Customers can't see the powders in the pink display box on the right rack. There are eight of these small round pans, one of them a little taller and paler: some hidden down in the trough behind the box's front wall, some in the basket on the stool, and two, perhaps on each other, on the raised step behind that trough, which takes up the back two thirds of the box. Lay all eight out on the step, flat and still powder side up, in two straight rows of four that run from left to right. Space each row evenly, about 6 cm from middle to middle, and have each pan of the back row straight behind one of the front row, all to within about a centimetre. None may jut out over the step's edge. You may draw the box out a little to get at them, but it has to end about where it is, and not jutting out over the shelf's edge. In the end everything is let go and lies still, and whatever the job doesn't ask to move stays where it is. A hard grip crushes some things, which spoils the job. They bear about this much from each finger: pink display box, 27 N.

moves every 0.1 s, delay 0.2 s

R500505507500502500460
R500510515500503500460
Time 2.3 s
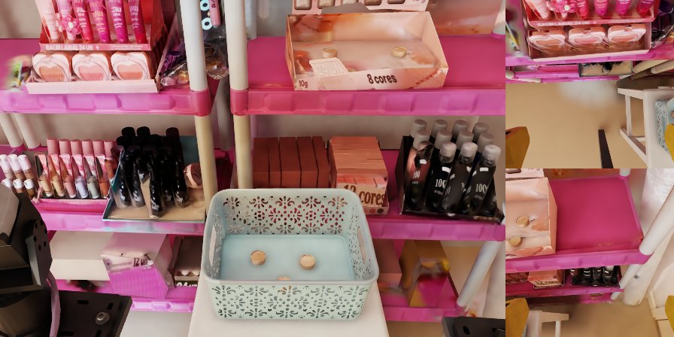C537 R595535374508560580599501489094 L426532391503588547600501493094

R493516526502503500470
R488517534504503500491
R487511533506503499495
R487507534507504499500
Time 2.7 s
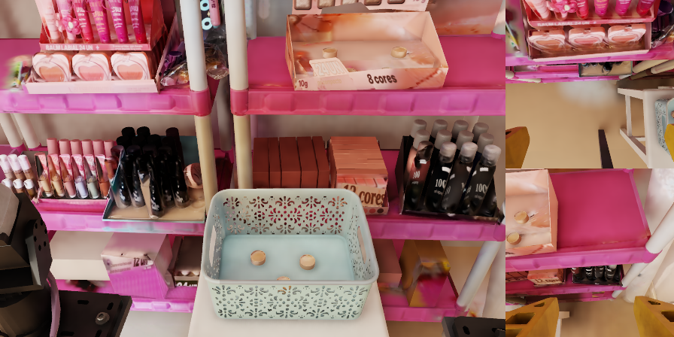C537 R592540377507562578599501490050 L426532391503588547600501493094

R486506535507503499500
R482510537507502500500
R487507530506503500500
R486506529506502500500
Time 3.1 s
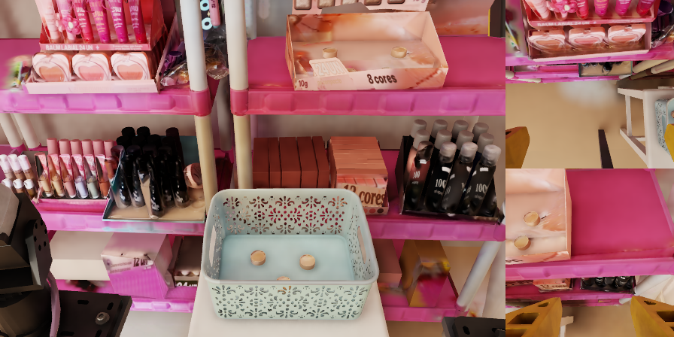C537 R585547386506562579600500493047 L426532391503588547600501493094

R484506531506502500500
R479510535506500501500
R484510529505501501500
R485504531506501501500
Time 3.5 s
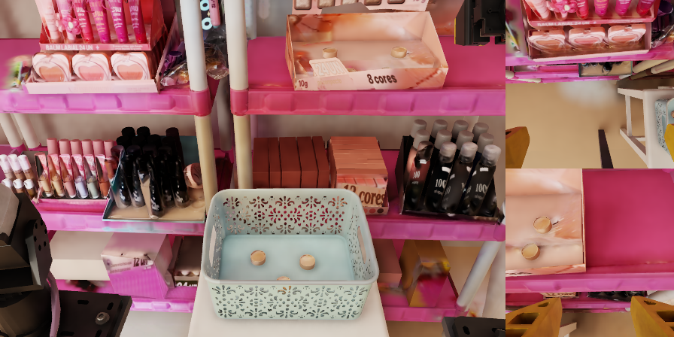C537 R578552394504561579600500494047 L426532391503588547600501493094

R482497535508501501500
R478494540509500501500
R477495542509500501500
R480493541510500501500
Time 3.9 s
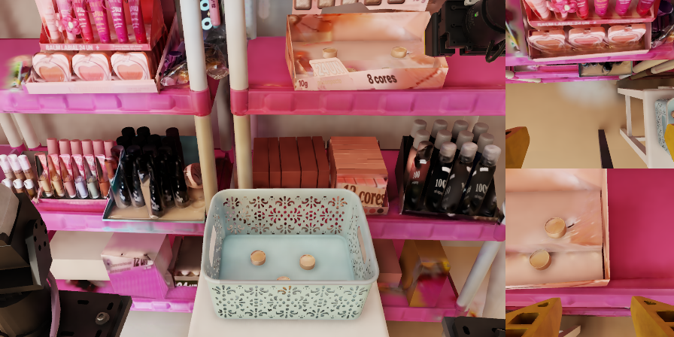C537 R572558402502562578600500497047 L426532391503588547600501493094

R485492536509501502500
R488492531508501502500
R490491528508501502500
R491491526508501501500
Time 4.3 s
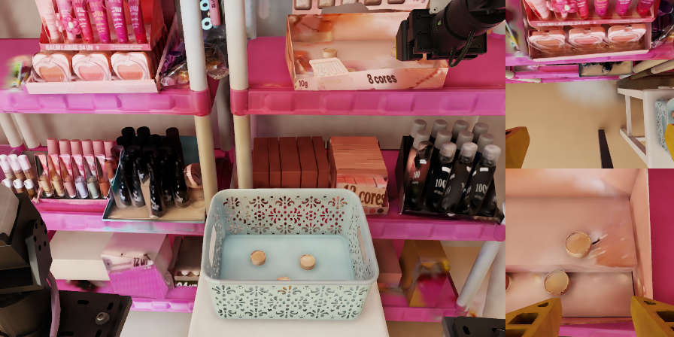C537 R566563411501561579600500499047 L426532391503588547600501493094

R492492522507501501500
R494492520506501501500
R495491518506501501500
R496491518506501501500
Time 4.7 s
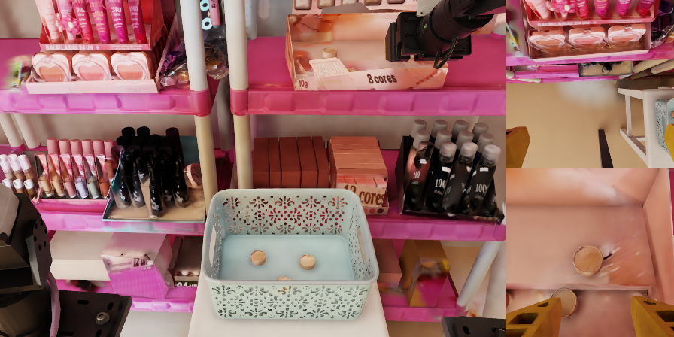C537 R563565416500560580600500500047 L426532391503588547600501493094

R496491516506501501500
R497493514505501501500
R498495513504501501500
R498494512504501501500
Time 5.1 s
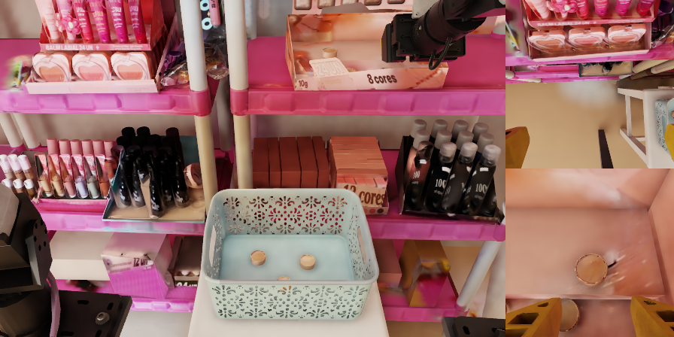C537 R563566418500560580600500500047 L426532391503588547600501493094

R498492511504501501500
R498490510505501501500
R498489510505501501500
R498489509505501501500
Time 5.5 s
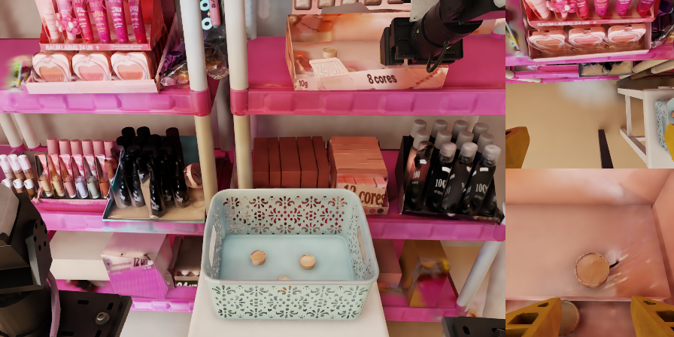C537 R563568419500561580600500500047 L426532391503588547600501493094

R499489509505501501500
R499491508504501501500
R499494505503501501500
R499497503
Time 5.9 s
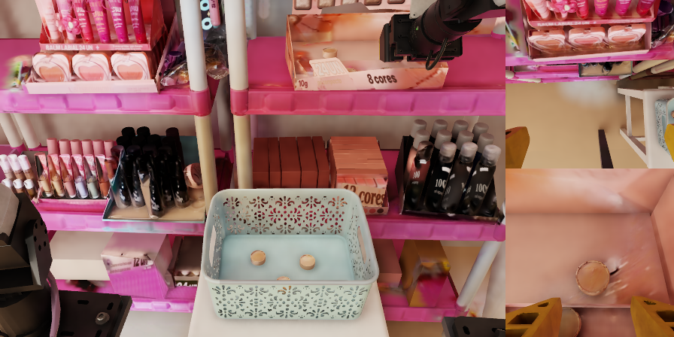C537 R563566420500558581600500500047 L426532391503588547600501493094

hold
hold
hold
hold
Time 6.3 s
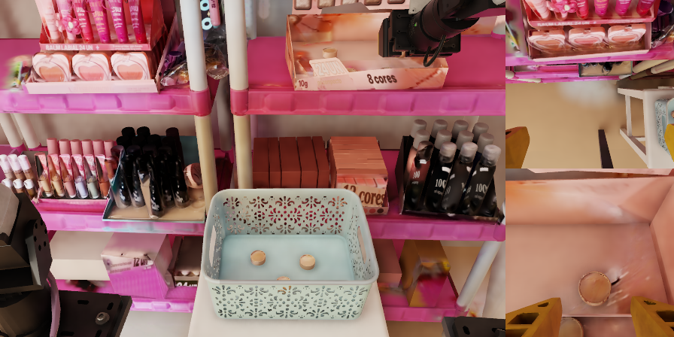C537 R562565421500557582600501499047 L426532391503588547600501493094

hold
R500499506501500500500
R500498511502500500500
R501497513
R501500511
R501503508
R501506506
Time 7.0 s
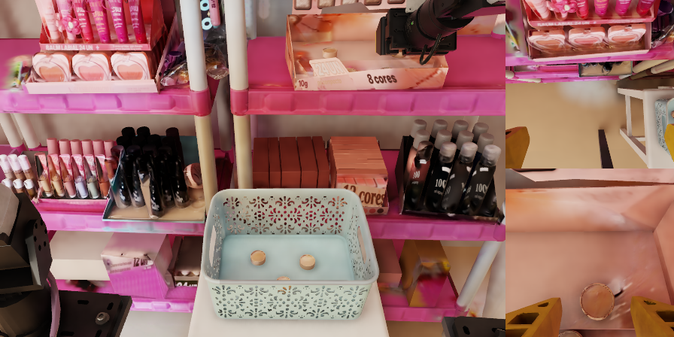C537 R562564424500556583600501499047 L426532391503588547600501493094

R501506505
R501507503
R501507502499499499500
R502508501
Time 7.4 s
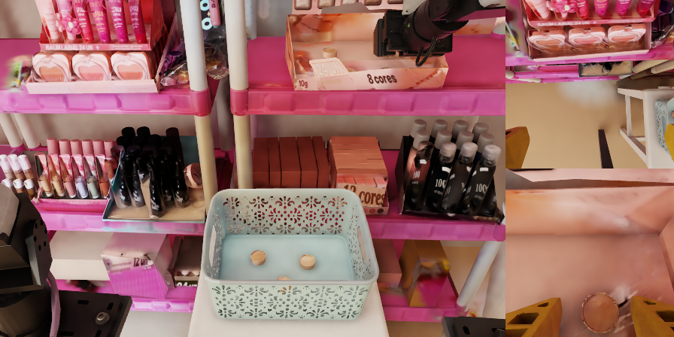C537 R561566426500556583600501499047 L426532391503588547600501493094

R503507499
R502505499
R502503499
R502504499
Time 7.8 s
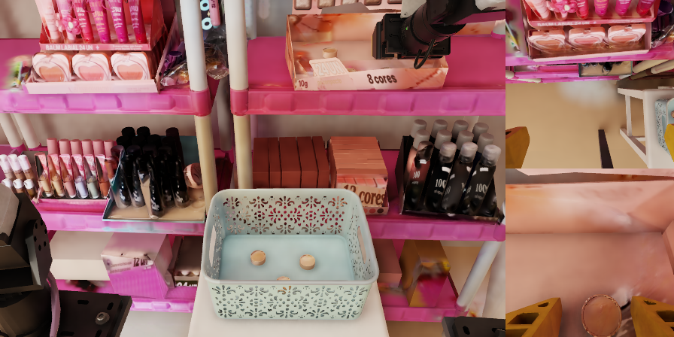C537 R561567427500556583600501499047 L426532391503588547600501493094

R502504498
R502504498
R502504498
R502504498
R502504498
R501504498
R500504498
R500503498
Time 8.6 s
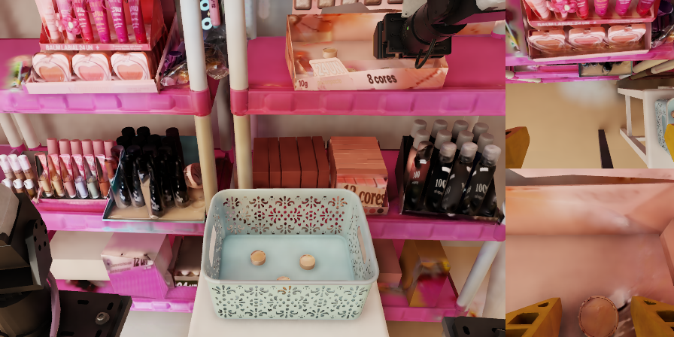C537 R562567427501556583600501499047 L426532391503588547600501493094

hold
hold
hold
hold
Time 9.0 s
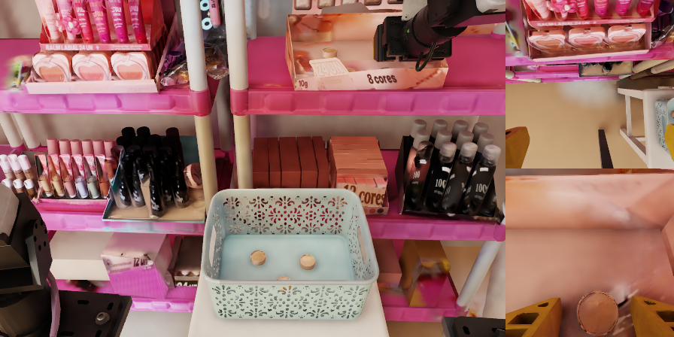C537 R562568426500556583600500499047 L426532391503588547600501493094

R500499500500500500470
R500499500500500500470
R500499500500500500483
R499499500500500500495
R499499500500500500495
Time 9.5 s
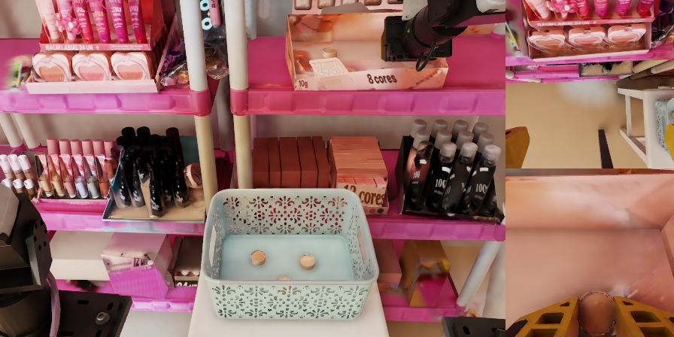C537 R562568426500556583600500499022 L426532391503588547600501493094

R500500500500500500495
R500485501504502501505
R500470502507504501500
R504471508510511501500
R508472514512517501500
R511472519515522501500
R512475522516524501500
R514484523514525501500
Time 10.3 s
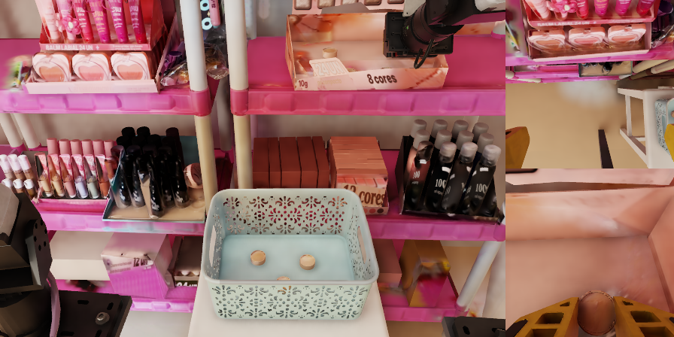C537 R564565428507553585600499492022 L426532391503588547600501493094

R514490522511526501500
R512492520509523501500
R510493517507521501500
R507493511506515501500
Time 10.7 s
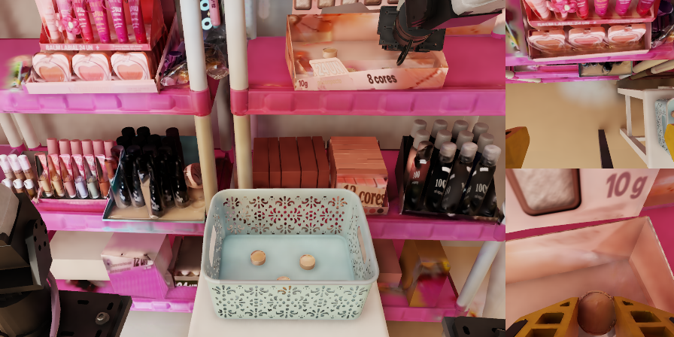C537 R567564434526545586596499472022 L426532391503588547600501493094

R505497506504510501500
R503501502503507501500
R501504501502505501500
R500506502502504501500
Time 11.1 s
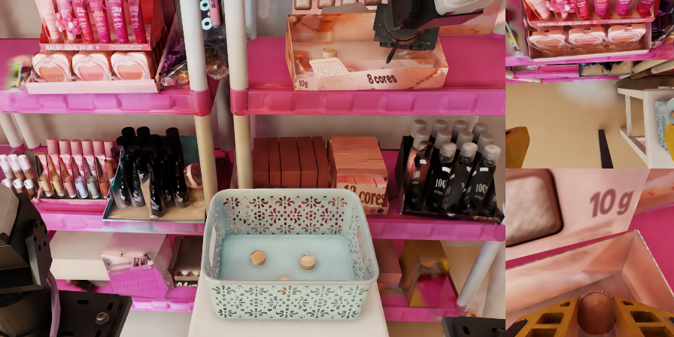C537 R569564437536542583592500461022 L426532391503588547600501493094

R500508501501504501500
R500509501501503500500
R500509500501503500500
R499508500
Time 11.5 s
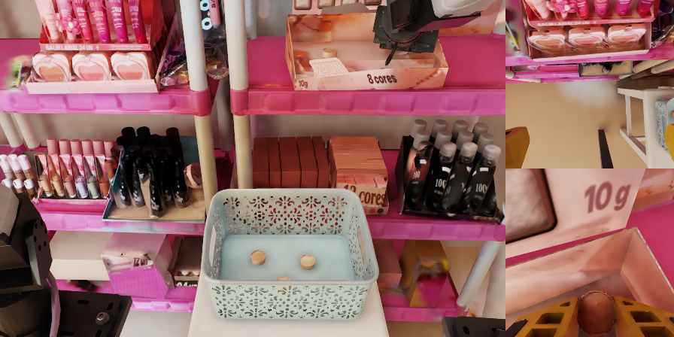C537 R569565437537542583591500459022 L426532391503588547600501493094

R500506499
R499504499
R499504499
R499504499
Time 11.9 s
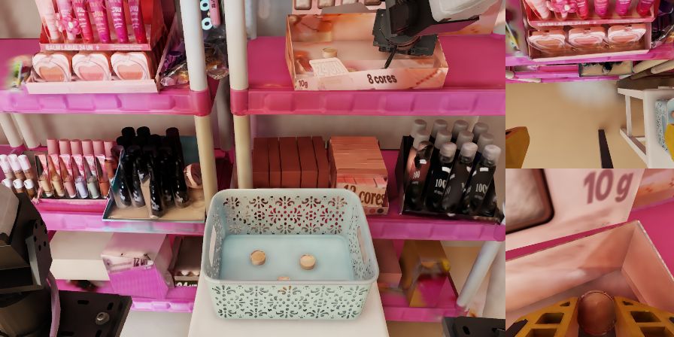C537 R569566437537542583591500459022 L426532391503588547600501493094

R499504499
R499504499
R500503499
hold
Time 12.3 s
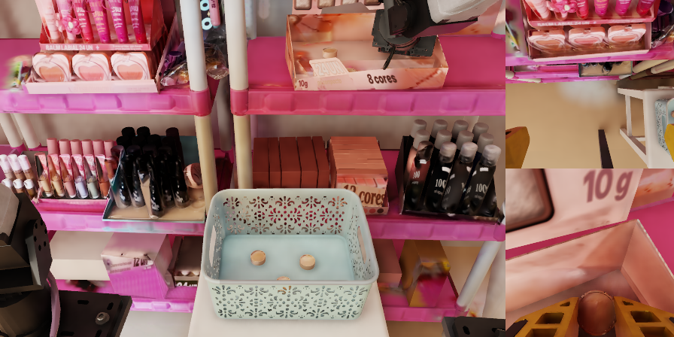C537 R569567437538541583591500458022 L426532391503588547600501493094

hold
hold
hold
hold
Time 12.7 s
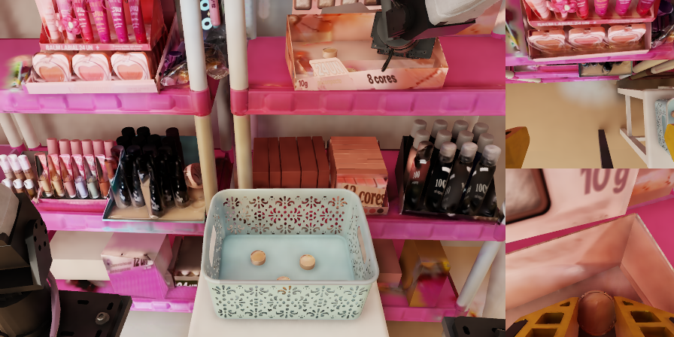C537 R569567437539541582590501457022 L426532391503588547600501493094

R500500500500500500514
R500500500500500500512
R499495493499500500508
R498489485
R491484475499499500500
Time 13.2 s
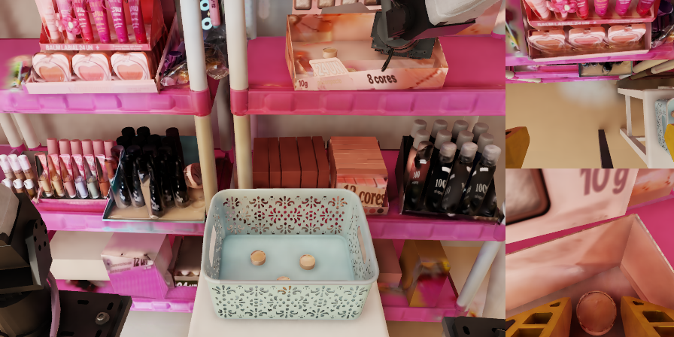C537 R569567437539541582590501457034 L426532391503588547600501493094

R486476468498497501500
R475473468498493501500
R469473471499490501500
R467480474497488501500
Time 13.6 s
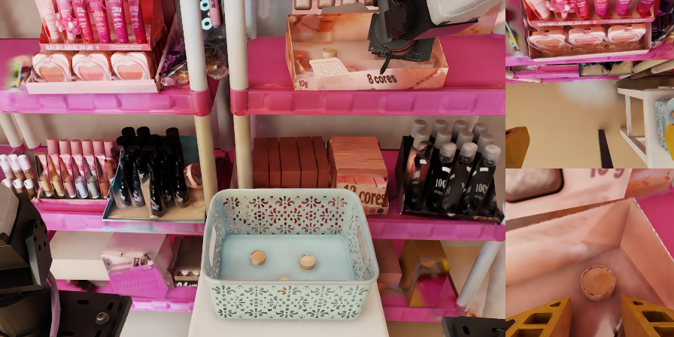C537 R565566431537542583591500459034 L426532391503588547600501493094

R465483479496487501500
R463482485497486502500
R461479489498485502500
R460485492496484502513
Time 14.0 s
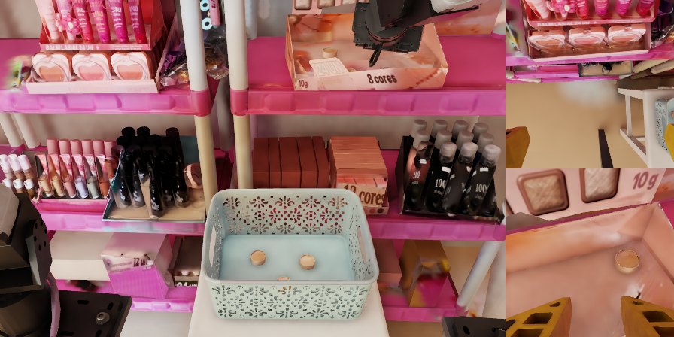C537 R554560425527543586595501469034 L426532391503588547600501493094

R463489495495485502513
R467494497494486501508
R478497497495490500500
R480500499494490499500
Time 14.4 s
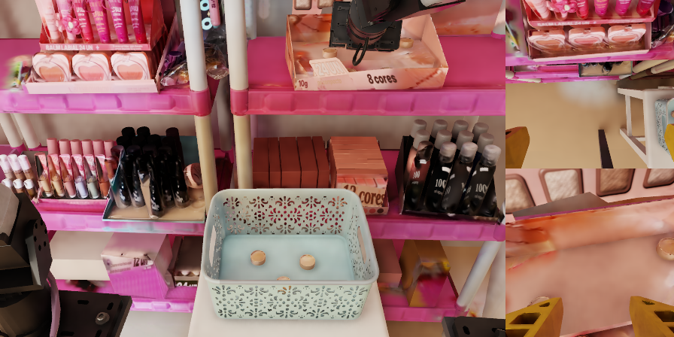C537 R543559423515547587598502482046 L426532391503588547600501493094

R481503500493490499500
R480503501493490499500
R482501500495491499500
R485501500495492499500
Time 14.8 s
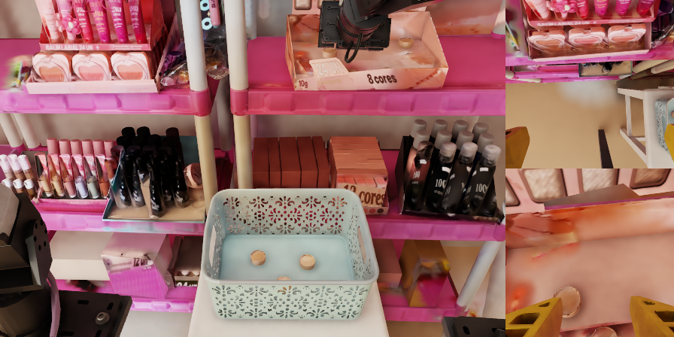C537 R537560423509551586599502488046 L426532391503588547600501493094

R488502502495493499500
R489502503495493499500
R491501503496494499500
R493502502496495499500
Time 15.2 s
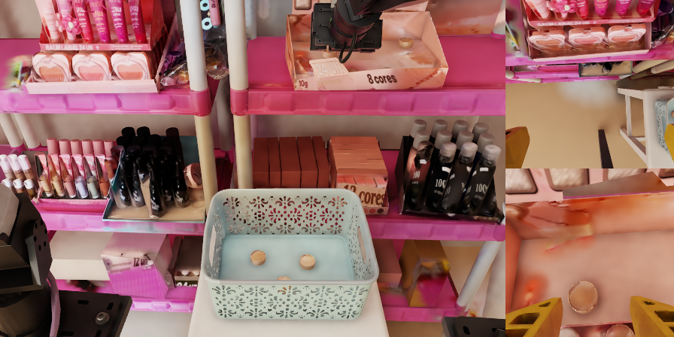C537 R534562423505554584600502493046 L426532391503588547600501493094

R495503502496495499500
R496501501497496499500
R497498501498496499500
R497496500499497499500
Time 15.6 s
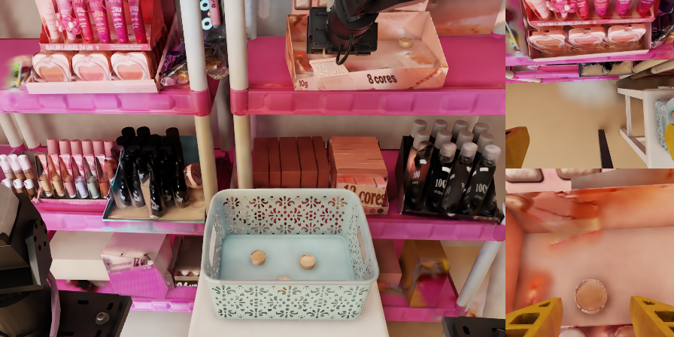C537 R533564424503556583600502495046 L426532391503588547600501493094

R498496501499497499500
R498496501499497499500
R498495501499497499500
R497496500499497499500
R498497500
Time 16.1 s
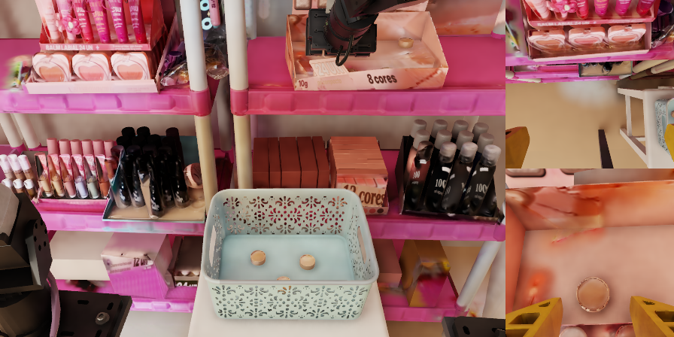C537 R532564424502557582600502496046 L426532391503588547600501493094

hold
hold
hold
R501498501
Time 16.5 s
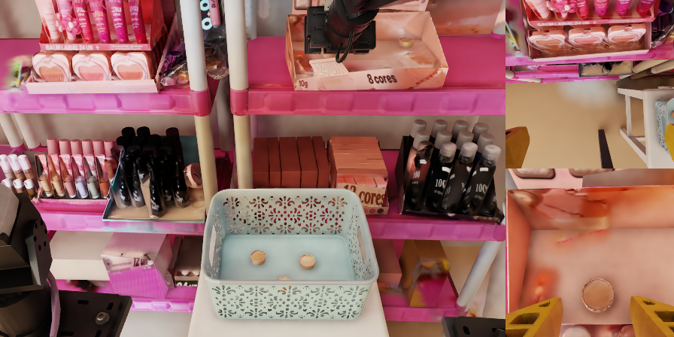C537 R531564423500558582600501499046 L426532391503588547600501493094

R500498501
R501498501
hold
hold
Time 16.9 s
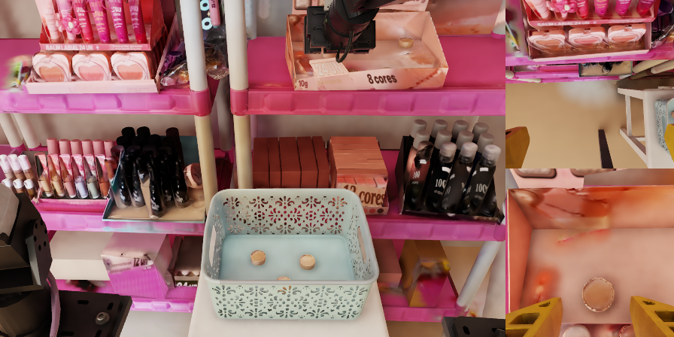C537 R531563423500558582600501499046 L426532391503588547600501493094

hold
R501503504498500500500
R500506507497500500500
R500506507497500500500
R501510506496500500500
R501512503495499500500
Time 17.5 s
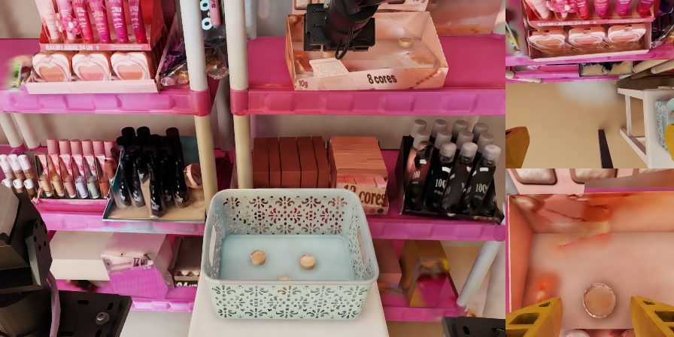C537 R531563425500558582600501499046 L426532391503588547600501493094

R502512504494500500500
R502512504495500500500
R501511503495500500500
R502511502495500500500
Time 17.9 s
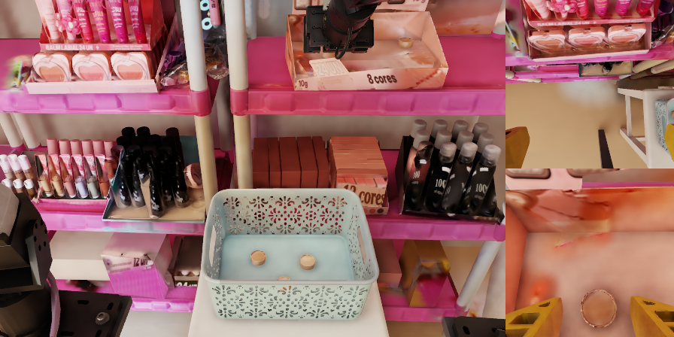C537 R531565427500561579600501499046 L426532391503588547600501493094

R501509501496500500500
R501507501
R501506500
R501505500
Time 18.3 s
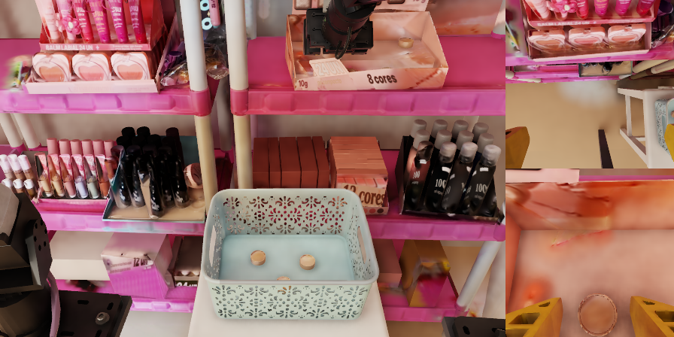C537 R532567427500563577600501500046 L426532391503588547600501493094

R501504500
R501504500
R501503500
R501503500
hold
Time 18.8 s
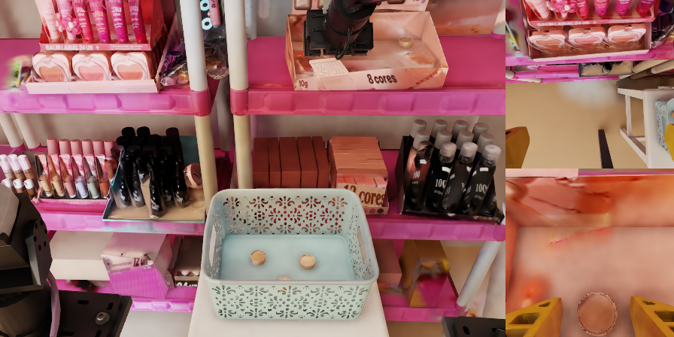C537 R532568427500564577600501500046 L426532391503588547600501493094

hold
hold
R500500500500500500470
R500500500500500500470
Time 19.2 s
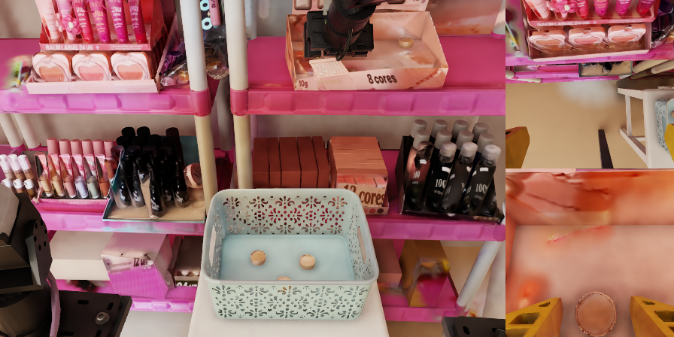C537 R532568427500565576600501500046 L426532391503588547600501493094

R500500500500500500483
R500500500500500500495
R500500500500500500495
R500500500500500500495
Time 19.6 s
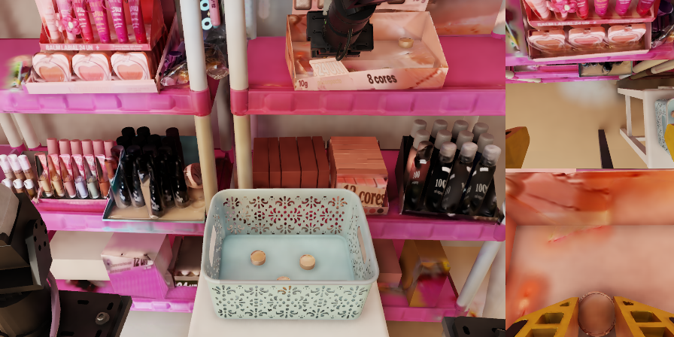C537 R532568427500565576600501500022 L426532391503588547600501493094

R498489500506500501505
R496479500511500502500
R501473503516500502500
R507467505519500501500
R519463509522500500500
R528461513524499500500
R537473516520500499500
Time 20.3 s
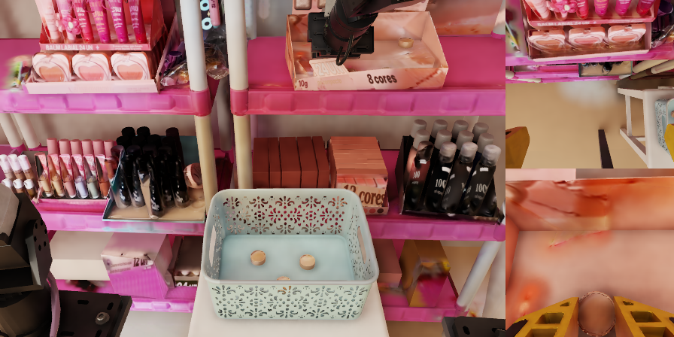C537 R532567428499559581600502500022 L426532391503588547600501493094

R536483517515499499500
R524488513511498499500
R517491511506497499500
R512494510503496499500
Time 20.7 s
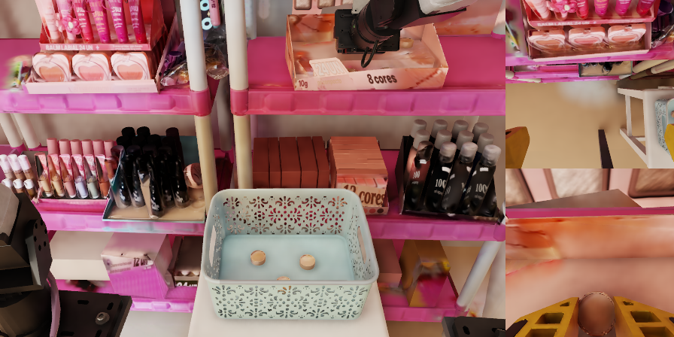C537 R545565433502548588600501497022 L426532391503588547600501493094

R511498510500496499500
R507498509500497499500
R505498507497497499500
R504499504495497499500
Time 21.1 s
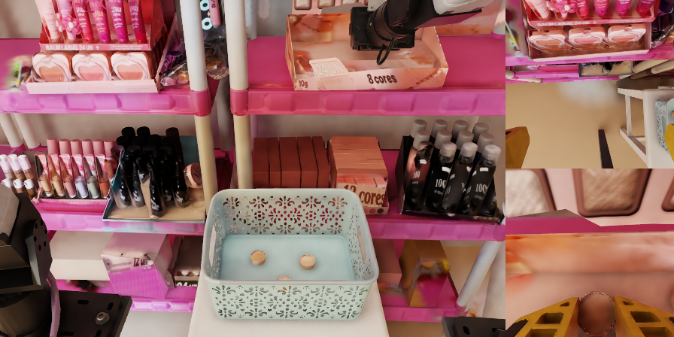C537 R551565436502547588600501497022 L426532391503588547600501493094

R505500503494498499500
R504503502495499499500
R502507502496499499500
R499510500497498499500
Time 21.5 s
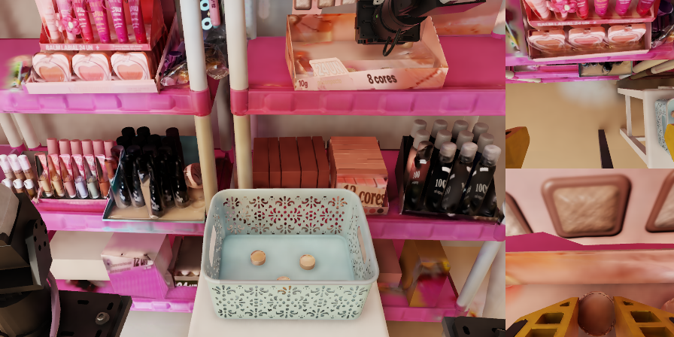C537 R553564438501550587600502498022 L426532391503588547600501493094

R500509499498498499500
R500506499
R500504498
R499503498
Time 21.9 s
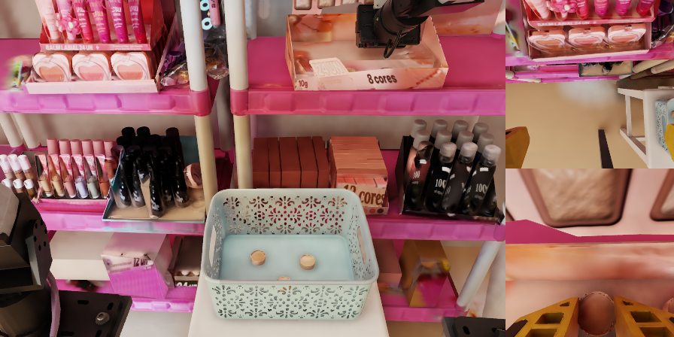C537 R554566438501553585600502498022 L426532391503588547600501493094

R499503498
R499503498
R499503498
R499503498
R500502499
hold
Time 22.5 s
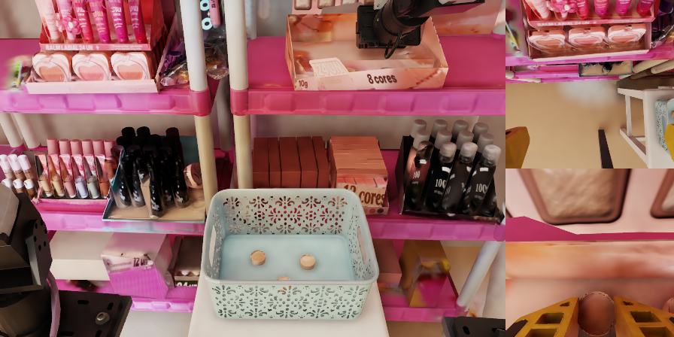C537 R554567438500554584600502499022 L426532391503588547600501493094

R499498501
hold
hold
hold
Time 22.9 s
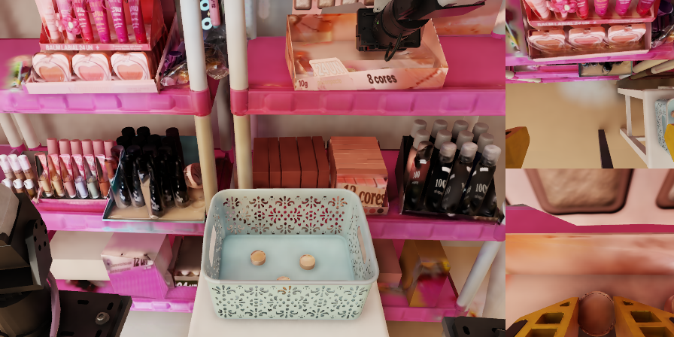C537 R554568438500554584600501499022 L426532391503588547600501493094

hold
hold
hold
R500500500500500500517
R500500499500501500517
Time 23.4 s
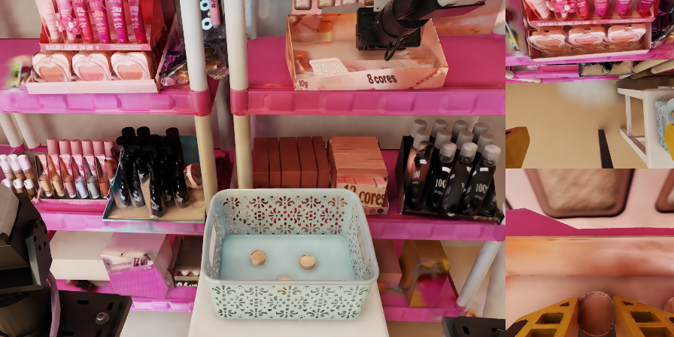C537 R553567438500553585600501499022 L426532391503588547600501493094

R499492494503500500512
R497484489507500500500
R497480475508499501500
R498475464508499500500
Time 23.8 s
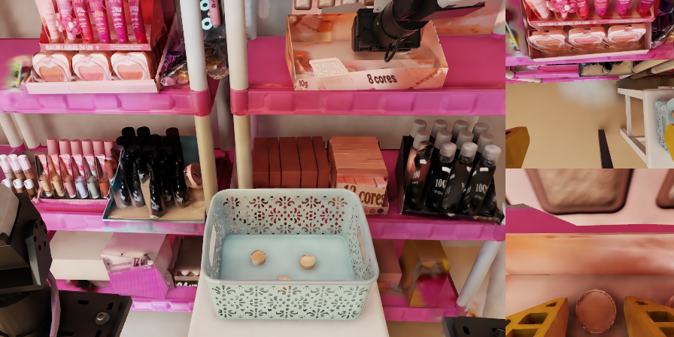C537 R554568437500553585600501499038 L426532391503588547600501493094

R493475458506497500500
R488475459505495500500
R487480461503495500500
R484487460501493500500
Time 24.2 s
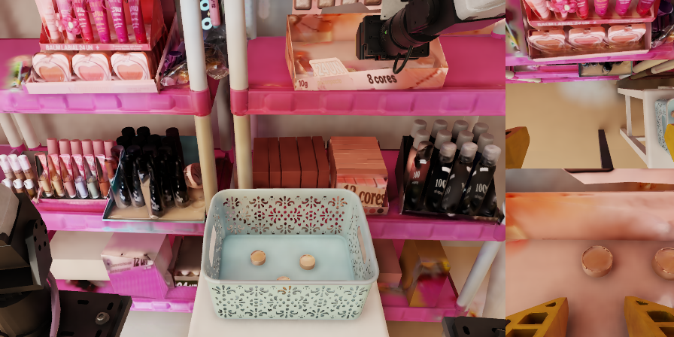C537 R553566426497550587600501502038 L426532391503588547600501493094

R481493459499492499500
R482497462498493499500
R479502462497491499500
R477506463496491499500
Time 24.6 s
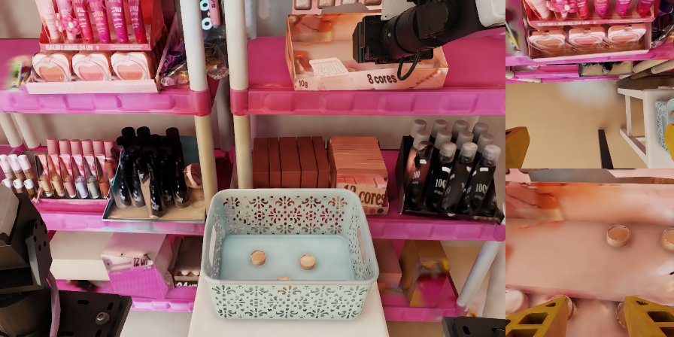C537 R547562414491548587600502510038 L426532391503588547600501493094

R479507466496491499500
R476509468497491499500
R475512469498490500500
R475513471498490500500
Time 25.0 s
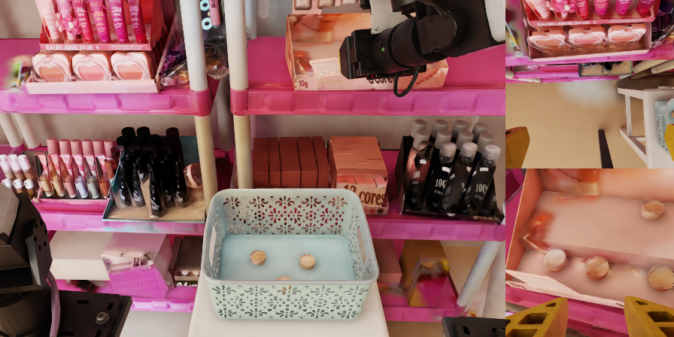C537 R540564404483550585598501519038 L426532391503588547600501493094

R475516474498491500500
R474516478498491501500
R473519479498491501500
R480515485498493501500
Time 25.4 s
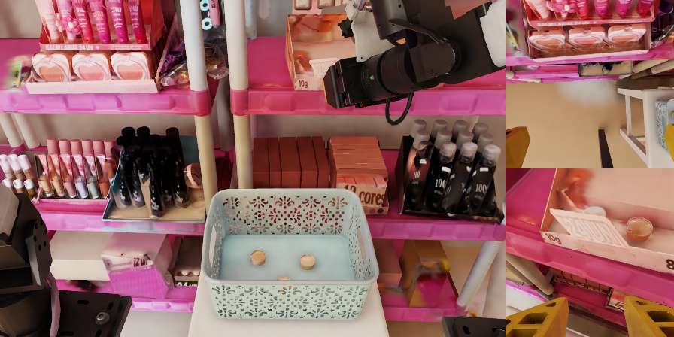C537 R532572394475555580595500530038 L426532391503588547600501493094

R478518485498493501500
R475521483498492501500
R472523481498491501500
R472526481497491500508
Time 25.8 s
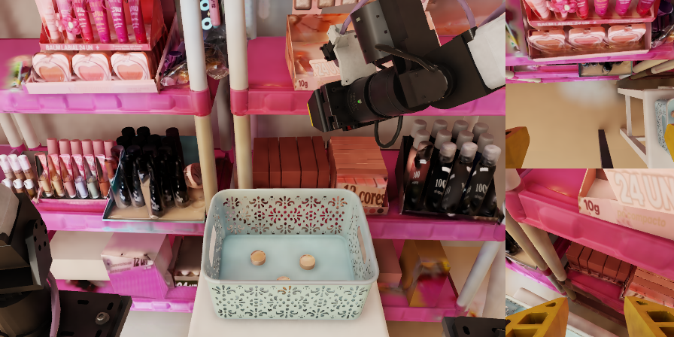C537 R525578389468557576592500539038 L426532391503588547600501493094

R472526482498491501508
R473525483498491501505
R473527483498491501500
R473527485498491501500
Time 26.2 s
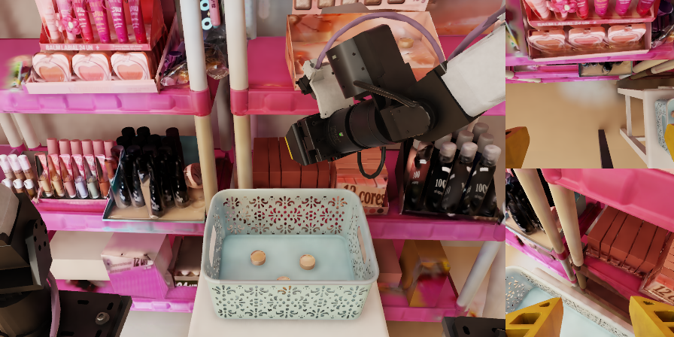C537 R517588382462561570587499549046 L426532391503588547600501493094

R474525487499492502500
R475527486499492502500
R475528486499492501500
R479520490499494502500
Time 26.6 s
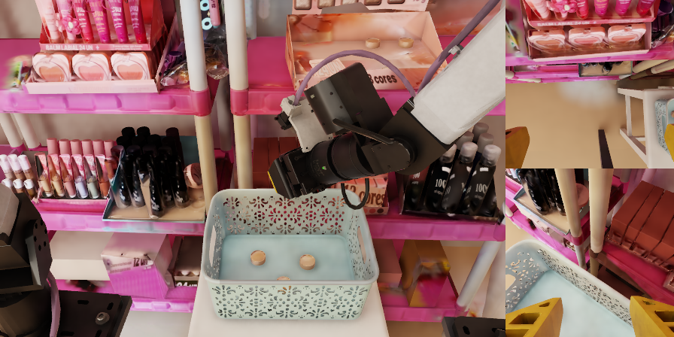C537 R510599377457564563582499557046 L426532391503588547600501493094

R476515495500494503500
R473510499502495504500
R475506501502496504500
R477506500501496503500
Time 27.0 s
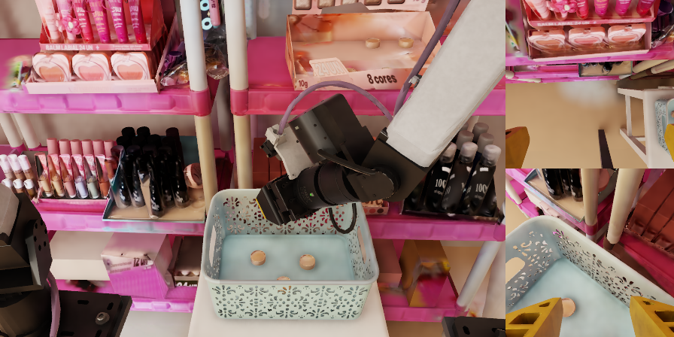C537 R505608373454566559578500562046 L426532391503588547600501493094

R482505501501497503500
R484508500501497502500
R488510498500497501500
R490508498
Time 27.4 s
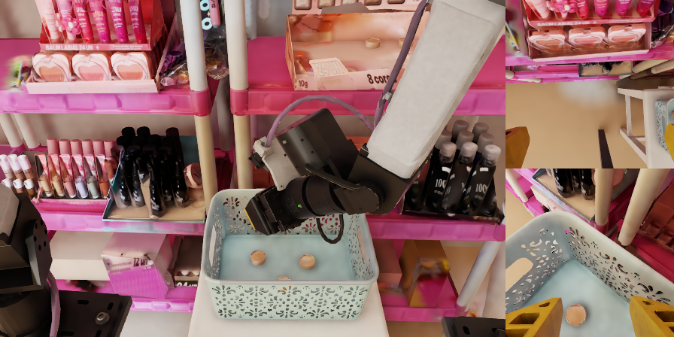C537 R501612373451566557576500565046 L426532391503588547600501493094

R490505499500498501500
R491504499
R492504498499498500500
R494505498
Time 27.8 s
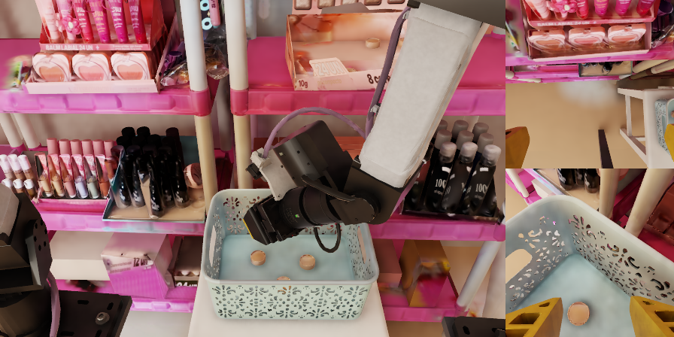C537 R500616372451567556575500566046 L426532391503588547600501493094

R495505498
R496504498
R496502498
R496501498
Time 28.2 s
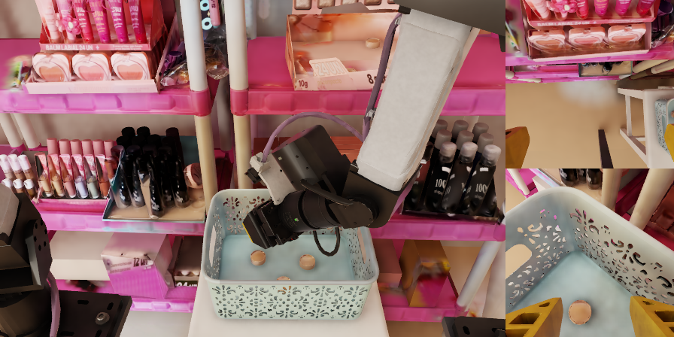C537 R500617371451567555575501566046 L426532391503588547600501493094

R496501498
R496502498
R497502498
R498501499
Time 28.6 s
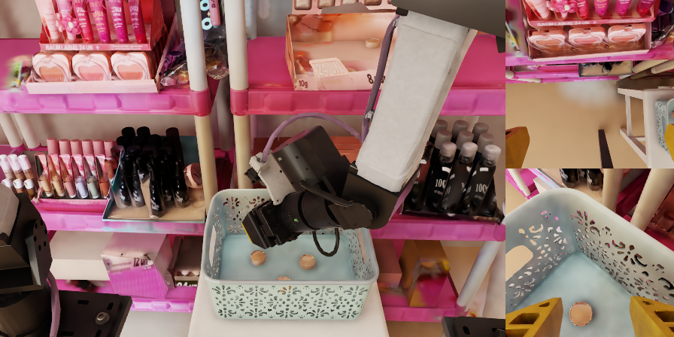C537 R500617371450567555575501566046 L426532391503588547600501493094

R498500500
R498499501
R498499501
hold
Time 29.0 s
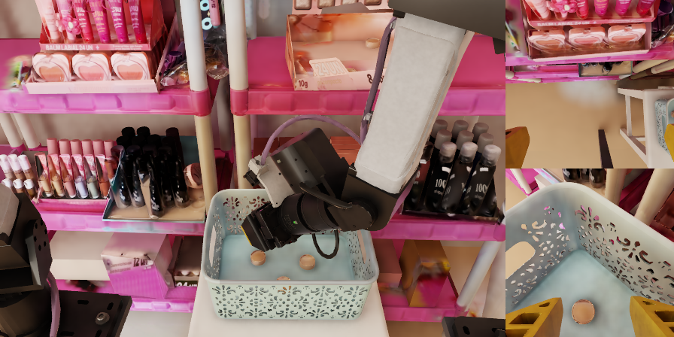C537 R499618371450567555574501567046 L426532391503588547600501493094

hold
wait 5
R496503501500500500500
R490504503502500502500
R487516502502499502500
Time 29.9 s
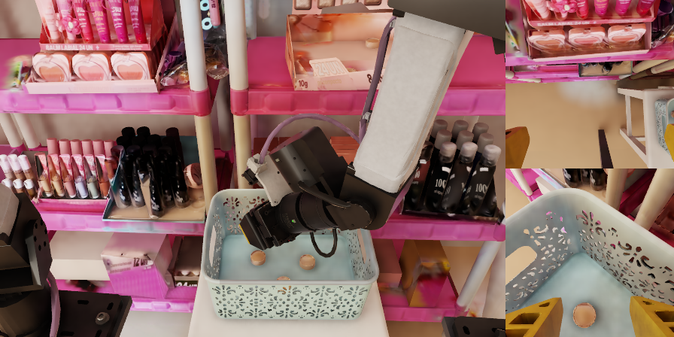C537 R499617371449567555574501567046 L426532391503588547600501493094

R488524500502498502500
R491518501501499503500
R493514501502499503500
R492508502503499504500
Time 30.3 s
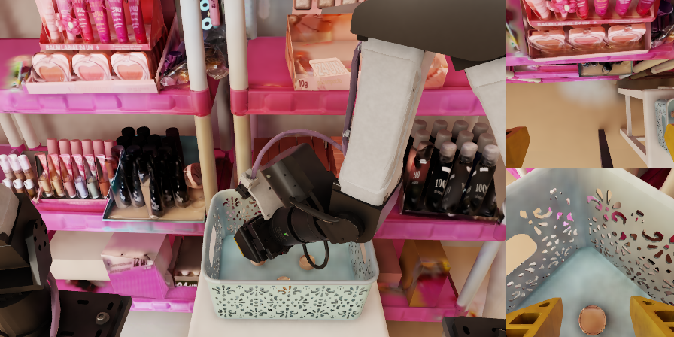C537 R496625370450568553573501569046 L426532391503588547600501493094

R492508502503499504500
R496510500502499502500
R498507501
R498504501
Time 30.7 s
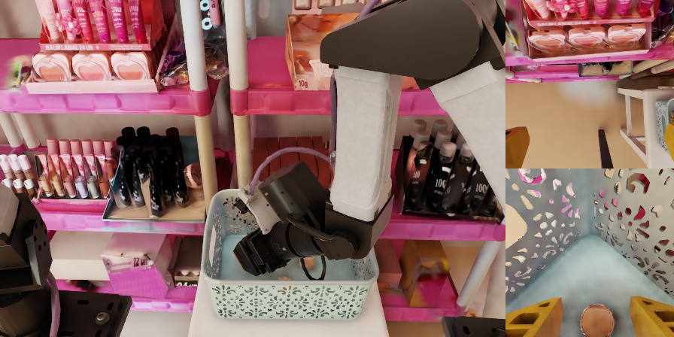C537 R495631369449568552572501569046 L426532391503588547600501493094

R499503501
R498501501
R500501501501500501500
R501501500
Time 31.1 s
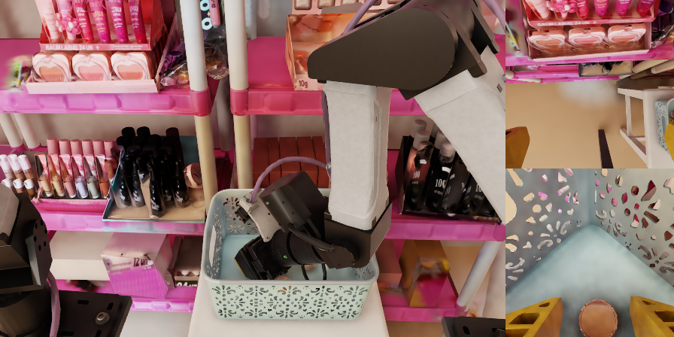C537 R496634369449568552572501569046 L426532391503588547600501493094

R502503499500500500500
R503503499
R502502499
hold
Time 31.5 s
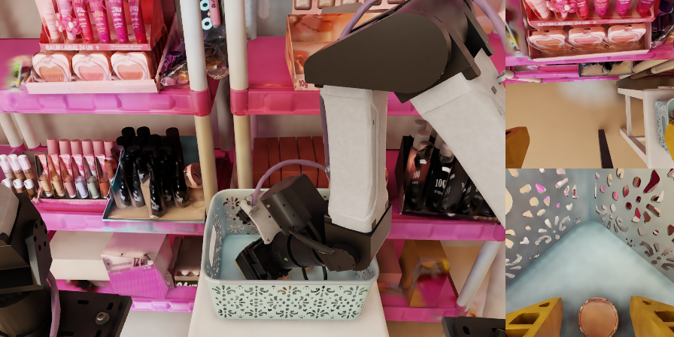C537 R496635368449569552572501569046 L426532391503588547600501493094

hold
hold
R501499500500500501471
R501499500500500500471
R502500499500500500483
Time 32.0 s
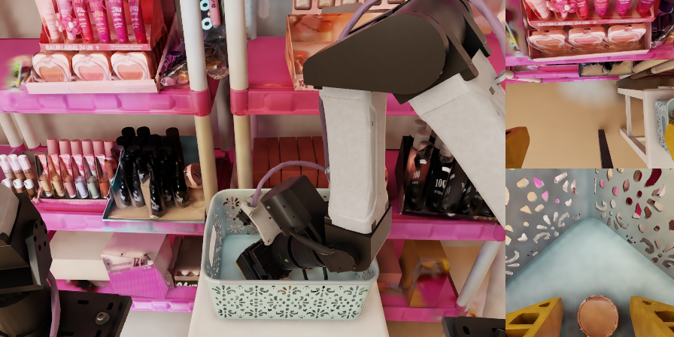C537 R496636368449569552572501570040 L426532391503588547600501493094

R502500499500500500495
R502500500500500500495
R501500500500500500495
R502493499500500500505
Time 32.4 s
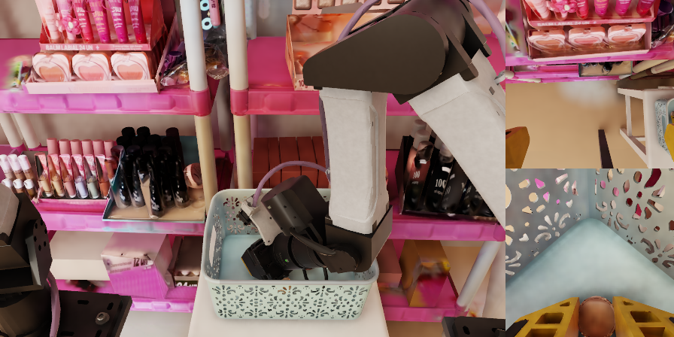C537 R496636368449568552572501570022 L426532391503588547600501493094

R503487498
R505476501501501500500
R506465505501502500500
R505453510502503501500
R507449512502504501500
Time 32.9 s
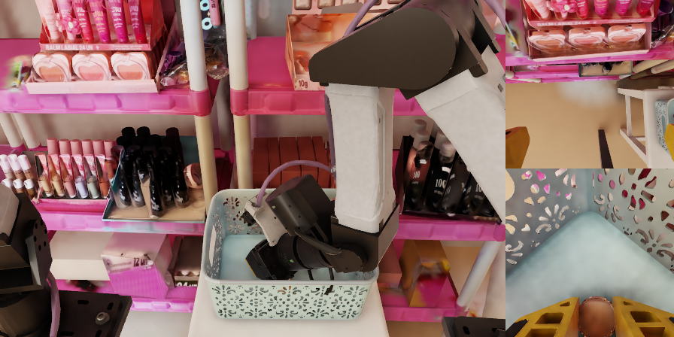C537 R498633367449569552572501570022 L426532391503588547600501493094

R509446515503505501500
R509444517503505500500
R509442520503506500500
R509440524503506501500
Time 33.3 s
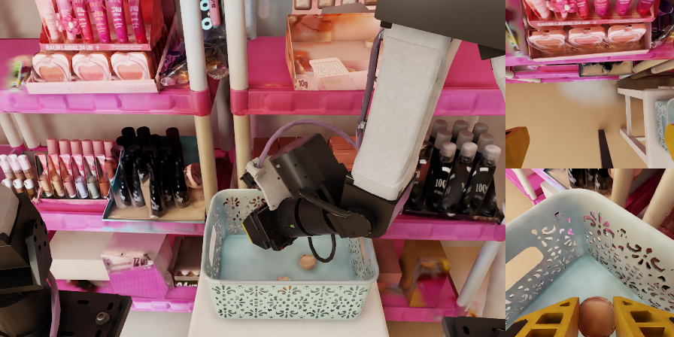C537 R497616371447563556573502568022 L426532391503588547600501493094

R510440527504507501500
R512441528504507500500
R515444528504506500500
R516444530504506500500
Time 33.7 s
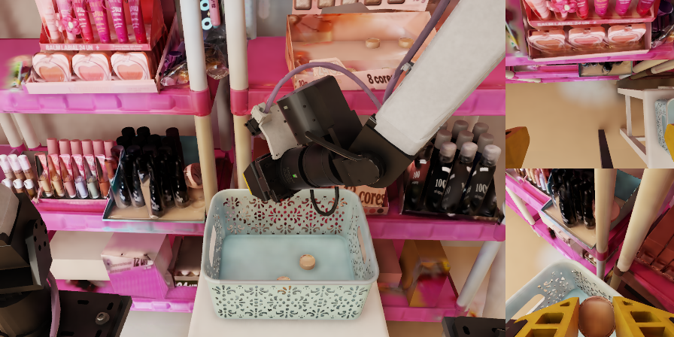C537 R498597378447558562577503564022 L426532391503588547600501493094

R516444533505507501500
R515443533505506501500
R515445534506505502500
R515447534506505502500
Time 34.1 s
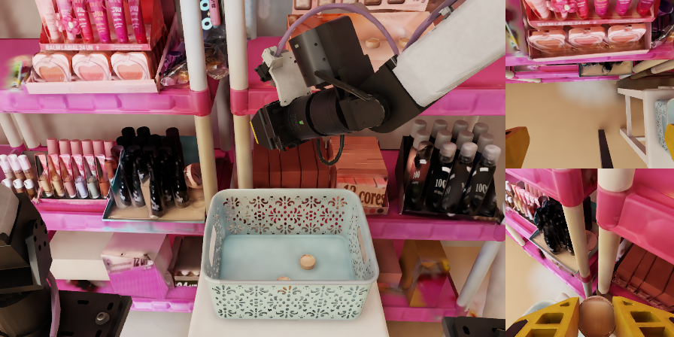C537 R502580389450553569582502557022 L426532391503588547600501493094

R515460534505505501500
R513470533503504500500
R512475531503503501500
R512480530503503500500
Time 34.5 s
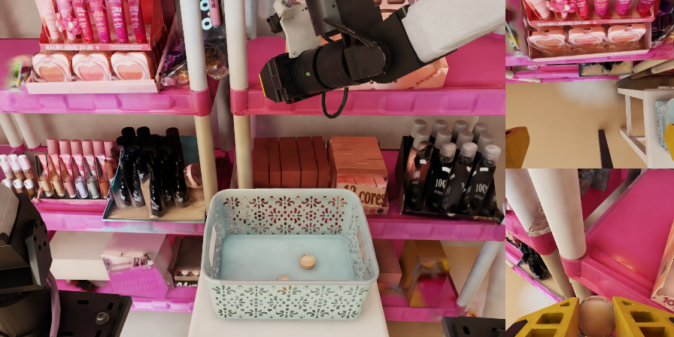C537 R506567401454547575586501552022 L426532391503588547600501493094

R511481529503502501500
R510478529504502501500
R512478534505502502500
R515480538506502502500
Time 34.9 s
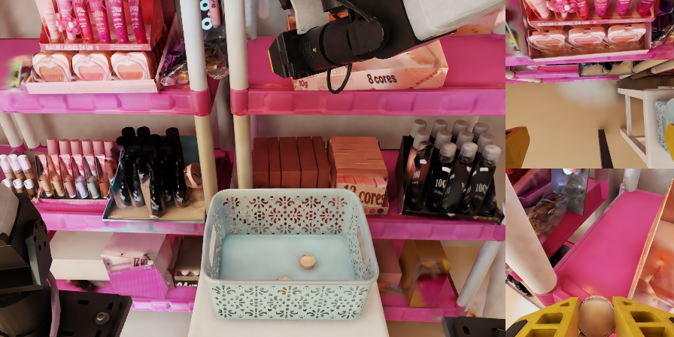C537 R510563410456544578588501548022 L426532391503588547600501493094

R518485542505502502500
R519488543506503502500
R511486530506501502500
R509486528505501501500
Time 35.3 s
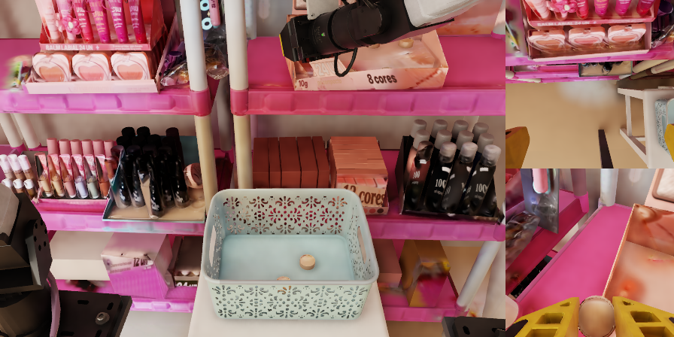C537 R516561422459542581590501544022 L426532391503588547600501493094

R510487529505500501500
R509486526505500501500
R512493524502501500500
R510497520500500499500
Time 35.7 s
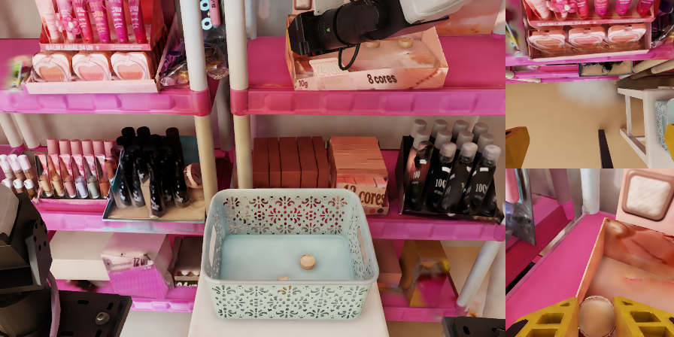C537 R519562430461541582590501543022 L426532391503588547600501493094

R507495518
R508497516499500498500
R507499514497500498500
R505498512498500498500
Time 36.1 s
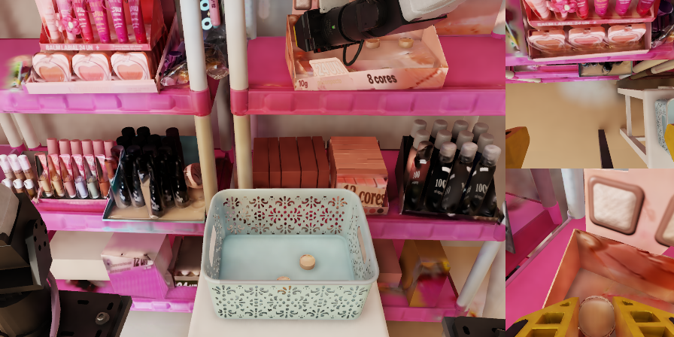C537 R523563436462541583591501542022 L426532391503588547600501493094

R504499507
R503502503
R502504501499500499500
R502506501
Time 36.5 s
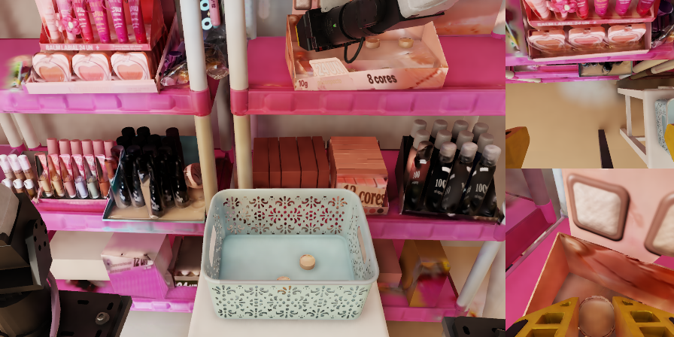C537 R523564439462543582591501541022 L426532391503588547600501493094

R502505501
R502505501
R502505500
R502503501
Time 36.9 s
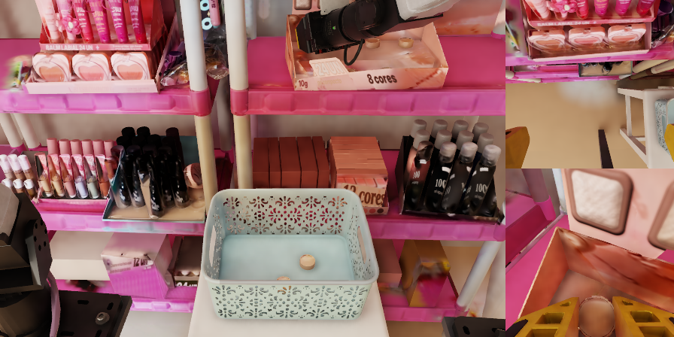C537 R523566439462543582591501541022 L426532391503588547600501493094

R501501501
R501501501
R501501501
R502502501
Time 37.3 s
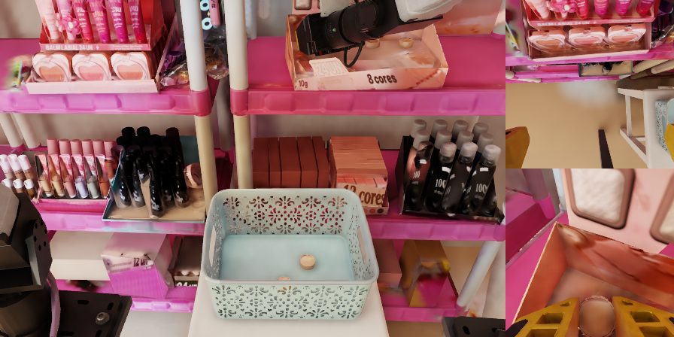C537 R523566439462544582591501541022 L426532391503588547600501493094

R502501501
R501501501
R501502500
R501501500
R502502500
R502501500
R501501500
hold
R501501500499500499514
R501501500499500500512
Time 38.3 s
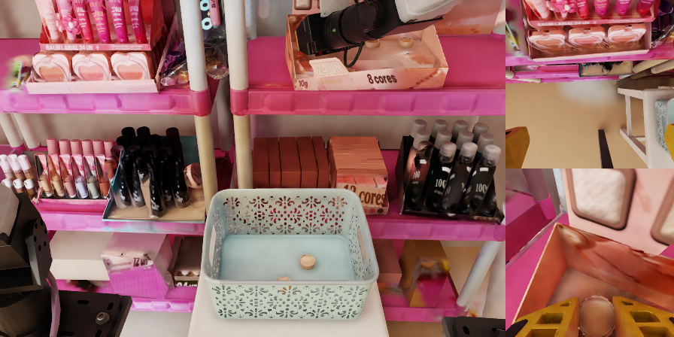C537 R523566439462543582591501542022 L426532391503588547600501493094

R504494494500500500508
R505485487501500501500
R509482478501500500500
R512476471500501500500
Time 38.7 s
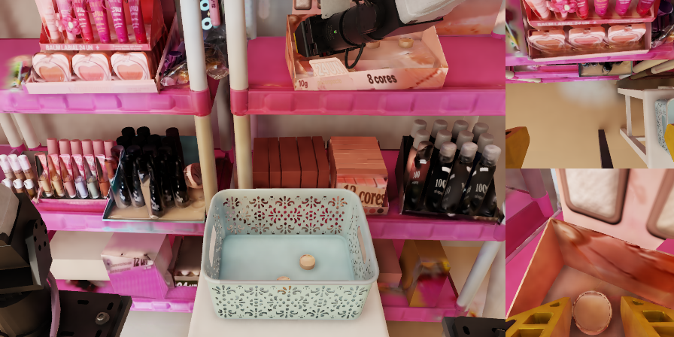C537 R524568439463544582591500541033 L426532391503588547600501493094

R511475465499502500500
R509472464500504500500
R508475458498506500500
R507478455497508499500
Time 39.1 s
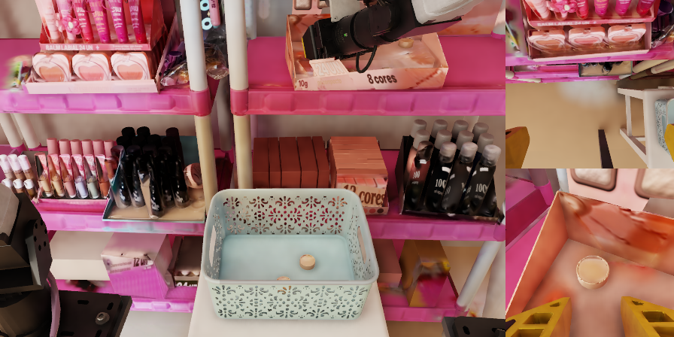C537 R528566430464547581591500541033 L426532391503588547600501493094

R503483462497507500500
R501487461496507500500
R502492459495508500500
R502494467495507500500
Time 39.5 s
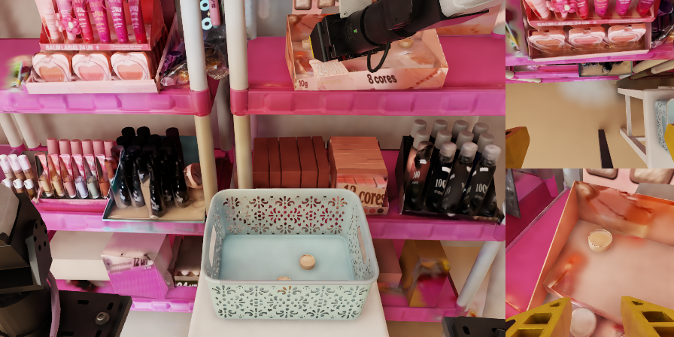C537 R529562419468549581593499537033 L426532391503588547600501493094

R501495468496507501500
R501497470496509501500
R499507463494510501500
R496511459493510501500
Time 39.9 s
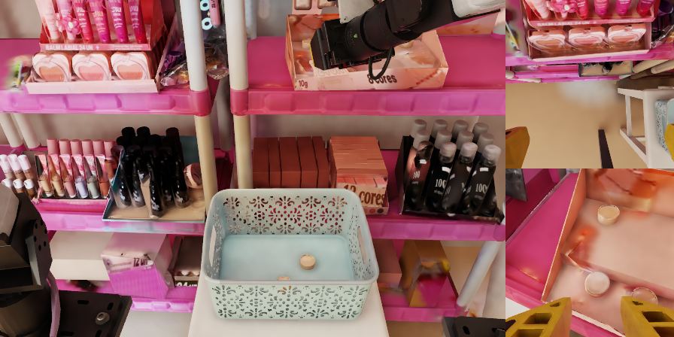C537 R529563409473554579594499533033 L426532391503588547600501493094

R500508467495510501500
R501514471494510501500
R500518474494509501500
R496524472493509500500
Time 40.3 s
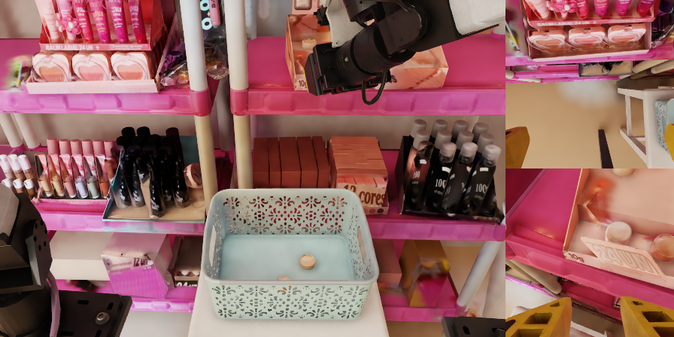C537 R526569398477561576596500528033 L426532391503588547600501493094

R497517477495507501500
R496520479496507501513
R496525480495507501513
R492532477494507500508
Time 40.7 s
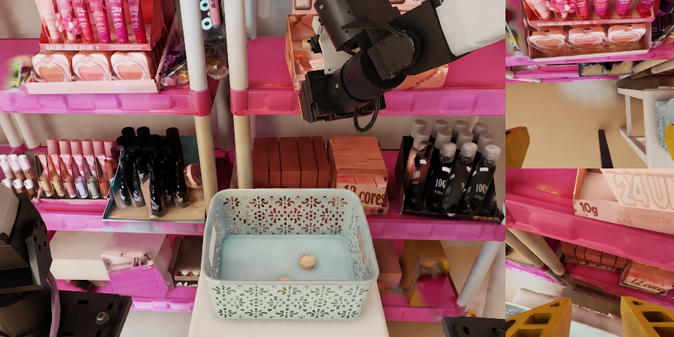C537 R524577390481567572597501524036 L426532391503588547600501493094

R490533478495506501500
R491532479496507502500
R492530481497507502500
R491529484497507502500
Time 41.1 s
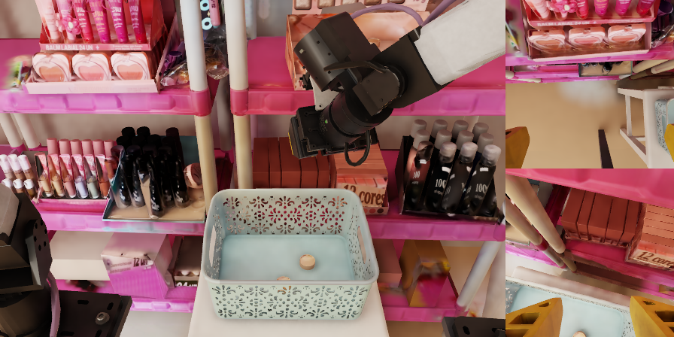C537 R522590382485574566598500522046 L426532391503588547600501493094

R490529485497506503500
R491529486498506503500
R493531486498505502500
R493532486498505502500
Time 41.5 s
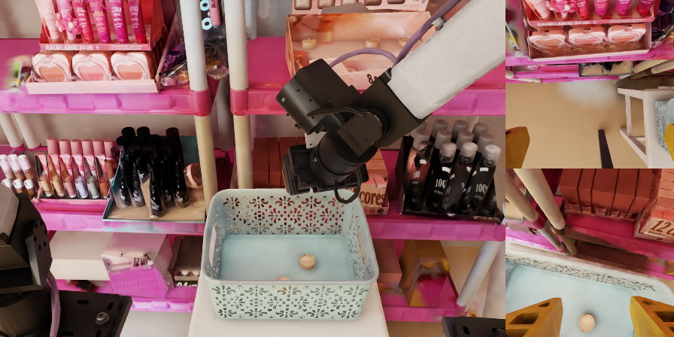C537 R520602376488579561598500519046 L426532391503588547600501493094

R493524490499504502500
R494522491500504502500
R494519493500503503500
R495518494500503502500
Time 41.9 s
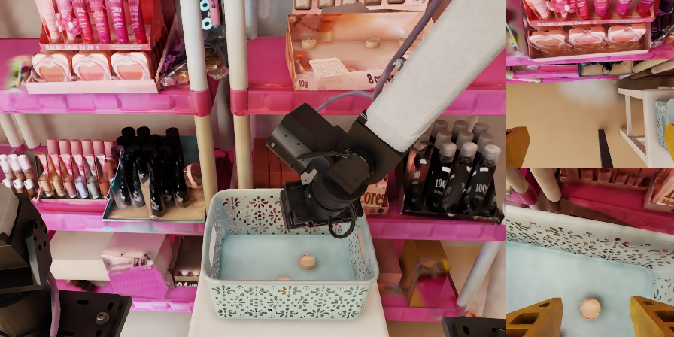C537 R519615370490582556598500518046 L426532391503588547600501493094

R497516494
R496512496501502502500
R496510496
R496508497501501501500
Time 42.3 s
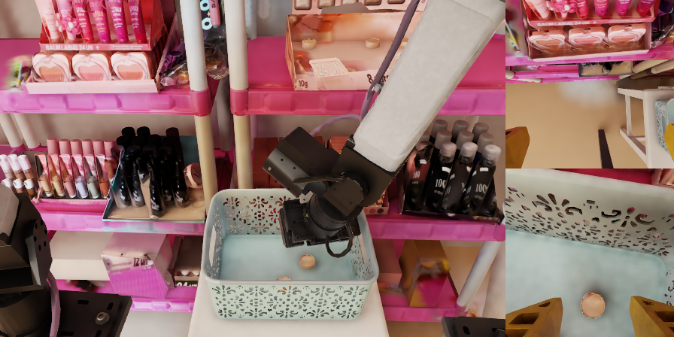C537 R519622368491584554599500517046 L426532391503588547600501493094

R496506498
R496505499501501501500
R496505499
R497503498500502501500
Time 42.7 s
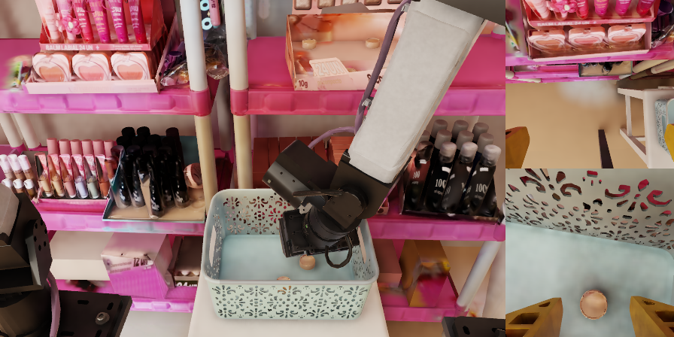C537 R519626367491584553599500517046 L426532391503588547600501493094

R497502498
R497502498
R497501498
R497500498
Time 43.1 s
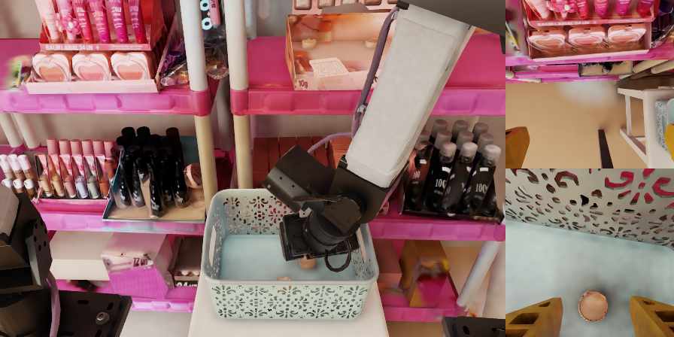C537 R519628367491584553599500516046 L426532391503588547600501493094

R497498498
R497498498
R497498498
R498498498
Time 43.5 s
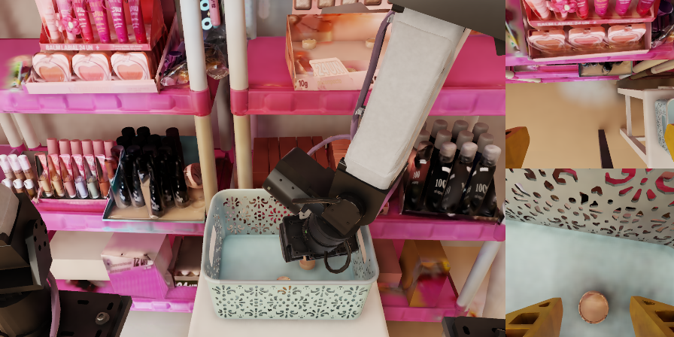C537 R519628367491584553599500516046 L426532391503588547600501493094

hold
R500498501
R501498501
R501498501
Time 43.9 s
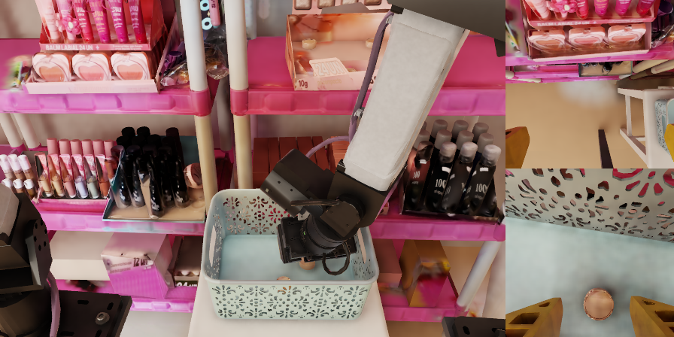C537 R518628366490584553599501516046 L426532391503588547600501493094

R501498501
R501498501
hold
hold
hold
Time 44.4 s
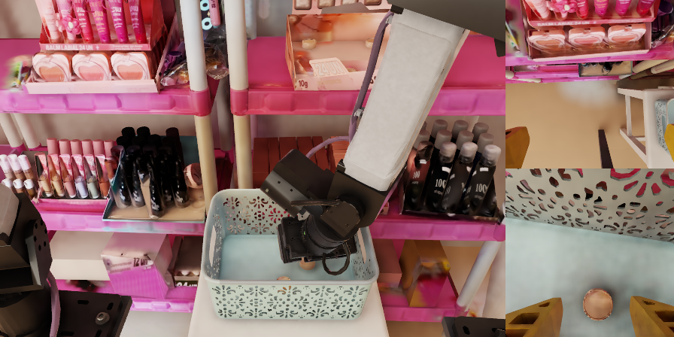C537 R518628366491584553599501515046 L426532391503588547600501493094

hold
R499498501
R499498501
R499505499
R500510498
R501513497500500501500
R502517497
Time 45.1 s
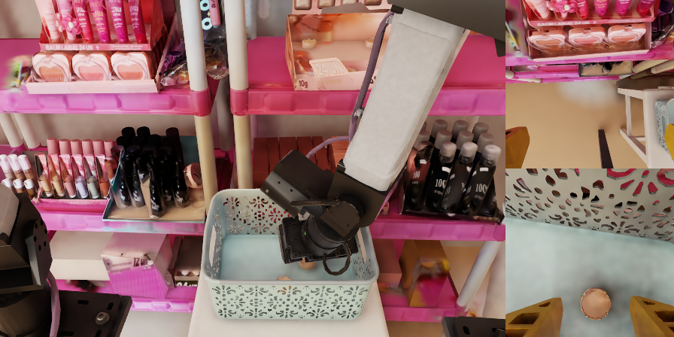C537 R518628366491584553599501515046 L426532391503588547600501493094

R503519497498500500500
R502518498
R501516498
R500513499
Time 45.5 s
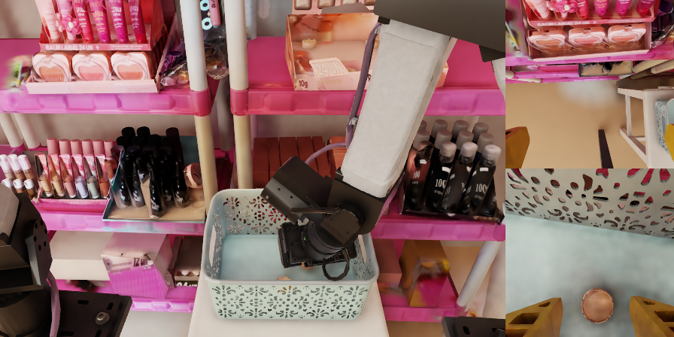C537 R518631366491584554599501515046 L426532391503588547600501493094

R500513499498499501500
R500514499
R500513499
R500511498
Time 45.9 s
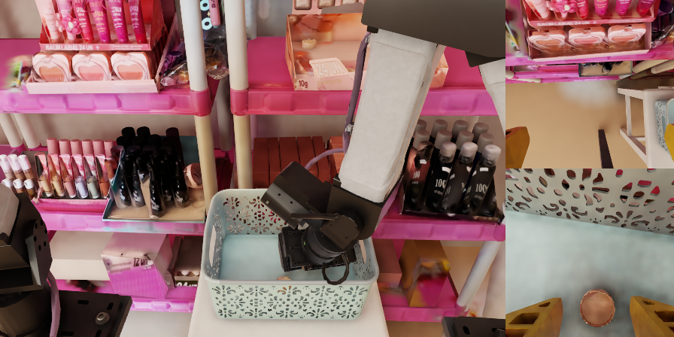C537 R518633366491584554599501515046 L426532391503588547600501493094

R499508498
R499508498
R499508498
R499508498
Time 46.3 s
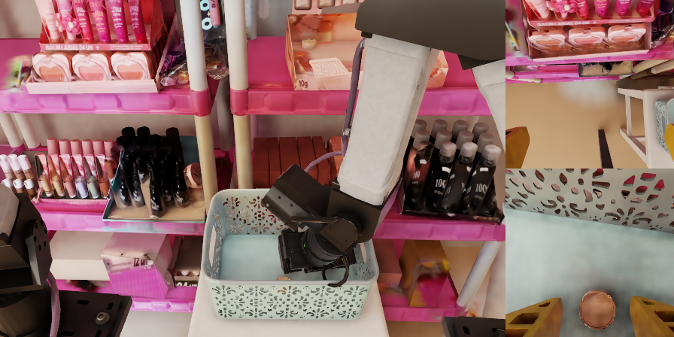C537 R518634366491584554599501515046 L426532391503588547600501493094

R500507498
R500505499
R500502500
hold
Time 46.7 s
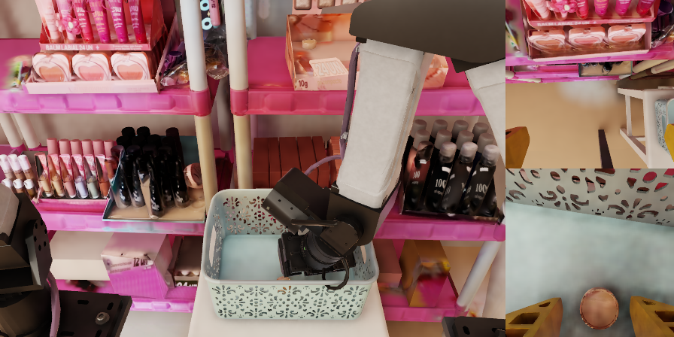C537 R518635365490585552599502516046 L426532391503588547600501493094

hold
hold
hold
R501500500500500499471
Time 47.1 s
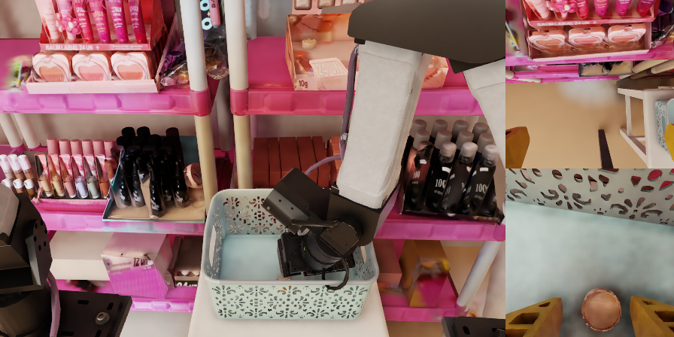C537 R518636365489585552599502517046 L426532391503588547600501493094

R501500500500500499471
R501501500500500499483
hold
hold
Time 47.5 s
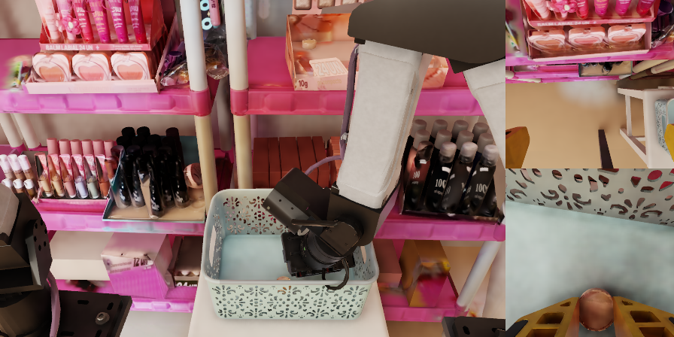C537 R518636365489585552599502517022 L426532391503588547600501493094

hold
R503494498500501498506
R506487496501501497500
R508473496502503497500
R509460498504505497500
R508446505508507499500
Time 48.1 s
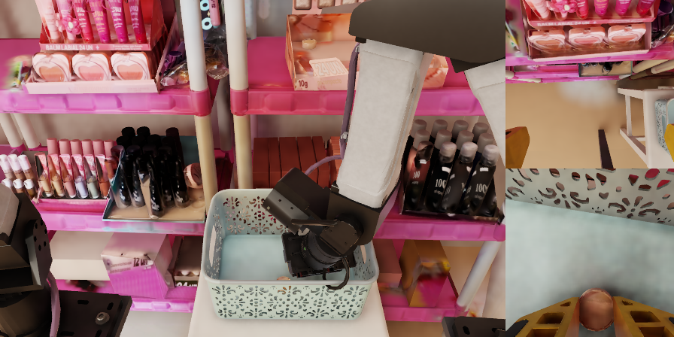C537 R519635365491585551599501517022 L426532391503588547600501493094

R509441509510507500500
R515441511511507499500
R520442513512506498500
R524442516512504498500
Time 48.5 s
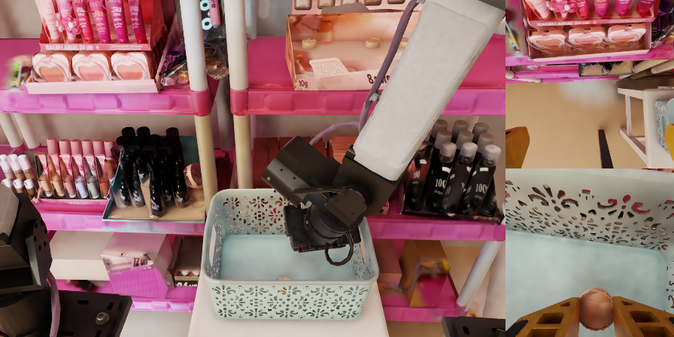C537 R519620367492581558599501513022 L426532391503588547600501493094

R528441520513503498500
R527438525514502499500
R523435527516500499500
R522434531517499500500
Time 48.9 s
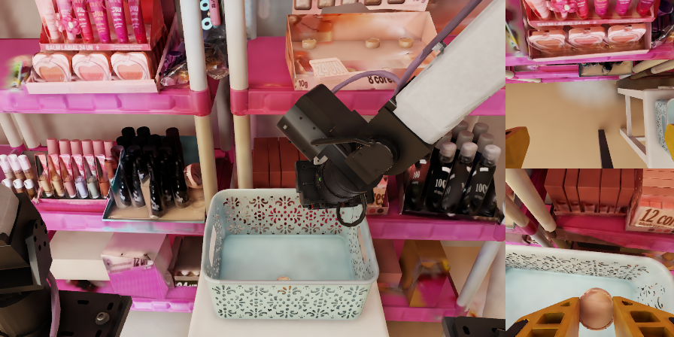C537 R523601374492573568600502509022 L426532391503588547600501493094

R520431534518498501500
R519430538518497502500
R515431539518495502500
R511442539516494502500
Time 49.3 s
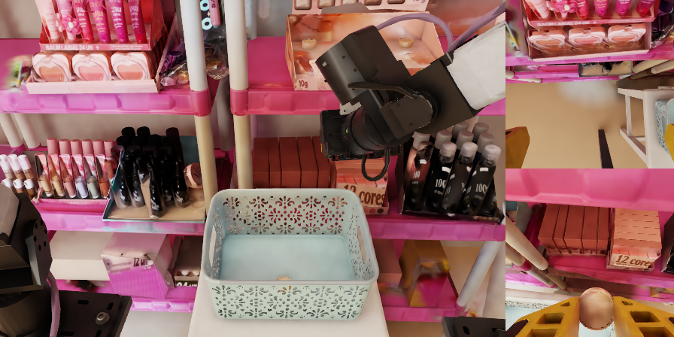C537 R532584383494562578600501507022 L426532391503588547600501493094

R507451539514493502500
R502460533512493502500
R499462535512494503500
R497463538512494504500
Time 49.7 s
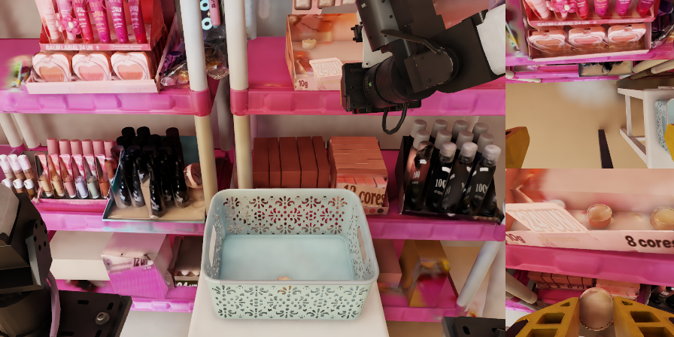C537 R540571395494553585600499507022 L426532391503588547600501493094

R498464537512495504500
R496465540512495504500
R494466543512495504500
R493471534511495504500
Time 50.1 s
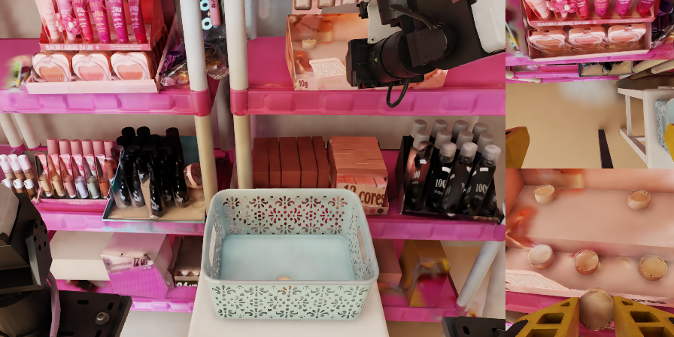C537 R542566406493549587600498509022 L426532391503588547600501493094

R492474534510495504500
R491477534509495504500
R490480541507495504500
R490484542505495503500
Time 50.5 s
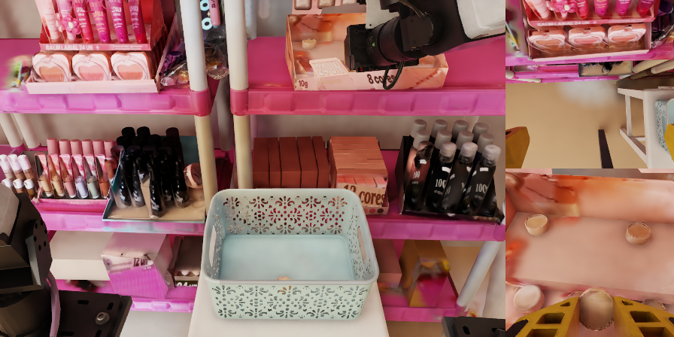C537 R543564416491545589599498511022 L426532391503588547600501493094

R491484529505496503500
R489487524503496503500
R490490521501496502500
R491491522500496502500
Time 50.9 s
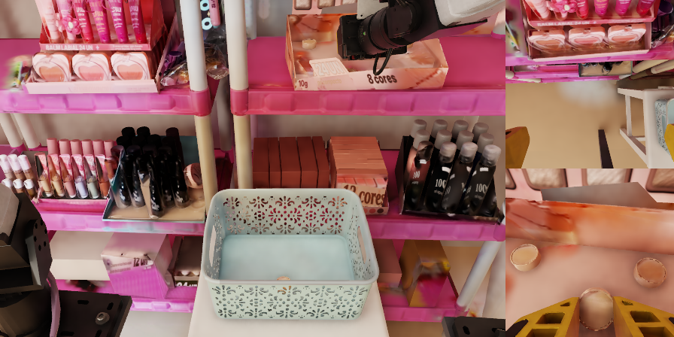C537 R542564428490545589599499512022 L426532391503588547600501493094

R493494519498497501500
R493495514497497501500
R493494512497497501500
R494493508498497501500
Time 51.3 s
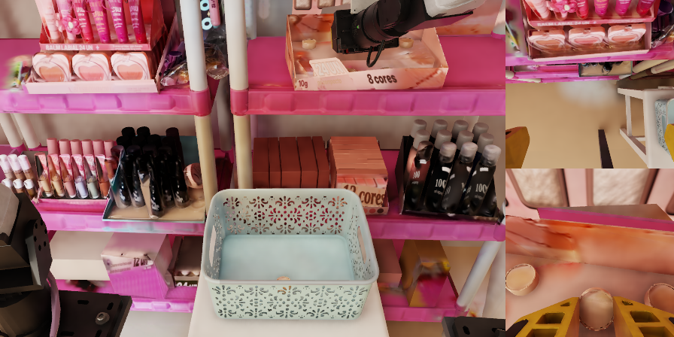C537 R540565434488547587599499514022 L426532391503588547600501493094

R496496505499497502500
R496498504499498502500
R496500503
R496500503
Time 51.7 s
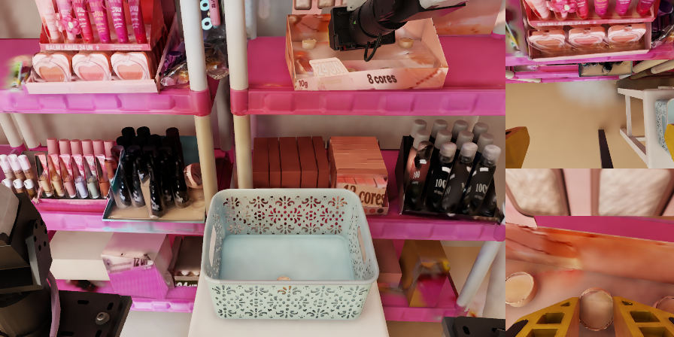C537 R540565436488551585599499515022 L426532391503588547600501493094

R496500501
R497500501
R496500501
R496500501
R496500501
R496500501
R496500501
R497500501
R498500501
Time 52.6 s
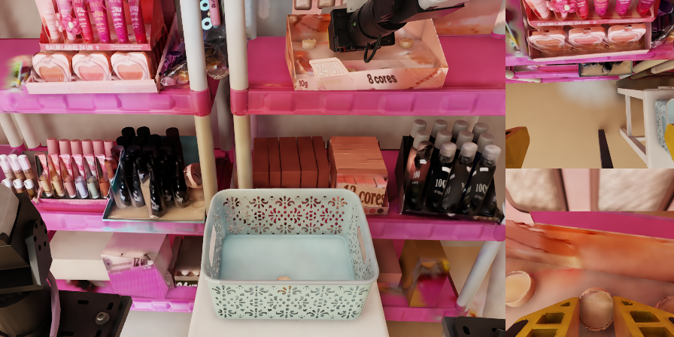C537 R540566437487551585599499515022 L426532391503588547600501493094

hold
hold
hold
hold
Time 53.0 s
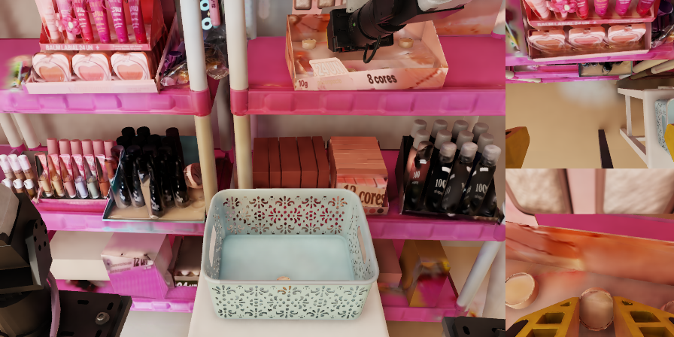C537 R539566437486550585599500516022 L426532391503588547600501493094

hold
R500500499499500500518
R500500499499500500518
R500493491502500500511
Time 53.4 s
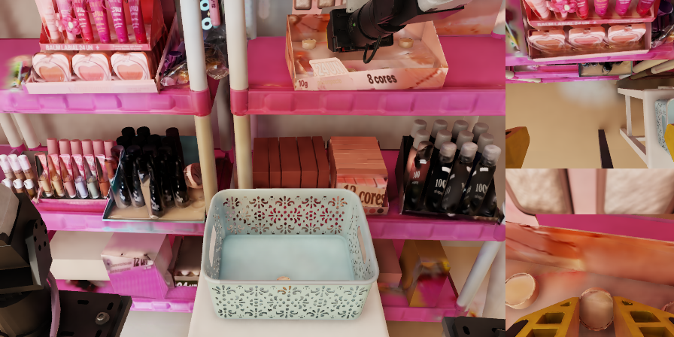C537 R539566437485550585599500517024 L426532391503588547600501493094

R500485483504499501500
R500482471503497500500
R501476461501495500500
R500474456500490499500
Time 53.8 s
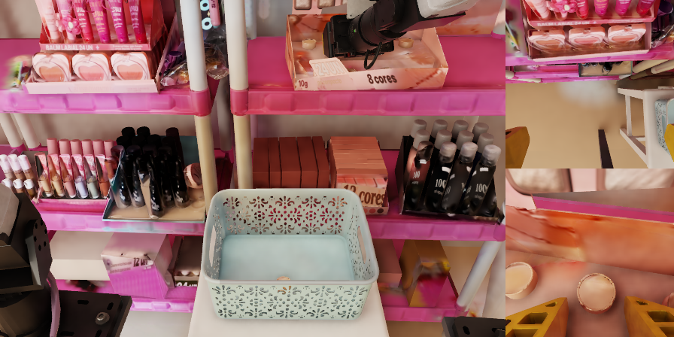C537 R539568435485550585599501517038 L426532391503588547600501493094

R496474453499486499500
R495479464500488498500
R491486463499485498500
R489491459498482497500
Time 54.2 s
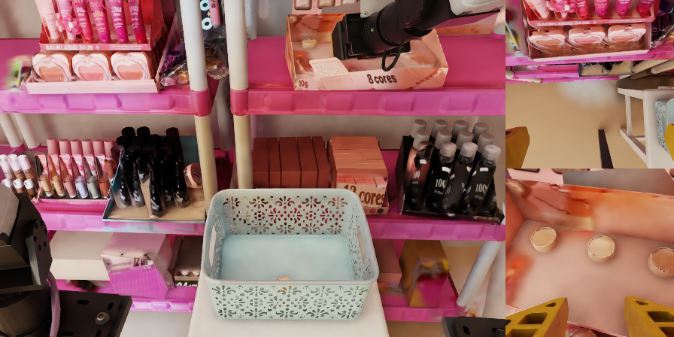C537 R540564422478551583597502524038 L426532391503588547600501493094

R491494464498484497500
R487493462499482497500
R484495461500480497500
R487498466499483497500
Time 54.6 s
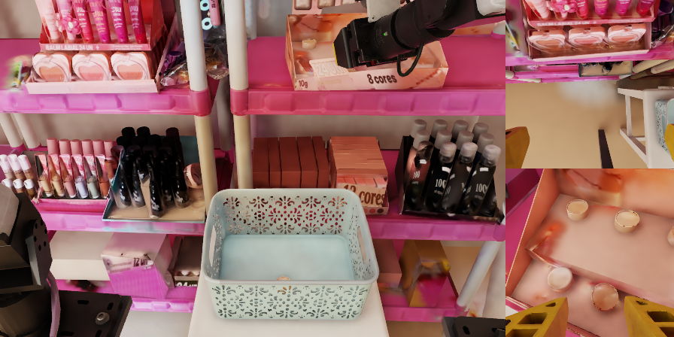C537 R538563412468554578593502537038 L426532391503588547600501493094

R486502463499481496500
R484504462500479496500
R485505463500480496500
R483508461500479496500
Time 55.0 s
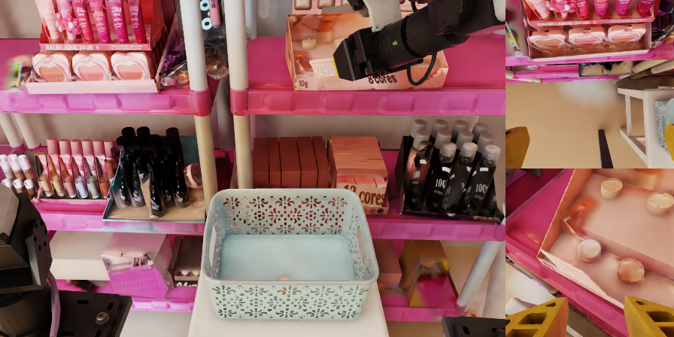C537 R535566403457557570586502550038 L426532391503588547600501493094

R481510461500478496500
R483510465501480496500
R482513465501479496500
R481514465502478496500
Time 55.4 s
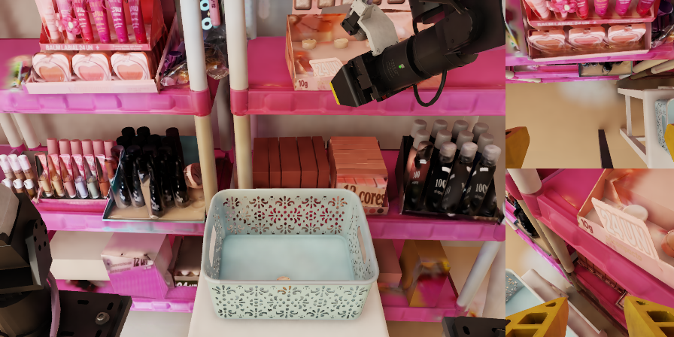C537 R532571393448561560576502565038 L426532391503588547600501493094

R482511468503480496500
R483514470502480496508
R483517473502481496508
R483523472501481496505
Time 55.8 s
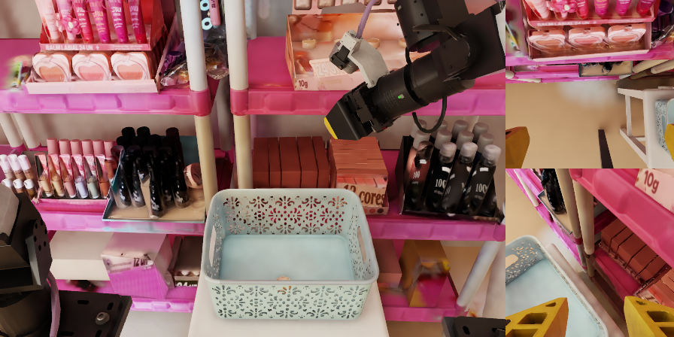C537 R528580383441565548564501577040 L426532391503588547600501493094

R485519478500484497500
R485520478501484497500
R483519477503483498500
R481523474503481497500
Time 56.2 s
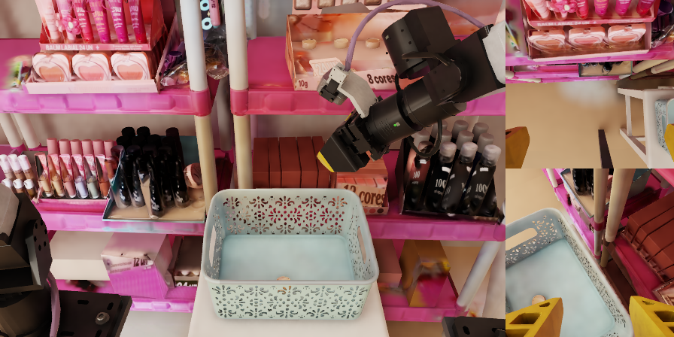C537 R524588376438569537552501585046 L426532391503588547600501493094

R480527473502481497500
R480526475502481497500
R480527475503481498500
R485516483503485499500
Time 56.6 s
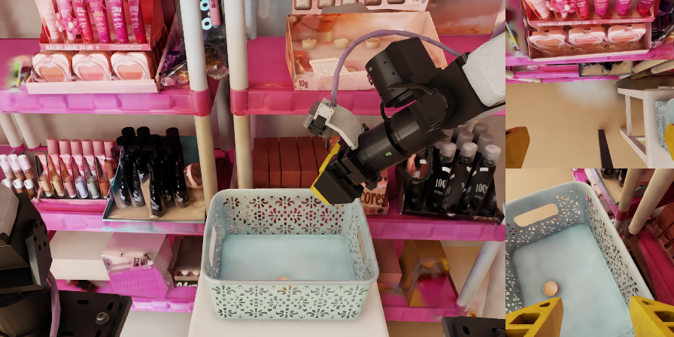C537 R520598368436573526539501592046 L426532391503588547600501493094

R485517484504486499500
R483519484504485499500
R482524481503485499500
R483529479502485498500
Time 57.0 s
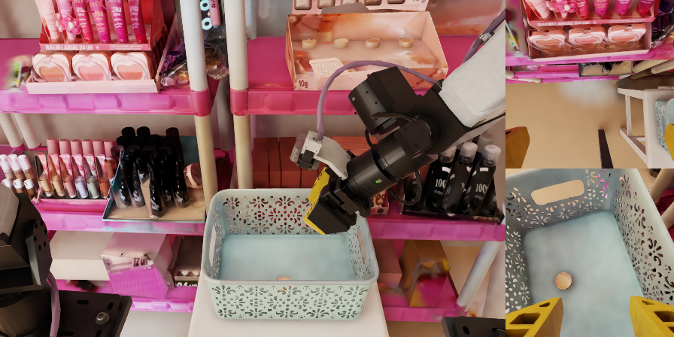C537 R517606362436575517527501596046 L426532391503588547600501493094

R483527483502485499500
R484518488503488500500
R482514495504489501500
R479508501506490503500
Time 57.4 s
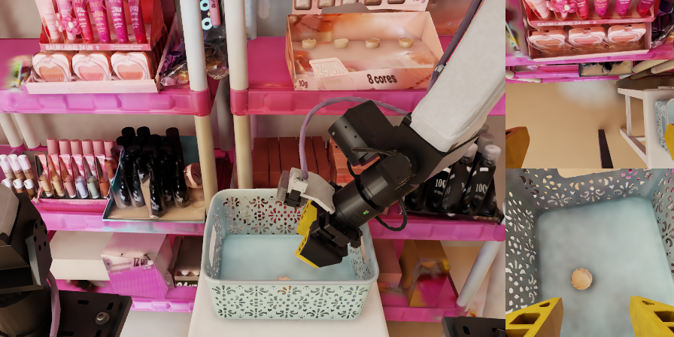C537 R514618355438578507514502599046 L426532391503588547600501493094

R478507503505491503500
R482505502504493502500
R487503501503494502500
R490504499503495502500
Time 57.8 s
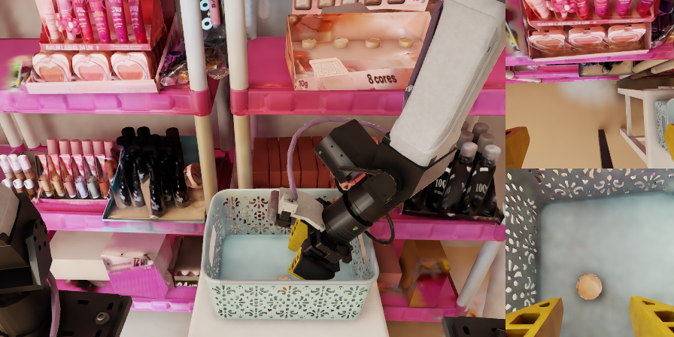C537 R510624354438579504508501600046 L426532391503588547600501493094

R493505498502495501500
R493502498502495501500
R494501498501496500500
R495501497501496500500
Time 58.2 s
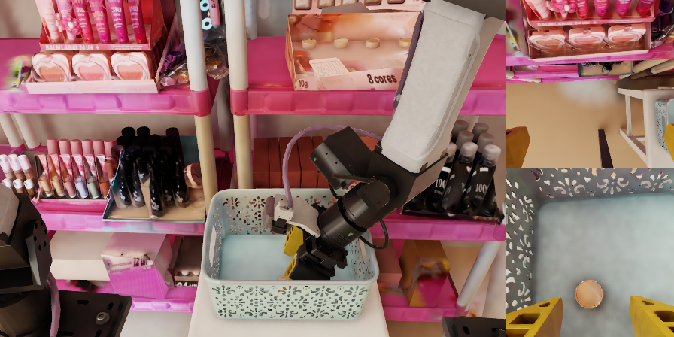C537 R509626354438579503506500600046 L426532391503588547600501493094

R496503495500496500500
R496502496500496500500
R496500496500496500500
R495499497501496500500
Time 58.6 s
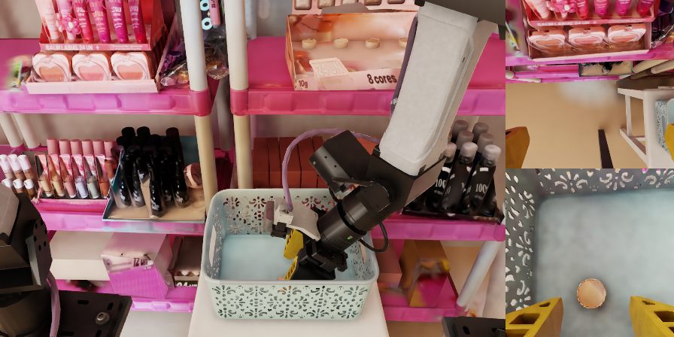C537 R509628353439579503506501600046 L426532391503588547600501493094

R495498497501496501500
R495498497501496501500
R495498498501497501500
R496498498
R496498499
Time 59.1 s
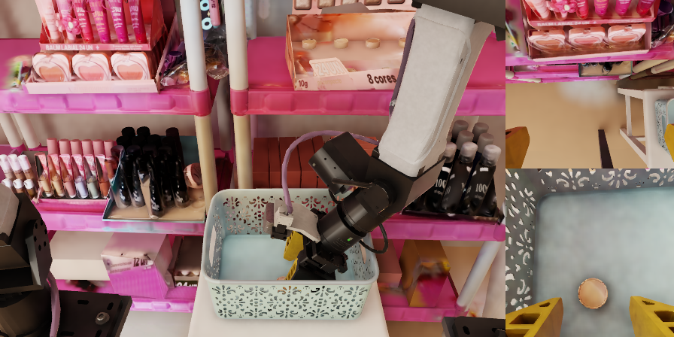C537 R509628353439579502505501600046 L426532391503588547600501493094

R498498500
hold
hold
hold
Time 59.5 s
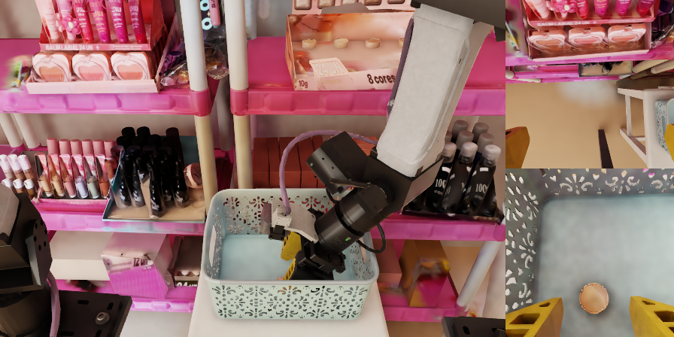C537 R508628353438579502503500600046 L426532391503588547600501493094

hold
R495504503501500500500
R491508507502500501500
R491508508
R495511505
R497510503
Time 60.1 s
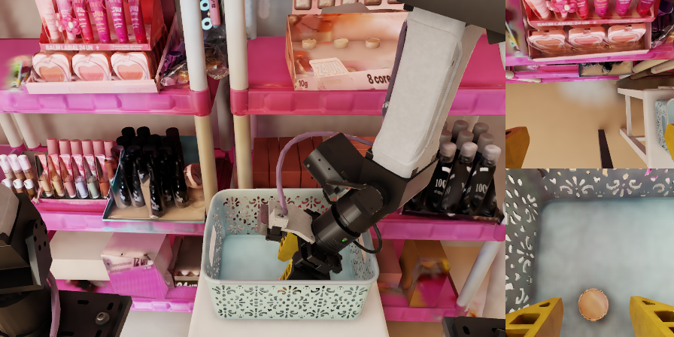C537 R507629353438578501501500600046 L426532391503588547600501493094

R498511501
R498510501501501500500
R498506503
R500505502
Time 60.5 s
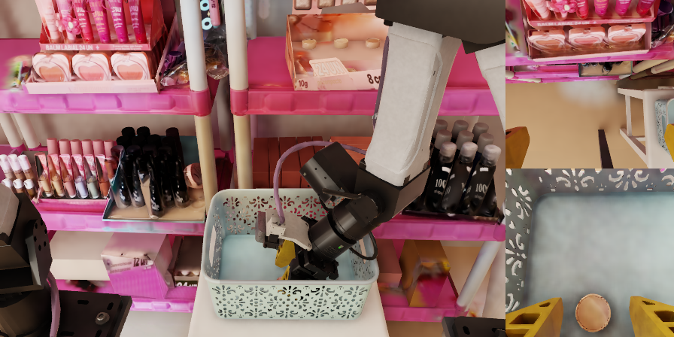C537 R506633353438578501501500600046 L426532391503588547600501493094

R501506501500501499500
R503507499
R504507498
R503505499
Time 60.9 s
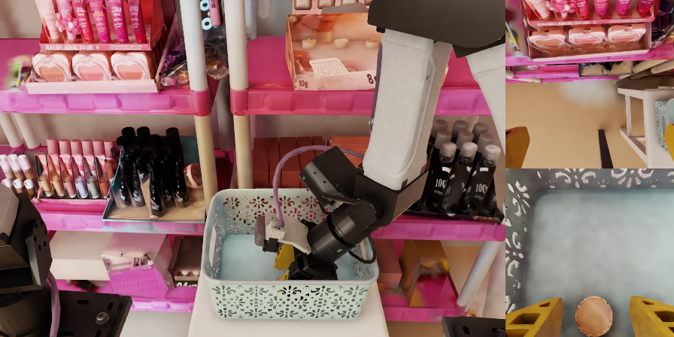C537 R506634353438578501500500600046 L426532391503588547600501493094

R502504499
R502503500
R502503499
R503503499
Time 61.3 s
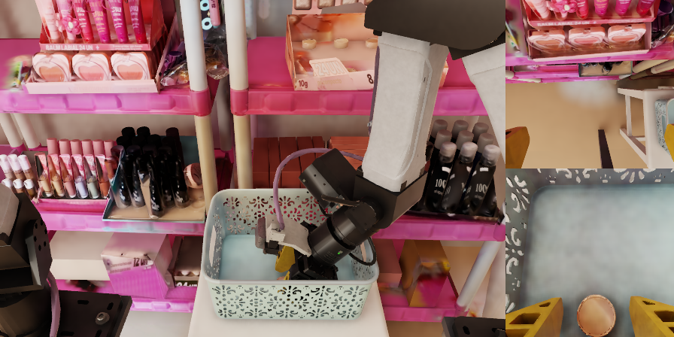C537 R506635353438578500500500600046 L426532391503588547600501493094

R503503499
R503503499
R503503499
R502502500
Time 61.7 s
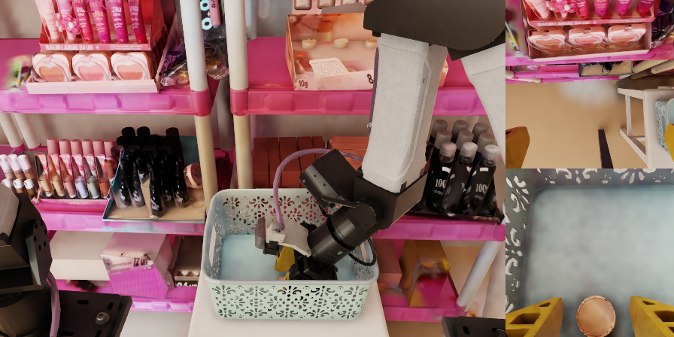C537 R506635353438578500500500600046 L426532391503588547600501493094

hold
hold
hold
hold
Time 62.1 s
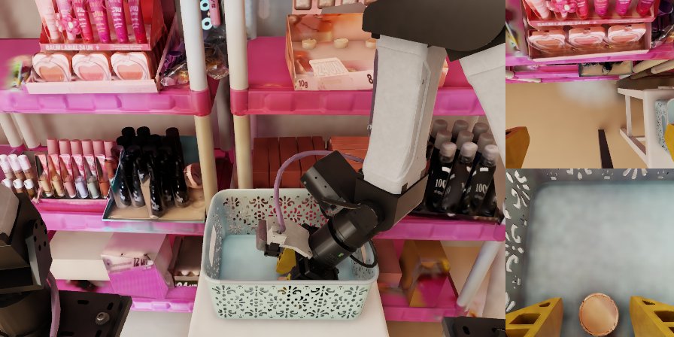C537 R507636352438579501500500600046 L426532391503588547600501493094

hold
hold
R500500500499500500471
R500500500499500500471
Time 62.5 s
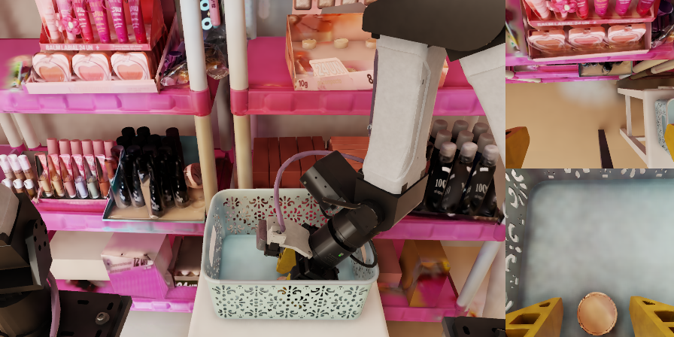C537 R507636353438579501501500600046 L426532391503588547600501493094

R500500499499500500483
hold
hold
hold
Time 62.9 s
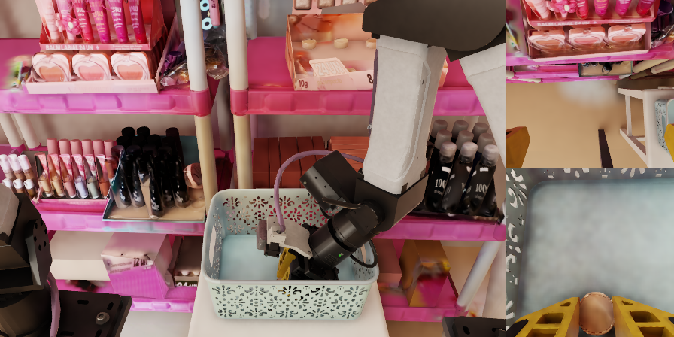C537 R507636353439579501501500600022 L426532391503588547600501493094

R502493499499501500506
R504487497
R506475499498504501500
R506464503498506502500
R504452512499510505500
R506447518499514506500
R508443523499517507500
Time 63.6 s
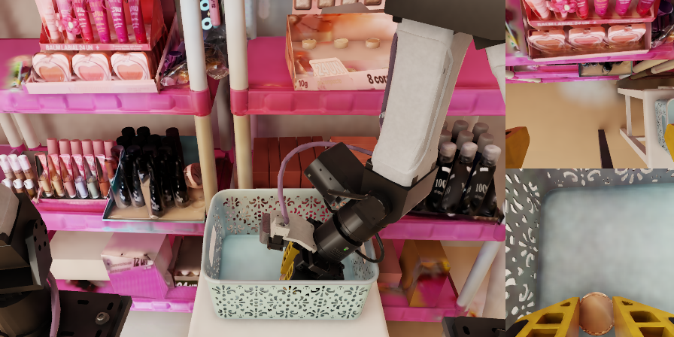C537 R508629352438579502504501600022 L426532391503588547600501493094

R508441526499518508500
R508439530500519508500
R507437534501520509500
R508437537502521509500
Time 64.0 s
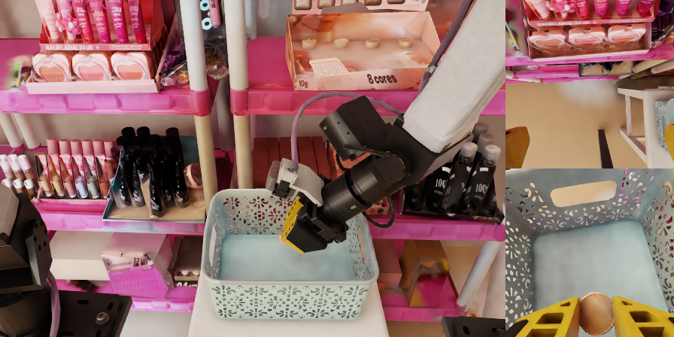C537 R509612359433573513520500598022 L426532391503588547600501493094

R509437538503522509500
R512440538504523508500
R513441538504523507500
R514441540505524507500
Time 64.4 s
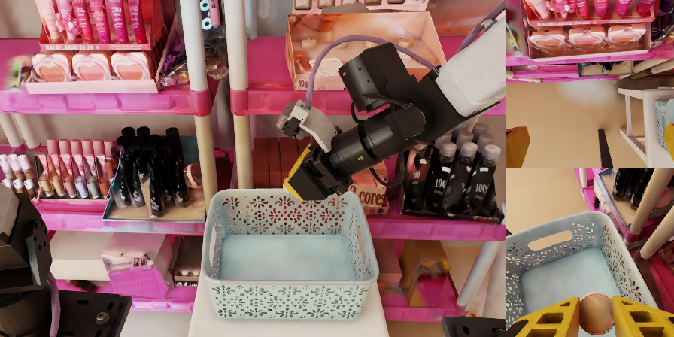C537 R510594369430566528538501592022 L426532391503588547600501493094

R515441541506524508500
R516442542507525508500
R516442543507525508500
R516450545507525506500
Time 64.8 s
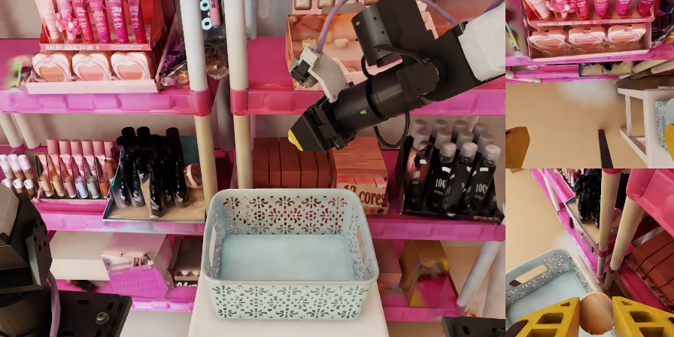C537 R513579380434560545557501582022 L426532391503588547600501493094

R516456547506525505500
R517459549507525505500
R518462550507526505500
R518464550507525504500
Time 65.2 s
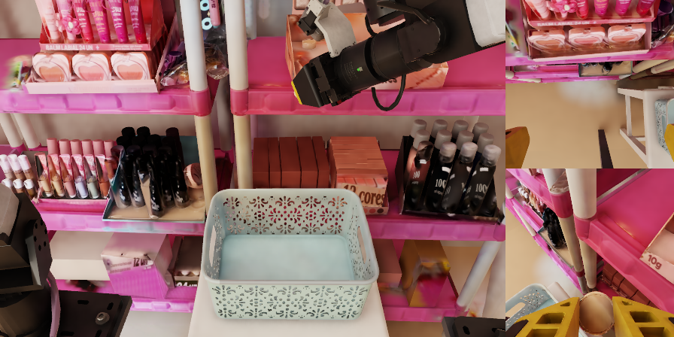C537 R516567392442555561573501568022 L426532391503588547600501493094

R517464550508524505500
R515469540508519504500
R515477541507519503500
R515481543507519503500
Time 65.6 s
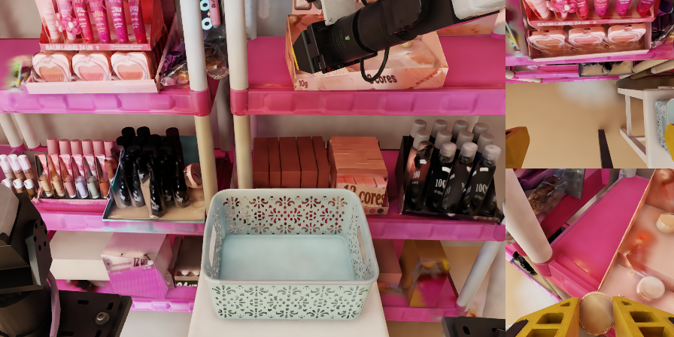C537 R518560405455551573585501552022 L426532391503588547600501493094

R514484548507519503500
R514487546507518502500
R512484534507514502500
R511485529506511502500
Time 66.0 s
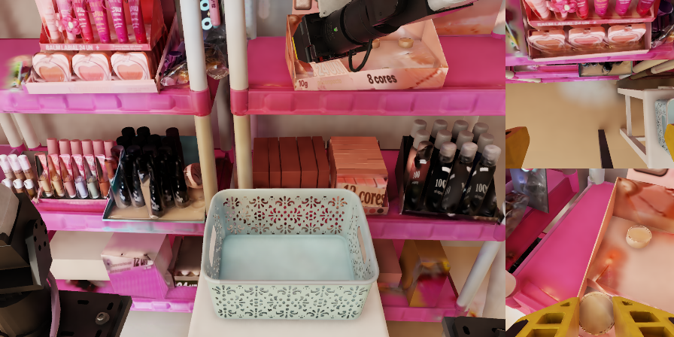C537 R521562416466552578592501539022 L426532391503588547600501493094

R510486527505510502500
R509487525504509501500
R508490523502508500500
R507492519501506500500
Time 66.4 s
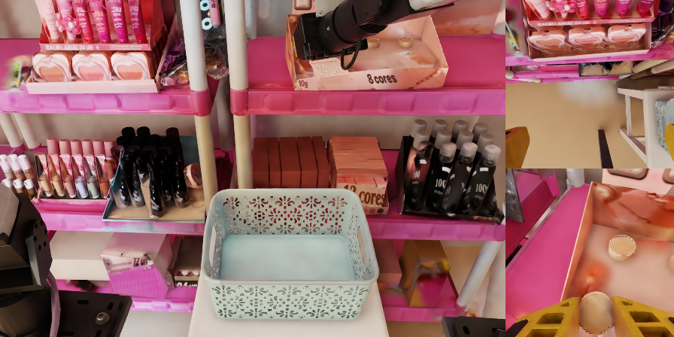C537 R522564423473553581595501531022 L426532391503588547600501493094

R507490516502505500500
R508492512502505500500
R507494509502504500500
R506495508503504500500
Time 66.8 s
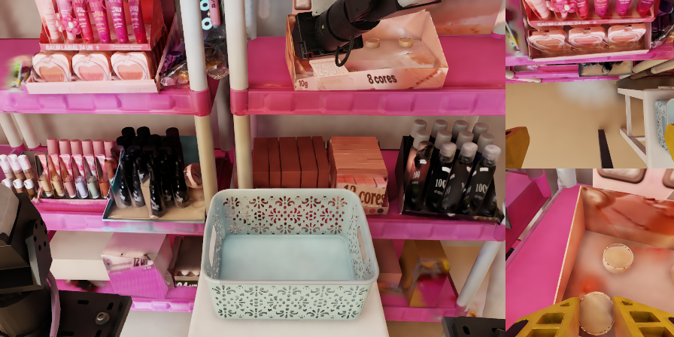C537 R522565426476555580596501529022 L426532391503588547600501493094

R505493509504503501500
R505495508503503501500
R505497508503503500500
R505497508503503500500
R505497508503503500500
R505497508503503500500
R505497508503503500500
R505497507503503500500
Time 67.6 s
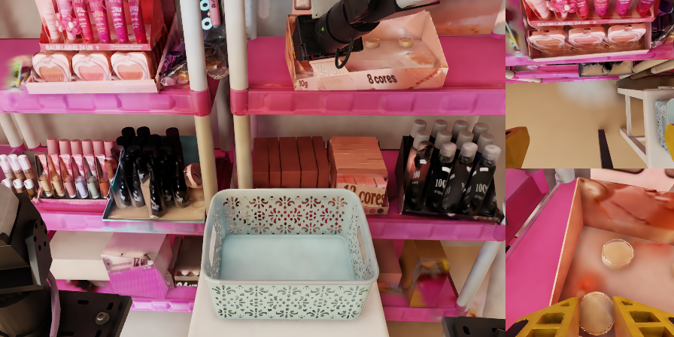C537 R522566426476556580596501528022 L426532391503588547600501493094

R505497506502502500500
R505497504
R504497502
R503498501
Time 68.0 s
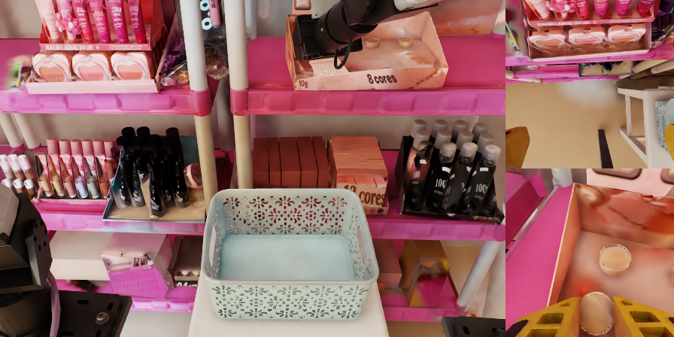C537 R522566428477554581596501527022 L426532391503588547600501493094

R502498501
R501498500
R500498500
R499498499
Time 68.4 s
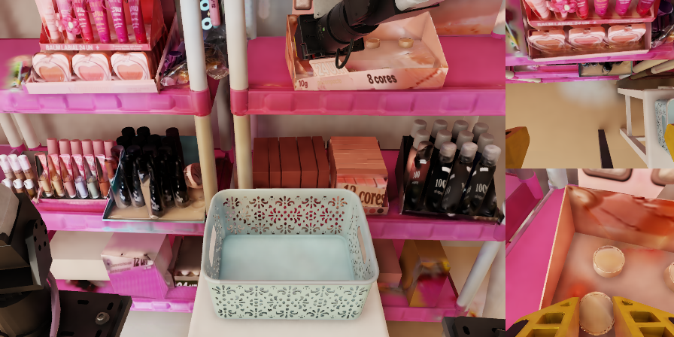C537 R523566428478554581597501526022 L426532391503588547600501493094

R498498499
R498498499
R497498499
R498498499
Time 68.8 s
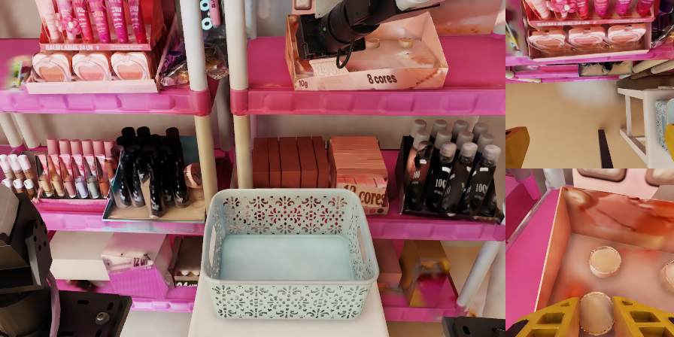C537 R524566428479554581597501525022 L426532391503588547600501493094

R498498499
R498498499500499500514
R498498499501499500513
R500492490501500500508
R502486481
R508483471499504500500
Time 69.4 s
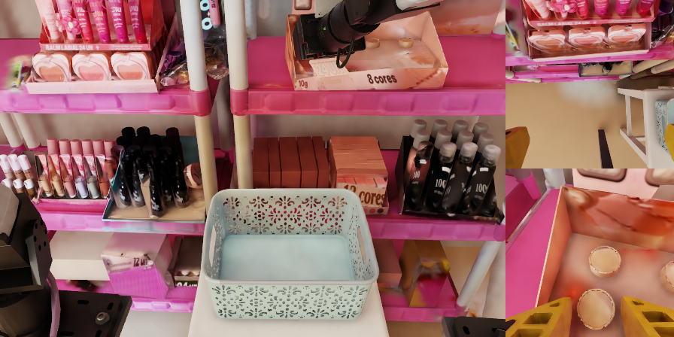C537 R524566428479554581597500525034 L426532391503588547600501493094

R513481465498508500500
R512484469498509500500
R510491475495515502500
R509499478492521503500
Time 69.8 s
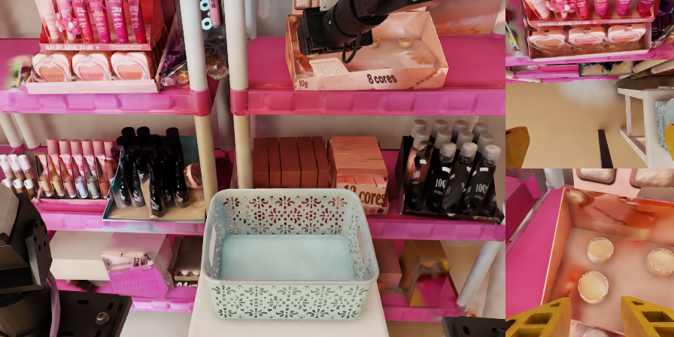C537 R526561423481554582597500522034 L426532391503588547600501493094

R505507483490519504505
R503506489491516505505
R504511494492512505500
R503517495492509504500
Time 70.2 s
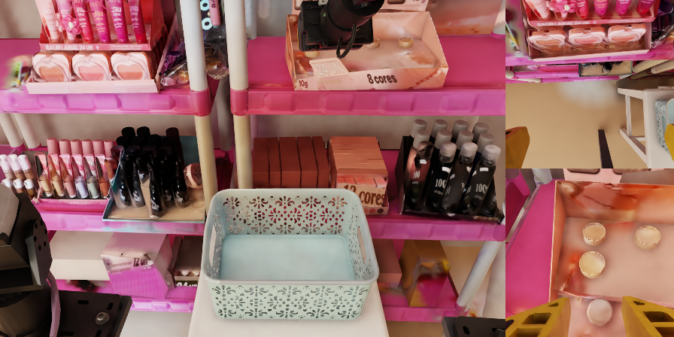C537 R526559417491559580600503509036 L426532391503588547600501493094

R501519494492507503500
R500513496494506502500
R500508498494504504500
R500506500494503507500
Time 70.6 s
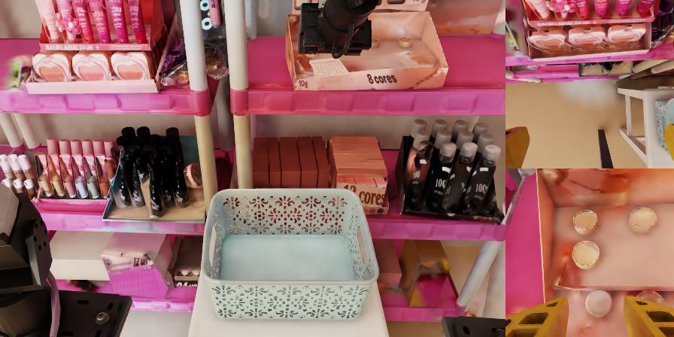C537 R527563416495564576600507501038 L426532391503588547600501493094

R501506500494502506500
R501508500494502505500
R502508499496502503500
R501507499497501502500
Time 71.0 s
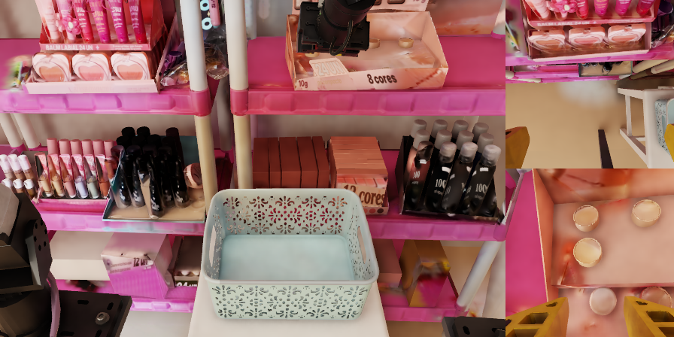C537 R526563417494567574599511499038 L426532391503588547600501493094

R501506498497501502500
R501506498
R501506499
R501505499
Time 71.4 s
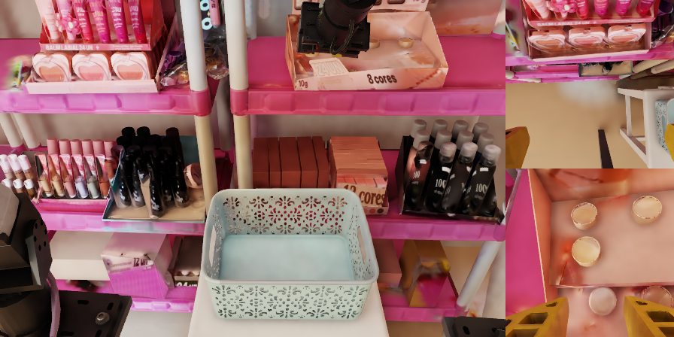C537 R526564417493568573599512498038 L426532391503588547600501493094

R501504499
R501502499
hold
hold
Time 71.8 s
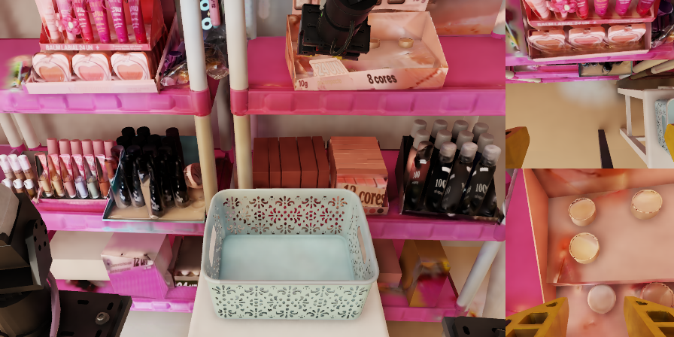C537 R526565416493569572599513497038 L426532391503588547600501493094

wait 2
R500505500498499499500
R500509499496499499500
R501515499491498499500
R501518498488498499500
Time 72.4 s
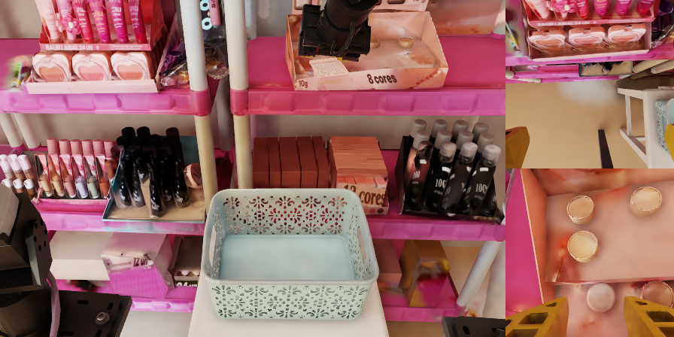C537 R527566416493570571599513497038 L426532391503588547600501493094

R500514498490498499500
R500512496488498499500
R500511495486497500500
R500509496485497500500
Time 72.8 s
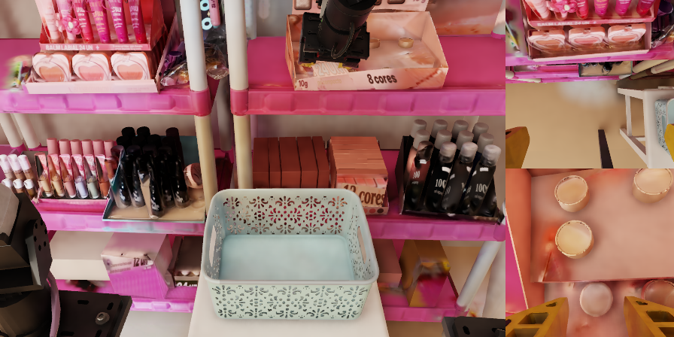C537 R527570417493577564599512497038 L426532391503588547600501493094

R501510494484497500500
R501511492483497499500
R500511492483497499500
R500510494484497500500
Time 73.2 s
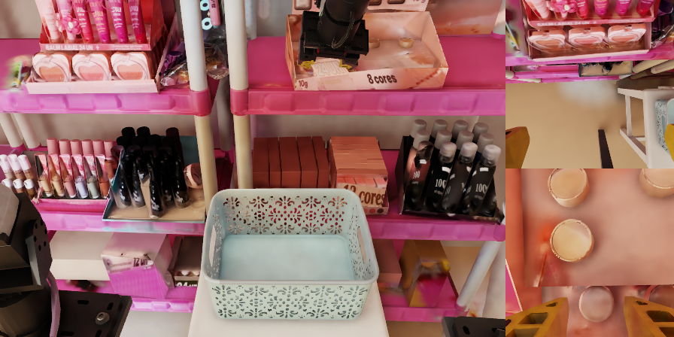C537 R527571418491584554599513497038 L426532391503588547600501493094

R500510495486497500500
R500508496490498500500
R500506498494498499500
R500504497496498499500
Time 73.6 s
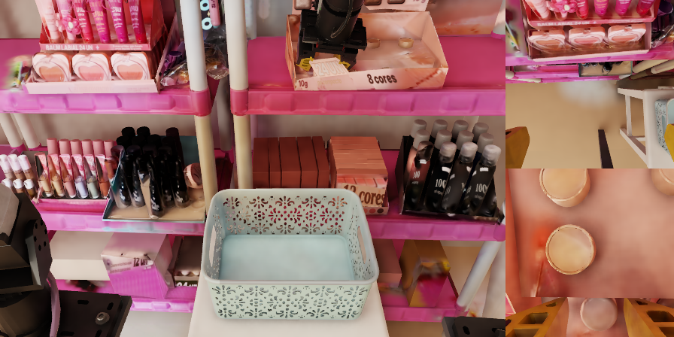C537 R527573419489590543599514496038 L426532391503588547600501493094

R500502497
R500502497
R500502497
R500502498
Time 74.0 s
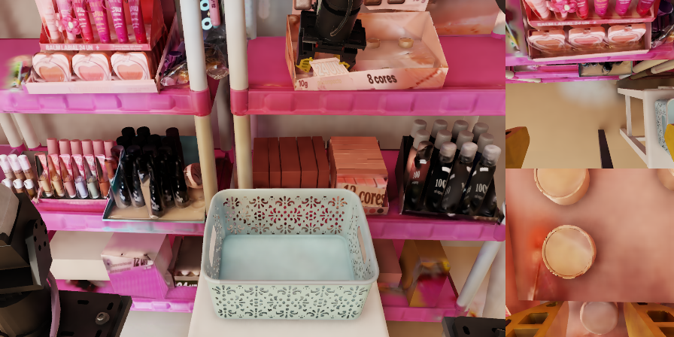C537 R526574419489591540599514496038 L426532391503588547600501493094

R500502498
R500502499
hold
hold
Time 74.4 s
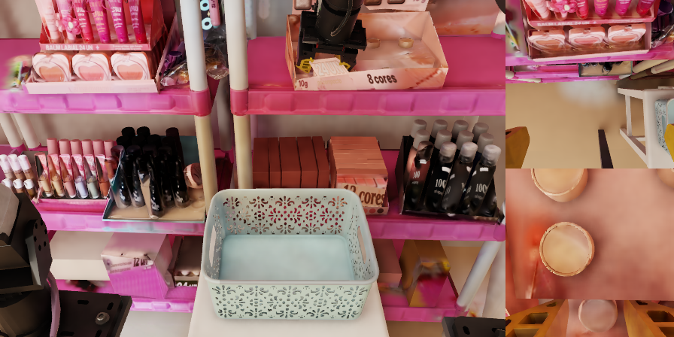C537 R527574418489591539599513496038 L426532391503588547600501493094

hold
hold
hold
R500499500500500500479
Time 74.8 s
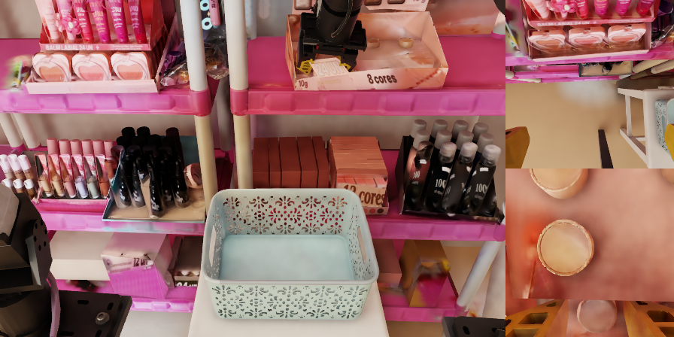C537 R527574418490592539599513497038 L426532391503588547600501493094

R500499500500500500479
R500500500500500500487
R500500500500500500493
R500501500500500500493
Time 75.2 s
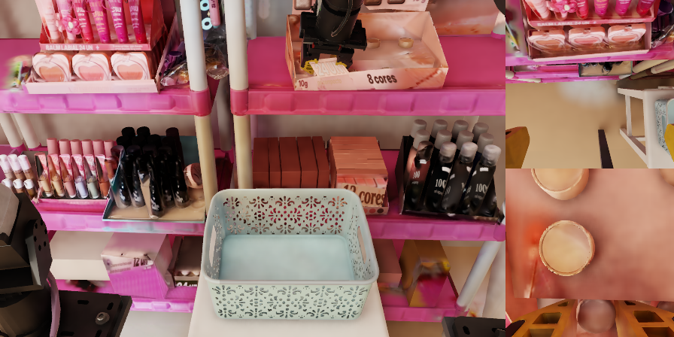C537 R527574418490592539599513497025 L426532391503588547600501493094

R500501500500500500493
R500498501501501497490
R500496502503502495490
R501490501507504494490
R504484501511506492490
R504480501515507493490
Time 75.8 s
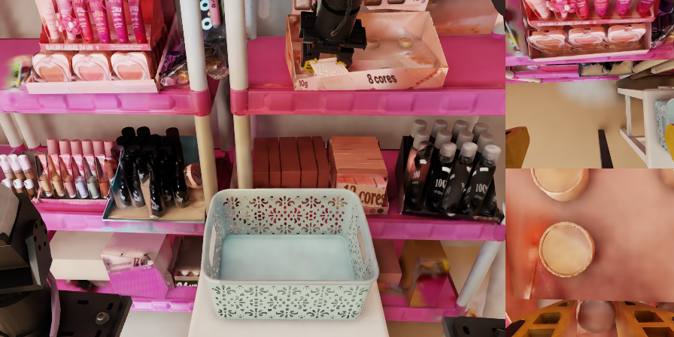C537 R527574419491592539599511497024 L426532391503588547600501493094

R504476501519508494490
R503473500522507496490
R502471500523507497490
R501468501525505499490
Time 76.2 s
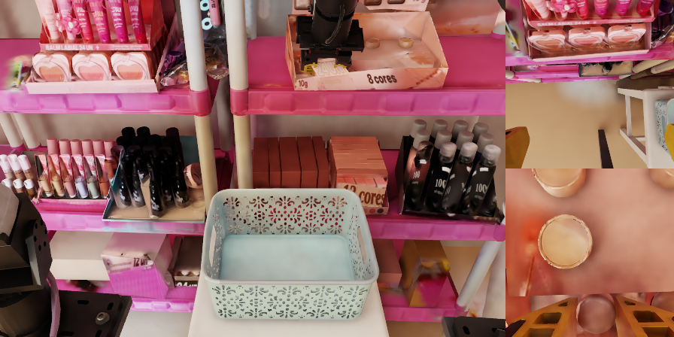C537 R527574418500589546600503495024 L426532391503588547600501493094

R500466502525504500490
R501463504525503501490
R500460506526501501490
R502459509526499501490
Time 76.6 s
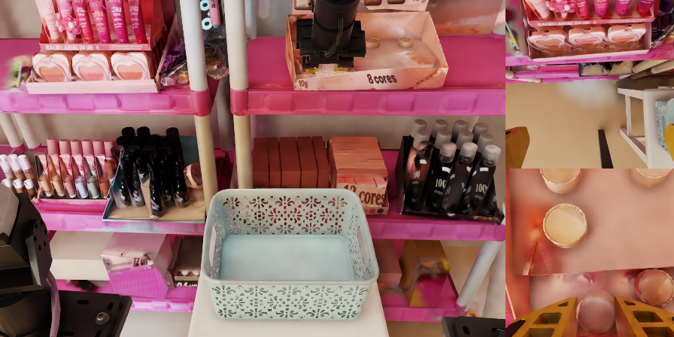C537 R528571415504580559600500493024 L426532391503588547600501493094

R505460511525498501490
R509462515525497501490
R512465518524496502490
R519471520521497502490
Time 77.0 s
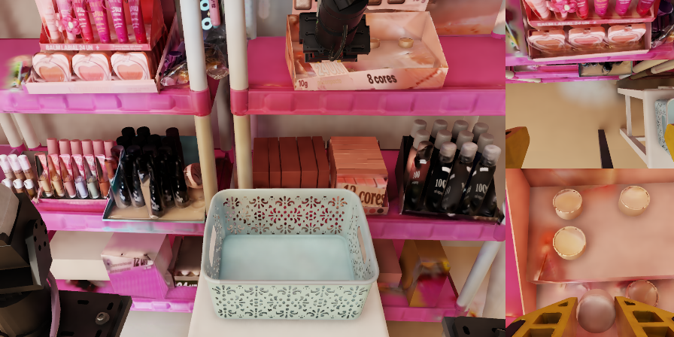C537 R529566416503569572600500496024 L426532391503588547600501493094

R524474522518497502490
R518478523513498503490
R510480521510498503490
R503482518508498503490
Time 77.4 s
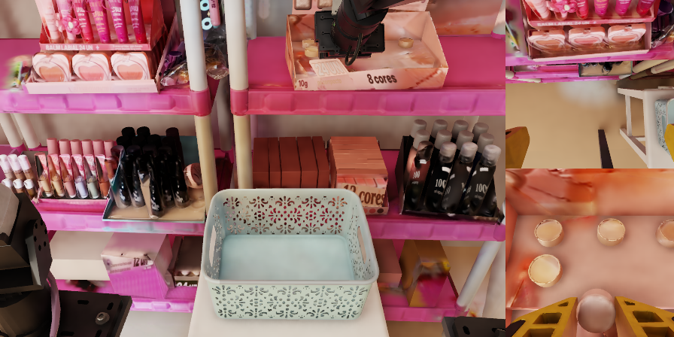C537 R536565422502560580600498499024 L426532391503588547600501493094

R499489513506498503490
R498494509504499503490
R498498506503500502490
R499499504503500502490
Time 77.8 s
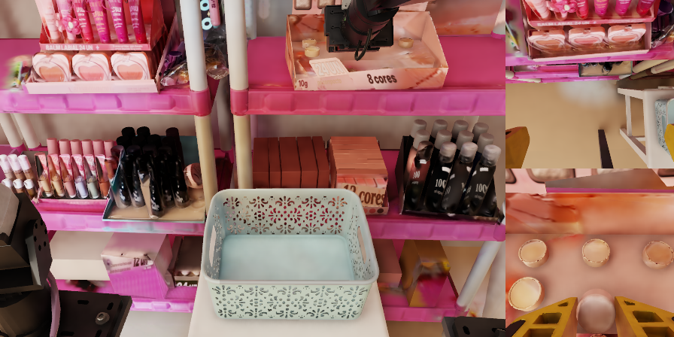C537 R538564425501558582600499500024 L426532391503588547600501493094

R499500504503500502490
R500499503503501502490
R500500503503501502490
R500502502503501502490
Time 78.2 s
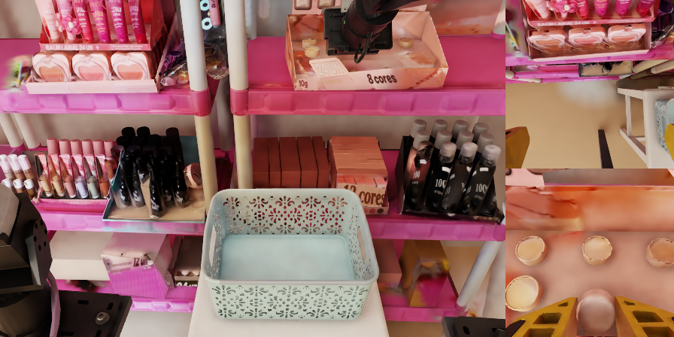C537 R538565426500559581600499500024 L426532391503588547600501493094

R500501502503501502490
R500500502503501502490
R500499502503501502490
R501499502503501502490
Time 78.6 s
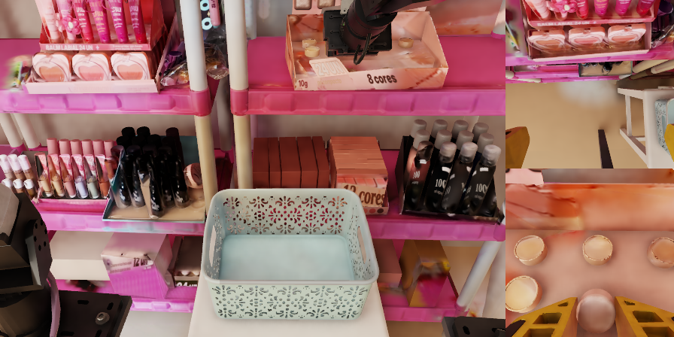C537 R538566426500559581600499500024 L426532391503588547600501493094

R501499502503501502490
R501499501503501502490
hold
R500497501
R500497501
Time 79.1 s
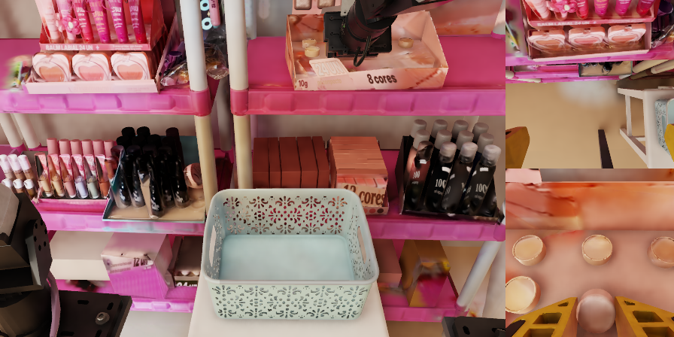C537 R538566426500558582600500500024 L426532391503588547600501493094

R500497500
R500498500
hold
hold
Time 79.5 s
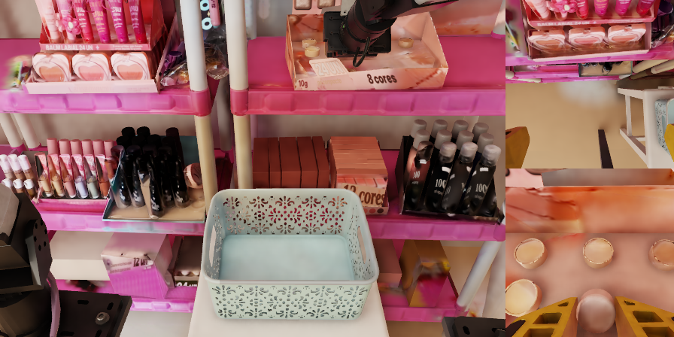C537 R538566427500556583600500500024 L426532391503588547600501493094

R501499499500500500515
R501499499500500500515
R501494491500500499512
R501489484
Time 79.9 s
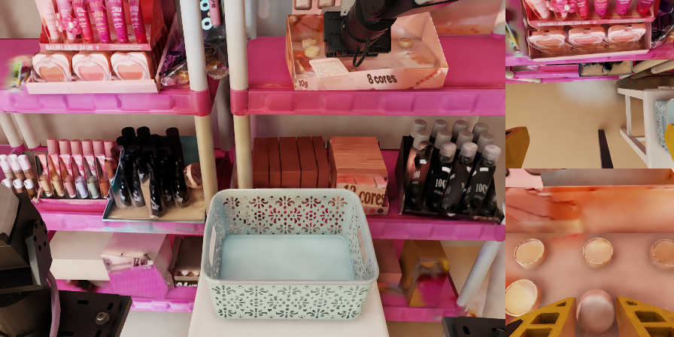C537 R538566426500557582600501500032 L426532391503588547600501493094

R502482476499500500500
R502476470498501500500
R499482470496501501500
R497494472493501501500
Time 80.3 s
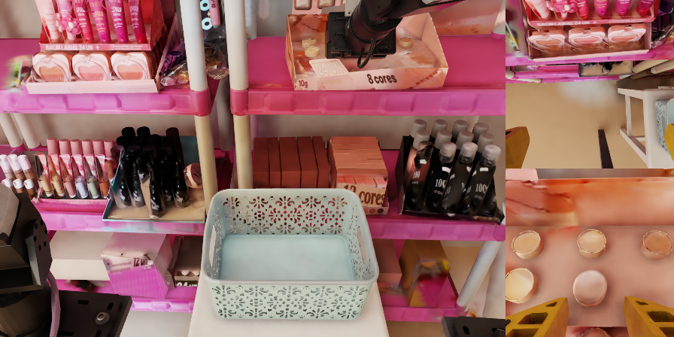C537 R539564423500557582600501499038 L426532391503588547600501493094

R499506478492501500500
R500513485490501503508
R500513490490500505508
R498510493491500507505
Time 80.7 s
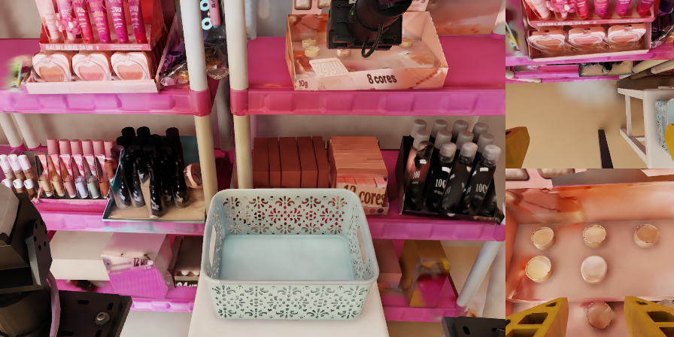C537 R539560417499559581600504498040 L426532391503588547600501493094

R497508496491499507500
R497507500491499507500
R498506502492499505500
R498506502494499503500
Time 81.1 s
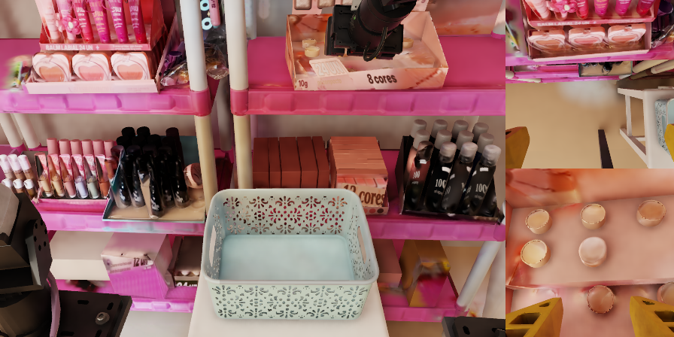C537 R539563415496564576599509497046 L426532391503588547600501493094

R498506500495498501500
R498505499496498500500
R498503500497498500500
R498503500497499500500
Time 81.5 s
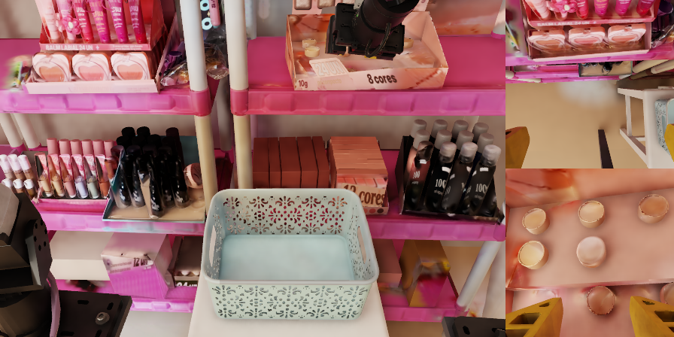C537 R539564416494567574599513496046 L426532391503588547600501493094

R498503500497499500500
R498503500497499499500
R498502500
hold
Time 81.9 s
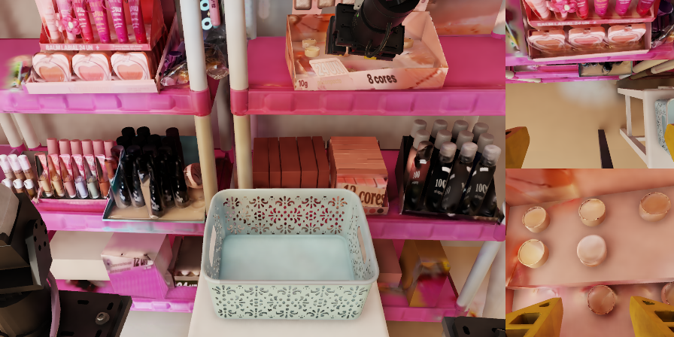C537 R539565416494568573599513497046 L426532391503588547600501493094

hold
hold
hold
hold
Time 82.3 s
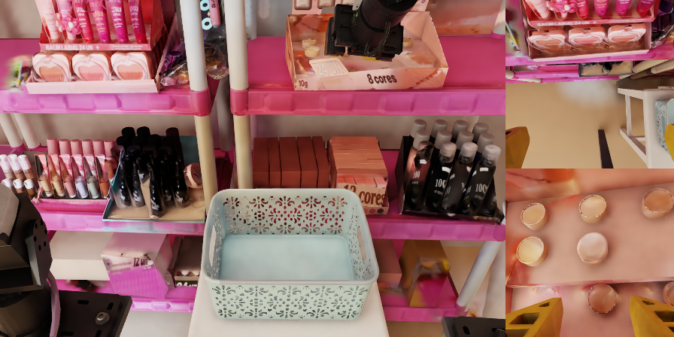C537 R539565416494569572599513497046 L426532391503588547600501493094

R500503500498499500500
R500507501496499500500
R500514500491498500500
R501519498487498499500
R502517496489498499500
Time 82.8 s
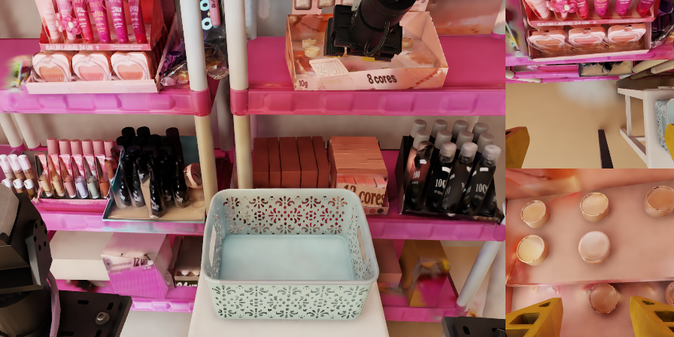C537 R538566416493571570599513497046 L426532391503588547600501493094

R502515494487498499500
R503514493485498499500
R502511496484498500500
R503511494483497500500
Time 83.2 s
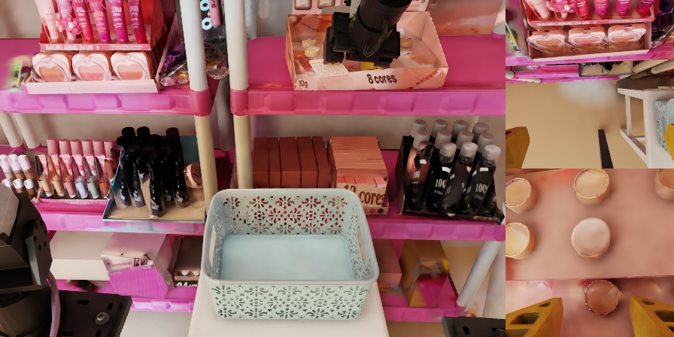C537 R538570417492578562599512497046 L426532391503588547600501493094

R503512492483497500500
R502512491482497500500
R502512493484497500500
R501511494485497500500
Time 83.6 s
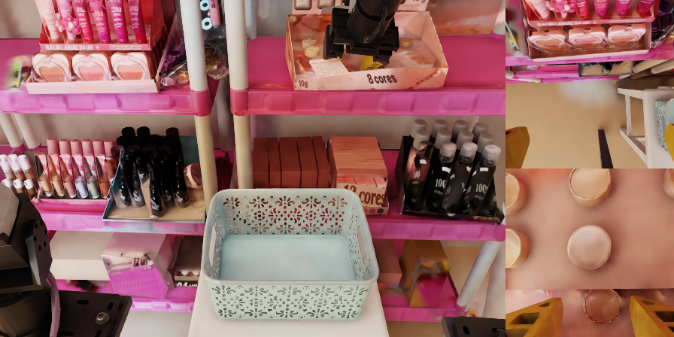C537 R538571418491585551599513496046 L426532391503588547600501493094

R502510495489498499500
R502508497493498499500
R502507497496498499500
R502507497497499499500
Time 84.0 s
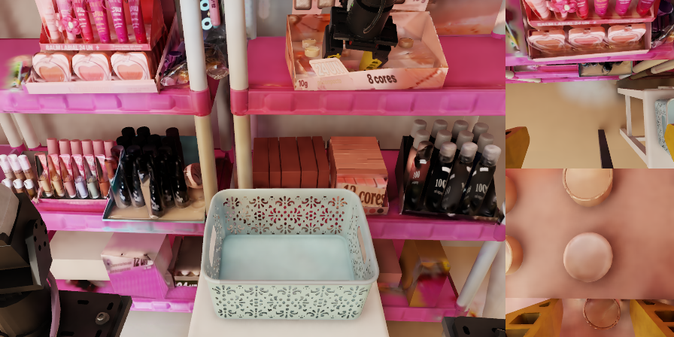C537 R538572419489590541599514495046 L426532391503588547600501493094

R502505498
R502504498
R502503498
R502504498
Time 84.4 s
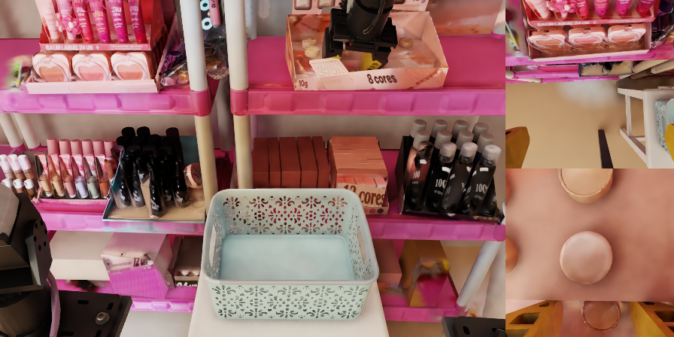C537 R538573419489591540599513495046 L426532391503588547600501493094

R502503498
R501503498
R501502499
hold
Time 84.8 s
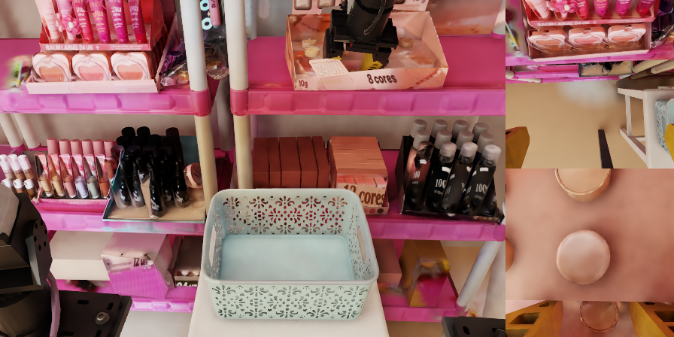C537 R539574419490592539599513496046 L426532391503588547600501493094

hold
R500501499500500500471
R500501499500500500471
R500501499500500500483
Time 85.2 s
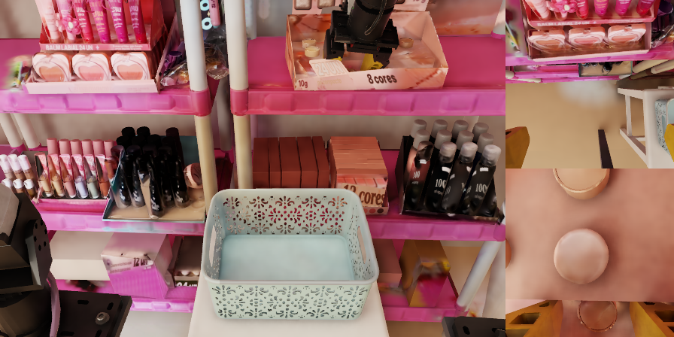C537 R539574418490592539599513496040 L426532391503588547600501493094

R499501499500500500495
R500501499500500500495
R500501499500500500495
R500498500501504497505
R501495500502508494500
R501492500503513492500
R502488500504516491500
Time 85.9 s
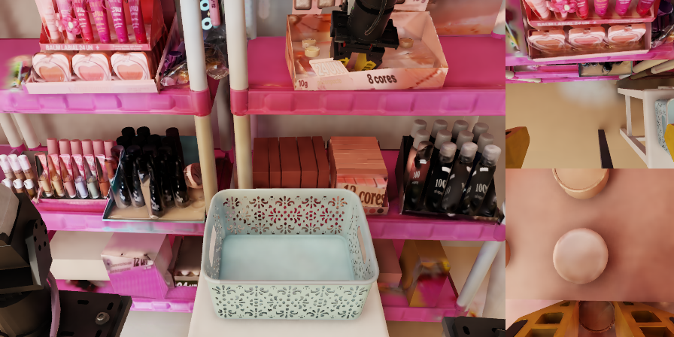C537 R539574418491592539599512495023 L426532391503588547600501493094

R501481500507517492500
R504477500510518493500
R507480498511519493500
R508481497513518493500
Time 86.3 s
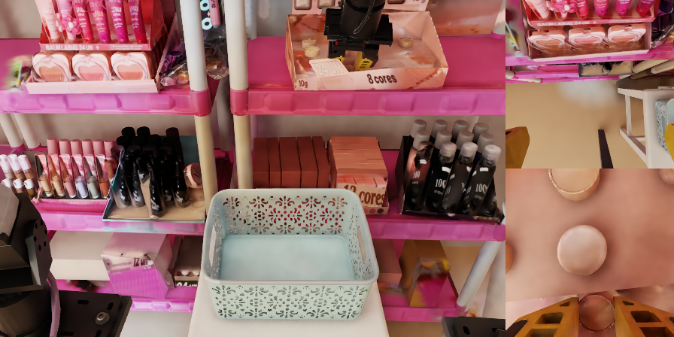C537 R539572418502591542599505485023 L426532391503588547600501493094

R508480497515517493500
R508477498517516494500
R507471502521514495500
R507467504523512495500
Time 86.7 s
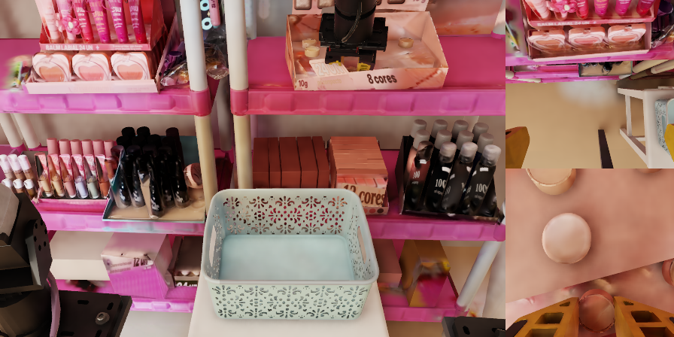C537 R539573416515588545596498473023 L426532391503588547600501493094

R508467505525510496500
R507467506525509496500
R507468507525506496500
R506467508525504497500
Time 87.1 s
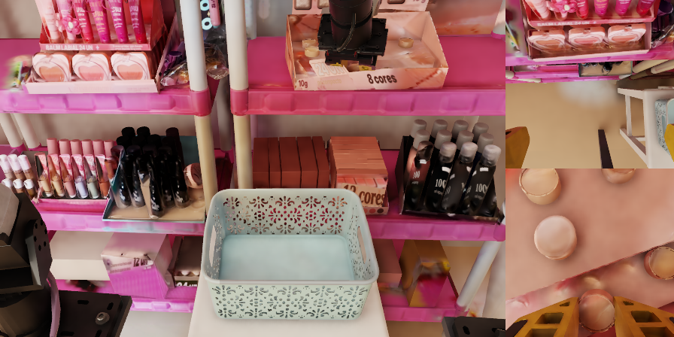C537 R541571415524580555594496465023 L426532391503588547600501493094

R508467509524502497500
R510465511523500497500
R508463514522496498500
R507463515522493498500
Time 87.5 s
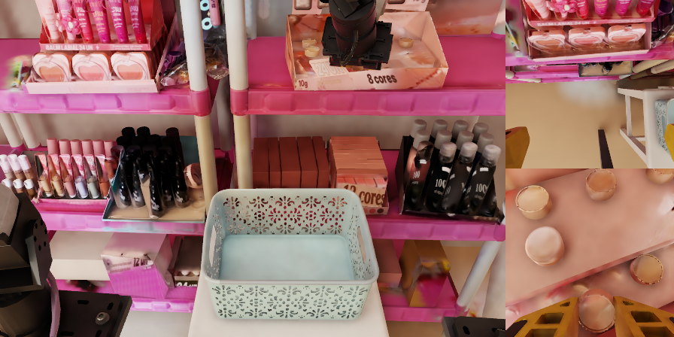C537 R543569415528570566593497464023 L426532391503588547600501493094

R509464517520488498500
R511464519519484499500
R511467521515480501500
R509470522512476502500
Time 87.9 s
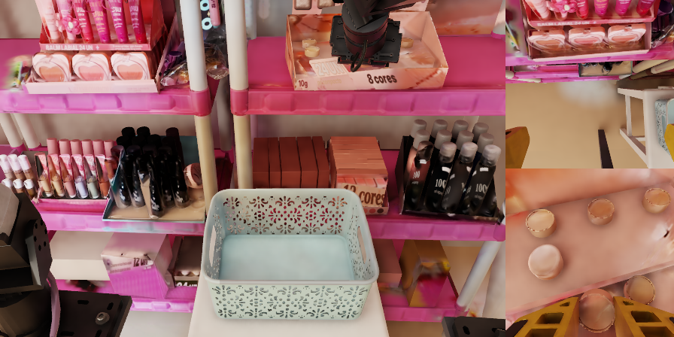C537 R546566417524560576596497472023 L426532391503588547600501493094

R505475523508478502500
R500481521506481502500
R495484518504485502500
R493488513504489502500
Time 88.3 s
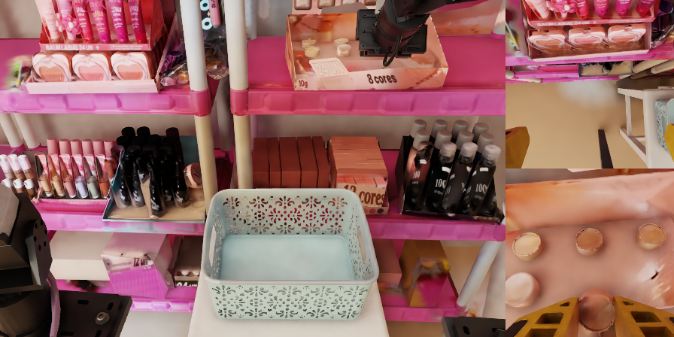C537 R553565422510557581599499488023 L426532391503588547600501493094

R494490511504493502500
R496493508504496501500
R498494508505498501500
R500495507505499501500
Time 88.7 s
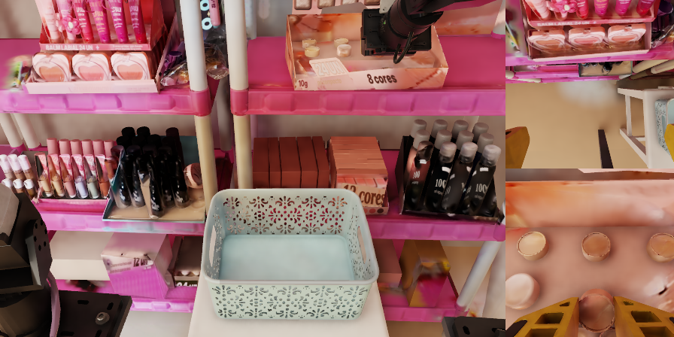C537 R553565424501559581600500499023 L426532391503588547600501493094

R501495507504499501500
R501497505504500501500
R501498505504501501500
R500498505504501501500
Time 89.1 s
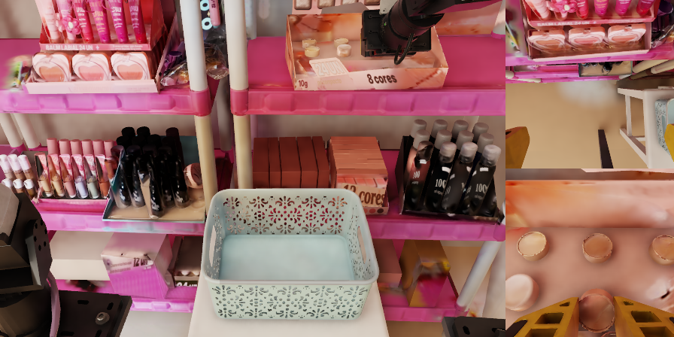C537 R553566425500559581600499500023 L426532391503588547600501493094

R500497504503501501500
R500497504503500501500
R500497504503500501500
R500497504503500501500
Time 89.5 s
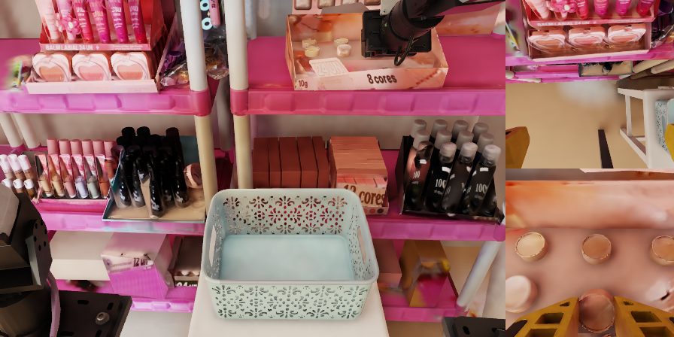C537 R553566425500558581600500500023 L426532391503588547600501493094

R500497504
R500497503
R500498503
R500498502
R500498501
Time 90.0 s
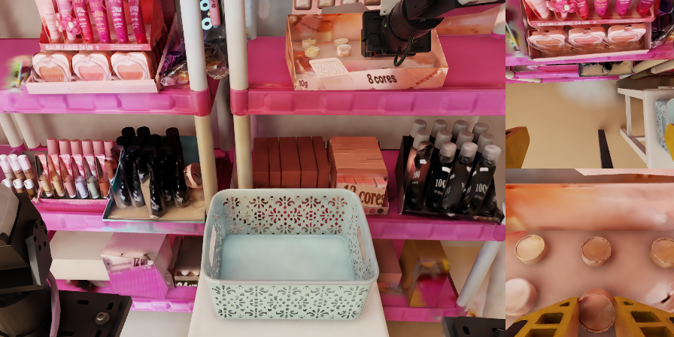C537 R553566425500557582600500500022 L426532391503588547600501493094

R500498500
hold
hold
R500499500500500500517
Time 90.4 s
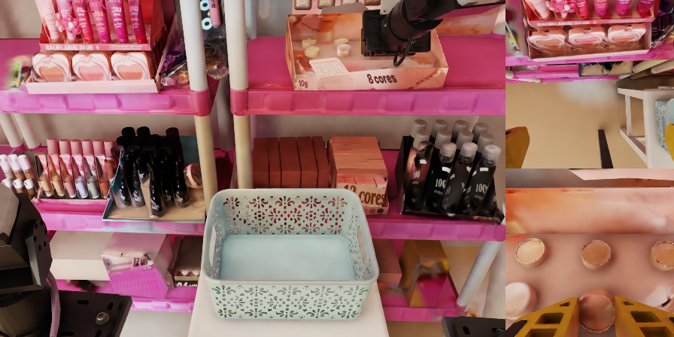C537 R553566426500556583600500500022 L426532391503588547600501493094

R500499499500500500517
R500493491500500500511
R499488482
R500484472499500501500
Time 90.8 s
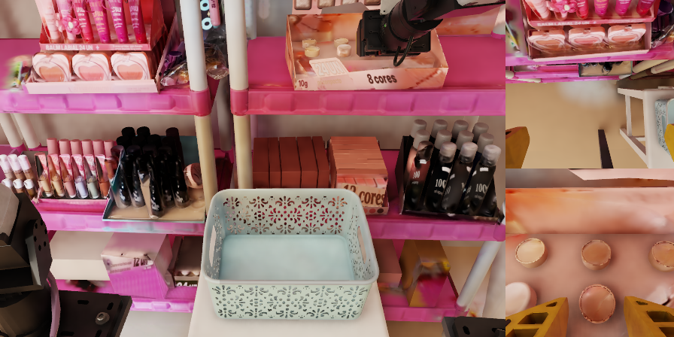C537 R553566426500556583600500500038 L426532391503588547600501493094

R501479468
R501480471499501501500
R502494478495502500500
R505507483492503499500
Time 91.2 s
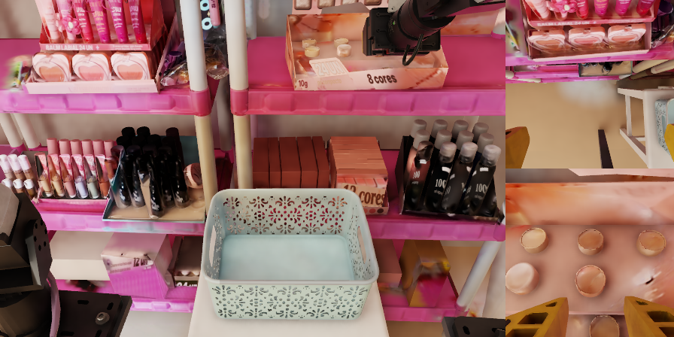C537 R554562420500556583600500500038 L426532391503588547600501493094

R507514486490503498500
R507512489491503498500
R506510491493503498500
R505508495492503497509
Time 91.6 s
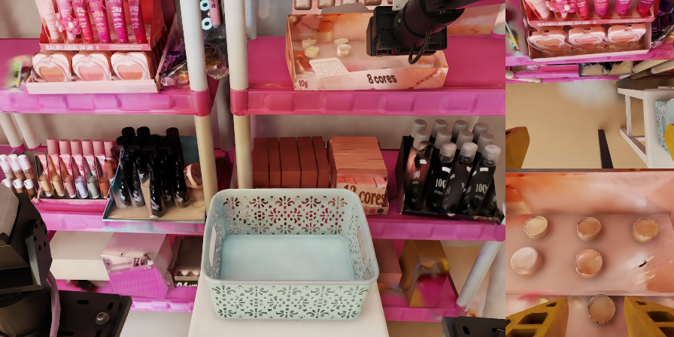C537 R555563416500560580600500500038 L426532391503588547600501493094

R504508498490503496509
R503507500490503496505
R503504501492503497500
R503503500494503498500
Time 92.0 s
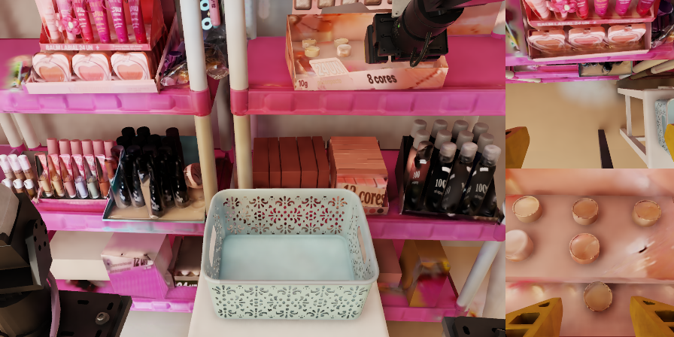C537 R555566415502565576600497500046 L426532391503588547600501493094

R503501499496503498500
R503499499498503499500
R503497499498503499500
R502497500
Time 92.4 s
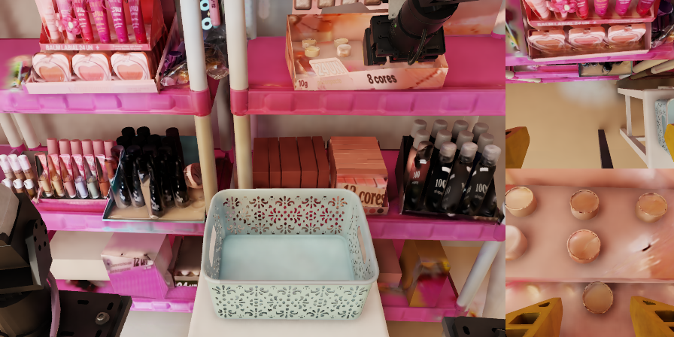C537 R555567415503569573600496499046 L426532391503588547600501493094

R502496500
R501497500
hold
hold
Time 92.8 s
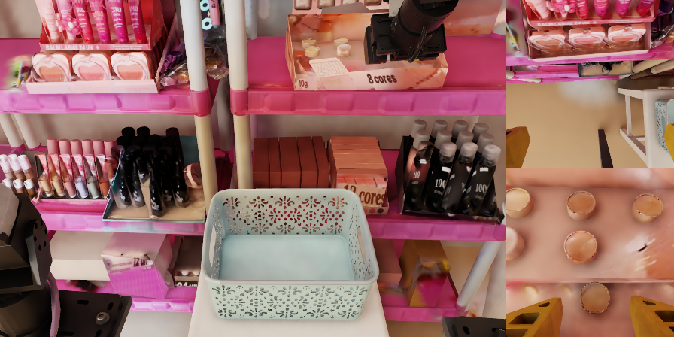C537 R556567416505569572600495498046 L426532391503588547600501493094

hold
hold
hold
hold
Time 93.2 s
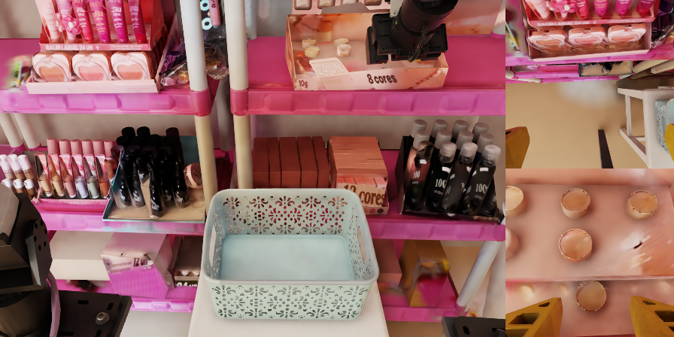C537 R557567415507570571600494496046 L426532391503588547600501493094

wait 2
R502506499496500500500
R504513497492500500500
R503513496492500500500
R502516495487500500500
R502516495483501501500
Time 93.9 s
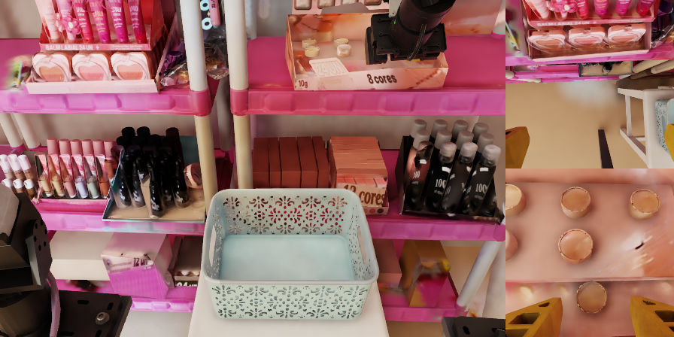C537 R557568415507572569600494496046 L426532391503588547600501493094

R501512496486501501500
R502512492485500501500
R502513488483500501500
R501510491481500502500
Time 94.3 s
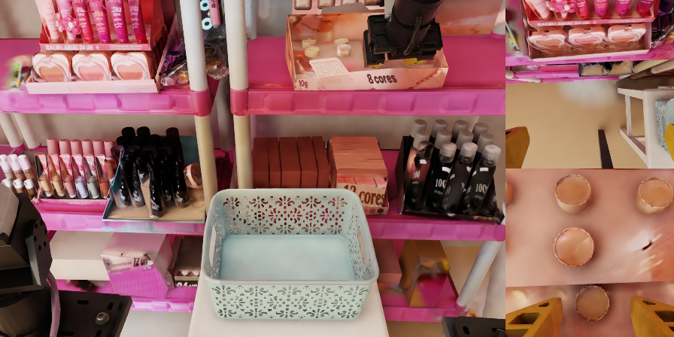C537 R557570417508579561600493496046 L426532391503588547600501493094

R501510492481500502500
R500512492483500502500
R500513492485500502500
R499513491488500502500
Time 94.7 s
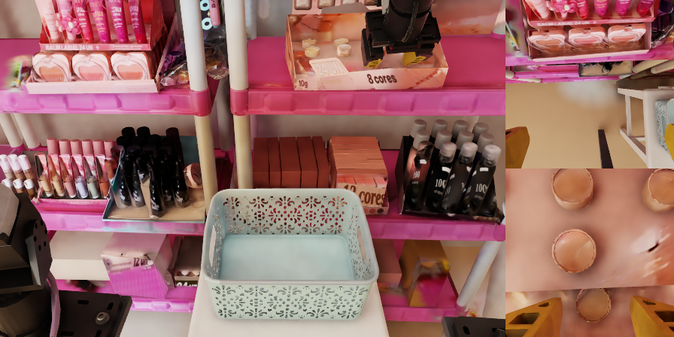C537 R556571418508586550600493496046 L426532391503588547600501493094

R500510494491500502500
R500508497494500502500
R501506498496500502500
R501505497496500502500
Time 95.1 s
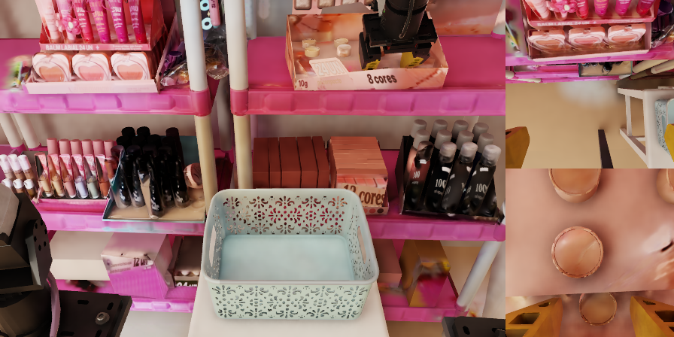C537 R556573418508590543600493497046 L426532391503588547600501493094

R501505495497500501500
R501505495497500501500
R501505495497500501500
R501505495497500501500
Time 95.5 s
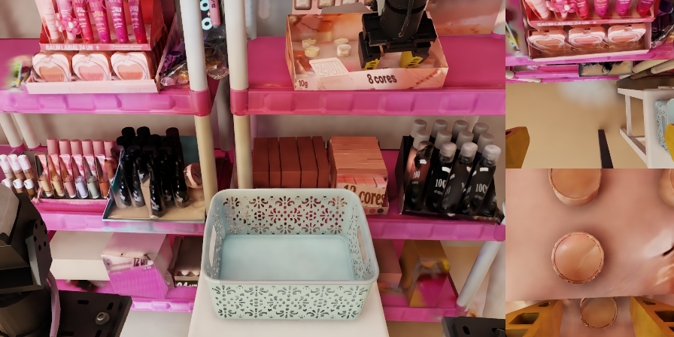C537 R556573418507590542600493497046 L426532391503588547600501493094

R501505496497500501500
R501504497
R501504497
R500503498
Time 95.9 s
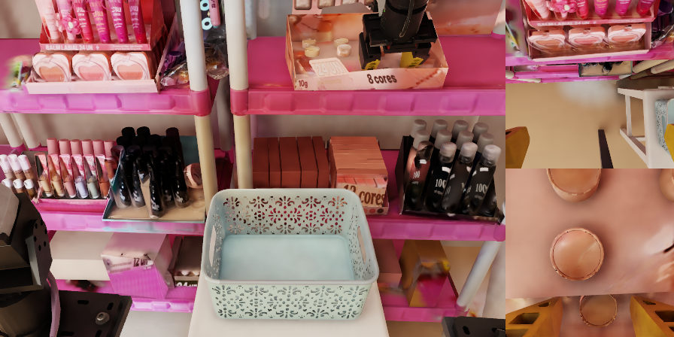C537 R556573418507591541600494497046 L426532391503588547600501493094

hold
hold
R500501499500500500470
R500501499500500500470
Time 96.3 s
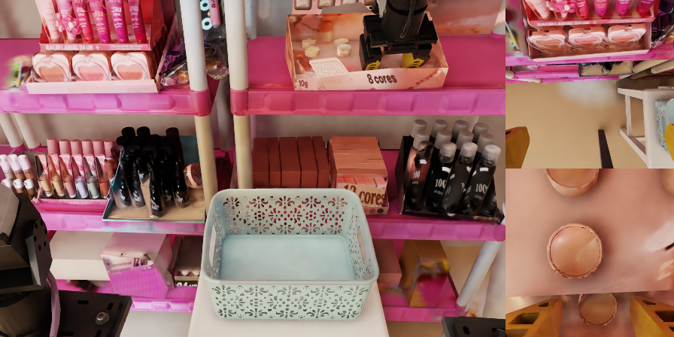C537 R556574417506591540600495497046 L426532391503588547600501493094

R500501499500500500483
R500501499500500500495
R500500500500500500495
R500500500500500500495
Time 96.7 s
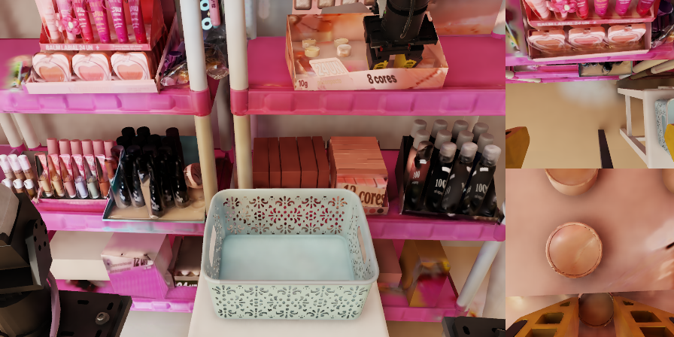C537 R556574417506592540600495497022 L426532391503588547600501493094

R500487502504502498505
R499474503508505497500
R499474502513508495500
R500475502518510493500
R498473502523509494500
R498469505527507495500
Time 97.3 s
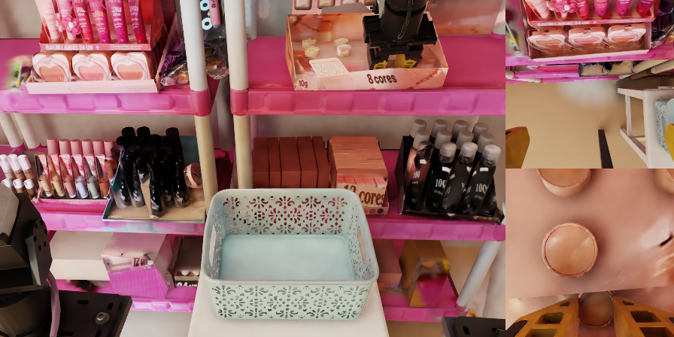C537 R556574417510590541599492492022 L426532391503588547600501493094

R499466507529505498500
R500465507529503500500
R504461508530503502500
R508457509532503503500
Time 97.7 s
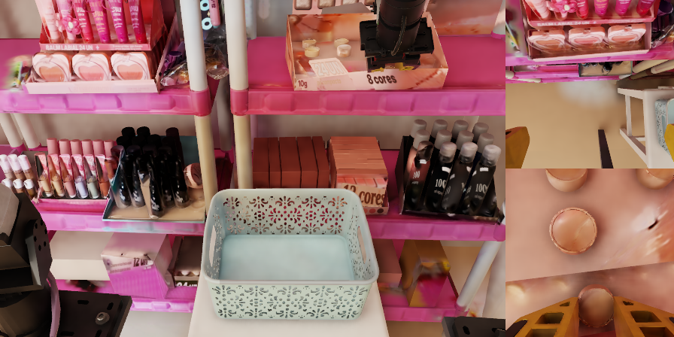C537 R555572414517581556598489487022 L426532391503588547600501493094

R514455515532504504500
R519453520533505505500
R522460529528507504500
R523468531522509502500
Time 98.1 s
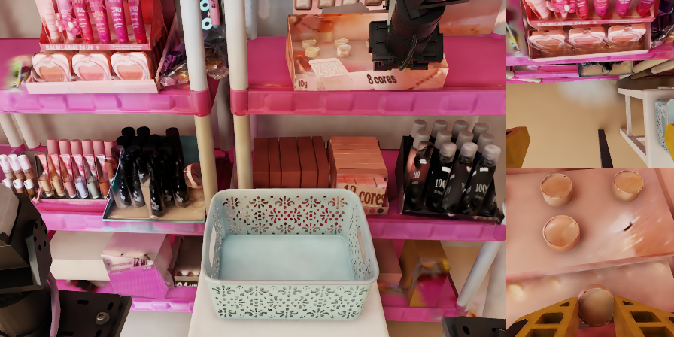C537 R558569413516569571598495483022 L426532391503588547600501493094

R517473528516508501500
R514481526510508500500
R512484524506509500500
R510480522506509500500
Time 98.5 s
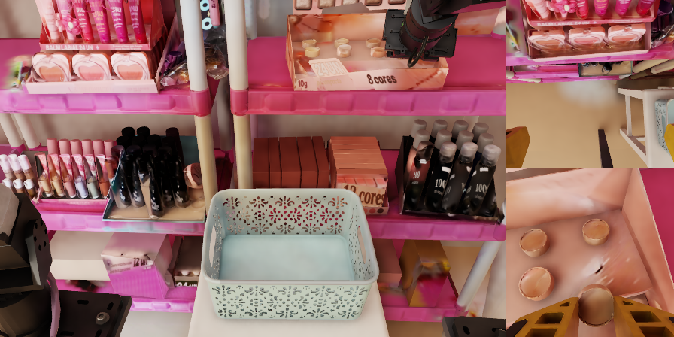C537 R564565419520559579597501475022 L426532391503588547600501493094

R507483515506508500500
R505490509504506500500
R504495506503505499500
R503494506503504499500
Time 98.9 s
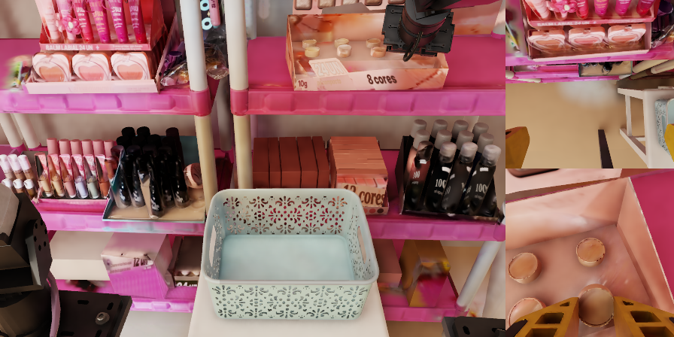C537 R566565424524558578595502470022 L426532391503588547600501493094

R503493505503504499500
R503494504503503499500
R502497504503503499500
R502497504503503498500
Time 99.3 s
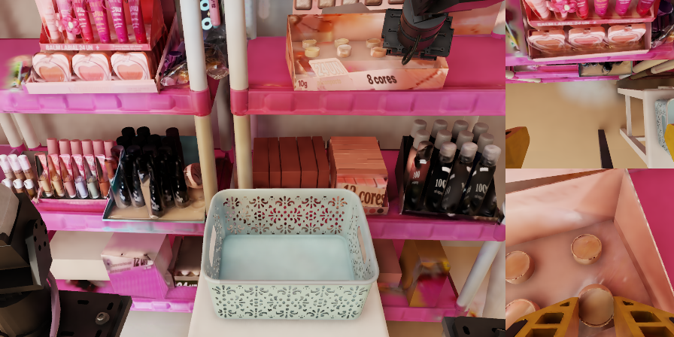C537 R567566424525558577595501468022 L426532391503588547600501493094

R502496504503503498500
R502497504502502498500
R502497504502502498500
R502497504502502498500
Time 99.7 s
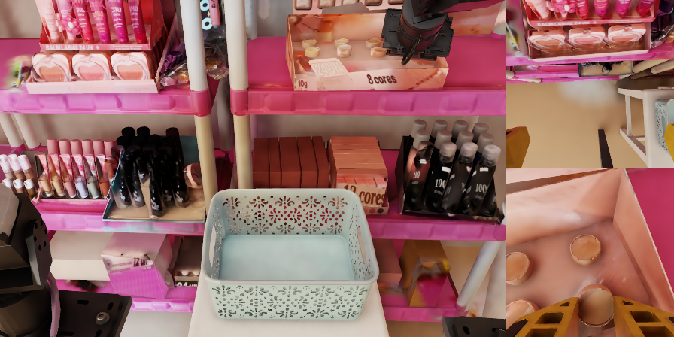C537 R567566424526558577594502467022 L426532391503588547600501493094

R502496504502502498500
R502497503502502499500
R501497503
R501497503
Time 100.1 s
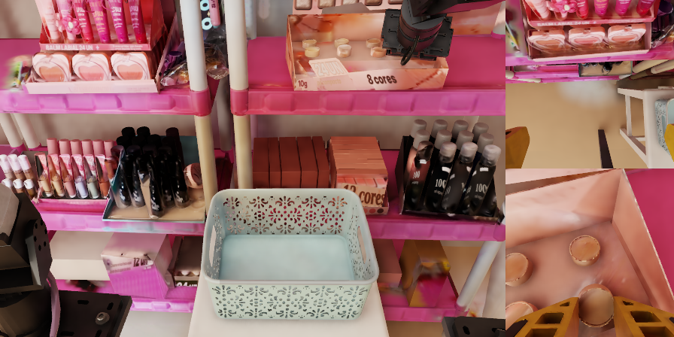C537 R567566424527558577594501466022 L426532391503588547600501493094

R500497502
R500497502
R500497501
R500497501
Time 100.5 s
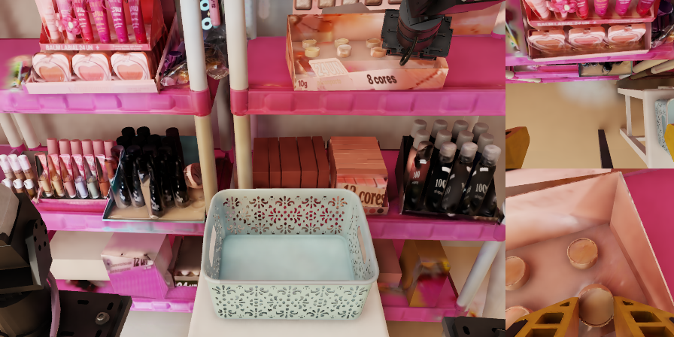C537 R567566424529557577594500465022 L426532391503588547600501493094

R499497501
R499497501
R499497501
R499497500
R500497500
R500498500
R499498500
R499498500
R500498500501499500514
R500498500501499500512
R500488499504500499508
R501478498508500498500
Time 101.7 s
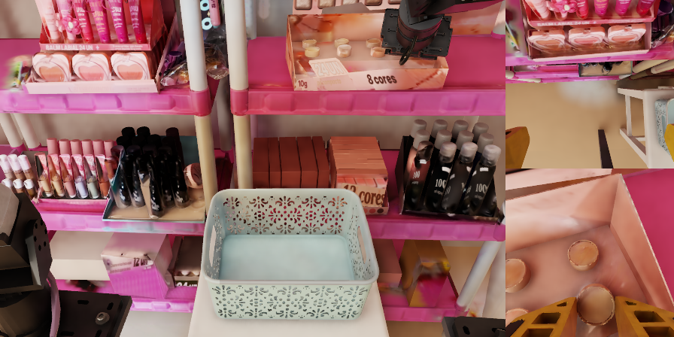C537 R567566425529557577594500465030 L426532391503588547600501493094

R499470492511499497500
R497464486513498496500
R492468473511495495500
R485474466509492495500
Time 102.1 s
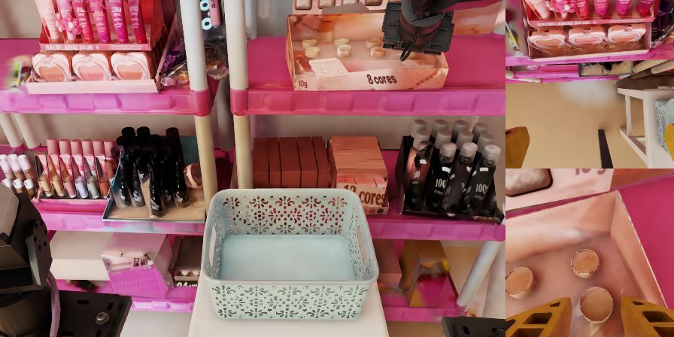C537 R567562424528552580594503465034 L426532391503588547600501493094

R483482465506491495500
R483488464503490496500
R482493462501489496500
R484498466500491496500
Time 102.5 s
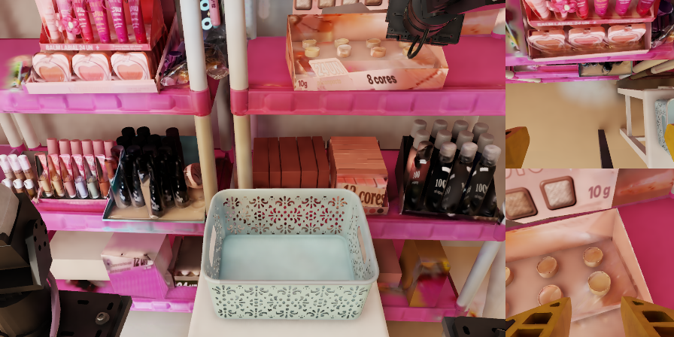C537 R563554415523544587596504473034 L426532391503588547600501493094

R483502467498490496513
R484505469497490496513
R487509472496491496508
R488509474496492497500
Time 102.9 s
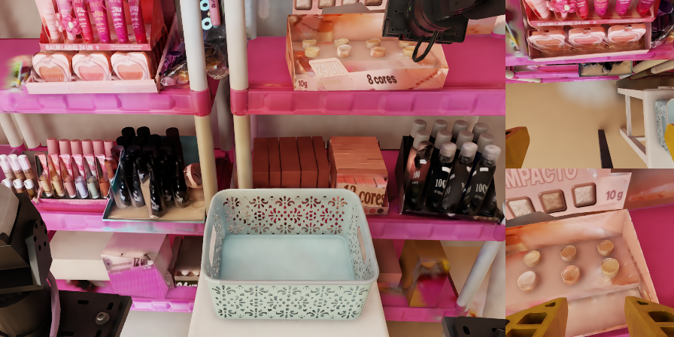C537 R558549406515540590598504481042 L426532391503588547600501493094

R489509478496493497500
R490510480496493497500
R492511483496494497500
R493510485496495497500
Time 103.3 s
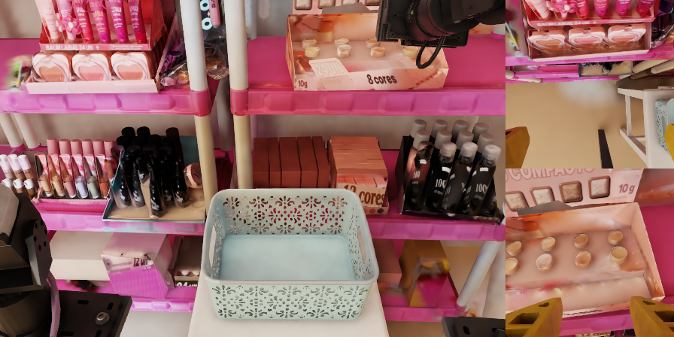C537 R555548400510540591599504488046 L426532391503588547600501493094

R492510486497495497500
R492509486497495497500
R494509487497495497500
R495510489497496497500
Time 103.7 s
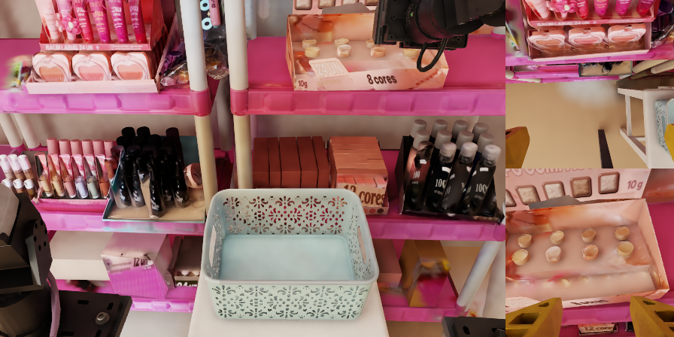C537 R552548397506541591600504491046 L426532391503588547600501493094

R495513491496496496500
R495514492496496496500
R496513492496497496500
R497513493496497496500
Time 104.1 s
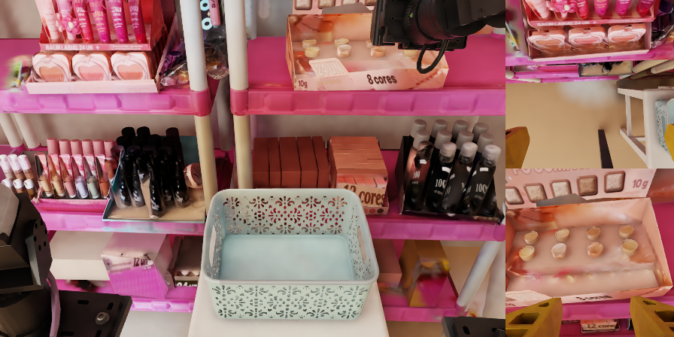C537 R551548396504541591600504493046 L426532391503588547600501493094

R498512493496497496500
R499512494497498497500
R499511494497498497500
R499509494498498497500
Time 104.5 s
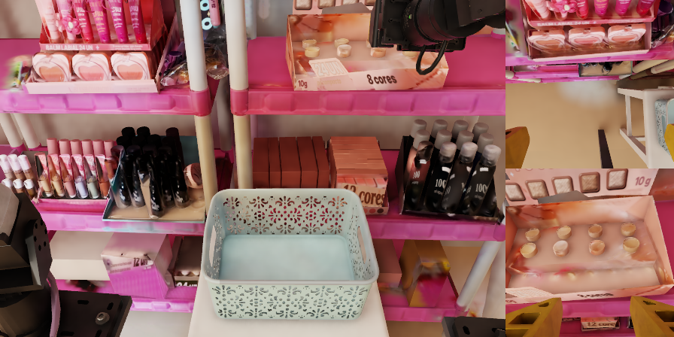C537 R551549396504542591600504494046 L426532391503588547600501493094

R499504496
R499500498
hold
hold
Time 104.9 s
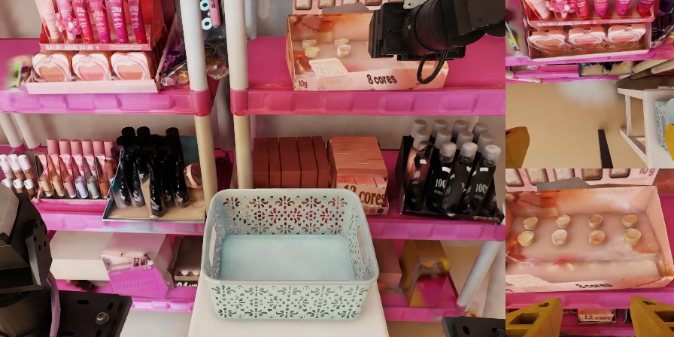C537 R550551394504544590600501496046 L426532391503588547600501493094

hold
hold
hold
hold
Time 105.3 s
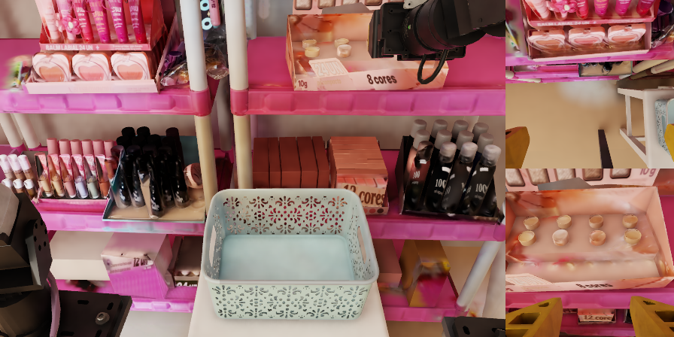C537 R550551394503544590600501496046 L426532391503588547600501493094

hold
hold
hold
hold
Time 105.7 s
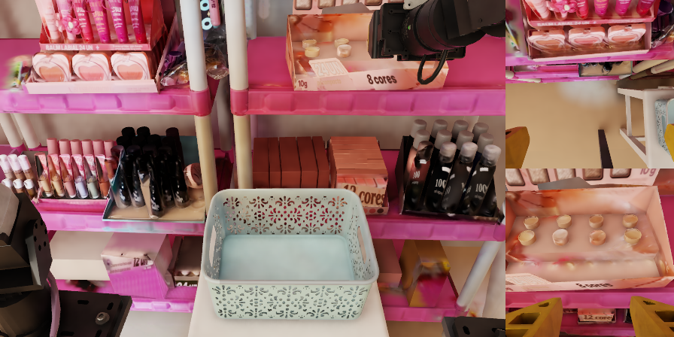C537 R550551394503544590600501496046 L426532391503588547600501493094

hold
hold
hold
hold
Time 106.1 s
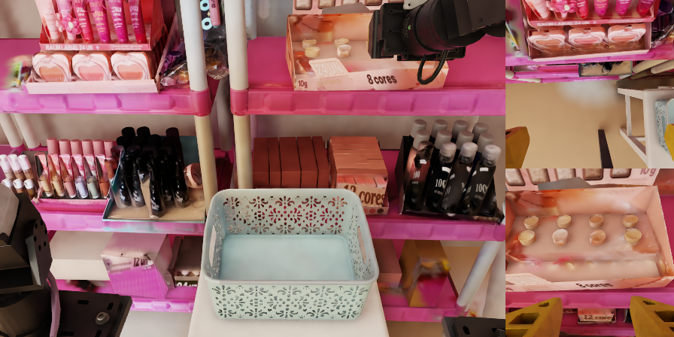C537 R550551394503544590600501496046 L426532391503588547600501493094

done
